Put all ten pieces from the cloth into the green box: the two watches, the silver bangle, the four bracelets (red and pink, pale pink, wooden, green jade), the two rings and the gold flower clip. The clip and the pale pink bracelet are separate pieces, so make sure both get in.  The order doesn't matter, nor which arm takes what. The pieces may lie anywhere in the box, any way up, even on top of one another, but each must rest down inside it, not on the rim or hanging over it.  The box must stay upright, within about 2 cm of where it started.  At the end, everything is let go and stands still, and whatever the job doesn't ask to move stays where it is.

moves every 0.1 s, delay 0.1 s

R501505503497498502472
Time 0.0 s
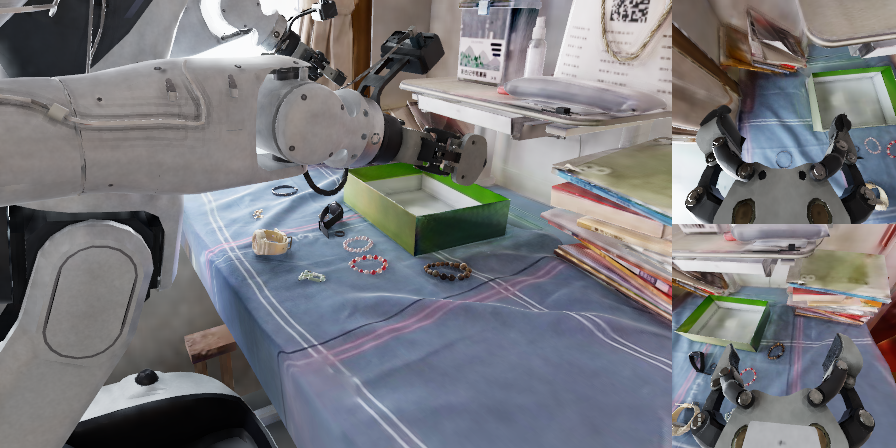C523 R534539400576527559561501421121e429513311 L498533520576557530535503406120e373519496

R503511507494495504472
R506516512490492506482
R507520514487490507500
R508520516486489507500
R508520516486489508500
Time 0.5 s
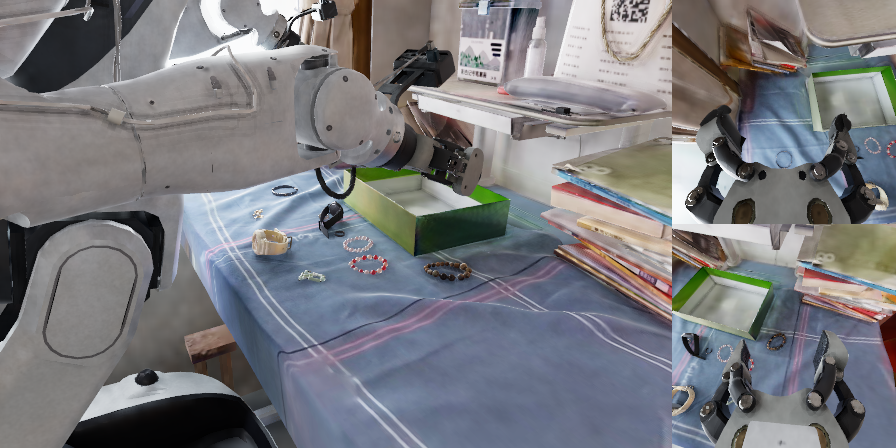C523 R536548404565545561570495429094e438517311 L498533520576557530535503406120e373519496

R509520516486489508500
R510520515487489507500
R509520514487489507500
R508521513486489507500
R508522513486489507500
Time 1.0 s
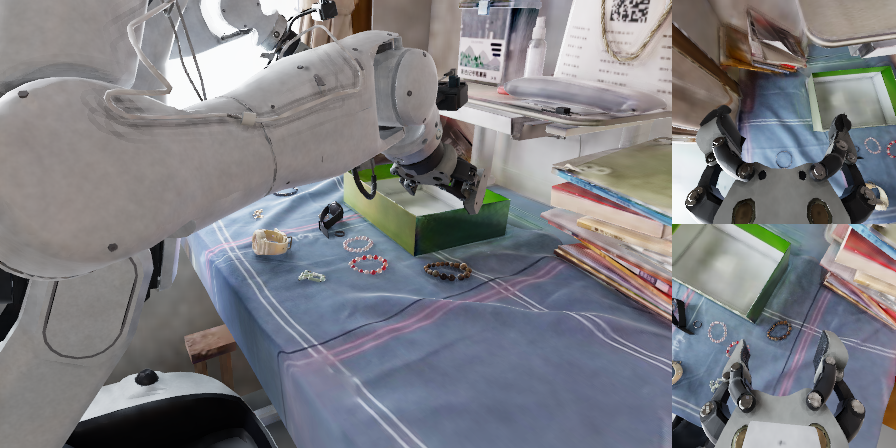C523 R539561412542571557585491447094e462523316 L498533520576557530535503406120e373519496

R508523512486489508500
R508524510486490508500
R508524509486490508500
R505525508487489508500
R505525507487489508500
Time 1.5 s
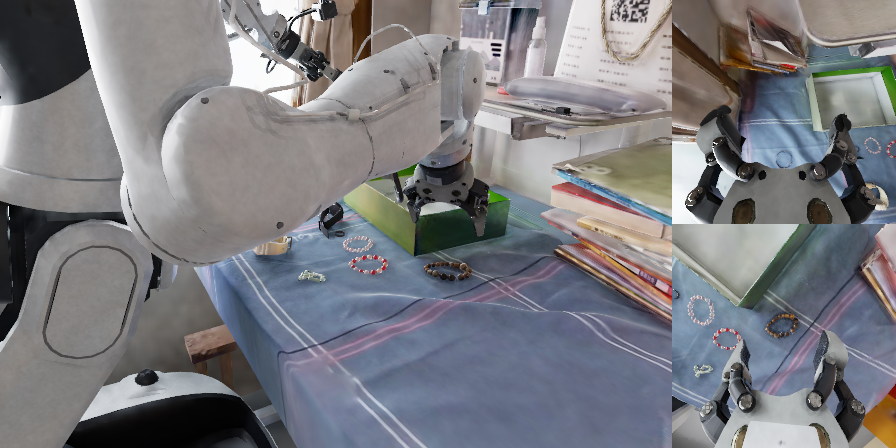C523 R541574416523587544593493465094e478525326 L498533520576557530535503406120e373519496

R503523505487491507500
R503520505489492506500e529493520
R501515504492494505500e525491513
R503512499493495504500
R502510499496497502500
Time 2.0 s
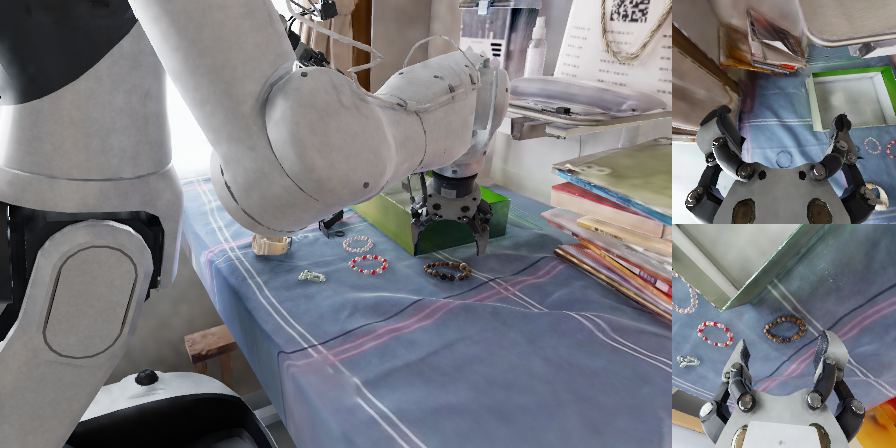C523 R541584417507596529598499479094e490523336 L498533520576557530535503406120e373519496

R501508501498499501500
R500505501e508494499
R501501501e508494497
R502500498
hold
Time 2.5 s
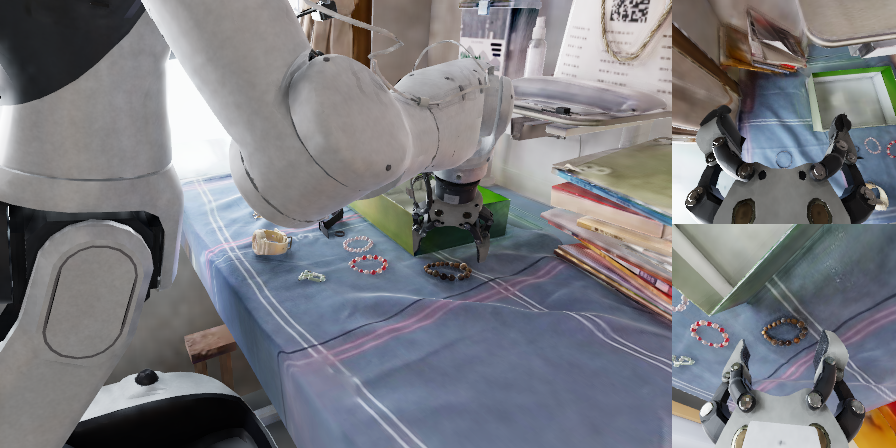C523 R541587418505596526598501481094e493522337 L498533520576557530535503406120e373519496

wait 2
R502506500
R503511500
R502510500
R500508501
R500507502e506495498
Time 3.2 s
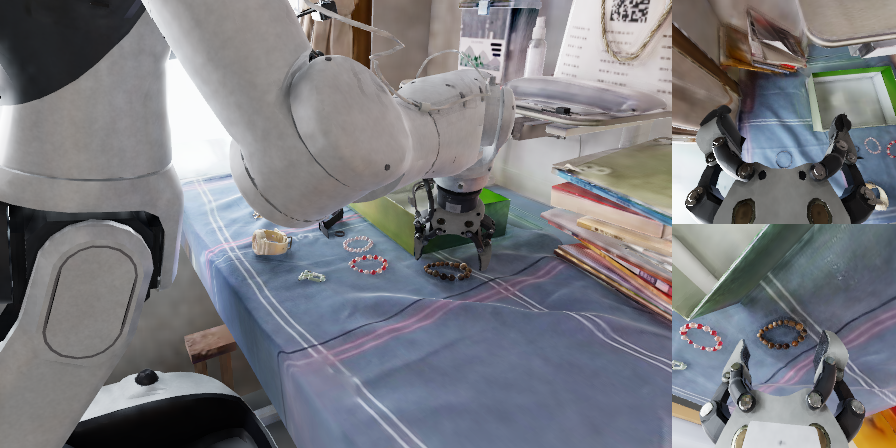C523 R542590417505596526598500481094e494522338 L498533520576557530535503406120e373519496

R500508501e507494498
R502507499
R501504499
R500504500
R500506501
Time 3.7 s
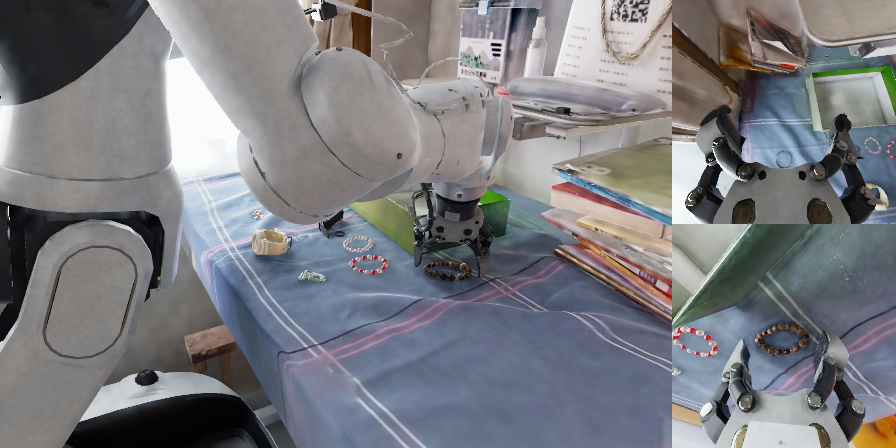C523 R542593417505596526598500481094e495521337 L498533520576557530535503406120e373519496

R500505500
R499502501
hold
hold
R499500501500499500460
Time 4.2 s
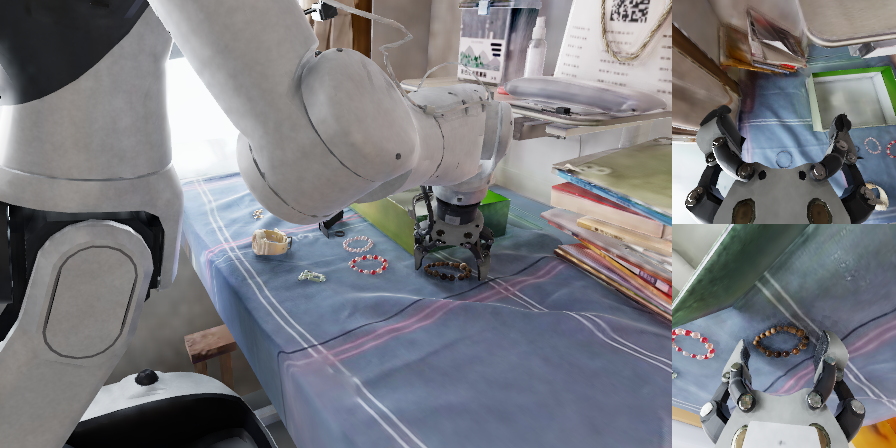C523 R542594417505596526598500481094e495521338 L498533520576557530535503406120e373519496

R499500501500499500460
R500500501500500500460
R499502500500500500460
R499502500500500500460
R499501500499500500460
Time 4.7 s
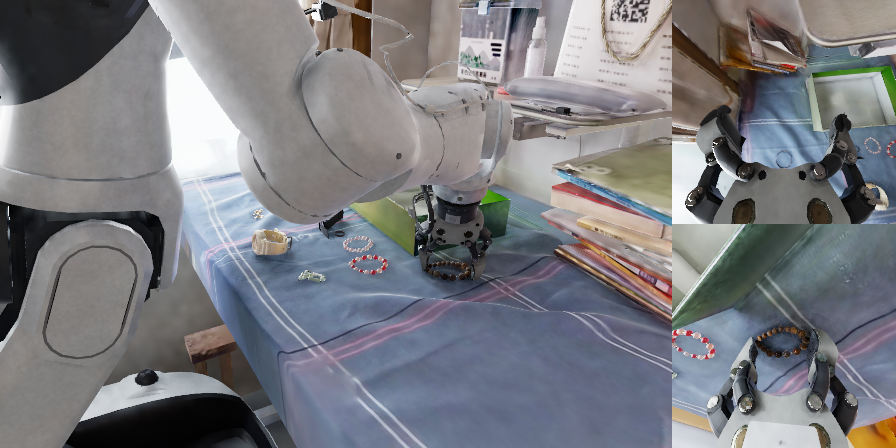C523 R543594418505596526598500481072e495521337 L498533520576557530535503406120e373519496

R498488499
R498474499
R501464501
R504462500
R503477501e510489493
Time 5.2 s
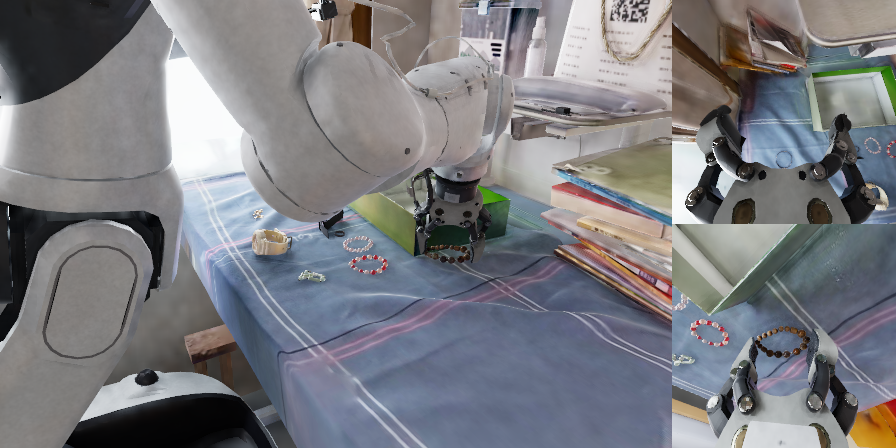C523 R541583418504597525598501482072e496519336 L498533520576557530535503406120e373519496

R503491500e508492494
R501499498
hold
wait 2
R502490507501498498490
R503481514502495495490
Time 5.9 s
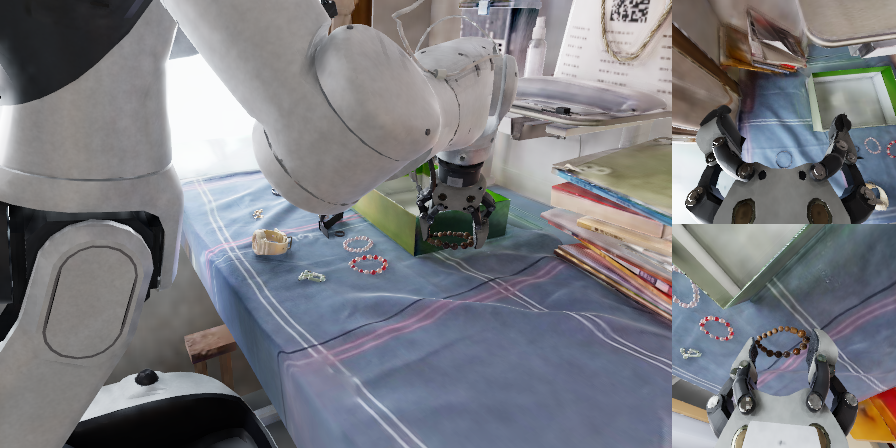C523 R542580418505597526598500482072e499517335 L498533520576557530535503406120e373519496

R504473527503492492490
R503470537504490491490e517490513
R501475547504488490490e518490520
R503481549504488489490
R500493551504489490490
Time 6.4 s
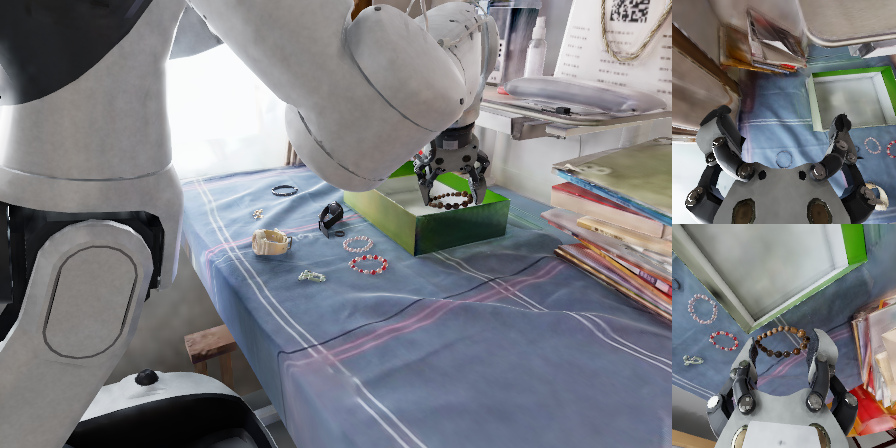C523 R544569434515593532599486496072e504514341 L498533520576557530535503406120e373519496

R501502551504489490490
R502518545503489490490
R505528540503489490490
R506536525501494495490
R507536515
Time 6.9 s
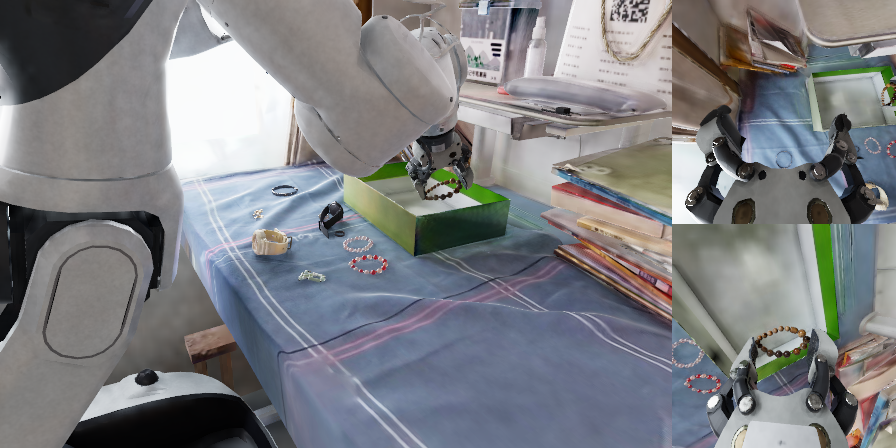C523 R546577457524587543594467513072e505516356 L498533520576557530535503406120e373519496

R508530508
R505523505
R503515503
R502511502
R501505502
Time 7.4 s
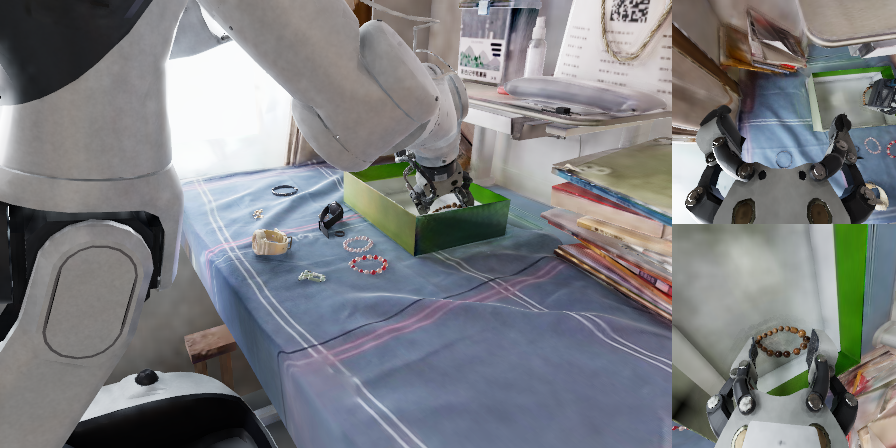C523 R549587459524587542594468513072e504517361 L498533520576557530535503406120e373519496

hold
hold
hold
hold
hold
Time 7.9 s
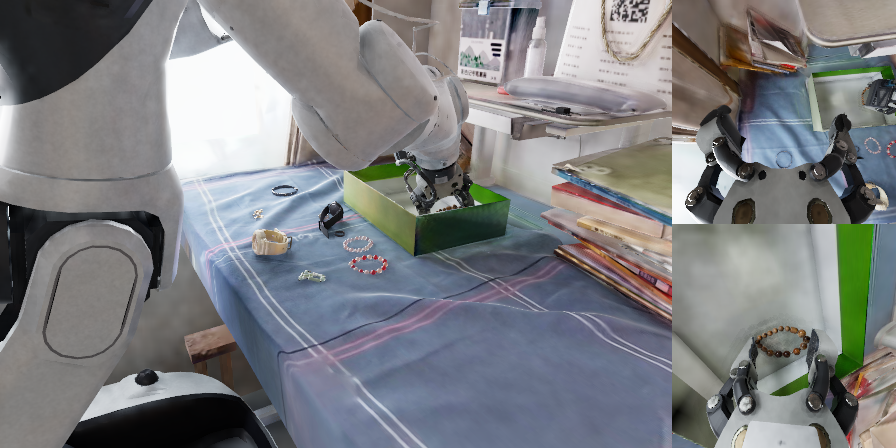C523 R549588460524588542594468513072e504517362 L498533520576557530535503406120e373519496

hold
R500500500500500500515
R500500500500500500515
R500500500500500500513
hold
hold
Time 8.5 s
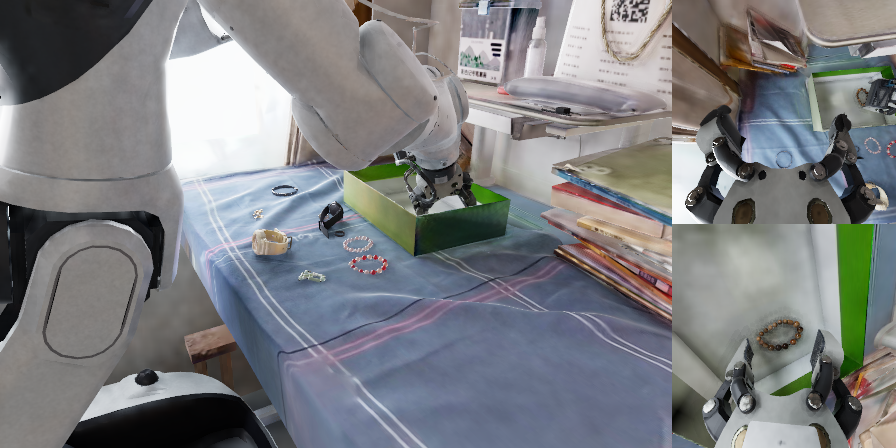C523 R549588460524588542594468513085e504517362 L498533520576557530535503406120e373519496

hold
hold
R495489497499499500500
R490479495499497501500
R484465491497494502500
R480457485494491502500
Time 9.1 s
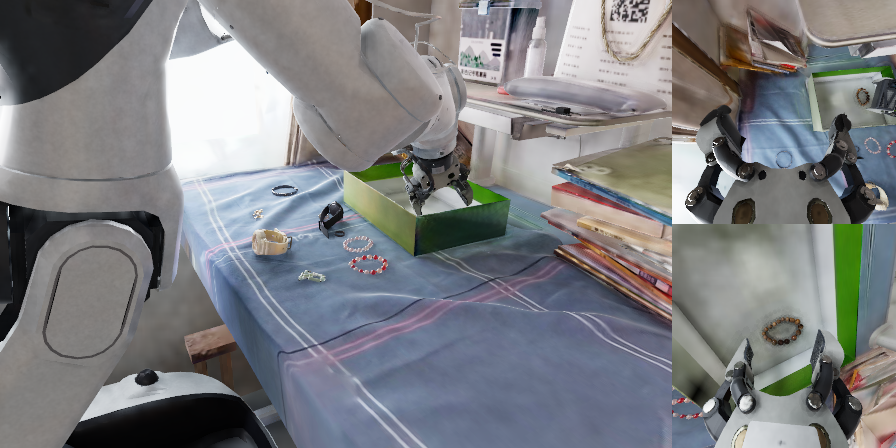C523 R544581458520589540594470519085e505516359 L498533520576557530535503406120e373519496

R476454484494489501500
R475456481494490501500
R469474473494490502500
R466488467494489502500
R461504463493489502500
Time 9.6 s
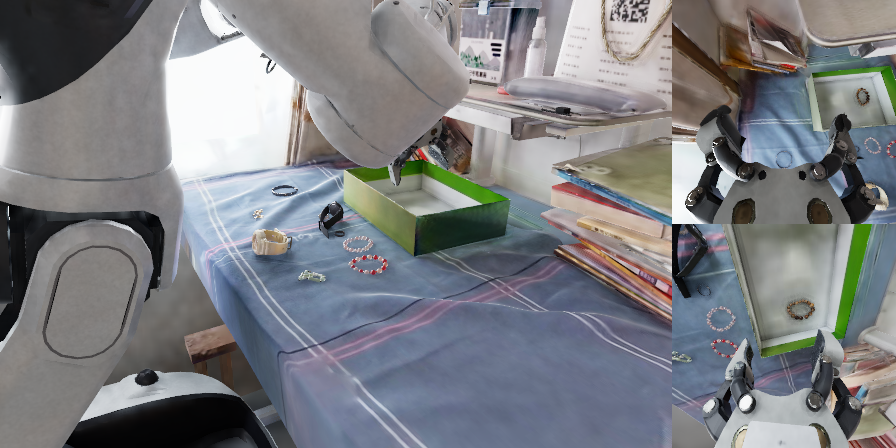C523 R530564446510594533589477539085e508512350 L498533520576557530535503406120e373519496

R458510464493489502500e503490471
R456515464492489503500e505487473
R460515464492489502500
R459515466493489502500
R457517465492489503500
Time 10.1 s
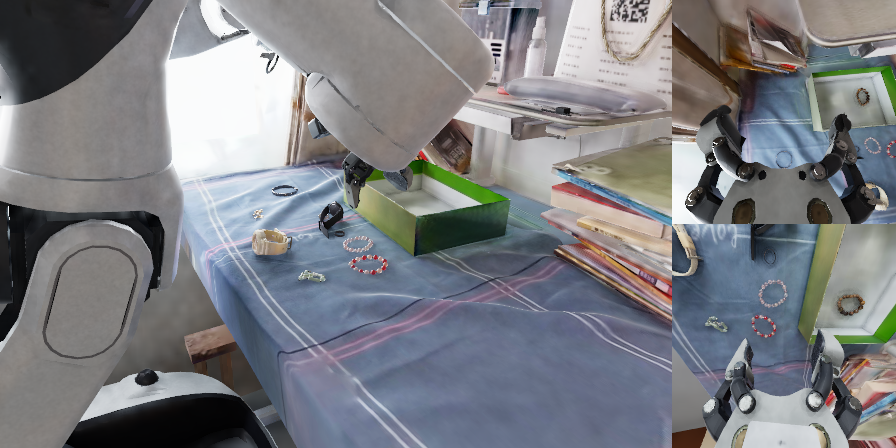C523 R511569431502597523581485556085e508509339 L498533520576557530535503406120e373519496

R457518465492489503500e501491485
R457518466492490503500e503489487
R465519470493491502500
R470521475494491502500
R478521481495493502500
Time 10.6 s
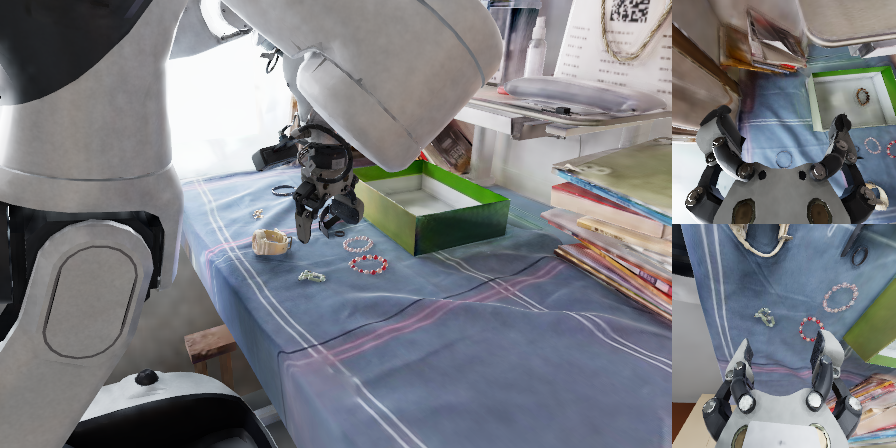C523 R491580415495599510569496573085e507507333 L498533520576557530535503406120e373519496

R484520487496495502500e503498502
R493516493498497501500e506495504
R499511497
R501505499
hold
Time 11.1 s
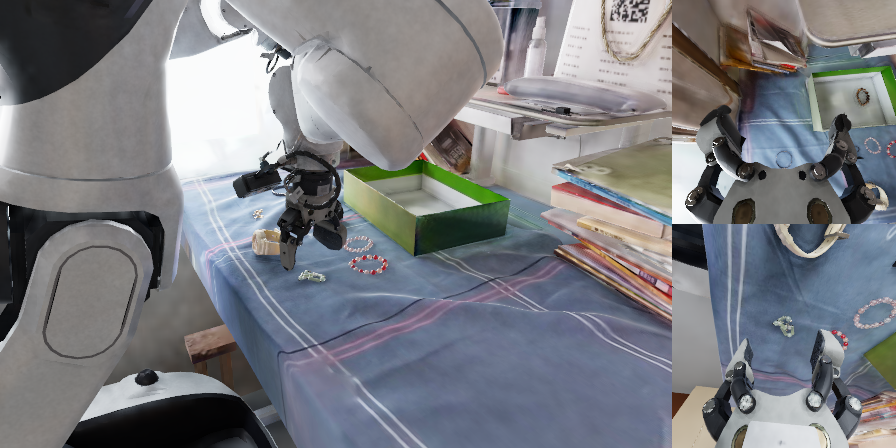C523 R487586412493600506565500576085e508507333 L498533520576557530535503406120e373519496

hold
hold
R499500500500500500467
R499500500500500500467
R499500500500500500477
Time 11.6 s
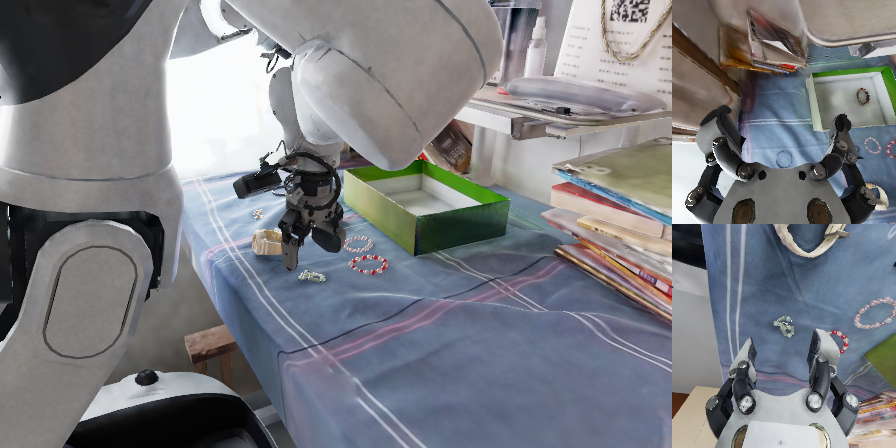C523 R487586412493600506565500576058e508507333 L498533520576557530535503406120e373519496

R499500499500500500494
hold
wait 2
R502506501
R504511501
R503510501
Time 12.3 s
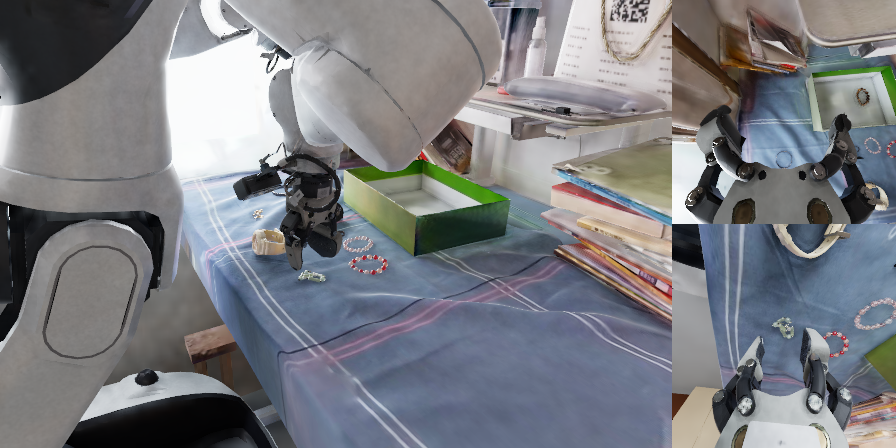C523 R487588412493600507565499576052e508507333 L498533520576557530535503406120e373519496

R500508500
R499508501e504497505
R499508500e505497506
R503507501
R502504501
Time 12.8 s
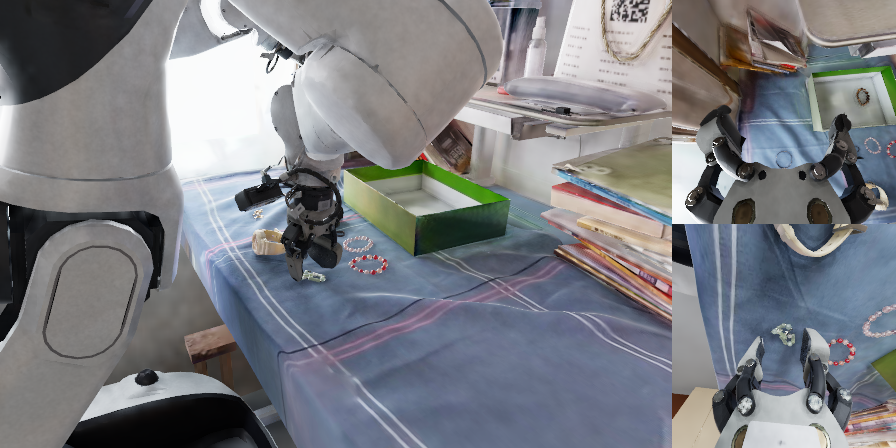C523 R487592412493600506565500576052e508507334 L498533520576557530535503406120e373519496

R501504501
R500506501
R500505500
R499502500
hold
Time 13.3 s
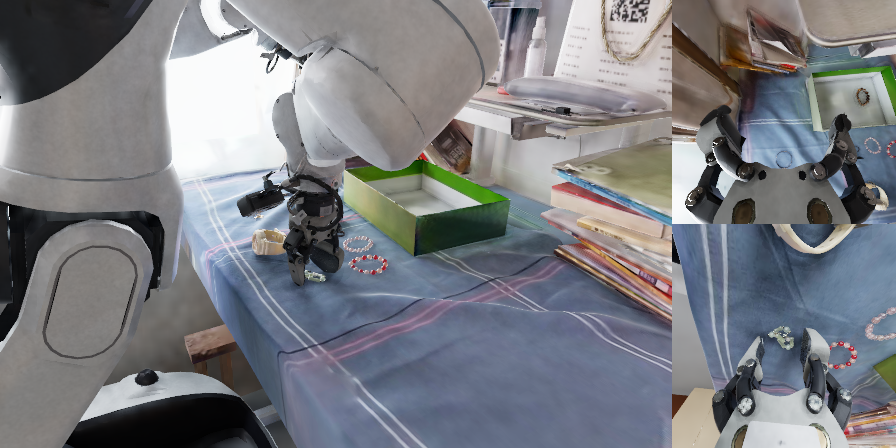C523 R487594412493600506565500576052e508508335 L498533520576557530535503406120e373519496

hold
R500501500499501500460
R500501500499501500460
R501501499500500500460
R500501498500500500478
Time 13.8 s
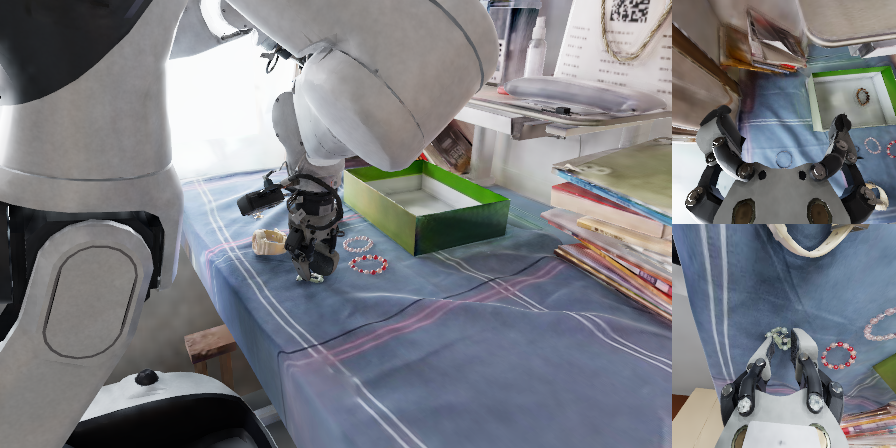C523 R487594413493600507565500576017e508508335 L498533520576557530535503406120e373519496

R500501498499500500483
R500501498499500500483
R500501499499500500484
R500487499
R500473499
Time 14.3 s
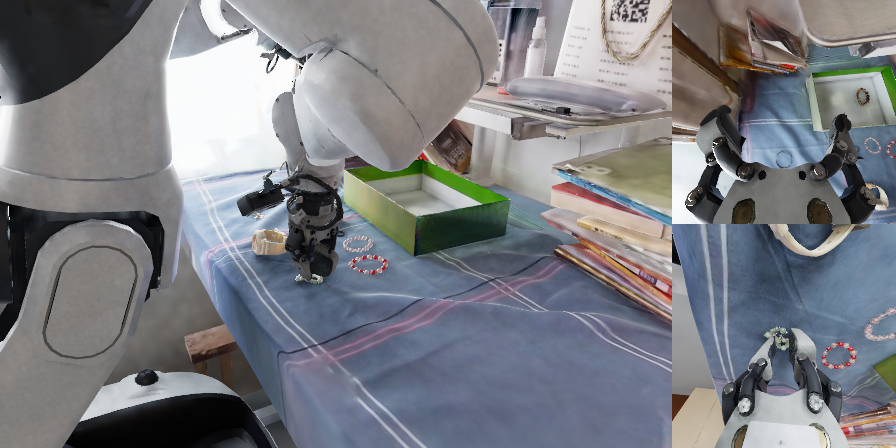C523 R486593412492600505565501576017e508507335 L498533520576557530535503406120e373519496

R503464502
R504463502
R504477502
R504491502e506491500
R503499500e504494500
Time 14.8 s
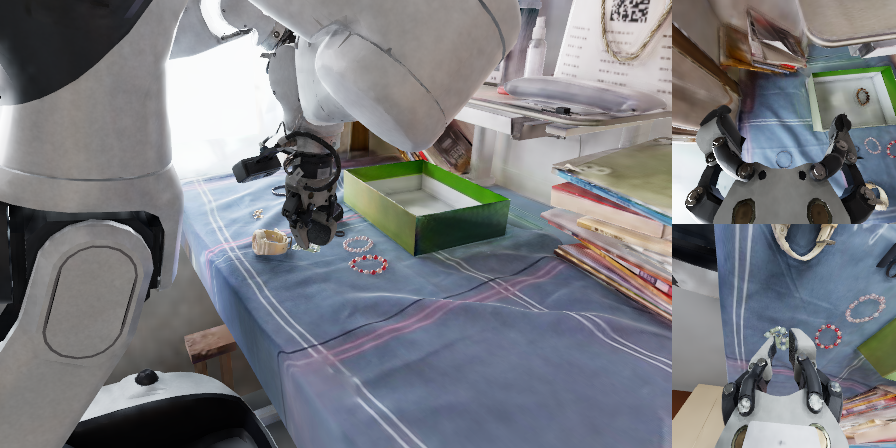C523 R487580412493600506565501576017e511504334 L498533520576557530535503406120e373519496

R502499500
hold
hold
R509496508501501499490
R518493517502503499490
R530489531502505498490
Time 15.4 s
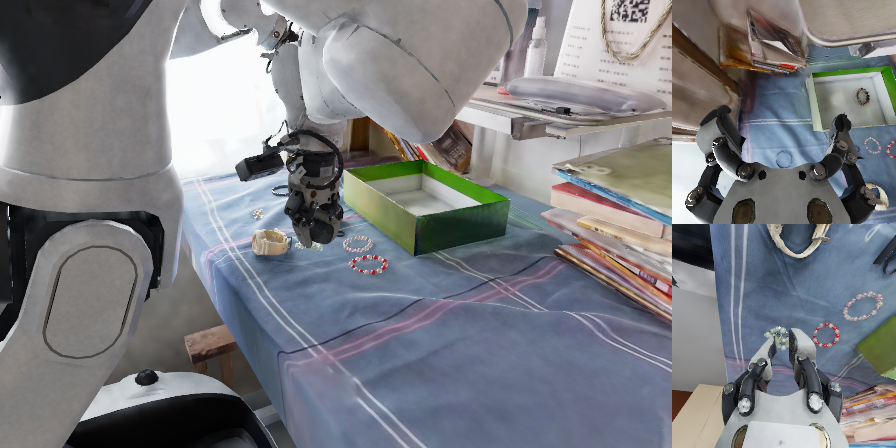C523 R489579414493600506566500575017e512502336 L498533520576557530535503406120e373519496

R536486539502506497490e516489530
R540484543503506496490e517485534
R541483542503506496490
R540484542502507497490
R539484543502506497490
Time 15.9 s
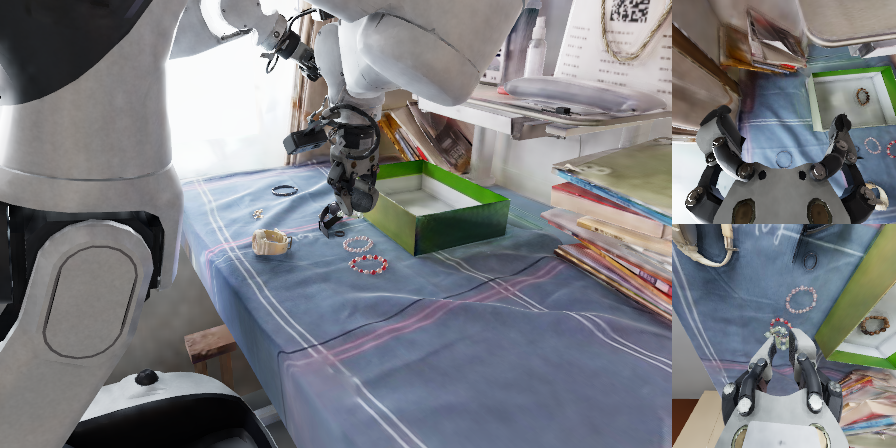C523 R505573432498599510574495567017e518498349 L498533520576557530535503406120e373519496

R538485544503506496490e509483537
R537486544503507497490e508481538
R536493545502507496490
R532500546502506497490
R528518539502506497490
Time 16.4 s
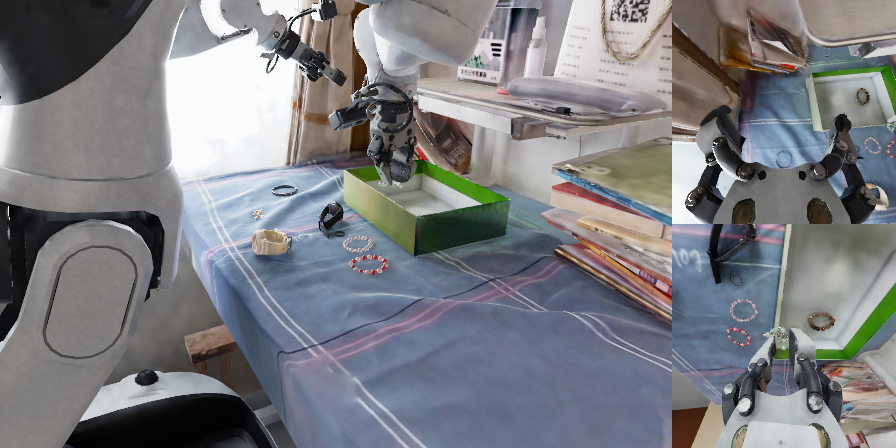C523 R524569456505599514581488558017e519494369 L498533520576557530535503406120e373519496

R529532531502507497490
R522540518501506498490
R517539511500505499490
R513532507500504499490
R510525505
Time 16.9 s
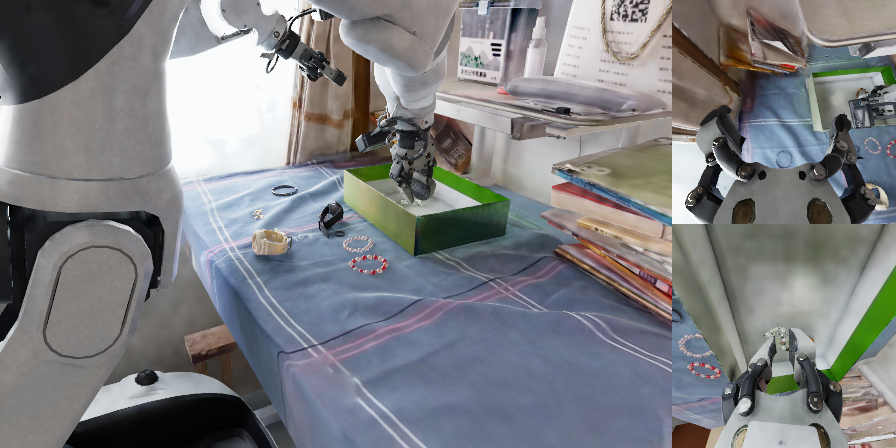C523 R536585467511598517585483549017e513497383 L498533520576557530535503406120e373519496

R506517503
R504511502
R501505501
R500502501
hold
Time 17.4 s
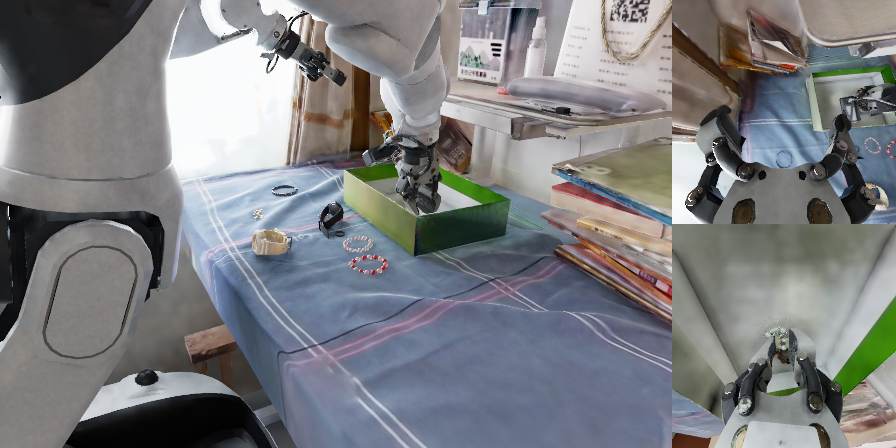C523 R538590468511598516586482548017e510499387 L498533520576557530535503406120e373519496

hold
hold
hold
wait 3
R499500500500500500540
R499500500500500500540
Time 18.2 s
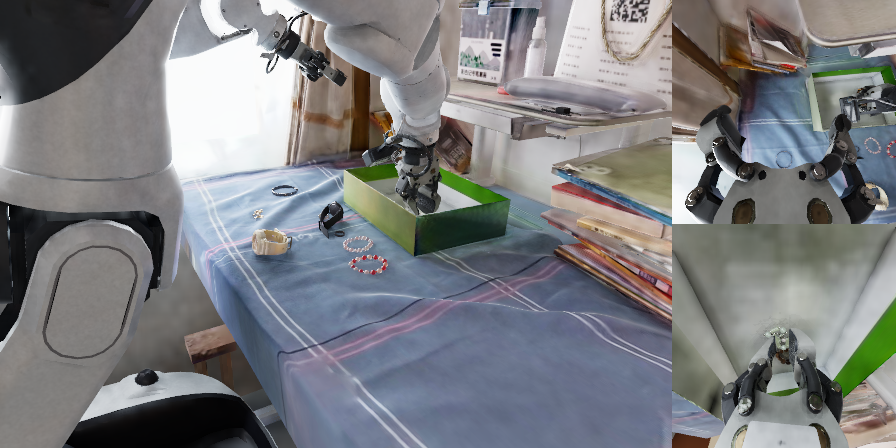C523 R538590468511598516586483548020e510499388 L498533520576557530535503406120e373519496

R500500500500501500540
R500500499500501500538
R500500499500500500524
R500500500500500500513
hold
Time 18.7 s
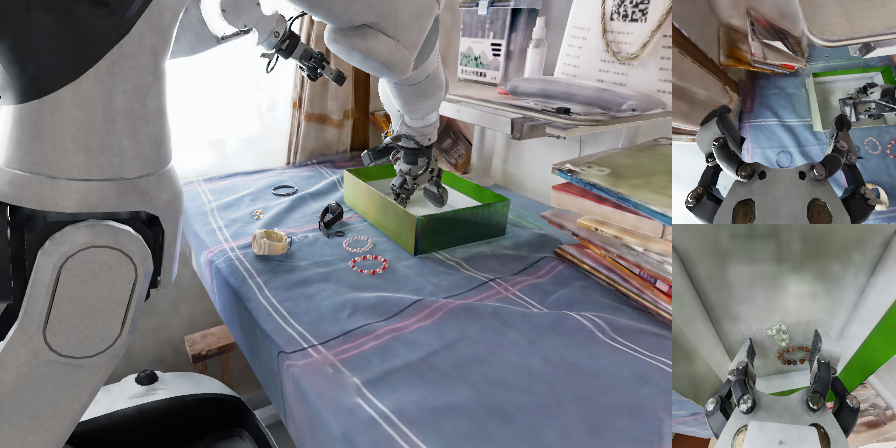C523 R538590468511598516586483548079e510499387 L498533520576557530535503406120e373519496

hold
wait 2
R498487498500501501500
R495475497500502501500
R493458494500505501500
R490448491500507503500
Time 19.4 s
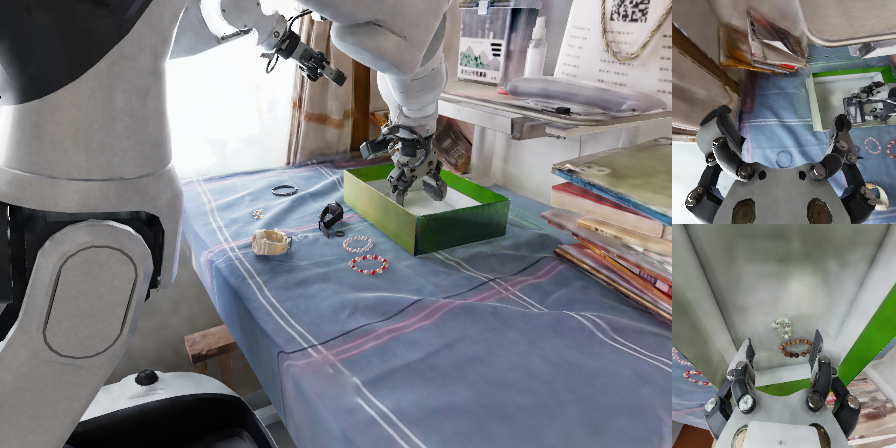C523 R536584466510598515587484546080e512497384 L498533520576557530535503406120e373519496

R485449482500507503500
R483455472500507503500
R479474460500506503500
R479488453500506503500
R475505448499507504500e508494453
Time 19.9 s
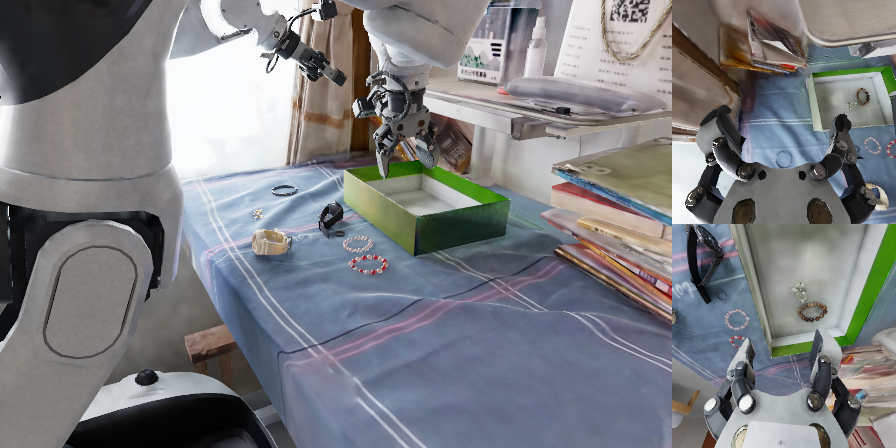C523 R527565453506599513593490535080e519494367 L498533520576557530535503406120e373519496

R474514449499507504500e505493456
R476523452498506503500
R476529456498507503500
R478533463498507504500
R481533470498506504500
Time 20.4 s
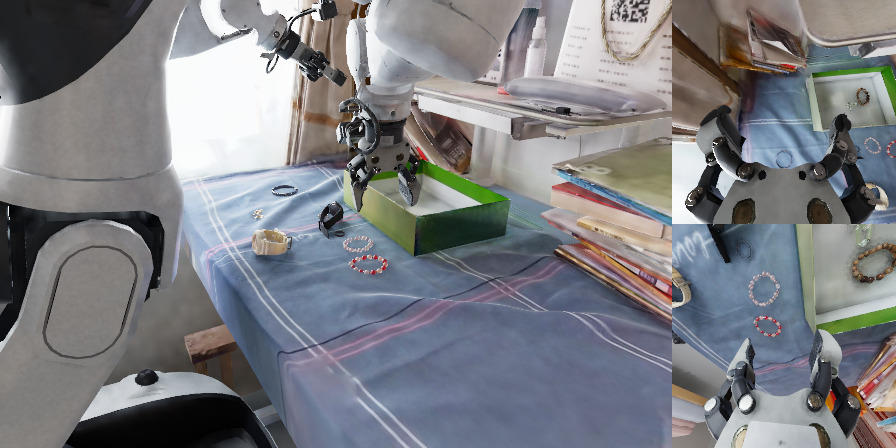C523 R515574430502599511597496522080e520494348 L498533520576557530535503406120e373519496

R488529480499504502500e496504490
R492526487499503502500e498503496
R498517493
R500512496
R499506499
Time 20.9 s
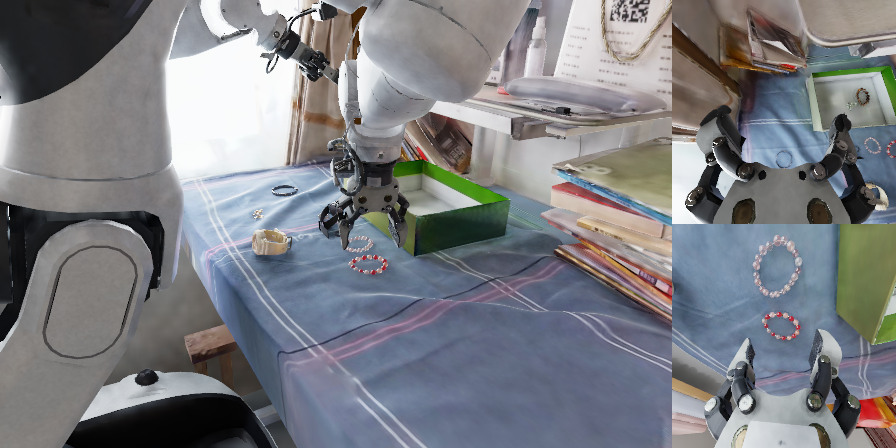C523 R511587423499600509599500516080e517497343 L498533520576557530535503406120e373519496

R499502500
hold
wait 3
R501505500
R501510499
R499509499
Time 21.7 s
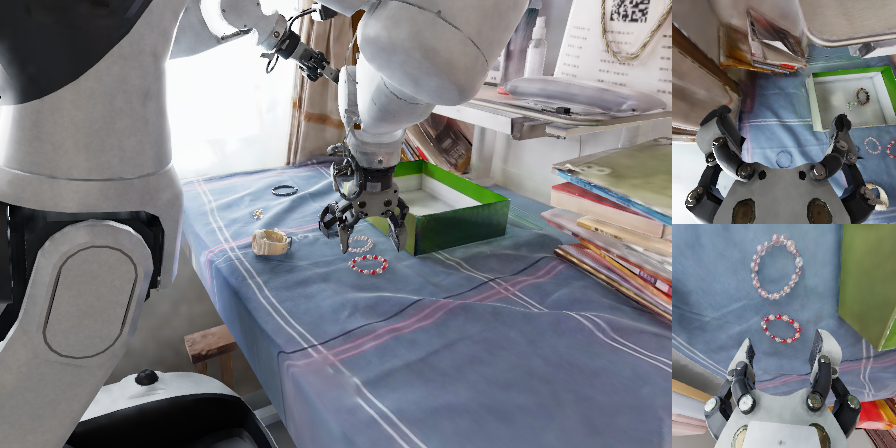C523 R511588423499600509599500516080e517498344 L498533520576557530535503406120e373519496

R499508499
R500507500
R500508499
R499507499
R499507499
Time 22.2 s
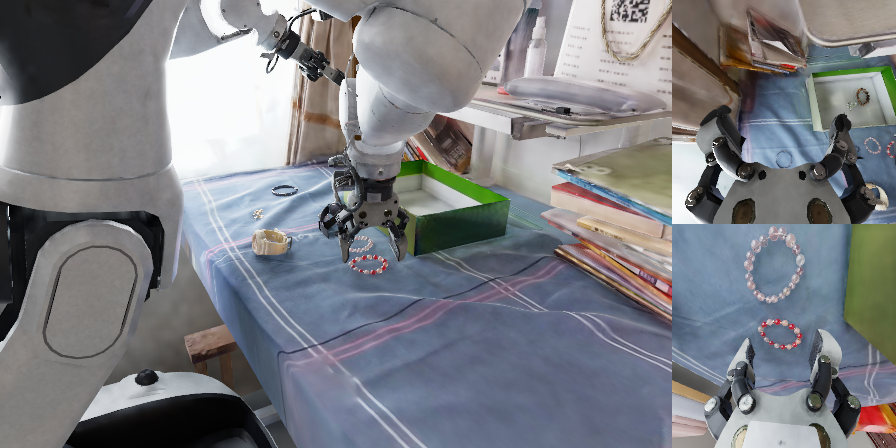C523 R511592422499600509599500516080e517499344 L498533520576557530535503406120e373519496

R499507499
R499504499
hold
hold
hold
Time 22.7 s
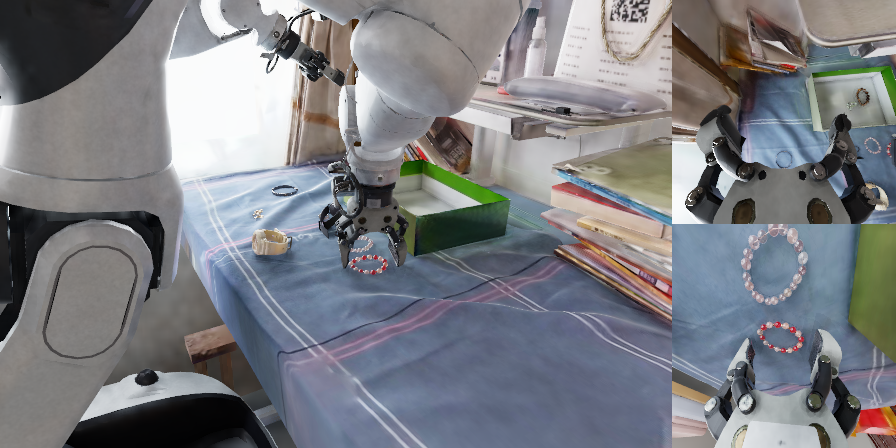C523 R511594422499600509599500516080e516500345 L498533520576557530535503406120e373519496

R499500500500500500460
R500500500500500500460
R500500500500500500460
R501501499500501500460
R501501499500501500460
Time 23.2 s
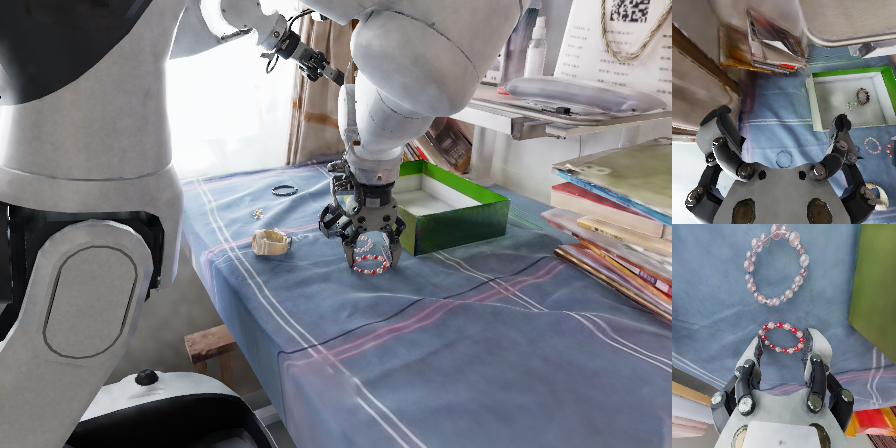C523 R511594423499600510599500516058e516500345 L498533520576557530535503406120e373519496

R501501499499500500460
R501488499
R501474499
R502464501
R503462502
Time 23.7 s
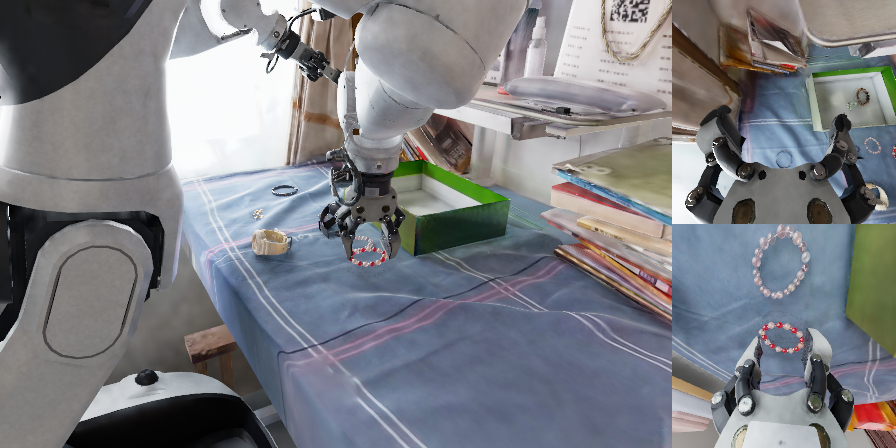C523 R510588422498600508599501517058e517498344 L498533520576557530535503406120e373519496

R503476501
R503490502
R502498499
hold
hold
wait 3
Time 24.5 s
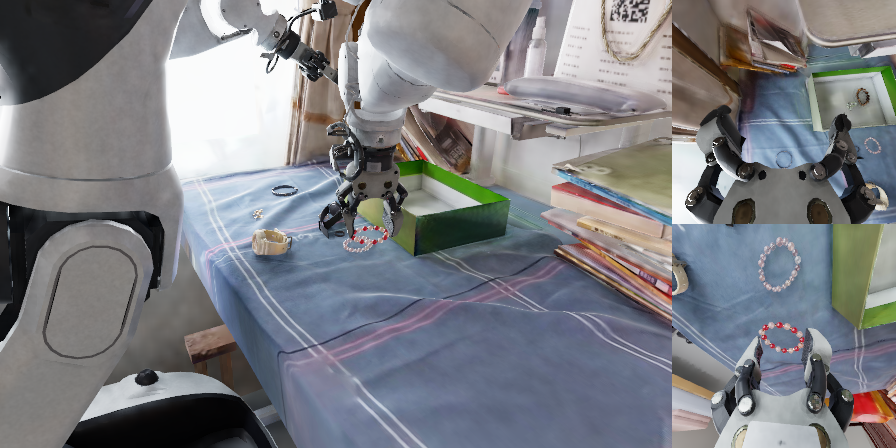C523 R511580422498600509599500517058e519495343 L498533520576557530535503406120e373519496

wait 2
R507493507501499499490
R514487514501497498490
R524479526502494497490
R529474533502492496490
R533475538502491495490
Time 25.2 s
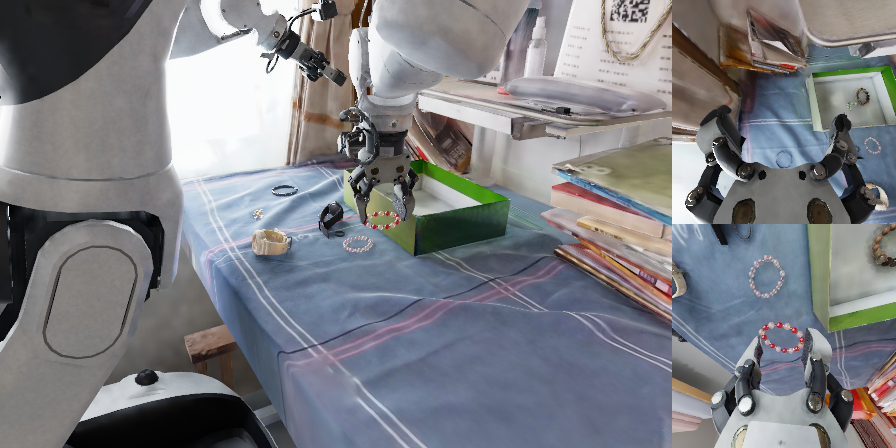C523 R517575428500600510597497522058e520493347 L498533520576557530535503406120e373519496

R533479540502491495490e509483534
R534489541502492495490e506485538
R535497542502492495490
R531516535501492495490
R528529530501492496490
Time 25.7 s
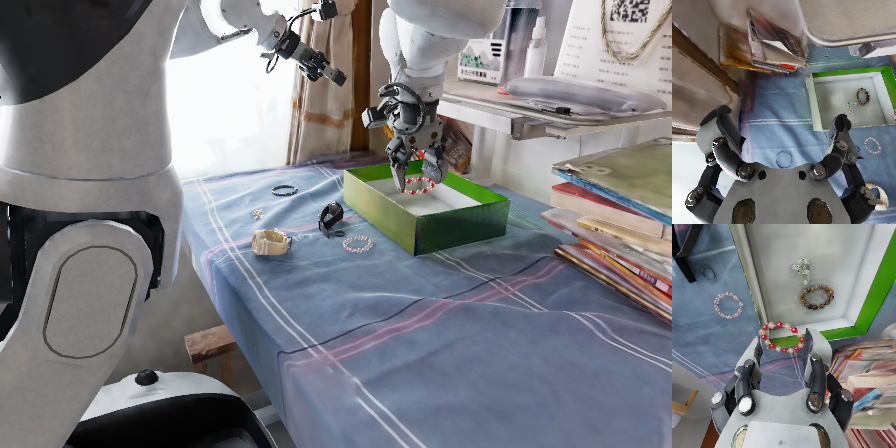C523 R534569448507599514592488537058e522488363 L498533520576557530535503406120e373519496

R519538518500492497490
R513539511500494497490
R507534505500495498490
R504528503500497499490
R502519501
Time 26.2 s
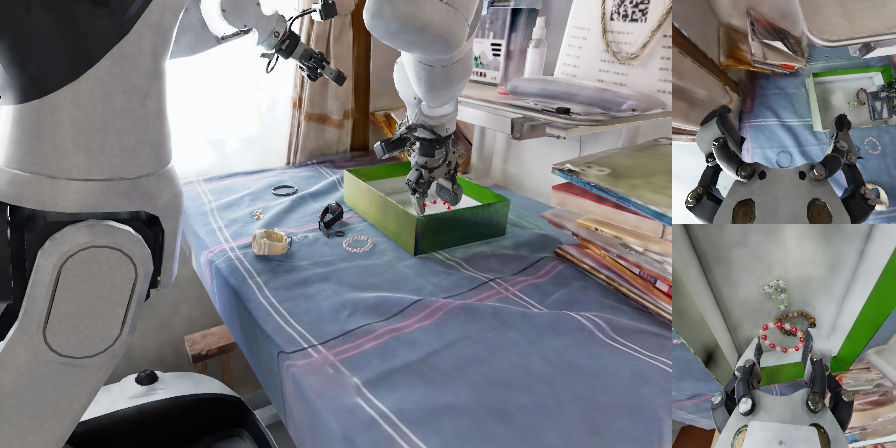C523 R543585457511598517586482547057e518492375 L498533520576557530535503406120e373519496

R500513501
R499507501
R498504500
R497503500
R497502500
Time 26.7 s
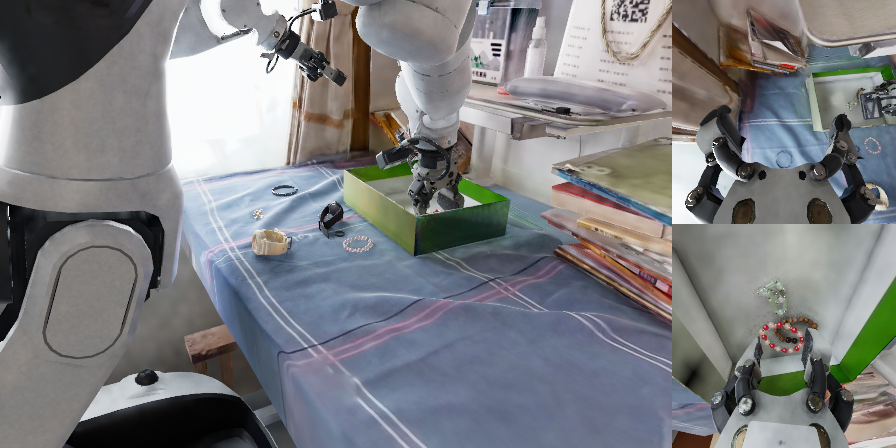C523 R544588457511598517586482547057e517494377 L498533520576557530535503406120e373519496

R497502500
R498502500
R498502500
R498502500
R498502500
R498502500
R498502500
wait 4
R500500500500500500515
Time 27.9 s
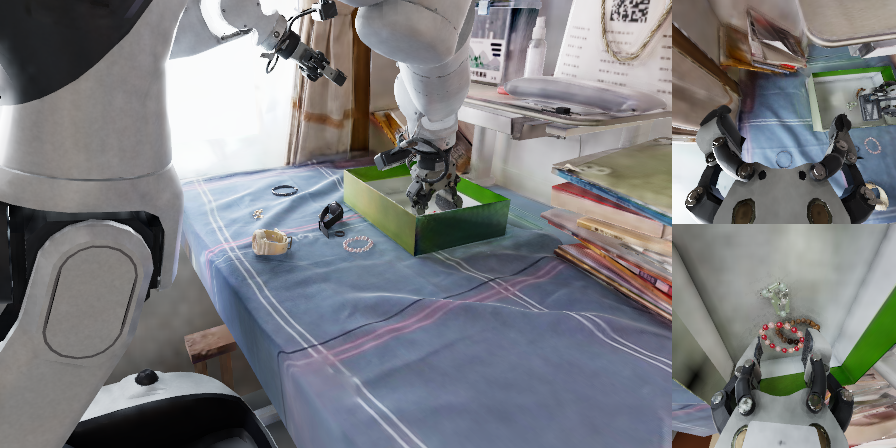C523 R543588457511598517586482547057e517494377 L498533520576557530535503406120e373519496

R500500500500500500515
R500500500500500500513
hold
hold
hold
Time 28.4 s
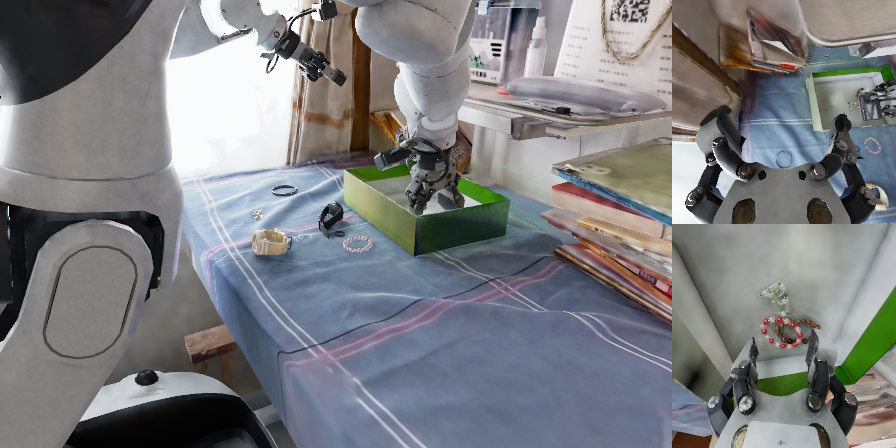C523 R543588457511598517586482547071e517494376 L498533520576557530535503406120e373519496

hold
R496489498500502500500
R492478495500504501500
R488462494500510502500
R486453492500516503500
R480450491501518504500
R477453489501518503500
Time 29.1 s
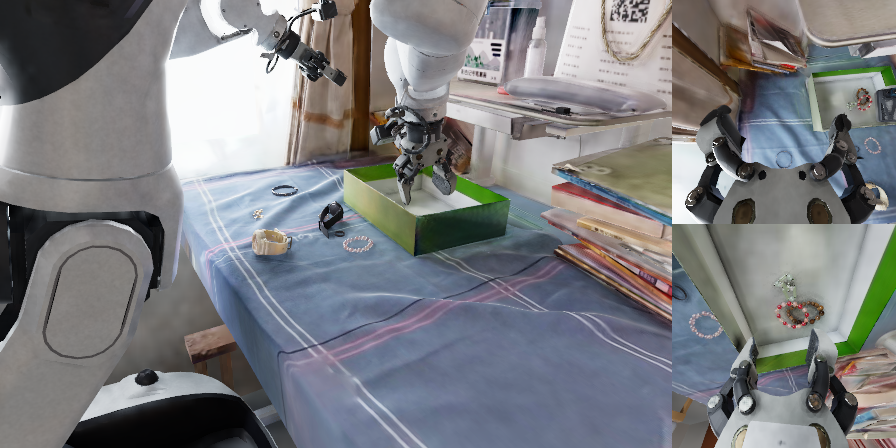C523 R536574453510599514594486531071e520491370 L498533520576557530535503406120e373519496

R469463487501517503500
R461471486501517504500
R457492483500517504500
R456510483500517504500e500502491
R463530484499517505500e497508496
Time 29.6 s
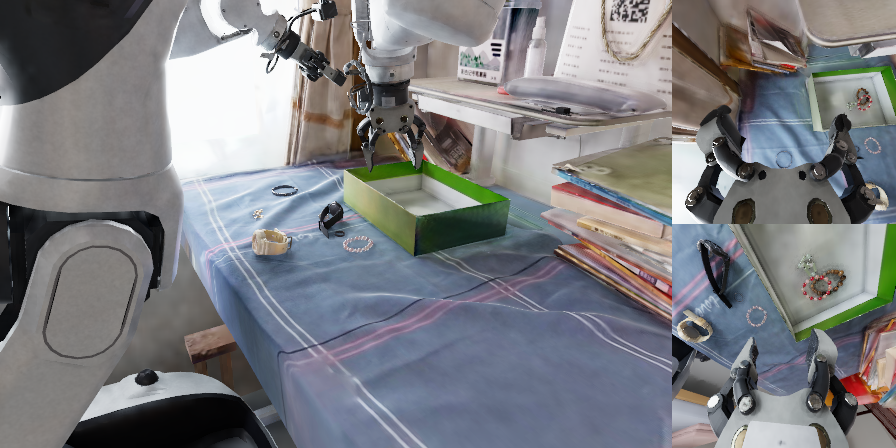C523 R519562446508599512600492498071e522490362 L498533520576557530535503406120e373519496

R473540486499517504500
R481543490499516504500
R485541492498514504500
R492532496499511503500
R495526497499509502500
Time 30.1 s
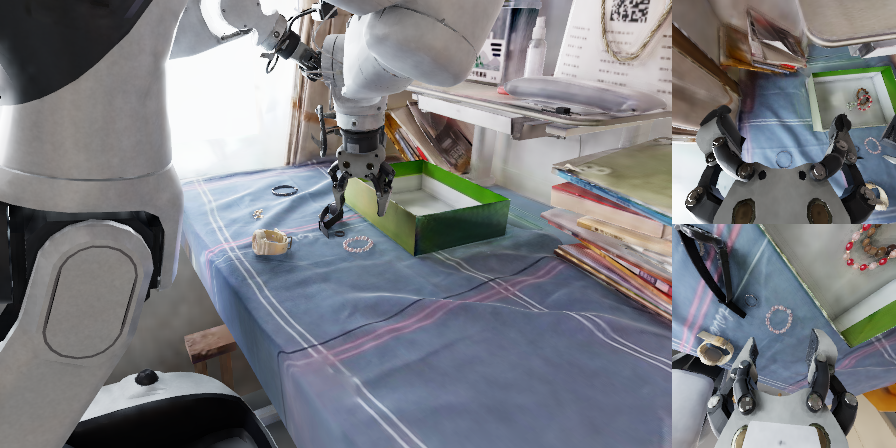C523 R508582441504600509595499469071e518497361 L498533520576557530535503406120e373519496

R497517498500506501500e498504502
R498511499e500500502
R501505499
hold
hold
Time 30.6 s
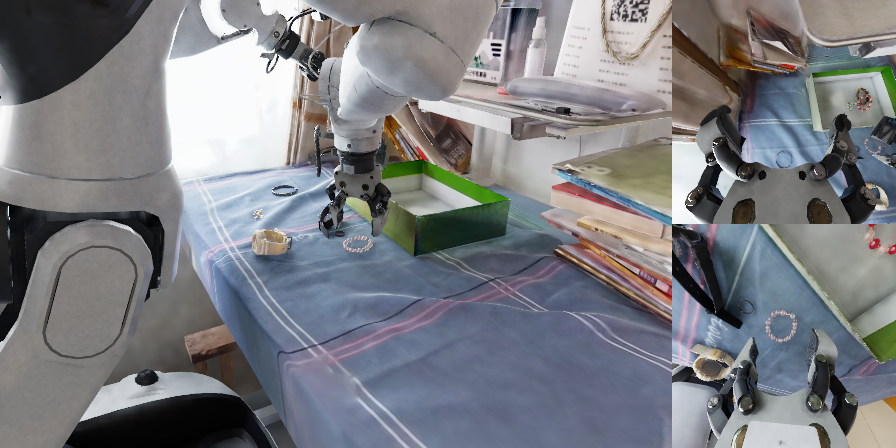C523 R507587440504600509593499464071e517500362 L498533520576557530535503406120e373519496

hold
R500505500
R500509500
R499509499
R499508500
R499508500
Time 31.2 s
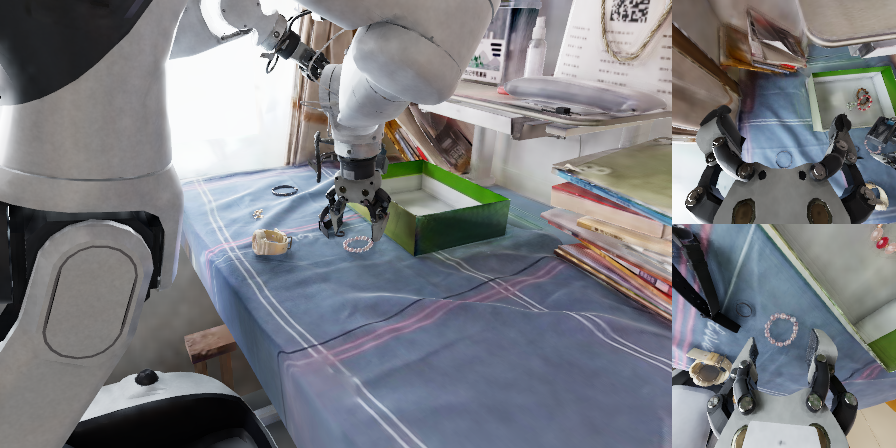C523 R507590441504600509593500464071e516501362 L498533520576557530535503406120e373519496

R499508500
R499507499
R500506500
R499507500
R499504500
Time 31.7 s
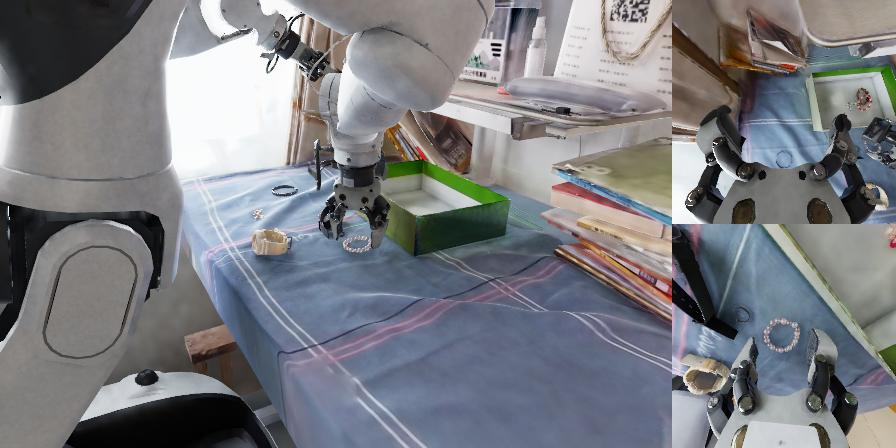C523 R507593441504600509593500464071e515502363 L498533520576557530535503406120e373519496

R499502499
hold
hold
R500500500500500501460
R500499500500500501460
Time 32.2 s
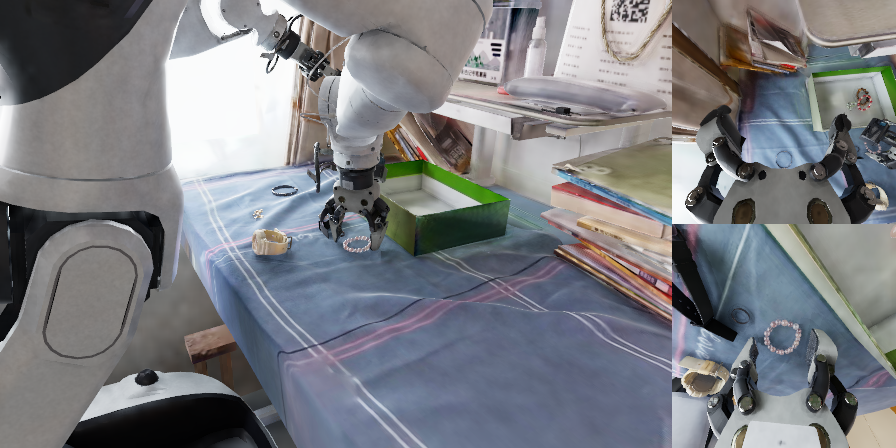C523 R507594441504600509594500465065e515503363 L498533520576557530535503406120e373519496

R501499499499500500460
R500500499499500500460
R500487499500500500460
R501474499500500500460
R502464500
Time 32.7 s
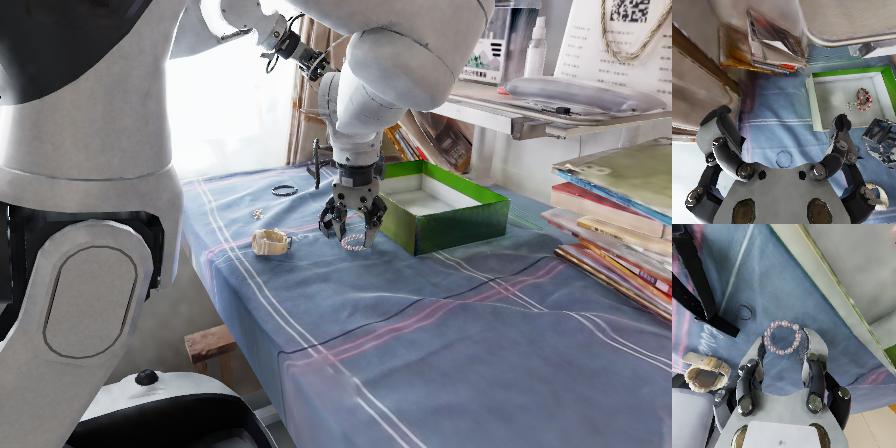C523 R506591440503600508594500465048e516502363 L498533520576557530535503406120e373519496

R503462502
R502476502
R503490501
R502498499
R501499499
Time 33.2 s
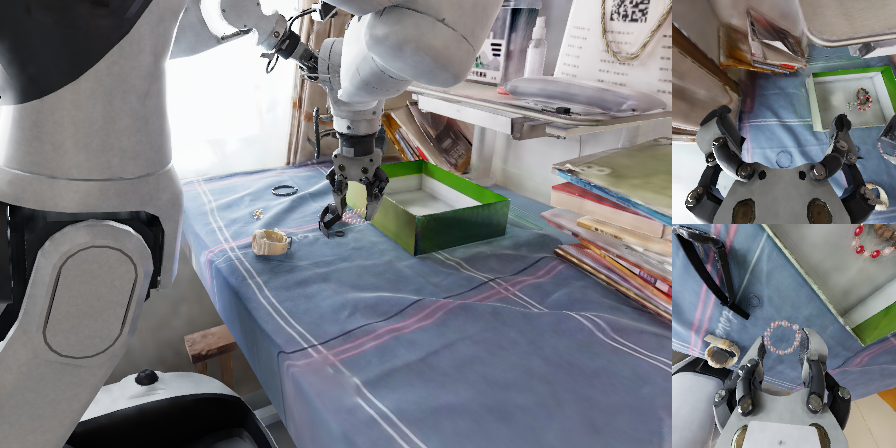C523 R507580441503600509594500465048e519496362 L498533520576557530535503406120e373519496

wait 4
R508488502500497499490
R516478506500494498490
R529464512501489496490
R536456515502486494490
R546461518503486493490
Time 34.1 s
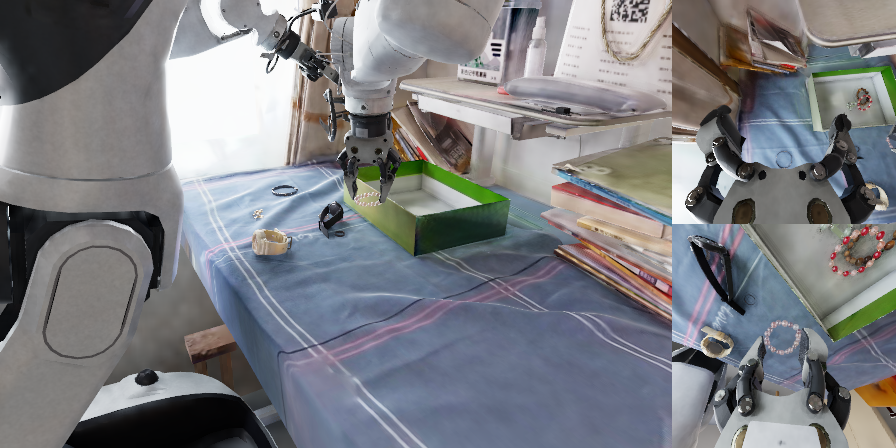C523 R514571443505599509597497477048e521491363 L498533520576557530535503406120e373519496

R551472518502486494490e508471509
R546505517501486494490e503486514
R541532517502485494490
R527546510500487496490
R520545508500489496490
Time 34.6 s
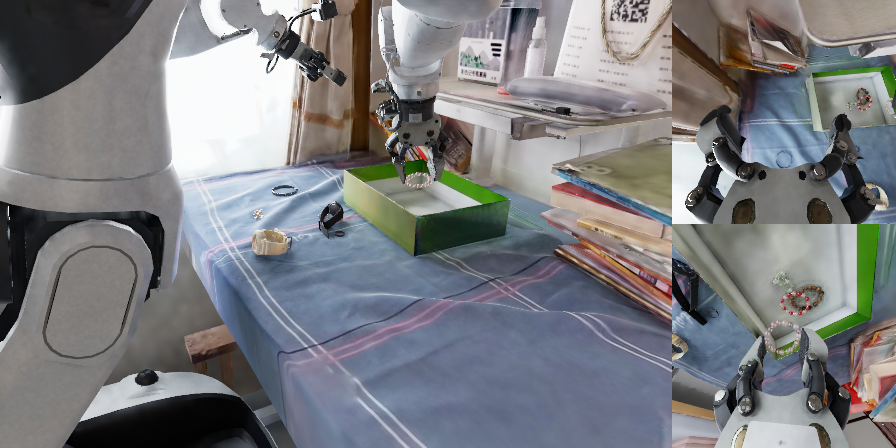C523 R537572453512598516599487506048e522485369 L498533520576557530535503406120e373519496

R513536508500491497490
R510529505499494498490
R506519503
R503513502
R501507501
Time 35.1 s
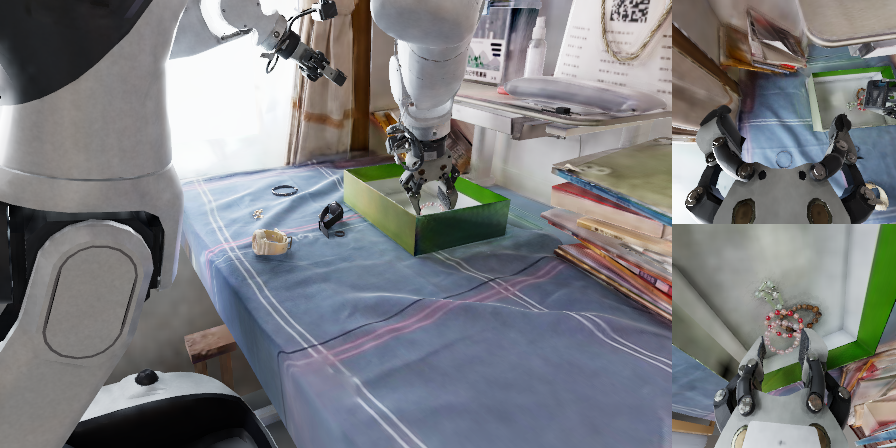C523 R542584456514598517597483515048e520490374 L498533520576557530535503406120e373519496

R499503501
R498501501
R498501501
R499501501
R499501501
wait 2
R499501500500500500515
R499501500500500500515
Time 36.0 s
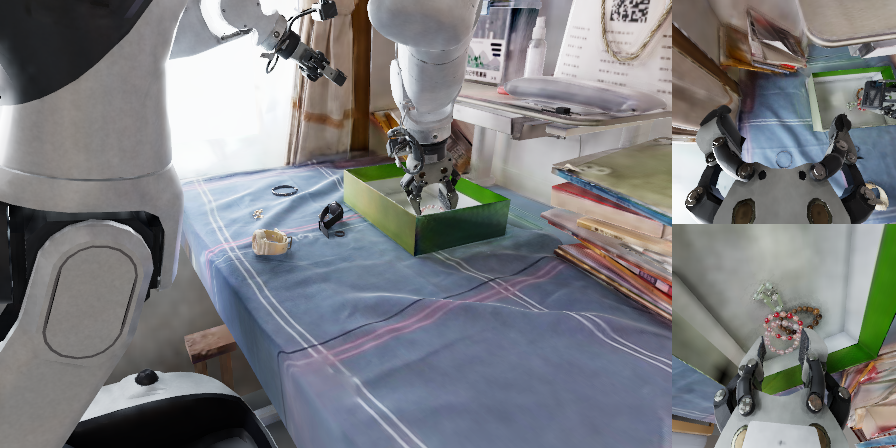C523 R542585456514598517597483515048e519490375 L498533520576557530535503406120e373519496

R499501500500500500513
hold
hold
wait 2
R496488499501501501500
R493477497502502501500
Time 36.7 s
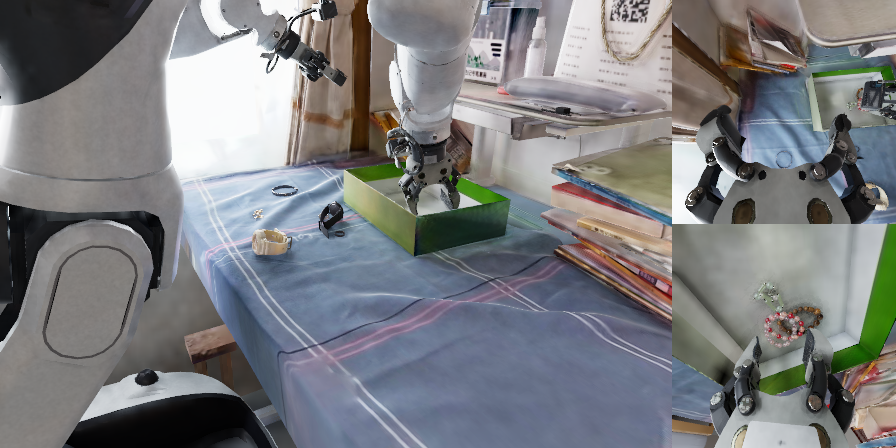C523 R540584456513598517598484515061e520489373 L498533520576557530535503406120e373519496

R488461497505505502500
R482452498508507503500
R469464509509507504500
R460480518508507504500
R451496520507507505500e493520501
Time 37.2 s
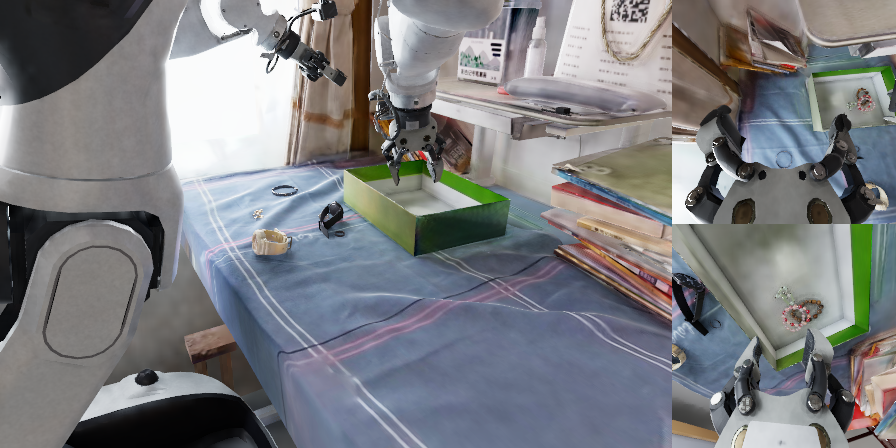C523 R531569457512596526599487502061e522487366 L498533520576557530535503406120e373519496

R447504518508507505500e490526502
R444511515508507505500
R445512514508506505500
R452515512507505505500
R459518509506505504500
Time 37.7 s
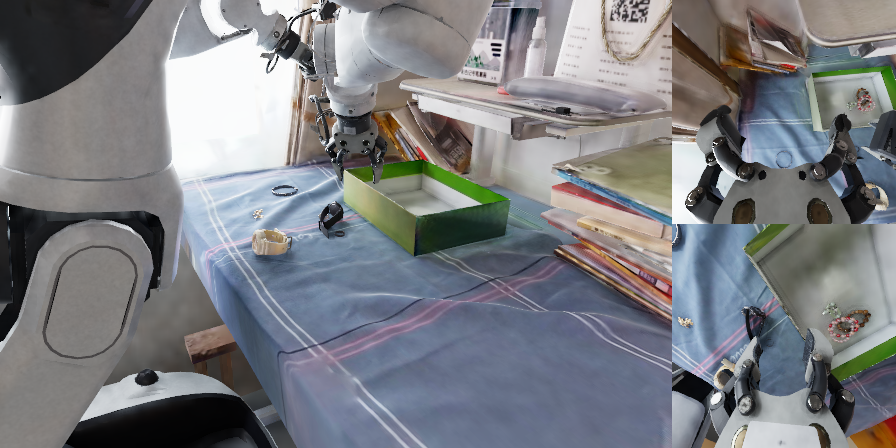C523 R506571466509592538599495488061e518497367 L498533520576557530535503406120e373519496

R471520506504505503500
R479520503503503503500
R492516501
R497512499e493511498
R500506500e495507498
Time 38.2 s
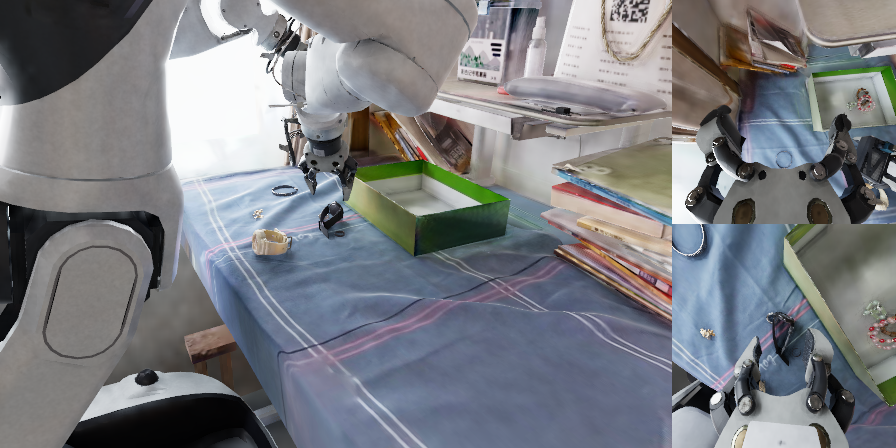C523 R495580468508590543598500482061e513505368 L498533520576557530535503406120e373519496

R499502499
hold
hold
R501508501500501500496
R502515503
R501514502
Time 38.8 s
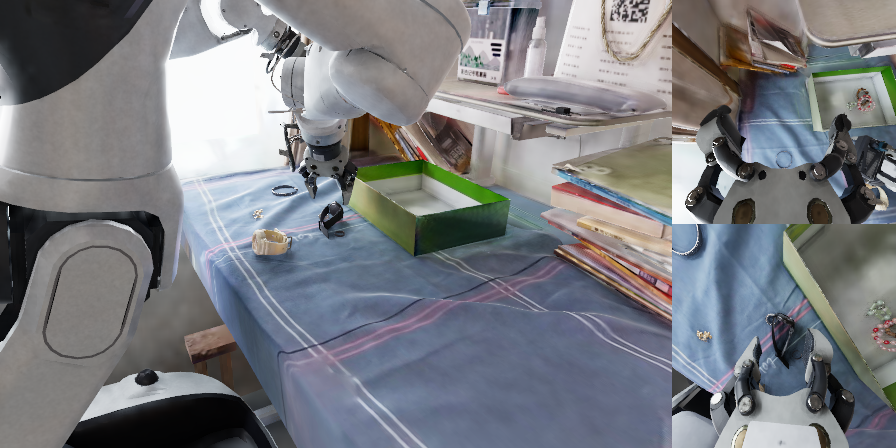C523 R495582468508590544598500481059e512507368 L498533520576557530535503406120e373519496

R500512500
R500511500
R500511499
R500510500
R500508500
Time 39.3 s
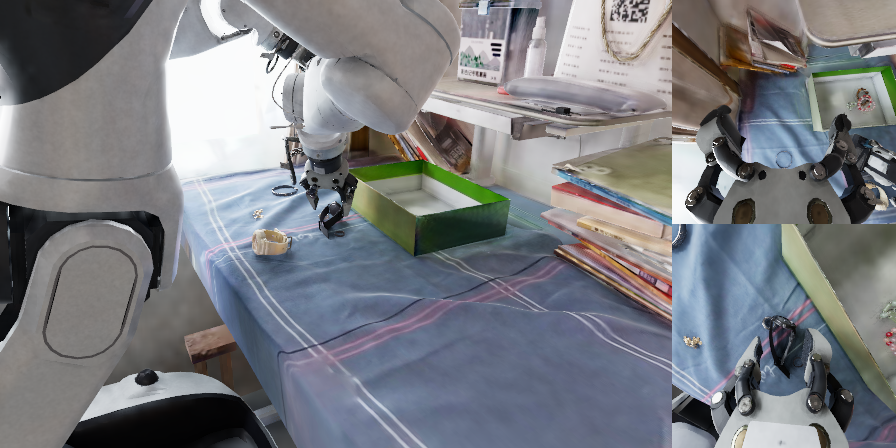C523 R496588469508590543598500481058e509509369 L498533520576557530535503406120e373519496

R499508500
R500508500
R500507499
R500504499
R500502500
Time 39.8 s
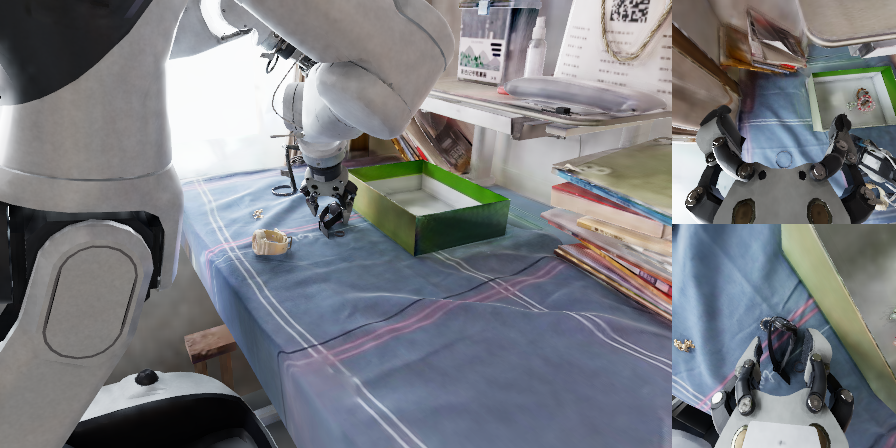C523 R495591469508590543598500481058e509510369 L498533520576557530535503406120e373519496

hold
hold
hold
R500501500500499500460
R500501500500500500460
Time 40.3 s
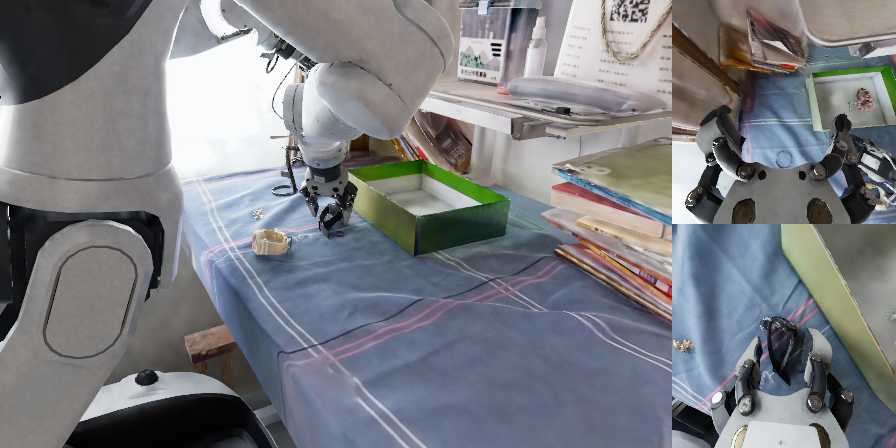C523 R495591469508590543598500481046e508510369 L498533520576557530535503406120e373519496

R500500500500500500460
R500500500500500500460
R501500500500500500460
R501500500500500500460
R500487500
R501474500
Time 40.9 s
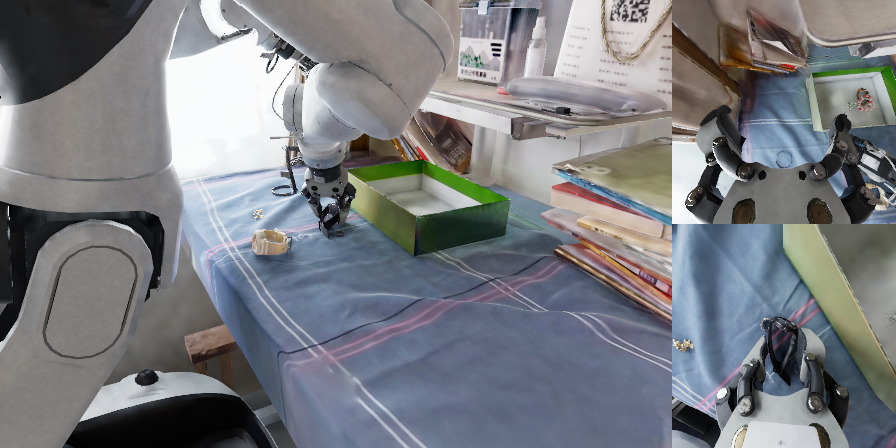C523 R495590468508590543598500482041e509509369 L498533520576557530535503406120e373519496

R502463501
R504461501
R503476501
R503491501
R503499499
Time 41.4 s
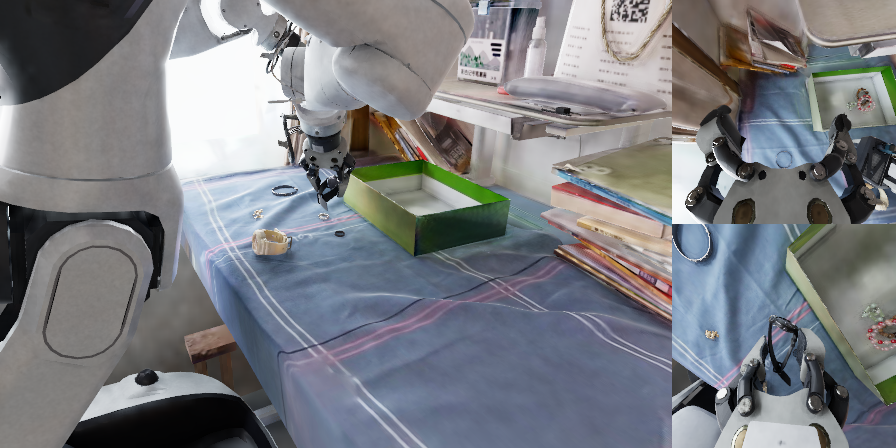C523 R495578469508590544598500482041e513505368 L498533520576557530535503406120e373519496

R502499499
R502499499
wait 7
R507492501501497497490
R514484502501494495490
R527476504501489491490
R535471506502487489490
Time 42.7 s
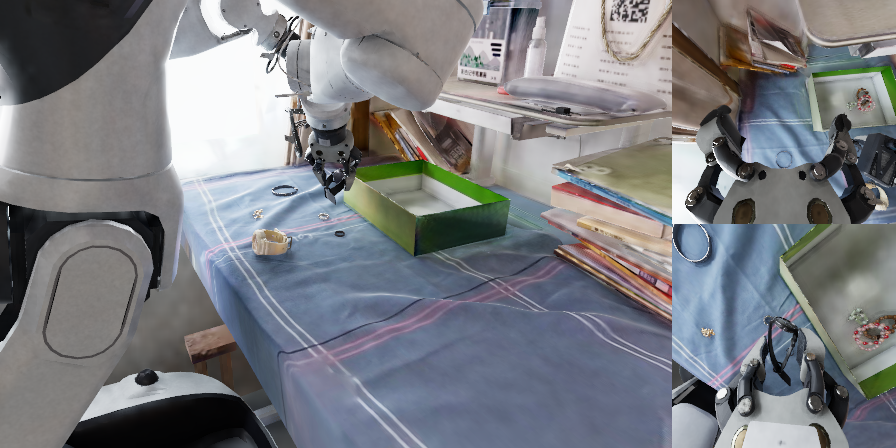C523 R499573469509589545599496488041e515502367 L498533520576557530535503406120e373519496

R544474506502486488490
R546481504502486488490
R550491503502487488490e507489491
R551497503502487489490e504493492
R549508504502488489490
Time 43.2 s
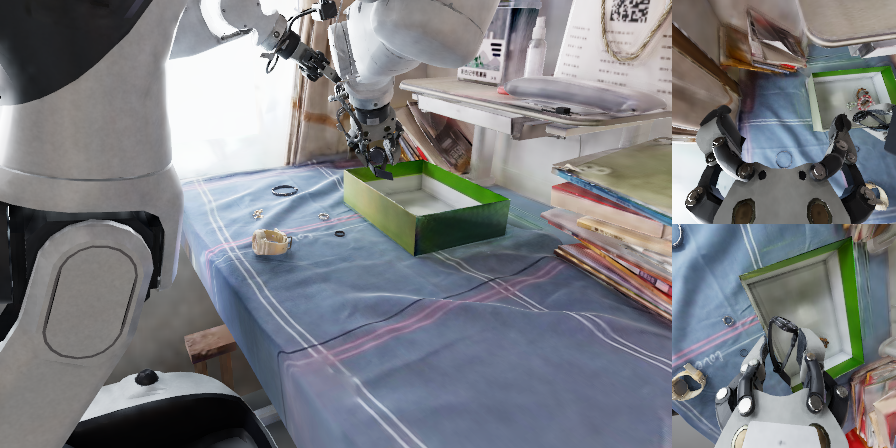C523 R522564473514584552595475516041e520493365 L498533520576557530535503406120e373519496

R548514505502488488490
R541526506500487489490
R535532509501486489490
R526535509501487490490
R519536506500489492490
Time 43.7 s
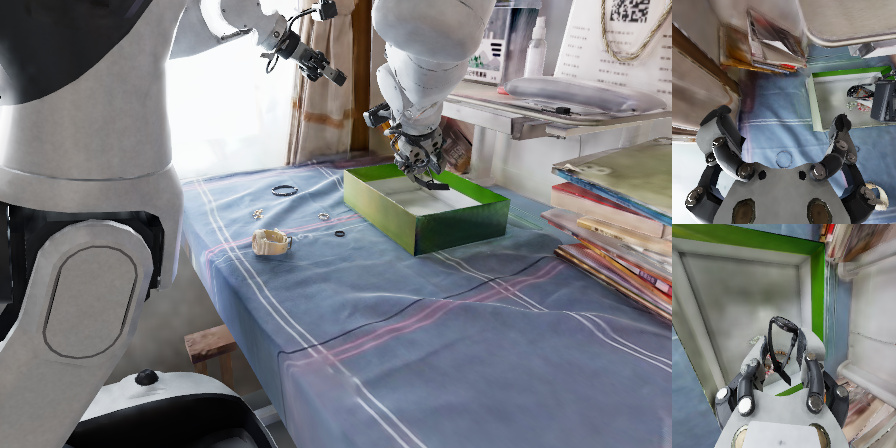C523 R541573477517579559583456534041e520493367 L498533520576557530535503406120e373519496

R511530505499492494490
R508525504499495496490e490513513
R504517504500497498490e492511509
R501513502
R499507502
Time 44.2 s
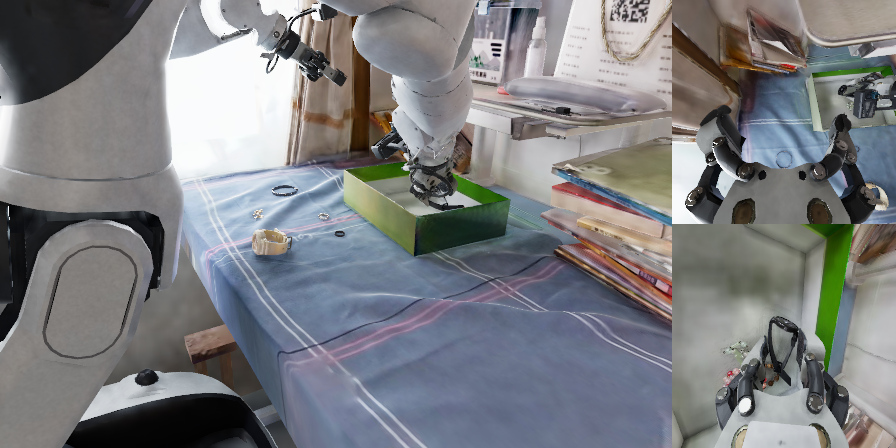C523 R547585479518577561576450542041e516497374 L498533520576557530535503406120e373519496

R498504501
R497502501
R497502500
R498502500
R498502500
R498501500
R498501500
R498502500
R498502500
R498501500
R498501500
R498501500
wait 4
R499501500500500500514
R500501500500500500510
R500500500500500500508
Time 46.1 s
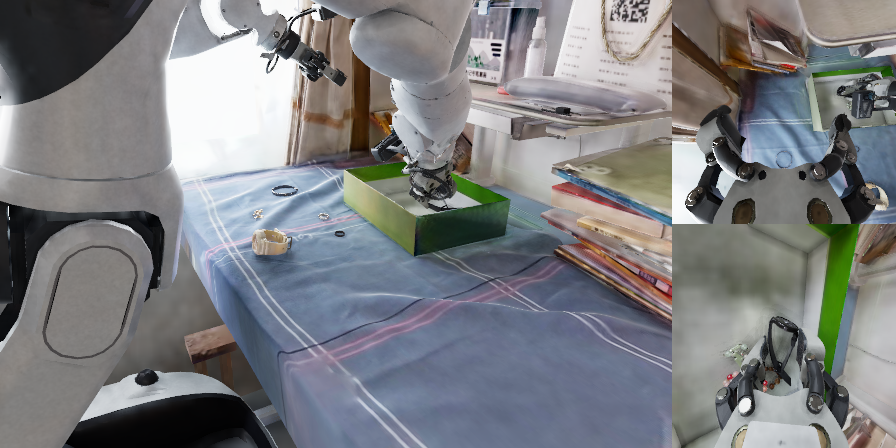C523 R546586479518577561576450542049e516498375 L498533520576557530535503406120e373519496

hold
hold
hold
R495490497499502502500
R489481494498503503500
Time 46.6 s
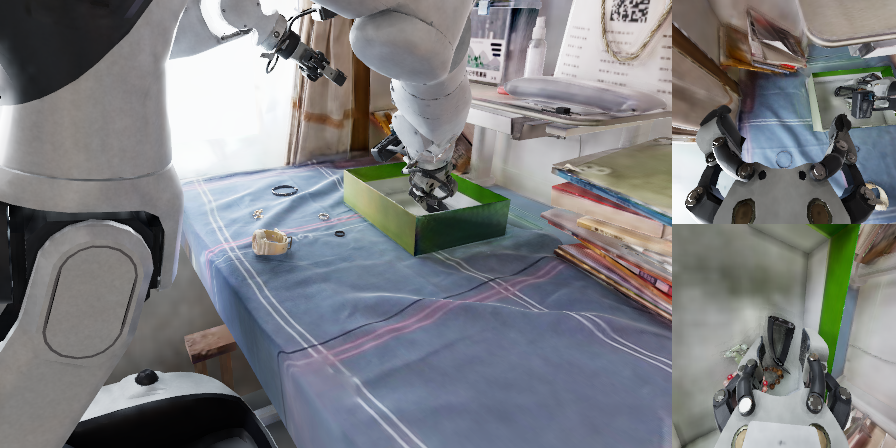C523 R545585479517578560577451542050e517497373 L498533520576557530535503406120e373519496

R481467491497506505500
R475460486495510508500
R467461485495511510500
R464467483495511510500
R458480480495511510500e499506484
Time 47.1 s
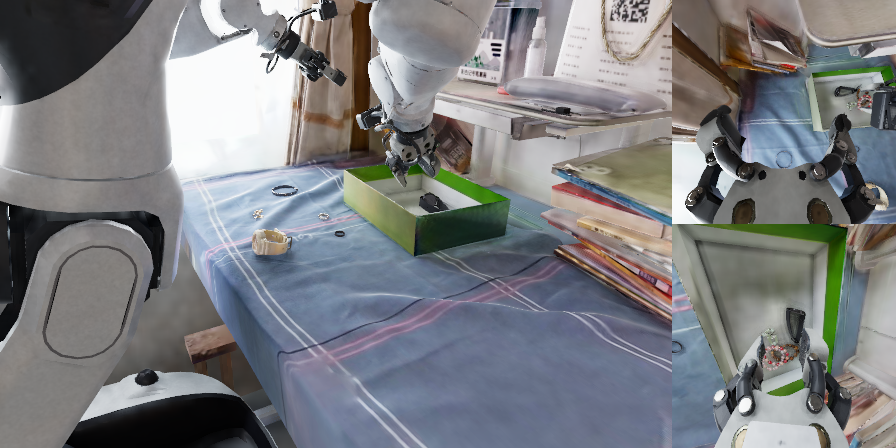C523 R531570470515586548589467532050e520494365 L498533520576557530535503406120e373519496

R456487479495512509500e496512487
R451500477494512511500
R451506478494511511500
R457517478494511510500
R460526480493511510500
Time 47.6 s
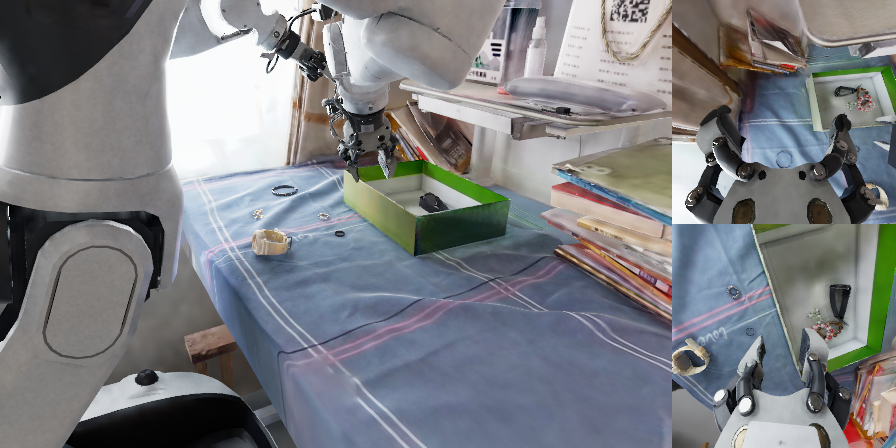C523 R511569460510592538597483516050e518498361 L498533520576557530535503406120e373519496

R470533484493510510500
R476535490495509509500e485522503
R489531493496508507500e487519503
R492526497497506506500
R498516500498504503500
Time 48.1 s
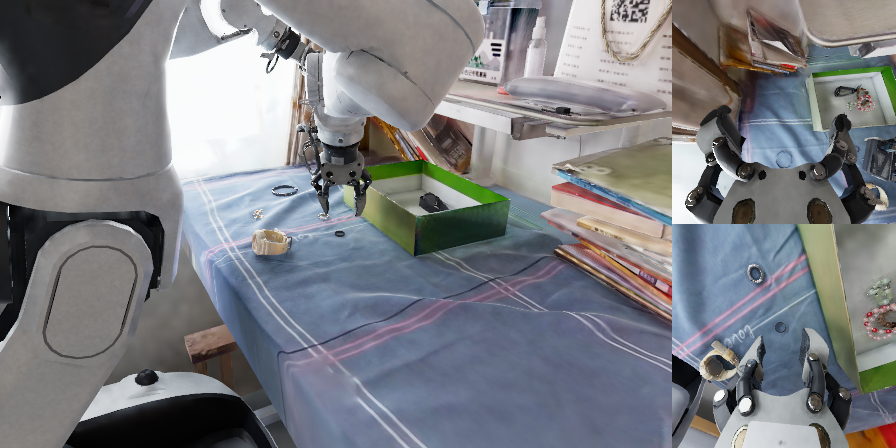C523 R500585454501596527600499500050e512507361 L498533520576557530535503406120e373519496

R498511500
R500505501
R500503500
hold
hold
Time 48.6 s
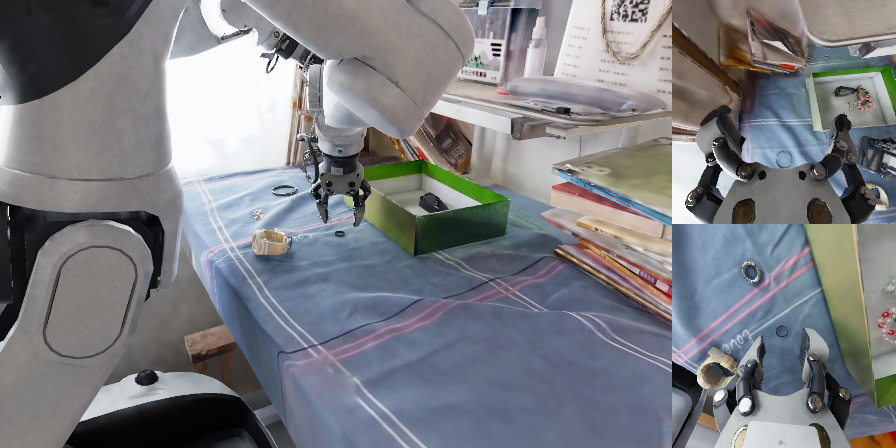C523 R499588454500597526600500498050e511509362 L498533520576557530535503406120e373519496

hold
R500505500500500500488
R500509500500500500488
R499510500500500500492
R499509500
R499507500
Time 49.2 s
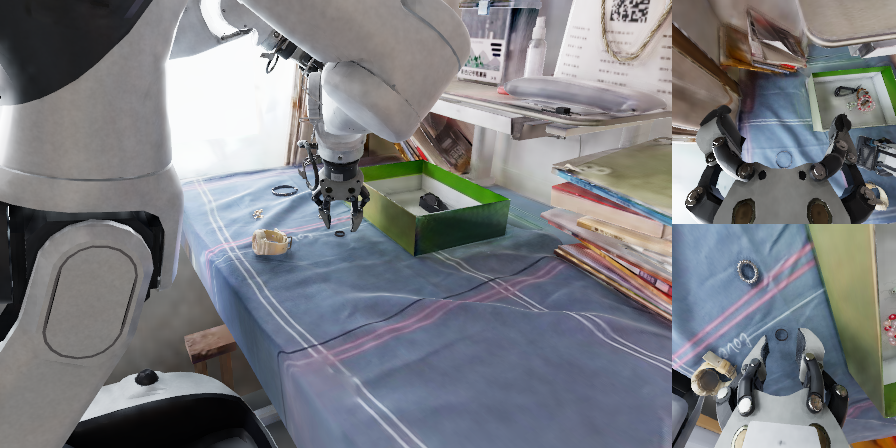C523 R499591454500596527600500498039e510510363 L498533520576557530535503406120e373519496

R500507500
R500507500
R499507500
R499504500
R499503499
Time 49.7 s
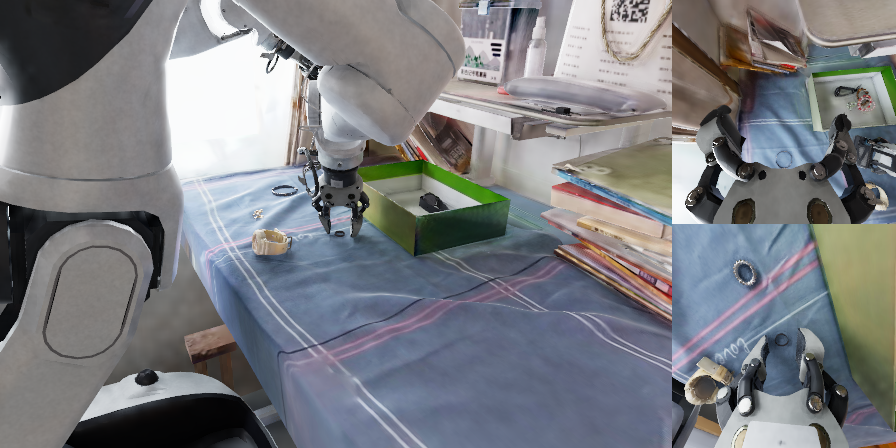C523 R499594455501596527600500498039e509510363 L498533520576557530535503406120e373519496

R499503498
R499503497
R499503497
R499503497
R499503497
R499503497
R499503497
R499503497
R499503497
R499503497
R499503497
R499503497499500500461
R499503497499500500461
R499503497499500501474
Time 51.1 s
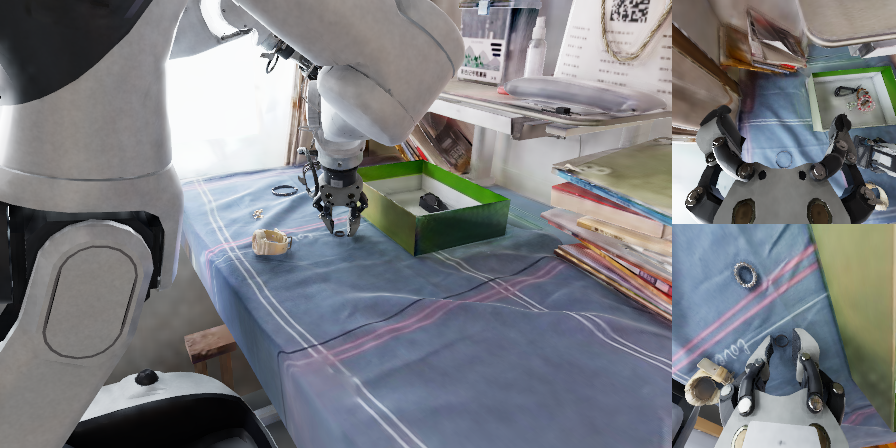C523 R499594455501596527600500498022e509510363 L498533520576557530535503406120e373519496

R499503497499500501484
R499503497499500500484
R499503497499500500484
R499489497
R499474497
R502463500
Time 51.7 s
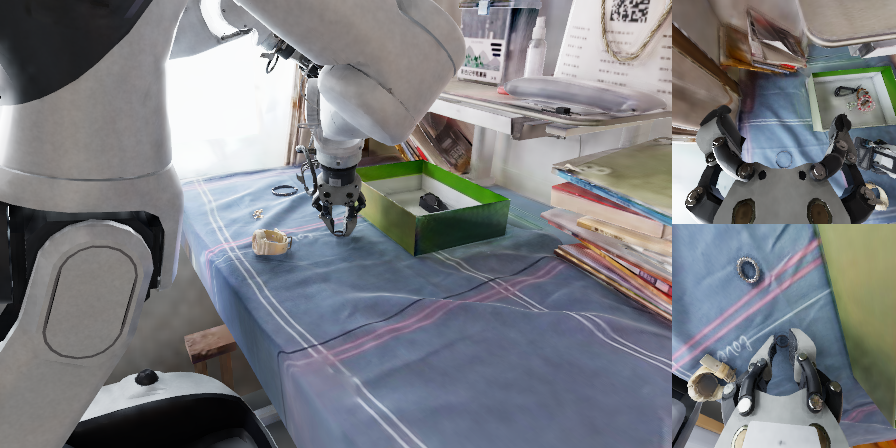C523 R498590454500597525600500499017e510510363 L498533520576557530535503406120e373519496

R504461502
R503476501
R503490501
R502499499
R502499499
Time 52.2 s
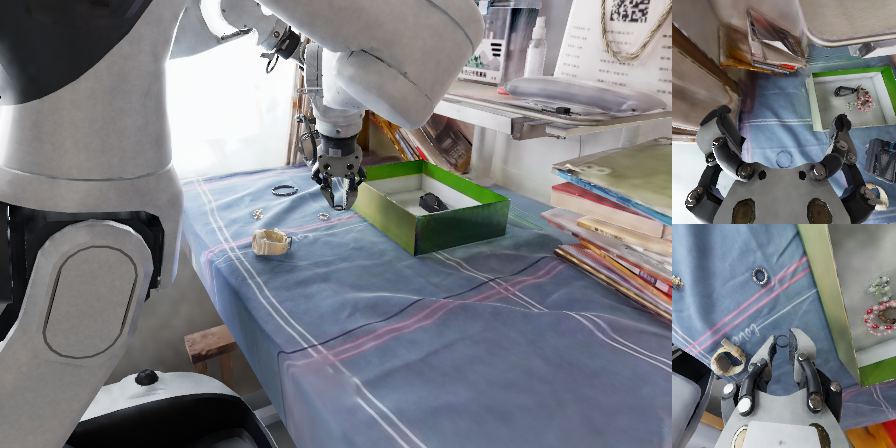C523 R499580454500596526600500499017e513506362 L498533520576557530535503406120e373519496

R502499499
R502499499
R502499499
R502499499
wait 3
R509492506501499499490
R518484512501497498490
R533474521502495495490
R540469527503494494490
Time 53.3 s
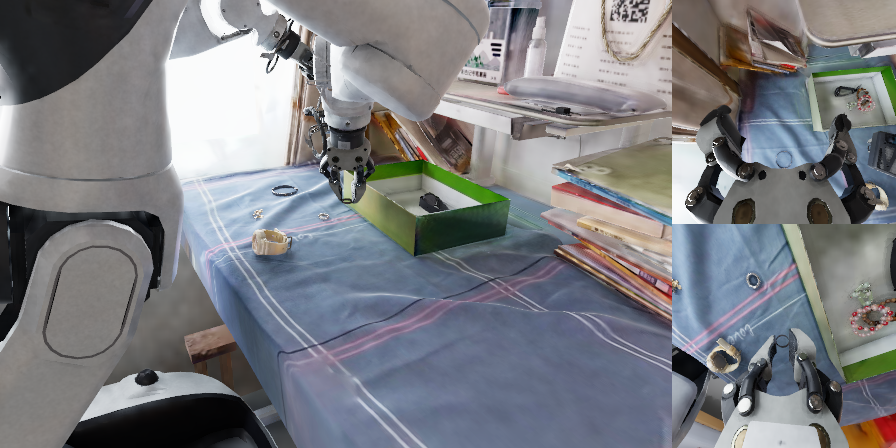C523 R504576457501596527600498502017e514504364 L498533520576557530535503406120e373519496

R547475531504494493490
R549483532503494493490
R546506529503495494490
R541525527503495494490
R528540516501496496490
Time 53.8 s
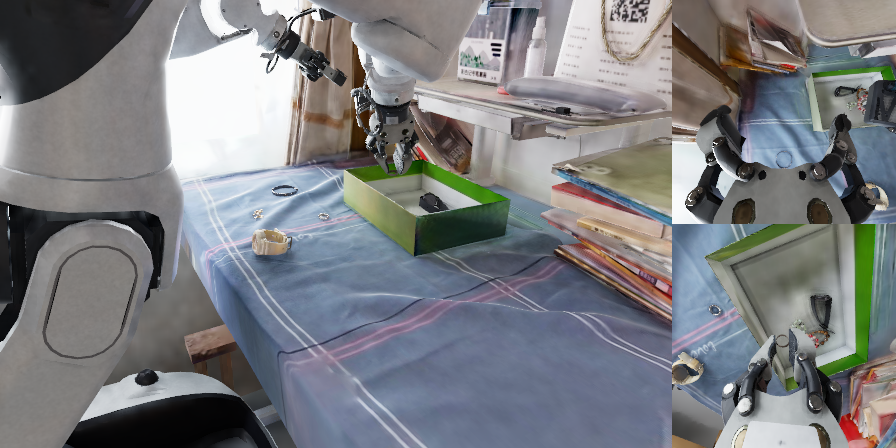C523 R529572473509594534598485513017e516498374 L498533520576557530535503406120e373519496

R516543510
R508538504
R505531503
R502521502
R500515501
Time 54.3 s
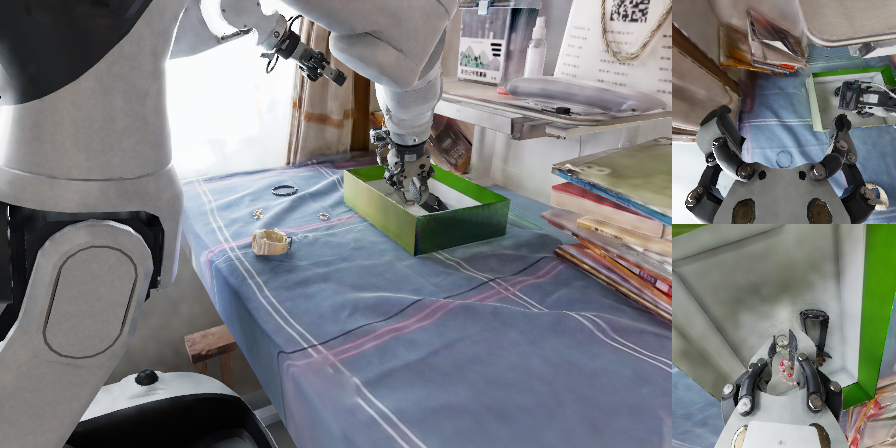C523 R534587476510593535598484515017e511501382 L498533520576557530535503406120e373519496

R499508501
R498504501
R497502501
R497502501
R497502500
R497502500
R497502500
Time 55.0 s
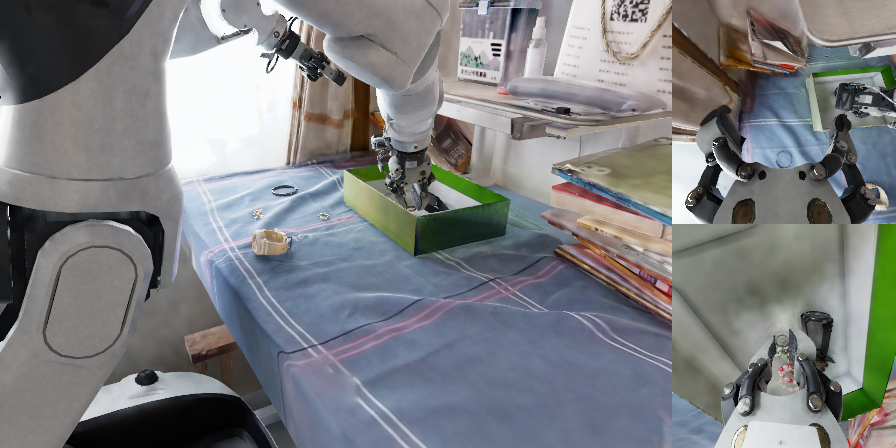C523 R535589476510593534598484515017e510502384 L498533520576557530535503406120e373519496

R498502500
R498502500
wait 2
R499501500500500500532 L493509498499502504460
R499501500500500500532 L485519496498504508460
R496487499500500500526 L474531494498506512470
R494475497500500500508 L468539493498507515489
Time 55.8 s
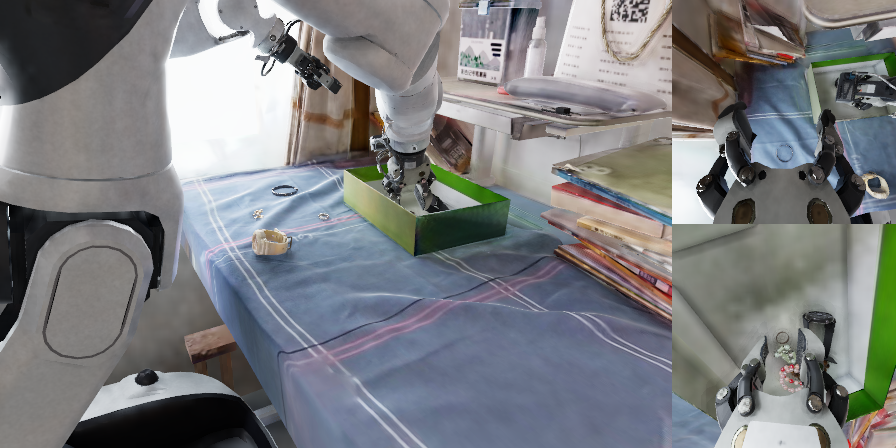C523 R533589476510594534598484515047e511501381 L492540518572565524529503404081e370517497

R493457490 L465543492497507517500
R493448482501501501500 L465543493497508517500
R497452469503502502500 L466543494497508517500
R501461458503503503500 L467545494497507518500
R507476446502503503500e506499439 L472548493496508518500
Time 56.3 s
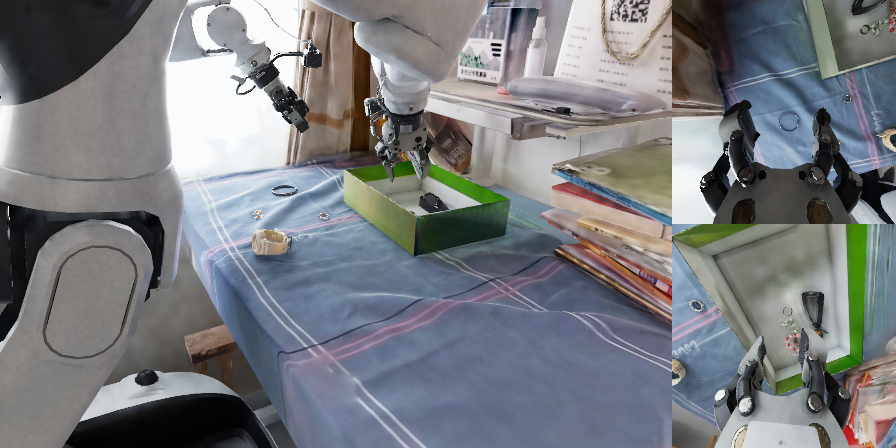C523 R530568463508593535598487512047e517497364 L475561514552585511514505401079e365512500

R509484444503503503500e500500438 L477550493496508517500
R509493440502504504500 L484545497497507515500
R509494440502504504500 L490542497498507513500
R510493441502503503500 L496533499498505510500
R511493441502503503500 L498526499498504508500
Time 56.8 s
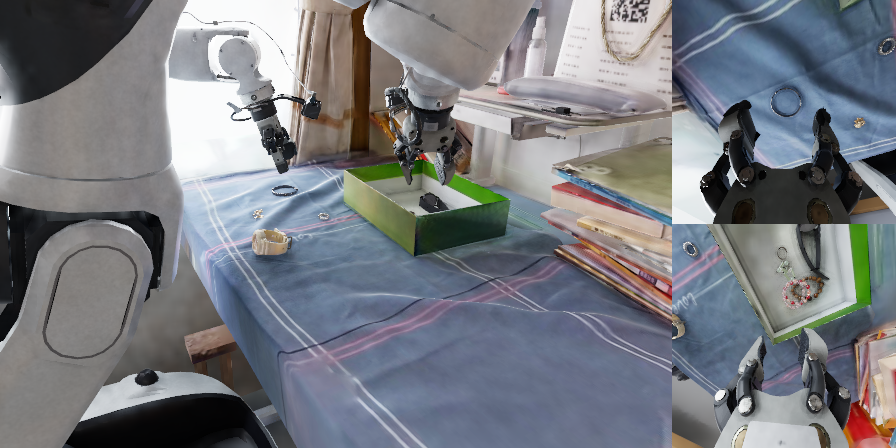C523 R535563435504592539600493507047e516493335 L468583512530595501501501400079e370513503

R511493441502504503500 L500516500499502505500e511499507
R511493440502504503500e477484449 L500512499e506497507
R509494446502504503500e477484457 L500506501
R508495452502504503500 L499502500
R506496462501503502500
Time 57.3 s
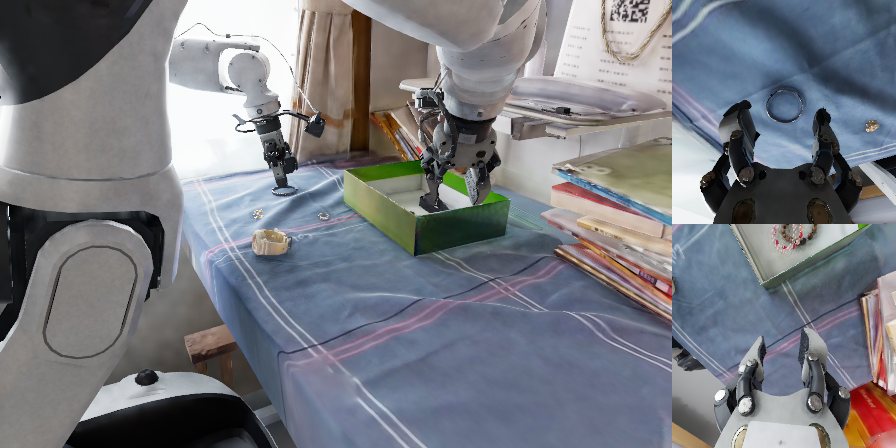C523 R540560408501591542600499501047e508485313 L467588512526597500499500400079e374513505

R506496470500502502500
R503497481
R503498487
R501499494 Le500496505
R500499498 Le500496505
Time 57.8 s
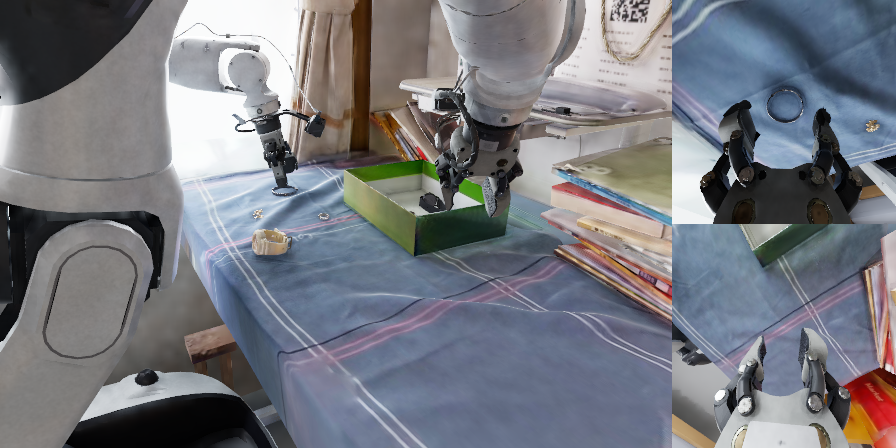C523 R542559398500591542600500499047e504480306 L467588512526597500499500400079e374513505

hold
hold
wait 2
L500506499
L499511498
L498511498
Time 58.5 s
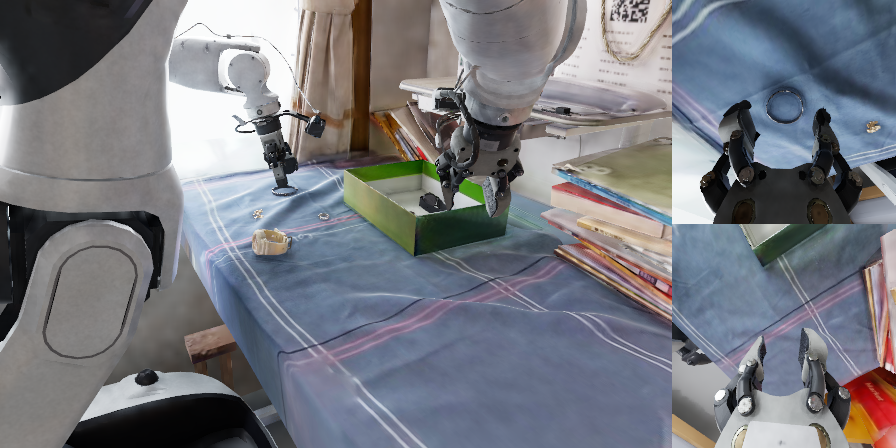C523 R541559399500591542600500499047e504480306 L468589512526597500499500400079e374512506

L498509498
L498509499
L498510499
L498509499
L499509499
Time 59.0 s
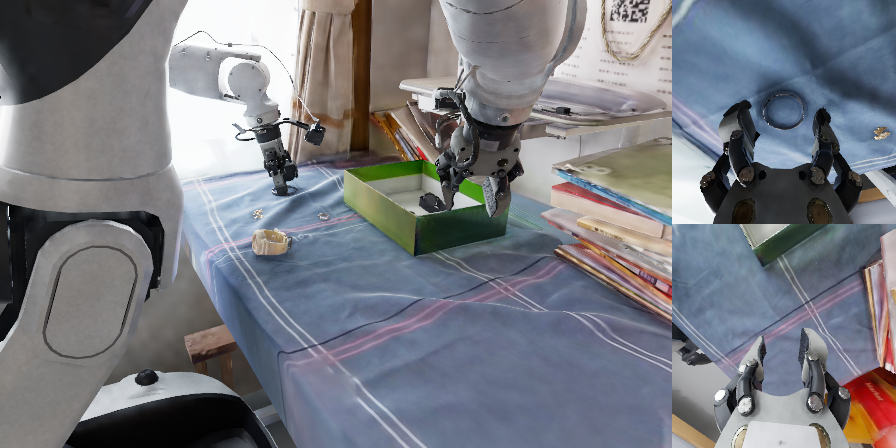C523 R541559399500591542600500499047e504480306 L467594511526597500499500400079e375513505

L499509499
L499506500
L499503500
L498503499
L497503499
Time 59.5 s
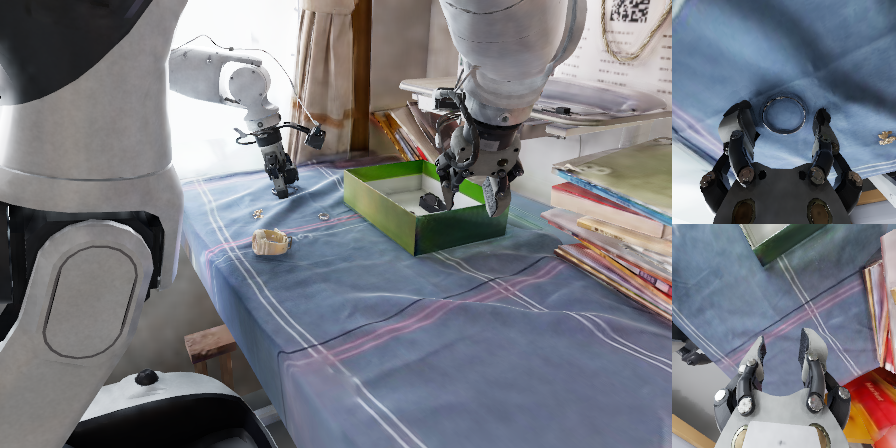C523 R541559399500591542600500499047e504480306 L468595511526596500499500400079e375514504

L497503499
L497503499
L497503499
L497503499
L498503499
L498503499
L497503499
L497503499
L498503499
L498501499500500501460
L497499499500500501460
L496500499499500501460
L497501499499500501460
L498487500500500501460
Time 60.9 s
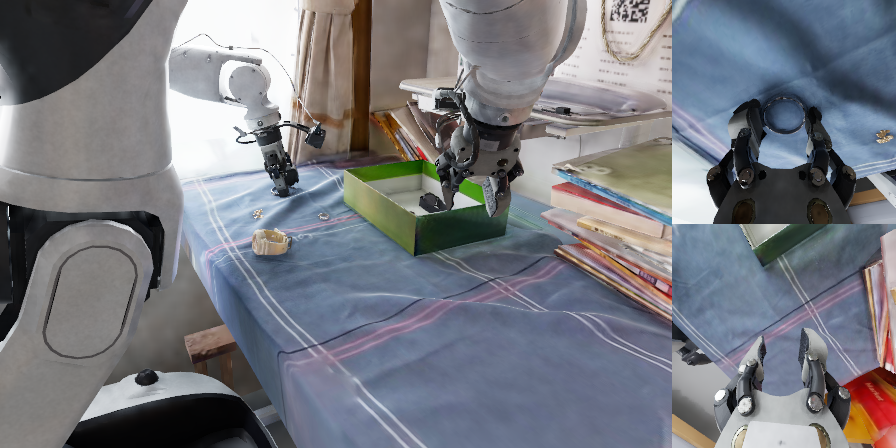C523 R541559399500591542600500499047e504480306 L468594511526596500499500400058e375513505

L498473500500500501460
L502463502
L502462502
L501477502
L502491502e498494506
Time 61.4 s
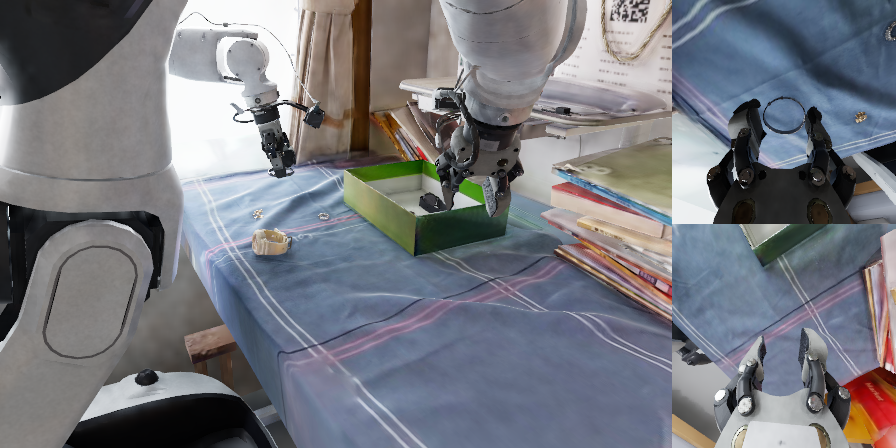C523 R541559399500591542600500499047e504480306 L467581511525597499499500400058e373510507

Le499496504
hold
hold
hold
L510494497501504499490
L520489492502509498490
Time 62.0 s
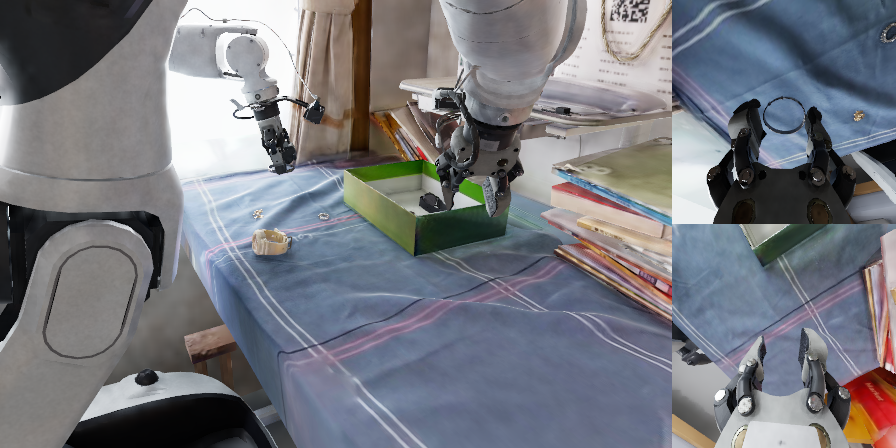C523 R541559399500591542600500499048e504480306 L468580511525597499497500400058e376510509

L534482486502514498490
L542478483502517498490e539500511
L549477482503519497490e545497512
L548480483504519498490
L550484480503519498490
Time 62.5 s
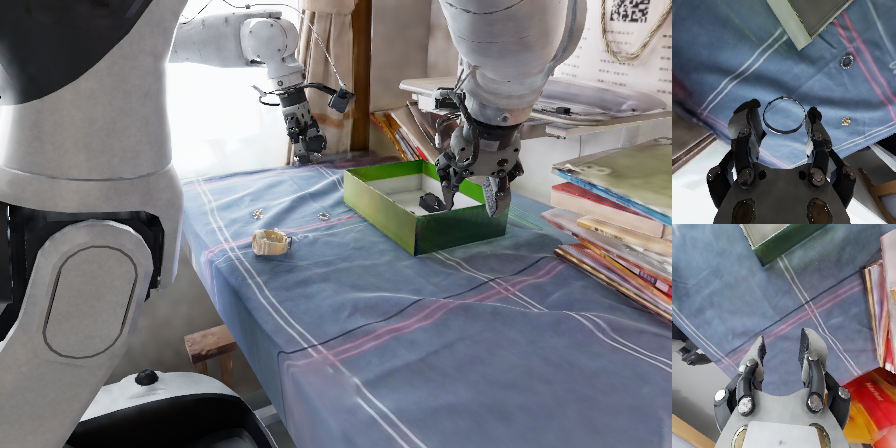C523 R541559399500591542600500499048e504480306 L485572503527596496471504404058e390510512

L551487480503519497490
L551492480503519498490e550490502
L550495480503519498490e551486501
L550499482504519498490
L549503481504518498490
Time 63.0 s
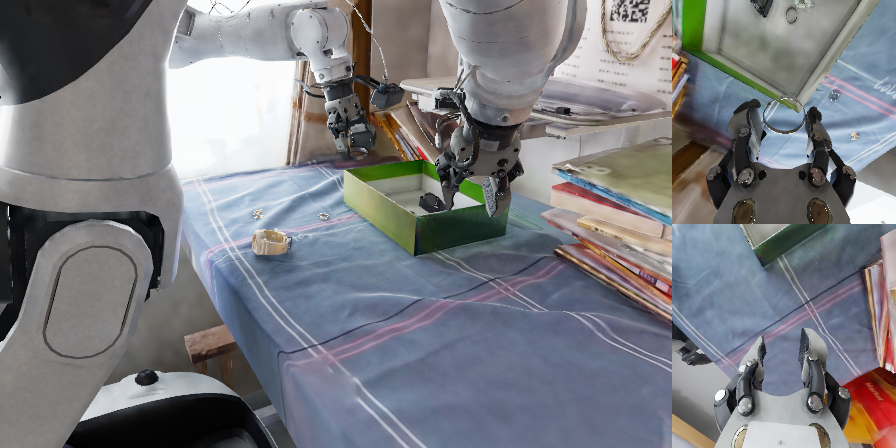C523 R541559399500591542600500499048e504480306 L510568493529595491440510420058e414508511

L543517482503518498490
L538529485503519499490
L522538492503516500490
L512538495503514500490
L502533500502510500490e513492496
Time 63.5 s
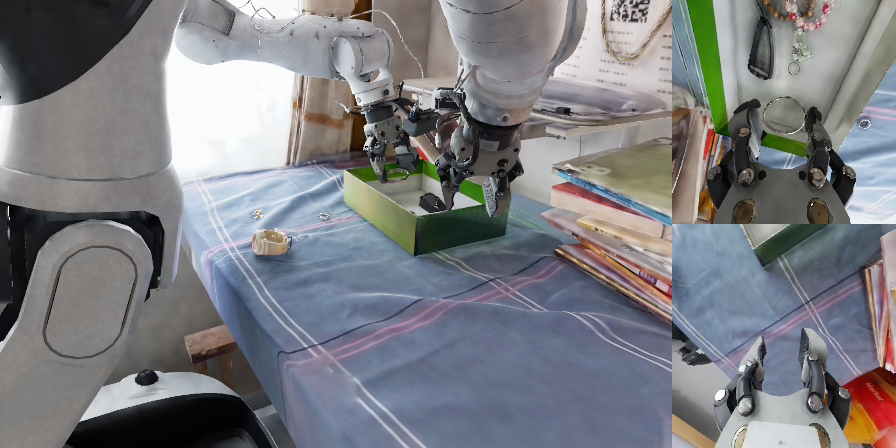C523 R541559399500591542600500499048e504480306 L529581485529595487417517446058e433505503

L500526500501507500490e511491499
L499517504502504500490
L499513503
L500506499
hold
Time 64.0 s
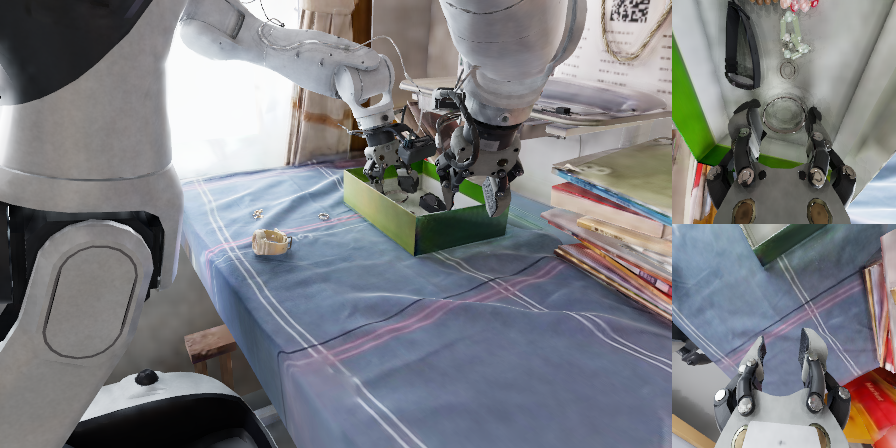C523 R541559399500591542600500499048e504480306 L528590485528595486414518452058e436503501

hold
hold
L501500500500500500514
L501500500500500500514
L500500500500500500512
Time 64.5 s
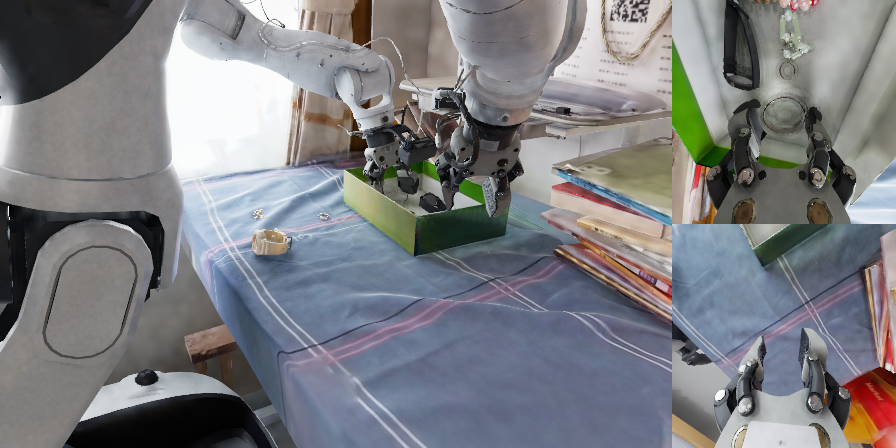C523 R541559399500591542600500499048e504480306 L528590485528595486414518452068e436503501

hold
hold
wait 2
L500487500500499501500
L500474500499497501500
L496457497498495501500
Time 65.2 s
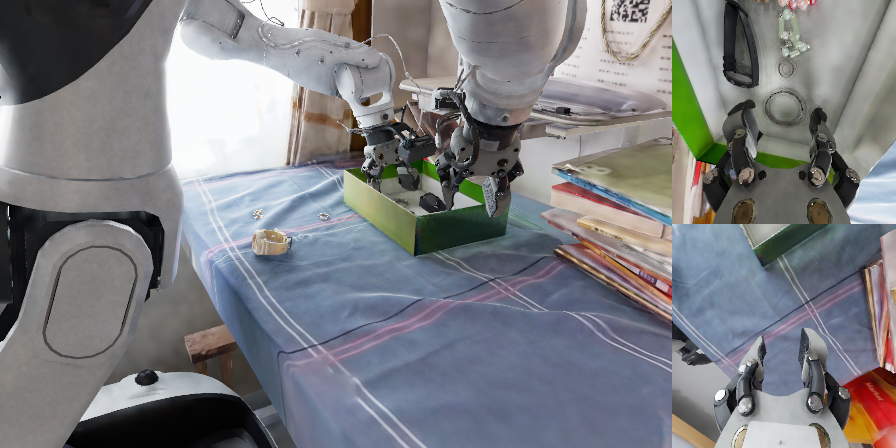C523 R541559399500591542600500499048e504480306 L528587485526596486414516451070e435503502

L489448496497493502500
L474455489497492502500e476495525
L461468485497491502500e468497525
L449487482498493503500
L445497480497493503500
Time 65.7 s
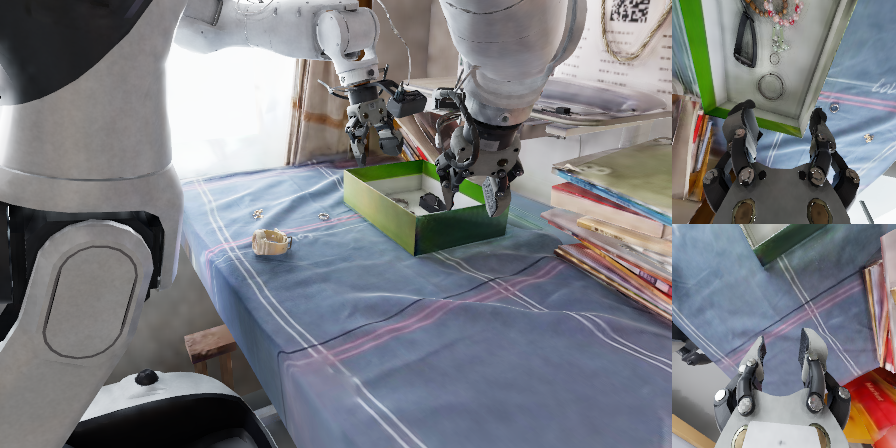C523 R541559399500591542600500499048e504480306 L513568480524596486423510437070e423502512

L447511481496492503500
L451522483497492503500
L464533487497493504500e478506502
L476539490497494504500e488506498
L488535497499495503500
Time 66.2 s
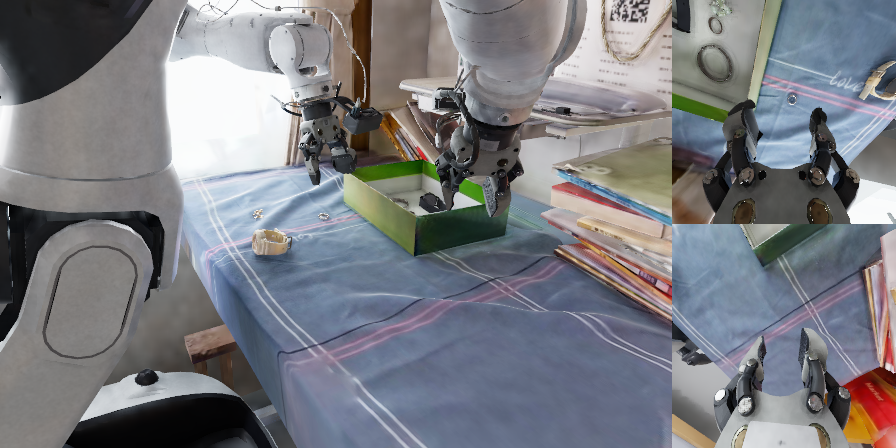C523 R541559399500591542600500499048e504480306 L493579473521596484432503427070e409506515

L493530499499496503500
L498519498
L499513499
L500507499
L500503499
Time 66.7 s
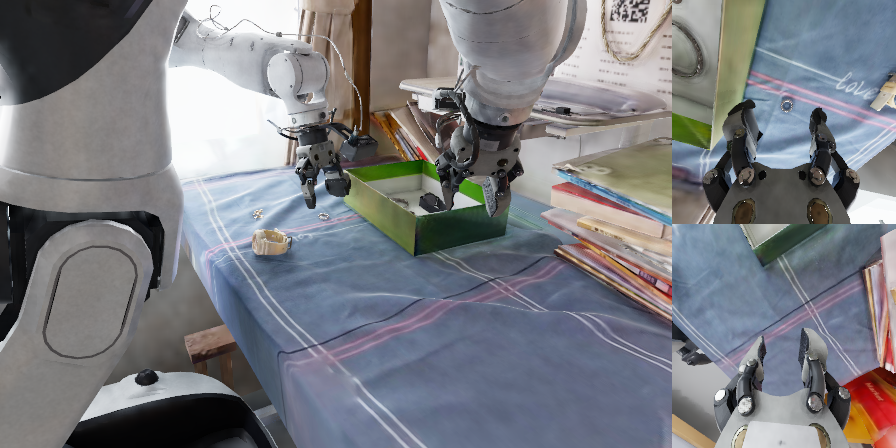C523 R541559399500591542600500499048e504480306 L492587473520597484435500424070e408508513

hold
hold
hold
L500501499499500500470
L500501500500500500470
L499500500500500500480
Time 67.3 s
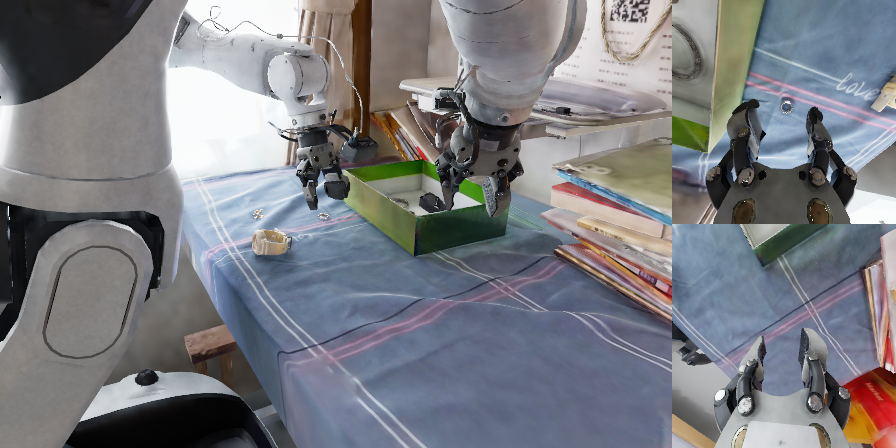C523 R541559399500591542600500499048e504480306 L492588473519597483435500424045e409508513

hold
hold
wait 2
L498505500
L497509499
L496509499
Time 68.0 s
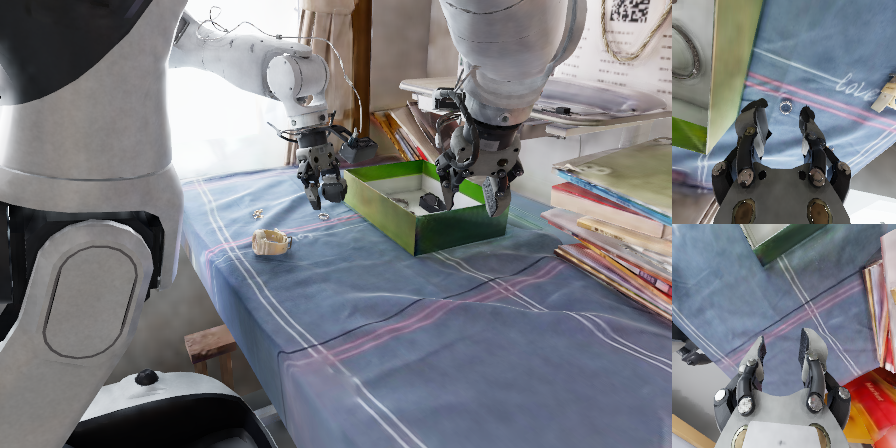C523 R541559399500591542600500499048e504480306 L491589473520597483435500424041e408508513

L498508499
L499508499
L499509499
L499507499
L500506499
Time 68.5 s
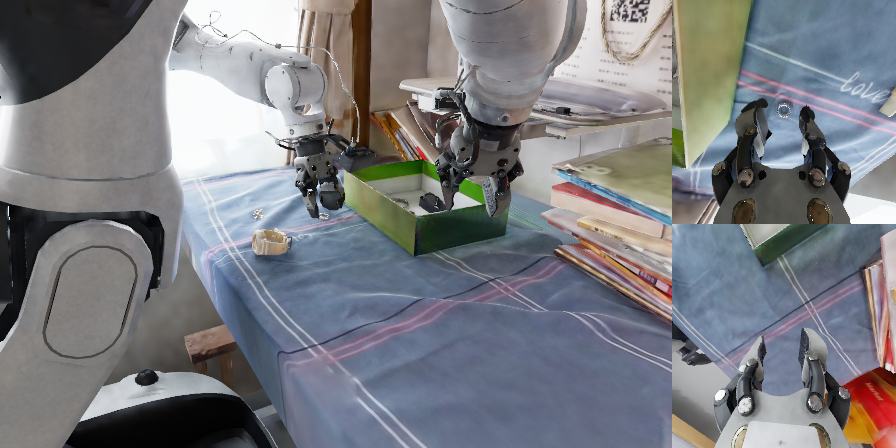C523 R541559399500591542600500499048e504480306 L490593473520597483435500424041e408509512

L500507500
L499505499
L499502499
hold
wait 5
L499501500500500500460
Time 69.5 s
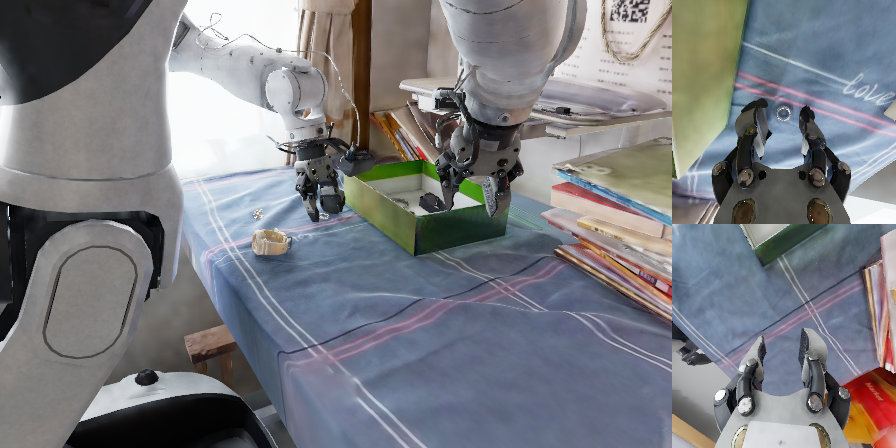C523 R541559399500591542600500499048e504480306 L491594473520597483435500424041e408510511

L499501500500500500460
L499501501500500500472
L500501502500499500482
L500501502500499500482
L500501502500500500482
L499487502
L499472502
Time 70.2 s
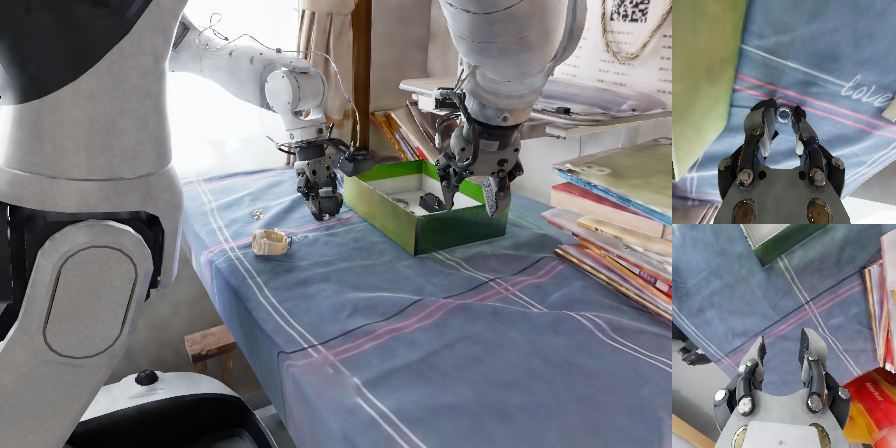C523 R541559399500591542600500499048e504480306 L490594472519597483434500424020e408510512

L503461502
L507459503
L506474503
L505488502
L503496502
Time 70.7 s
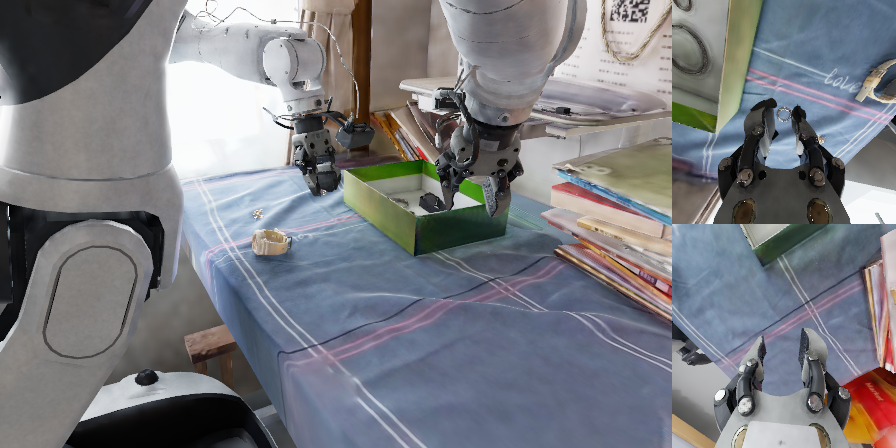C523 R541559399500591542600500499048e504480306 L490581472519597483434500425020e407506515

L502497502
L502497502
L503497502
L503497502
L503497502
L503497502
L503497502
L502498501
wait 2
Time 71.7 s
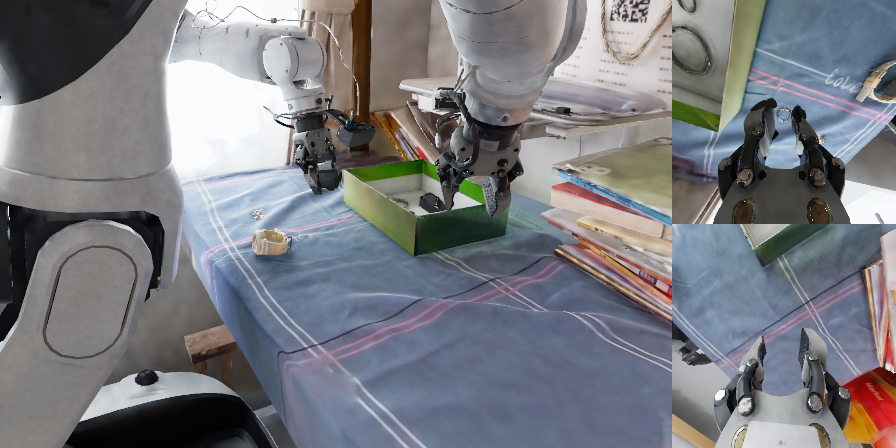C523 R541559399500591542600500499048e504480306 L490581472520597483435500424020e409506515

hold
L510490500501502499490
L519481500502504499490
L538475497503507496490
L550474496503509495490
L557482495503510495490
L558491495504510496490e549486483
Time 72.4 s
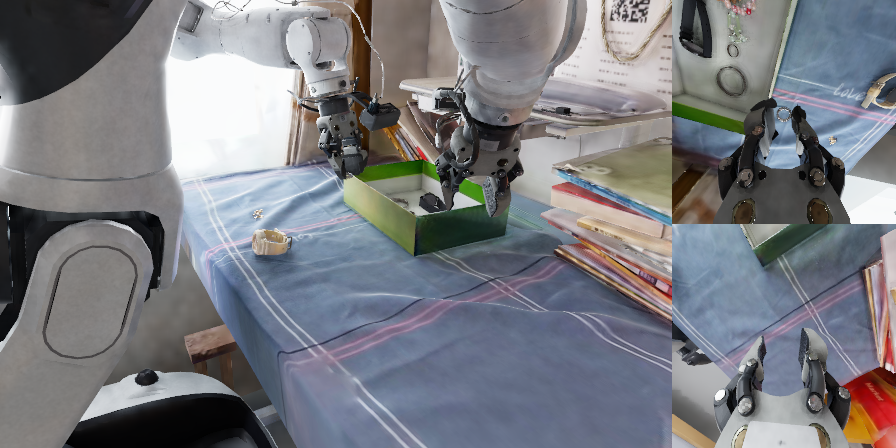C523 R541559399500591542600500499048e504480306 L509571471523596484425507434020e422504511

L555508496504510496490e547488478
L554518498504511496490
L539530502504509498490
L528534504503507498490
L515533507503505499490
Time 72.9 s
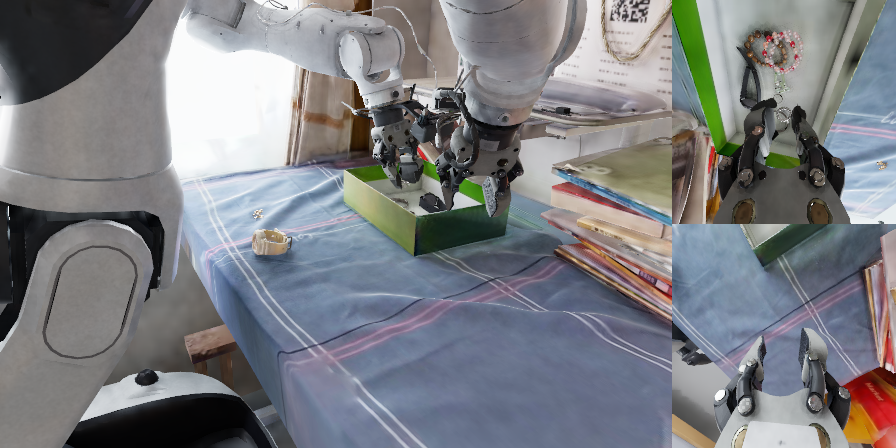C523 R541559399500591542600500499048e504480306 L532580470527595485416516449020e440500500

L508528506502503499490
L504518503
L501513503
L501507501
L500503500
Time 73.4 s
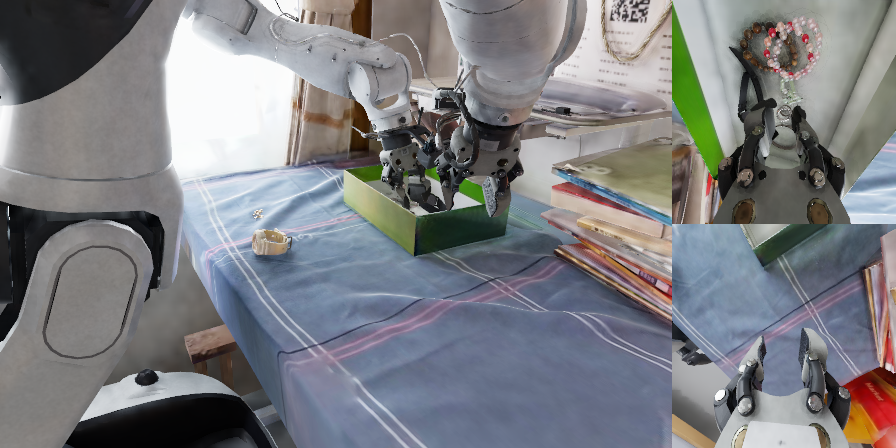C523 R541559399500591542600500499048e504480306 L535588472528595486415517451020e444500495

hold
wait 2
L499500500500501500522
L500500500500501500522
L500500500501500500518
hold
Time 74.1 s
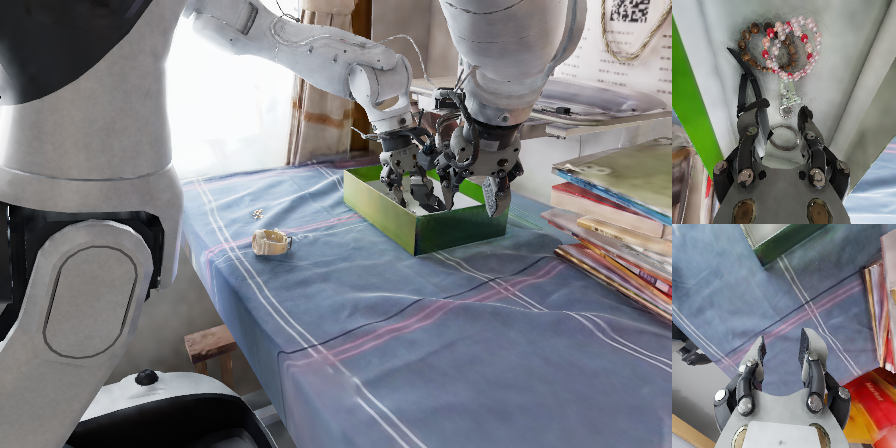C523 R541559399500591542600500499048e504480306 L535588472527595486414517451038e444500494

hold
hold
hold
L496488498499499501500
L493476496499497501500
L486459496499492502500
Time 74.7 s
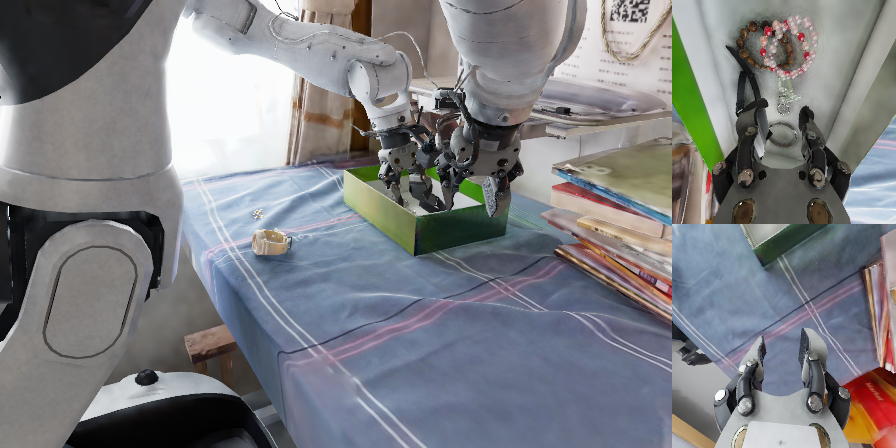C523 R541559399500591542600500499048e504480306 L533584471526596487415516450040e442500498

L478450494499489503500
L465458497499488503500
L454471501499488503500
L444490506499488504500
L443500505499488504500
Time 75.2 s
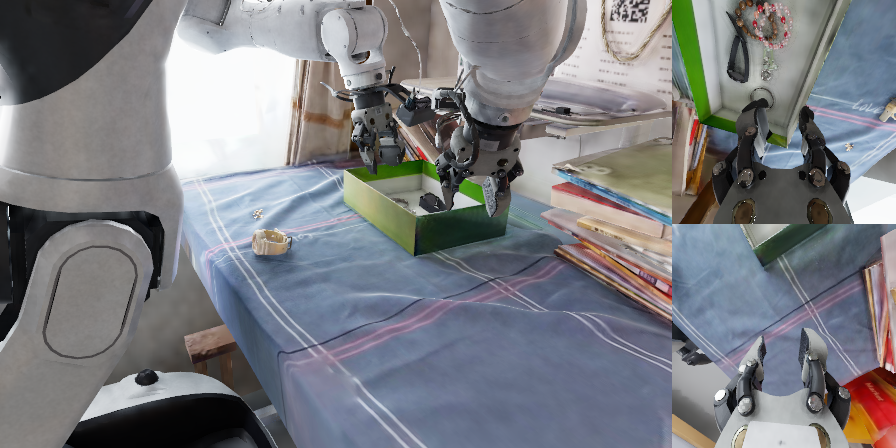C523 R541559399500591542600500499048e504480306 L514568471522597492428511432040e429501509

L440508504499488505500e462498524
L440509502499488505500e463493523
L440511504500488505500
L439513501500488505500
L439514500500488505500
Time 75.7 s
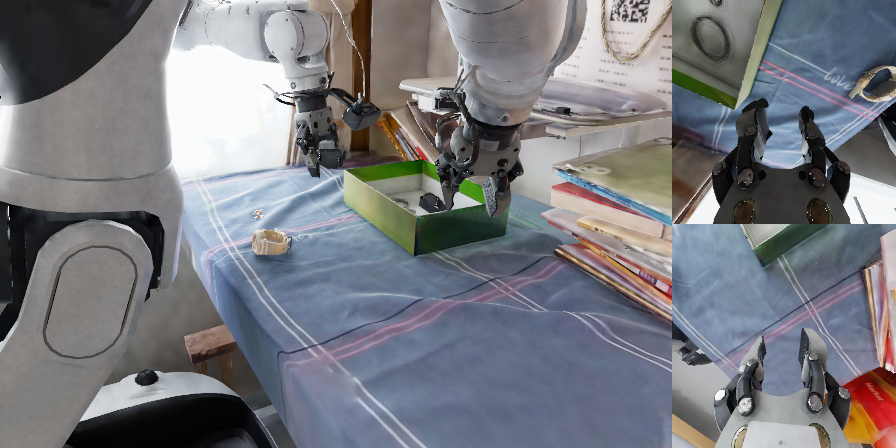C523 R541559399500591542600500499048e504480306 L485572473516599496445505416040e410500519

L439514500499488505500e464490513
L446517501499489505500e470488512
L453519502500491505500
L467520500500493503500
L477520500500494503500
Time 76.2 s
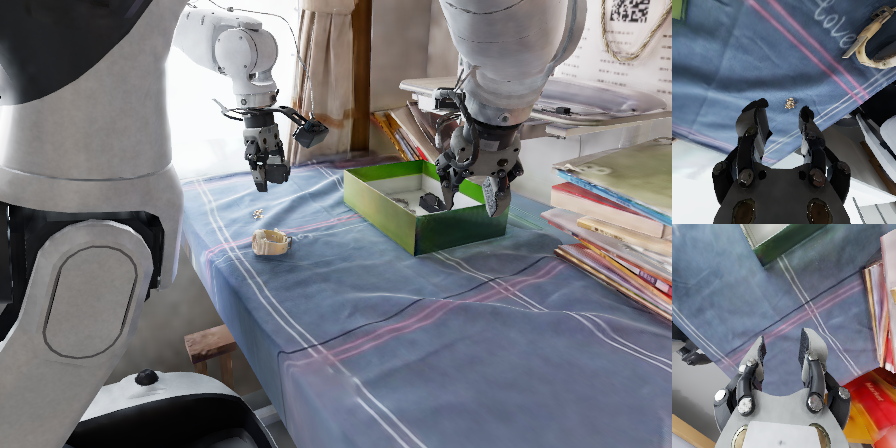C523 R541559399500591542600500499048e504480306 L462580473510599497461501408040e396498522

L488516500500497502500
L495512501
L499506501e503497502
L499503500e503496502
L501500502
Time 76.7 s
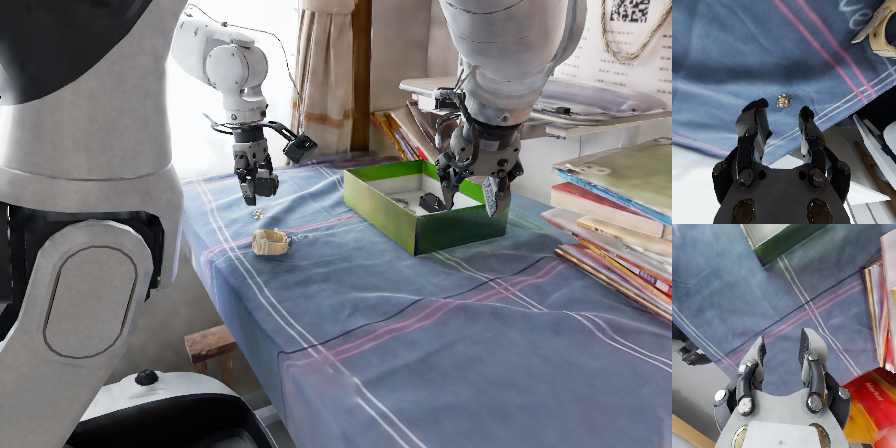C523 R541559399500591542600500499048e504480306 L457585473508600497464500407040e394499522

L501500503
L500500503
L500501502
hold
hold
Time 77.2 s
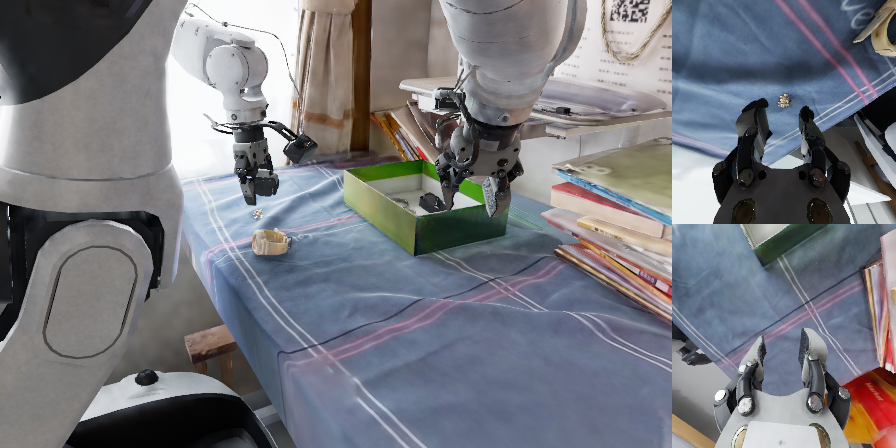C523 R541559399500591542600500499048e504480306 L457585473508600497464500407040e394499522

hold
L499507500
L498512500500499500500
L497511500
L498509500
L499508500
L499509500
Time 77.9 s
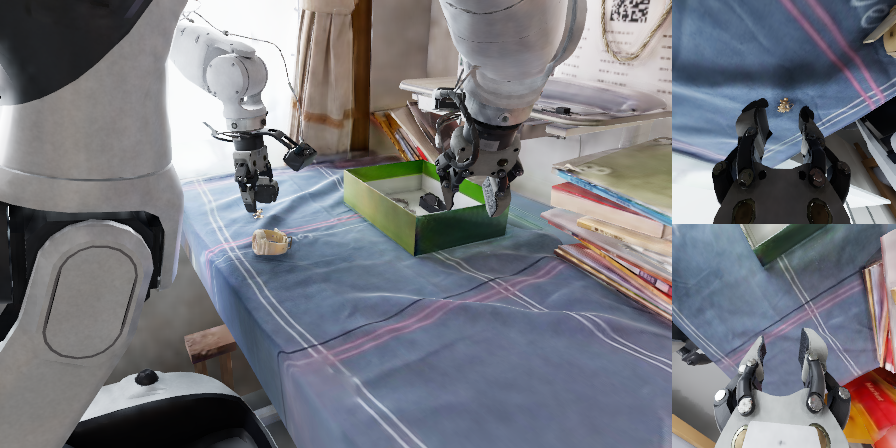C523 R541559399500591542600500499048e504480306 L457590473508600497465500406040e394500521

L499508500
L499506500
L499506500
L500507500
L499505500
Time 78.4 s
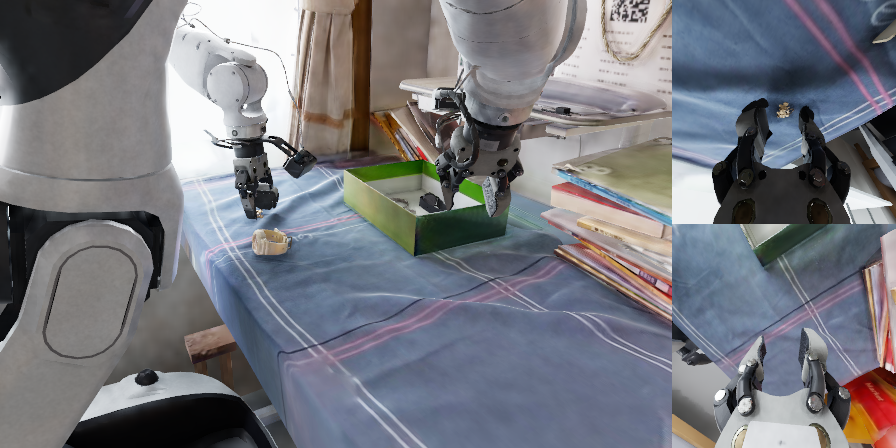C523 R541559399500591542600500499048e504480306 L457593473508600497465500406040e394501521

L499502500
hold
hold
hold
L500501500500500500460
L500500500500500500460
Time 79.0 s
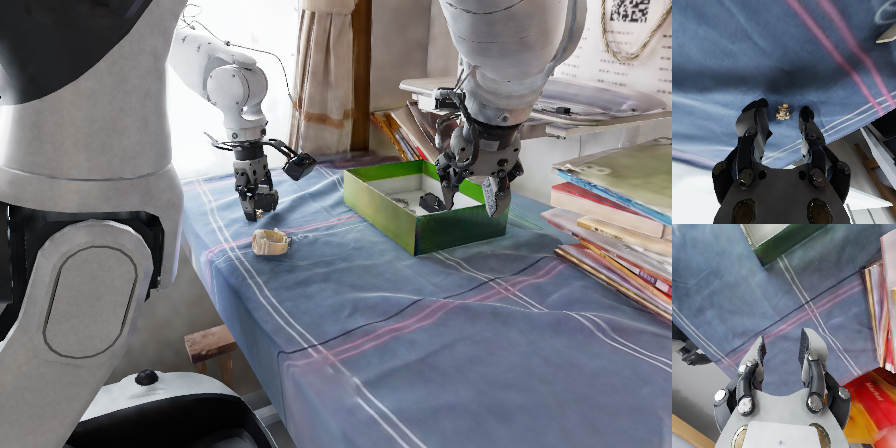C523 R541559399500591542600500499048e504480306 L457594474508600498465501406028e394501520

L499500498499500500473
L500500498499500500479
L500500498499500500479
L500500498499500500479
L500487498
L500473498
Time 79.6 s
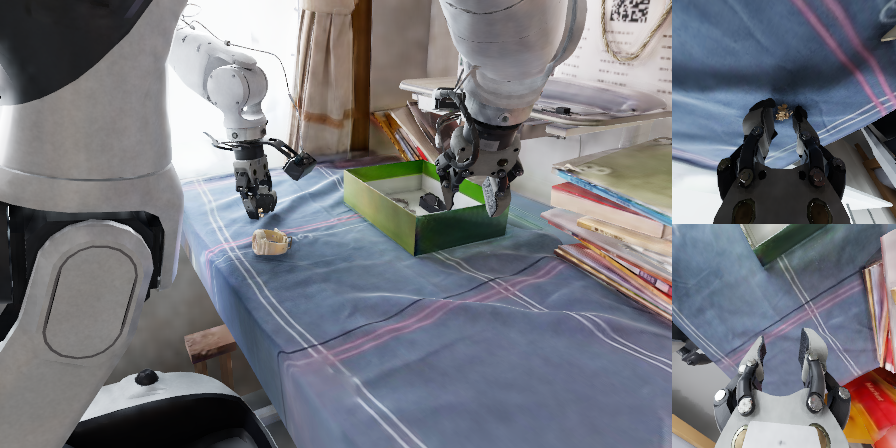C523 R541559399500591542600500499048e504480306 L456593473507600497465500406023e394501521

L503464500
L505462501
L504476501
L504490501
L501498501
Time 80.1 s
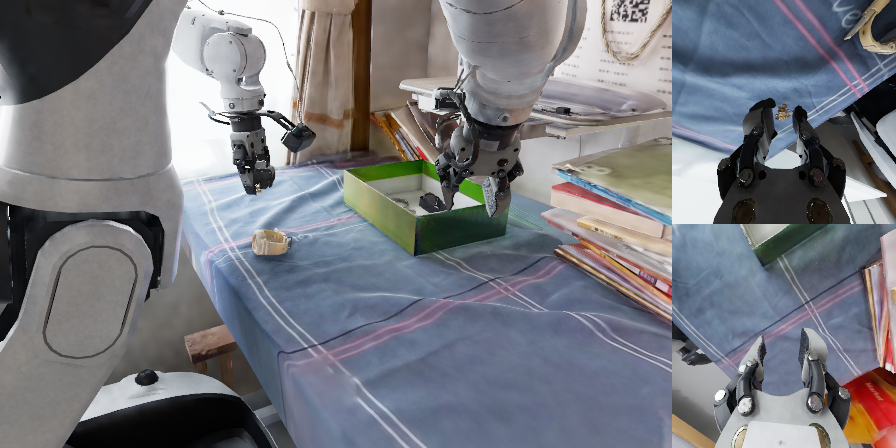C523 R541559399500591542600500499048e504480306 L457580473508600497465500406023e395497523

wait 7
L512497502501503499490
L524494504503506498490
L541490507504509496490
L550487509505512495490
L556486511505512495490e539492499
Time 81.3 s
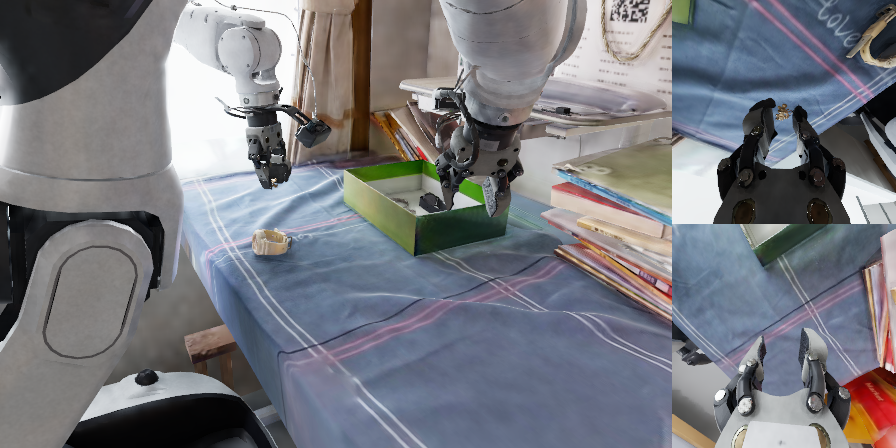C523 R541559399500591542600500499048e504480306 L470576476511599500453506412023e403496523

L556486510505512495490e540489498
L555486511506513495490
L554486509505513495490
L554488508505512495490
L555489508506512495490
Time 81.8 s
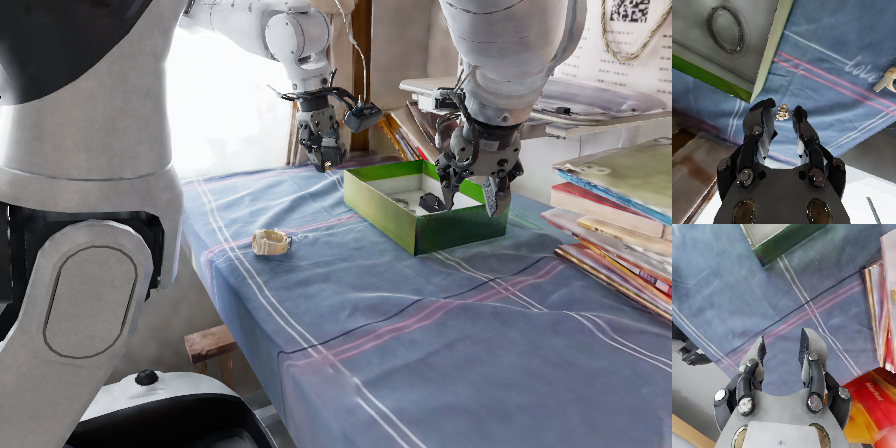C523 R541559399500591542600500499048e504480306 L497569480520598505436517425023e421493520

L555496504506512496490e538489486
L554502501505512496490e538490482
L546520505506512496490
L539534509506512496490
L525542511505511498490
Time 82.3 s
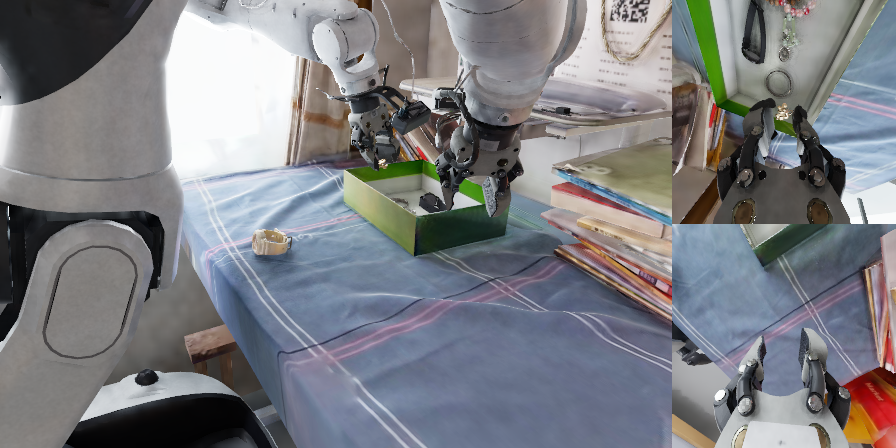C523 R541559399500591542600500499048e504480306 L521572482530595508424529442023e435491513

L518540511504509498490
L511533510503506499490
L507527507503504500490
L505518504
L502513502
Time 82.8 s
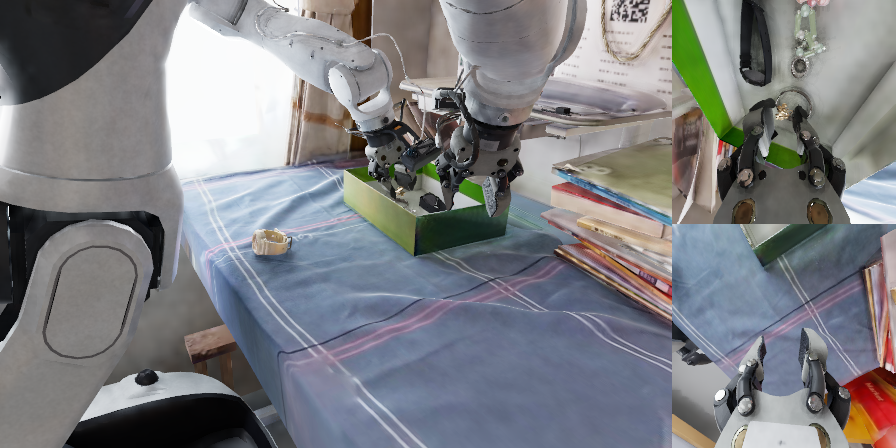C523 R541559399500591542600500499048e504480306 L530587486534594509419534453023e441494505

L501507501
L499504500
L498503499
L498503499
L498502499
L499502499
L499502499
L498502499
L498502499
L499502499
L499502500
L498502500
L498502499
L499502499
L499502500
L498502500
L498502499
L499502499
L499502500
L498502500
L498502499
L499502499
L499502500
L498502500
L498502499
L499502499
L499502500
L498502500
L498502499
L499502499
L499502500
L499502500
L498502499
L498502499
L499502499
L499502499
L499502499
L499501499500501500528
L499501500500501500528
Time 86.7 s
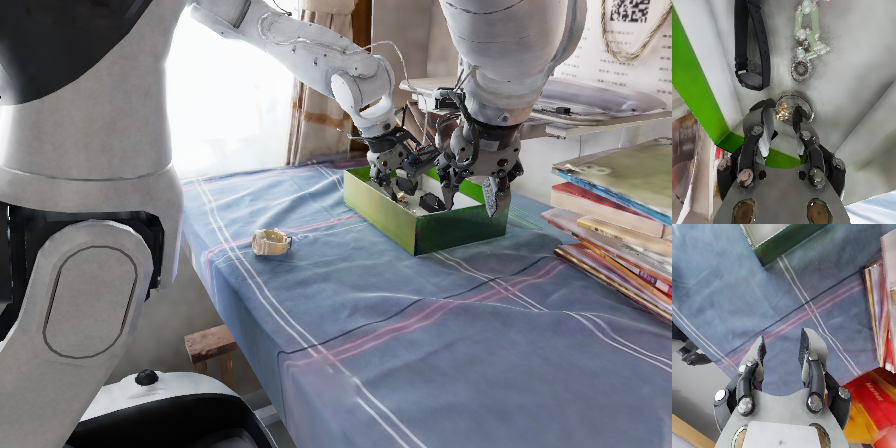C523 R541559399500591542600500499048e504480306 L531589487534594510418534453024e442495503

L499501500500500500523
L499501500500500500506
hold
hold
hold
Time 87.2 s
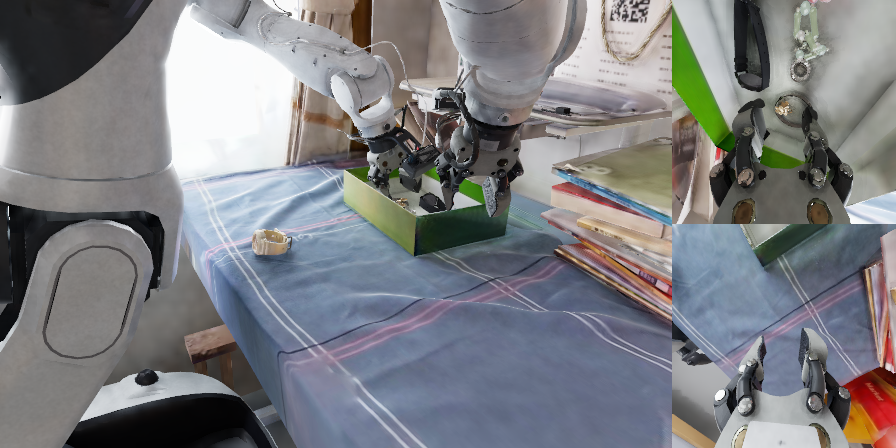C523 R541559399500591542600500499048e504480306 L531589486534594509418534454048e441494504

L496489499499500501500
L494477497
L493458494497502502500
L490448490495504503500
L484448485495504502500
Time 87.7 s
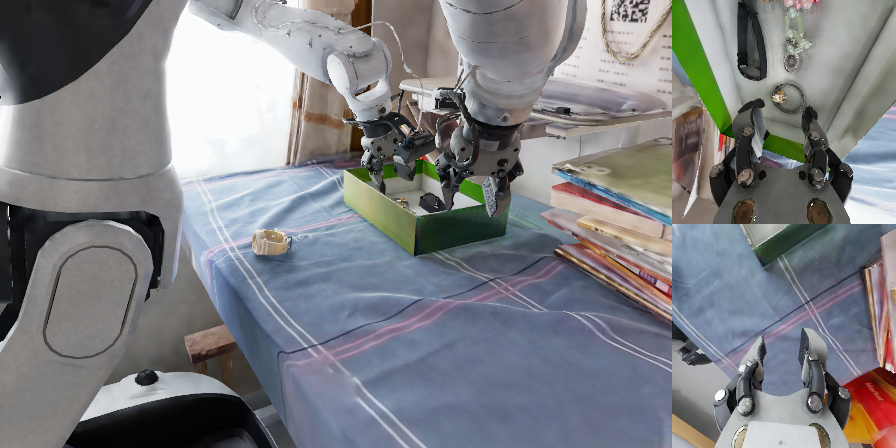C523 R541559399500591542600500499048e504480306 L526577484529595505416528455048e438491510

L477455479495504502500
L468474469495504503500
L463487465495504503500
L458499462495504504500e483512505
L457504463495504504500e484514503
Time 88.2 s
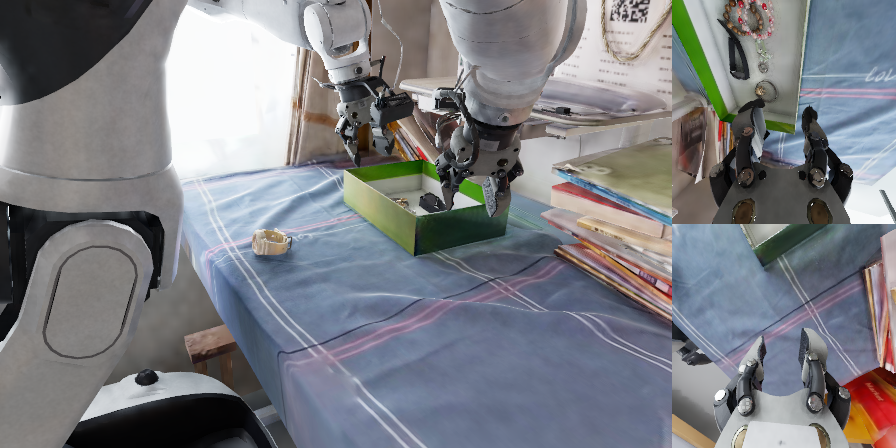C523 R541559399500591542600500499048e504480306 L511565471525597496412521457048e432487517

L457507462494503504500
L456508463494504504500
L455510464495504505500
L455510464495504505500
L455511464495504504500
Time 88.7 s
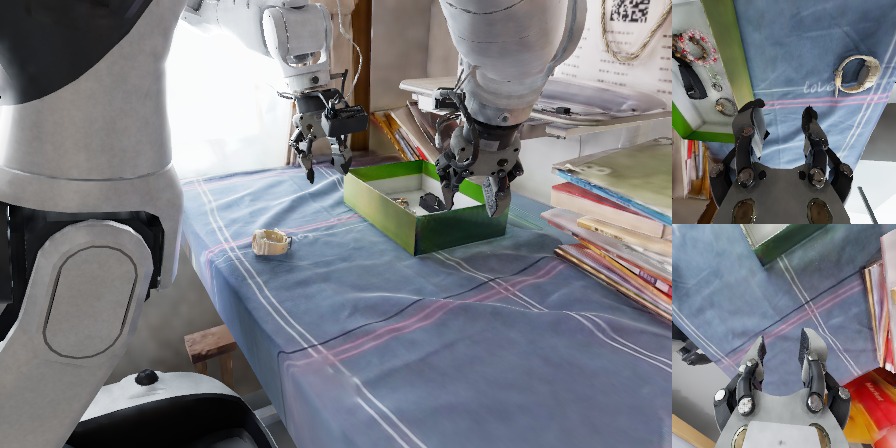C523 R541559399500591542600500499048e504480306 L488569451517597485408510462048e425494517

L455512465495504504500
L460514468495503505500
L466516472495503504500
L476518481497503503500
L483519487498502503500
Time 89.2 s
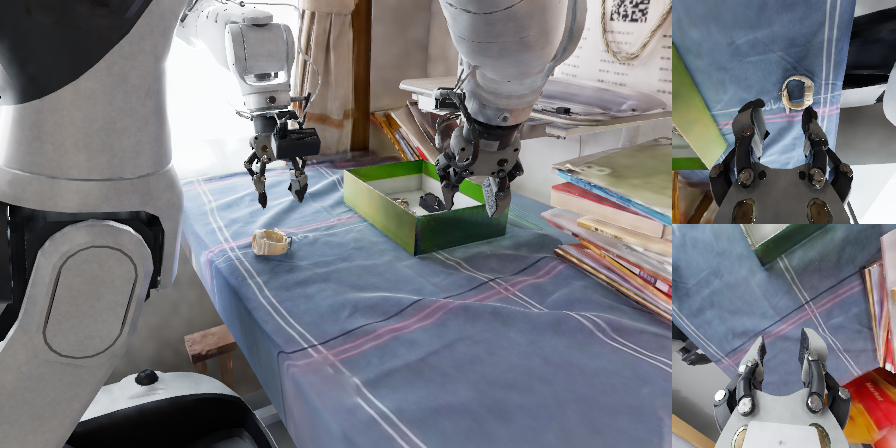C523 R541559399500591542600500499048e504480306 L471576437510597477406502466048e421500516

L492515494
L496512497
L499506499
L499502500
hold
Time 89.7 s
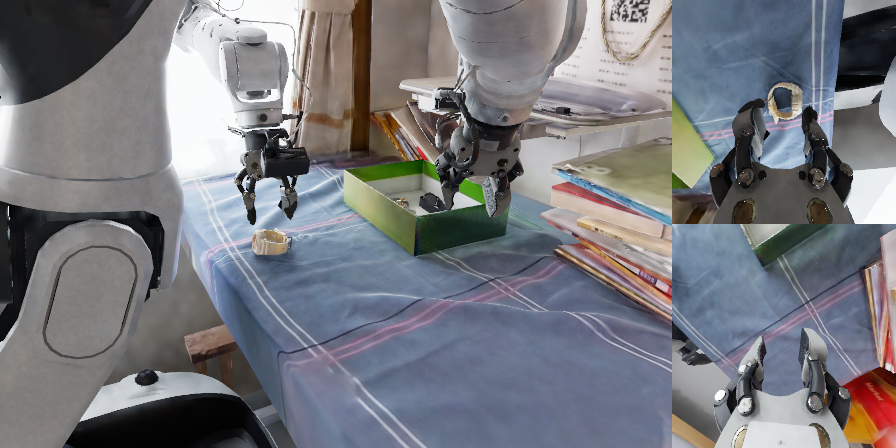C523 R541559399500591542600500499048e504480306 L469581435508597476406500467048e420502514

hold
L500500500499500500540
L500500500499500500540
L500500500500500500528
L500500500500500500509
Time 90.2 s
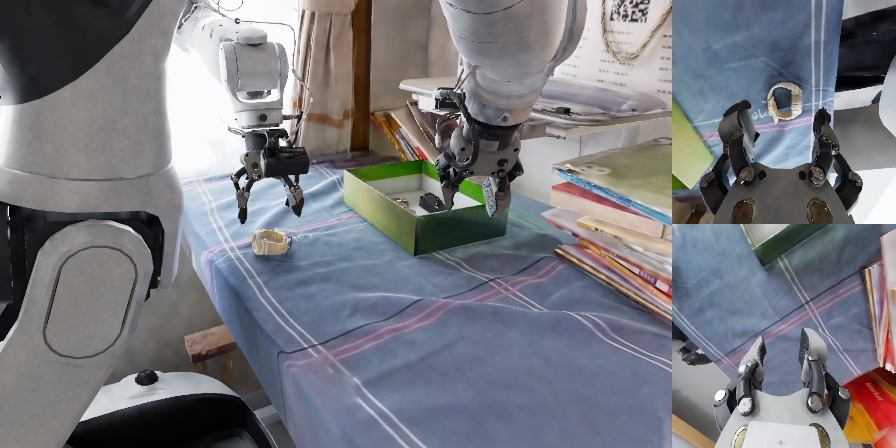C523 R541559399500591542600500499048e504480306 L469581435508597476406500467087e420502514

hold
hold
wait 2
L501507499
L501514499
L499518500
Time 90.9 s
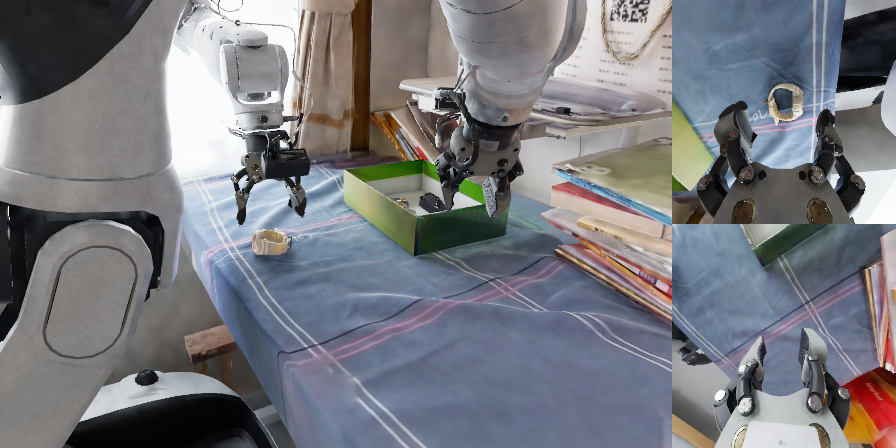C523 R541559399500591542600500499048e504480306 L469582435509597475406500467088e420502514

L499517500
L499511500
L499509499
L500509499
L499509500
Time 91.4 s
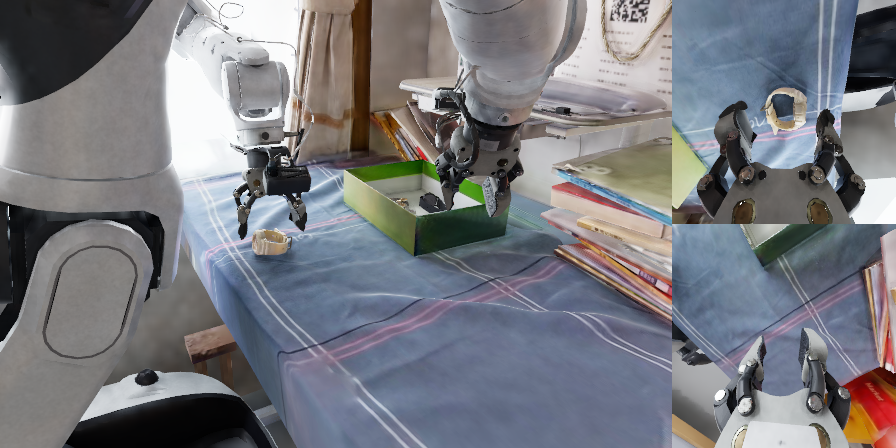C523 R541559399500591542600500499048e504480306 L469589435509597475406500467088e420504512

L500508500
L500506500
L500506499
L499507499
L499505499
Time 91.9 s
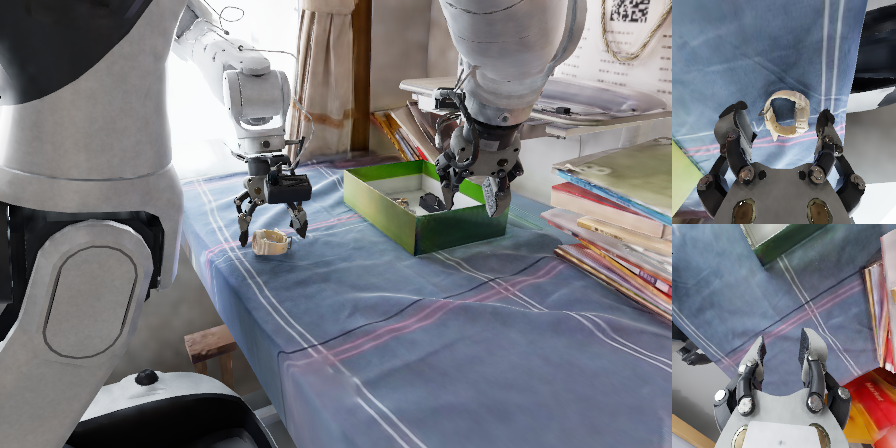C523 R541559399500591542600500499048e504480306 L469592435509597475406500467088e420505511

L499502500
hold
hold
hold
L500500500500500500460
L500500500500500500460
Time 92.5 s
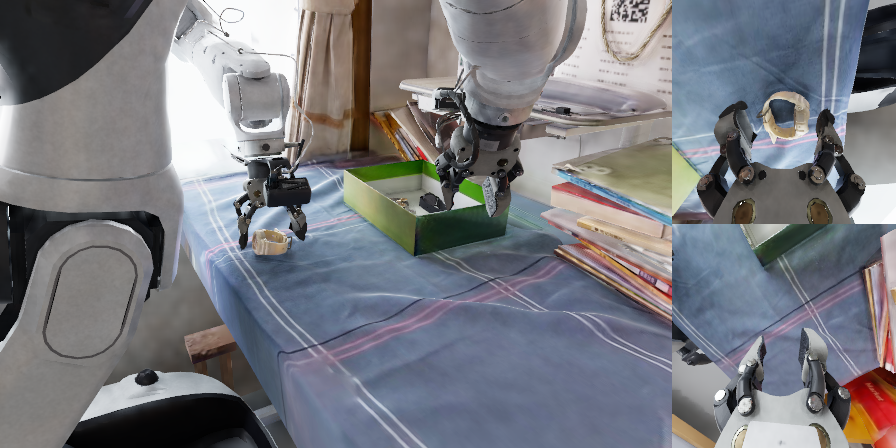C523 R541559399500591542600500499048e504480306 L469593435508597475406500467077e420506511

L500500500500500500460
L500501500500500500460
L500501500500500500460
L500500500500500500460
L500487500
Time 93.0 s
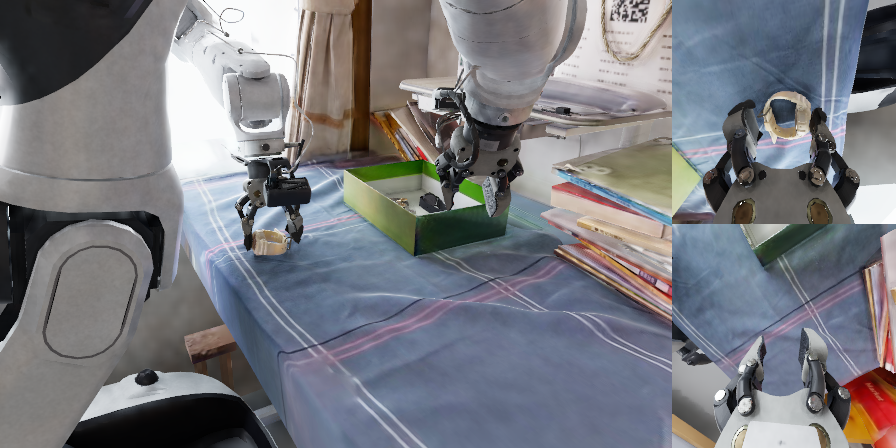C523 R541559399500591542600500499048e504480306 L469593435508597475406500467070e420505511

L500474500
L503464500
L504462501
L504476500
L504490500
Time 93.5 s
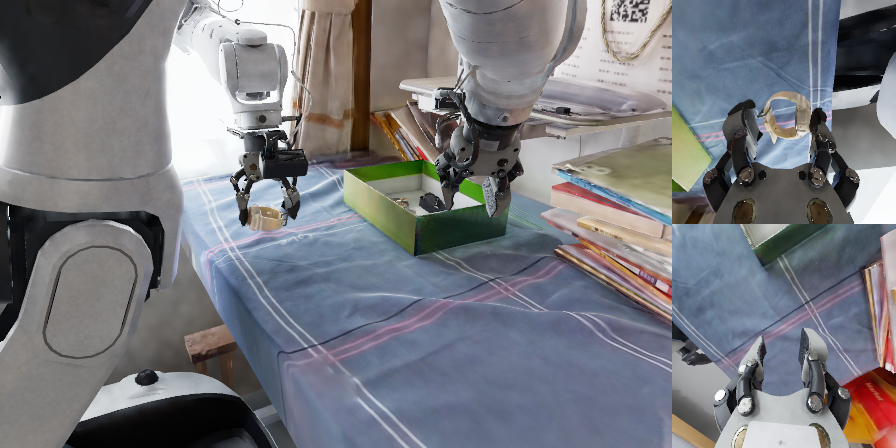C523 R541559399500591542600500499048e504480306 L469579435508597475406500467070e420502514

L502498501
L502499501
L502499501
L502499501
L502499501
L502499501
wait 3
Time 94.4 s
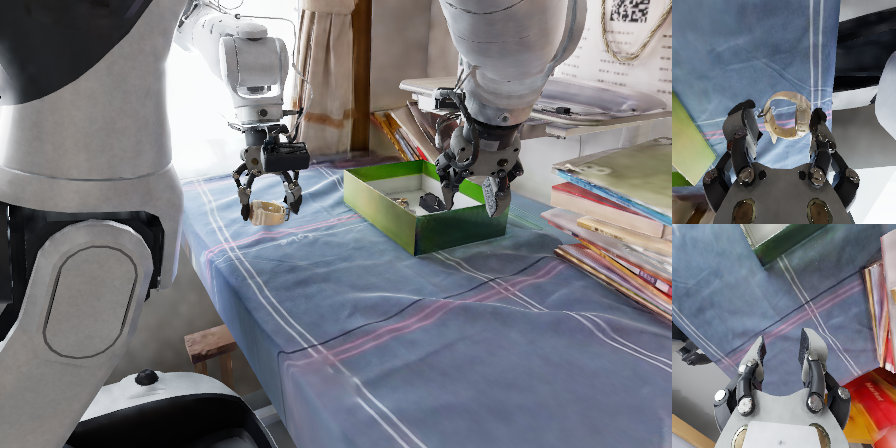C523 R541559399500591542600500499048e504480306 L469579435508597475406500467070e421501515

hold
L510496506501500499490
L520493511
L535488518501500497490
L544485522502500497490
L549483525502500496490
L549483525502500496490
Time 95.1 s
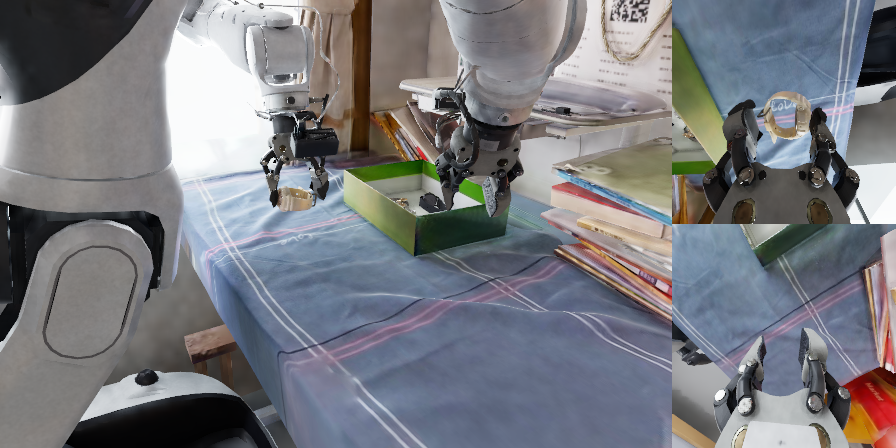C523 R541559399500591542600500499048e504480306 L483574443511597477405503467070e425497515

L548483525502499496490
L549483525502499496490
L548485525501500497490
L549487525501500497490
L549491526502499497490
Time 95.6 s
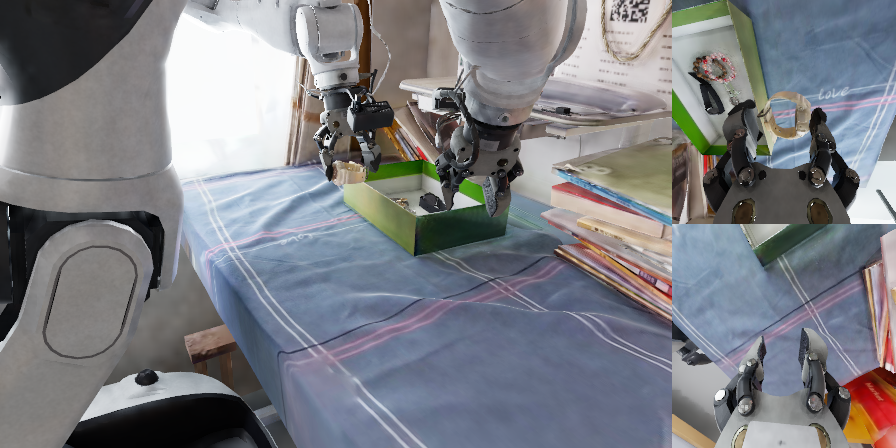C523 R541559399500591542600500499048e504480306 L508566457516597480406509468070e434491513

L549494526502499497490e519497486
L545510524502499497490e518503482
L540525520501499497490
L526536514501500498490
L516539510502500499490
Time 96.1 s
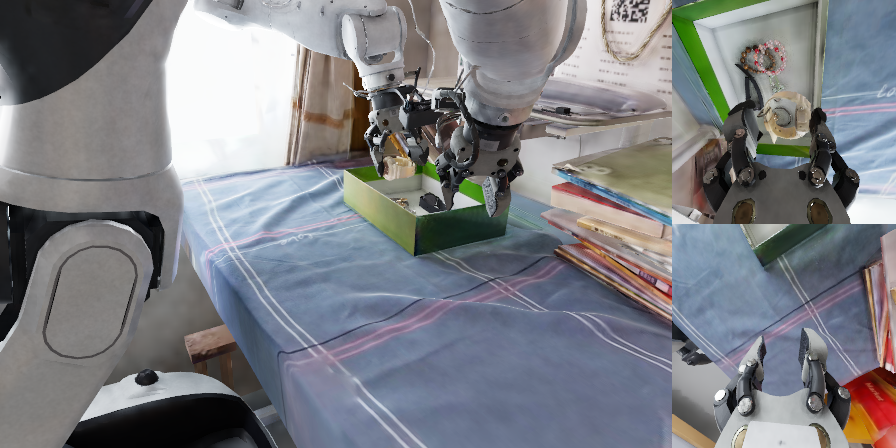C523 R541559399500591542600500499048e504480306 L530572468523596483407516468070e443491505

L507534506
L504528503
L502519502
L501514500e506497495
L500507500e504495499
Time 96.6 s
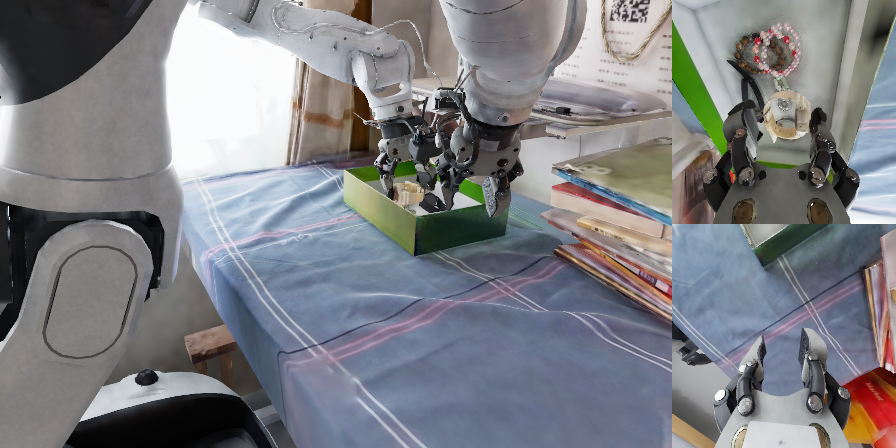C523 R541559399500591542600500499048e504480306 L533584470523596483407516467070e447494499

L500502502
L500500500
hold
hold
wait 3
L500501499500500499514
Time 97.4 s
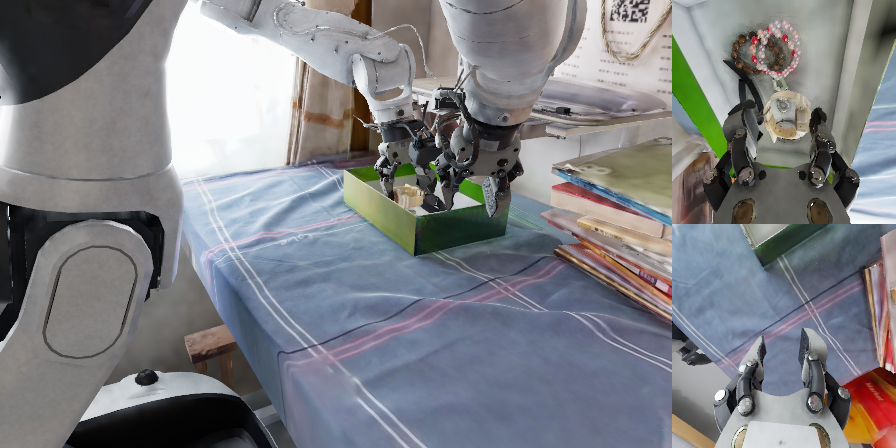C523 R541559399500591542600500499048e504480306 L533585471522596484407516468070e448493498

L500500499500500499514
L499501500500500500512
L498501501
L498501501
hold
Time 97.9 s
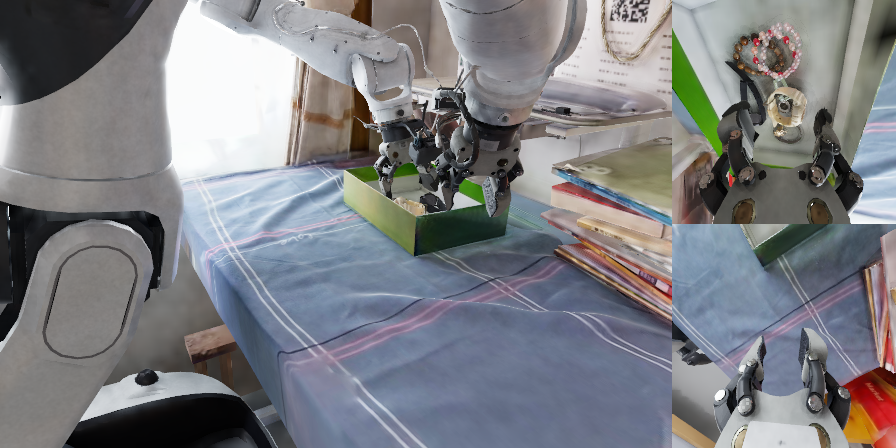C523 R541559399500591542600500499048e504480306 L533584470523596484407517468082e447492499

hold
L496489499
L493477497
L489459494
L485448493
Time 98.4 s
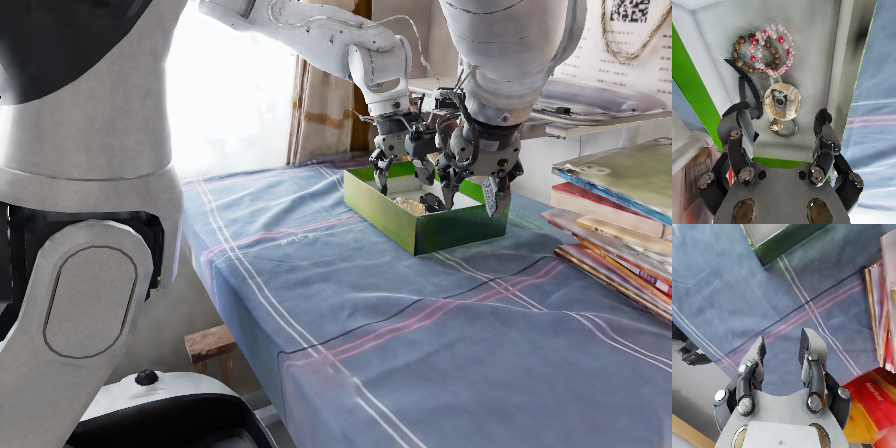C523 R541559399500591542600500499048e504480306 L530579470522596485407516467082e445491503

L478454495
L474465498
L473481500
L477489501
L483495500
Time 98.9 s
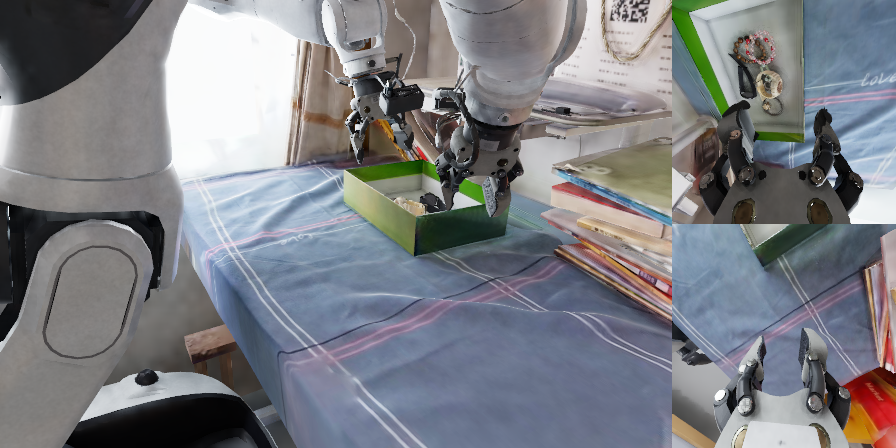C523 R541559399500591542600500499048e504480306 L517562468523596484407517468082e436486515

L488498499
L494499498
L498500500
hold
hold
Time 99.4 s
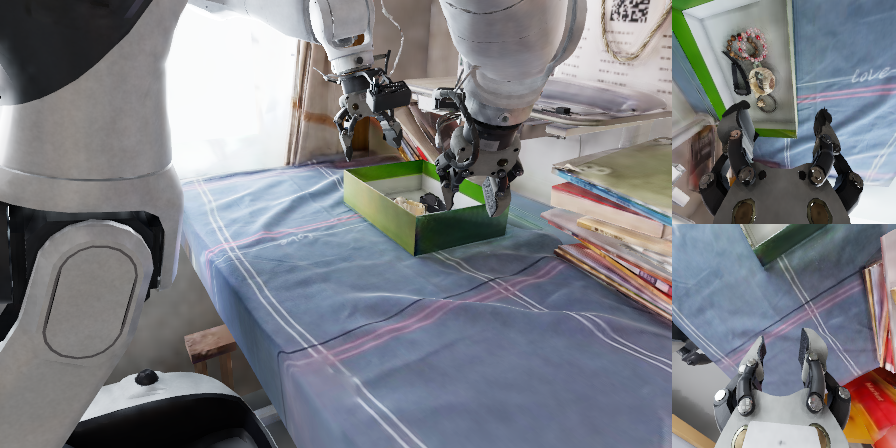C523 R541559399500591542600500499048e504480306 L514562468523596484407517468082e432486517

hold
hold
hold
hold
hold
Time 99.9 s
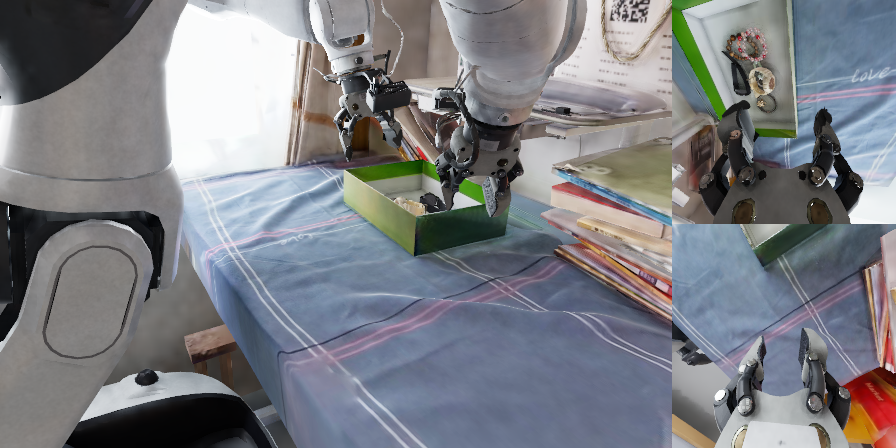C523 R541559399500591542600500499048e504480306 L514562468523596484407517468082e432486517

hold
hold
hold
hold
hold
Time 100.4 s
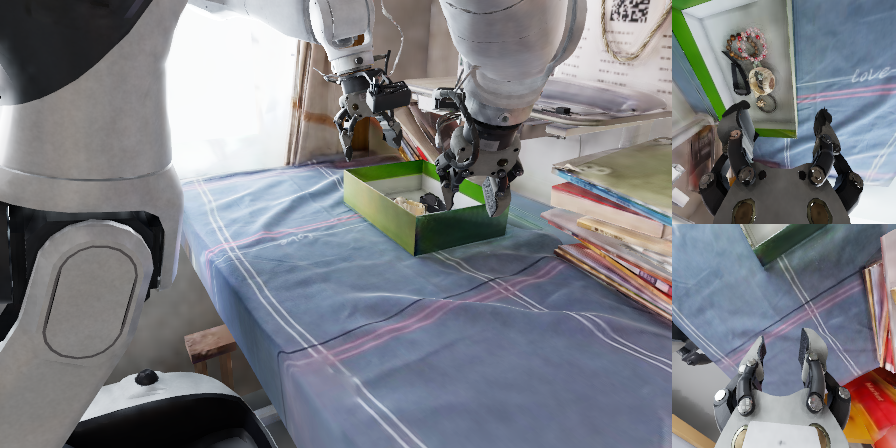C523 R541559399500591542600500499048e504480306 L514562468523596484407517468082e432486517

done
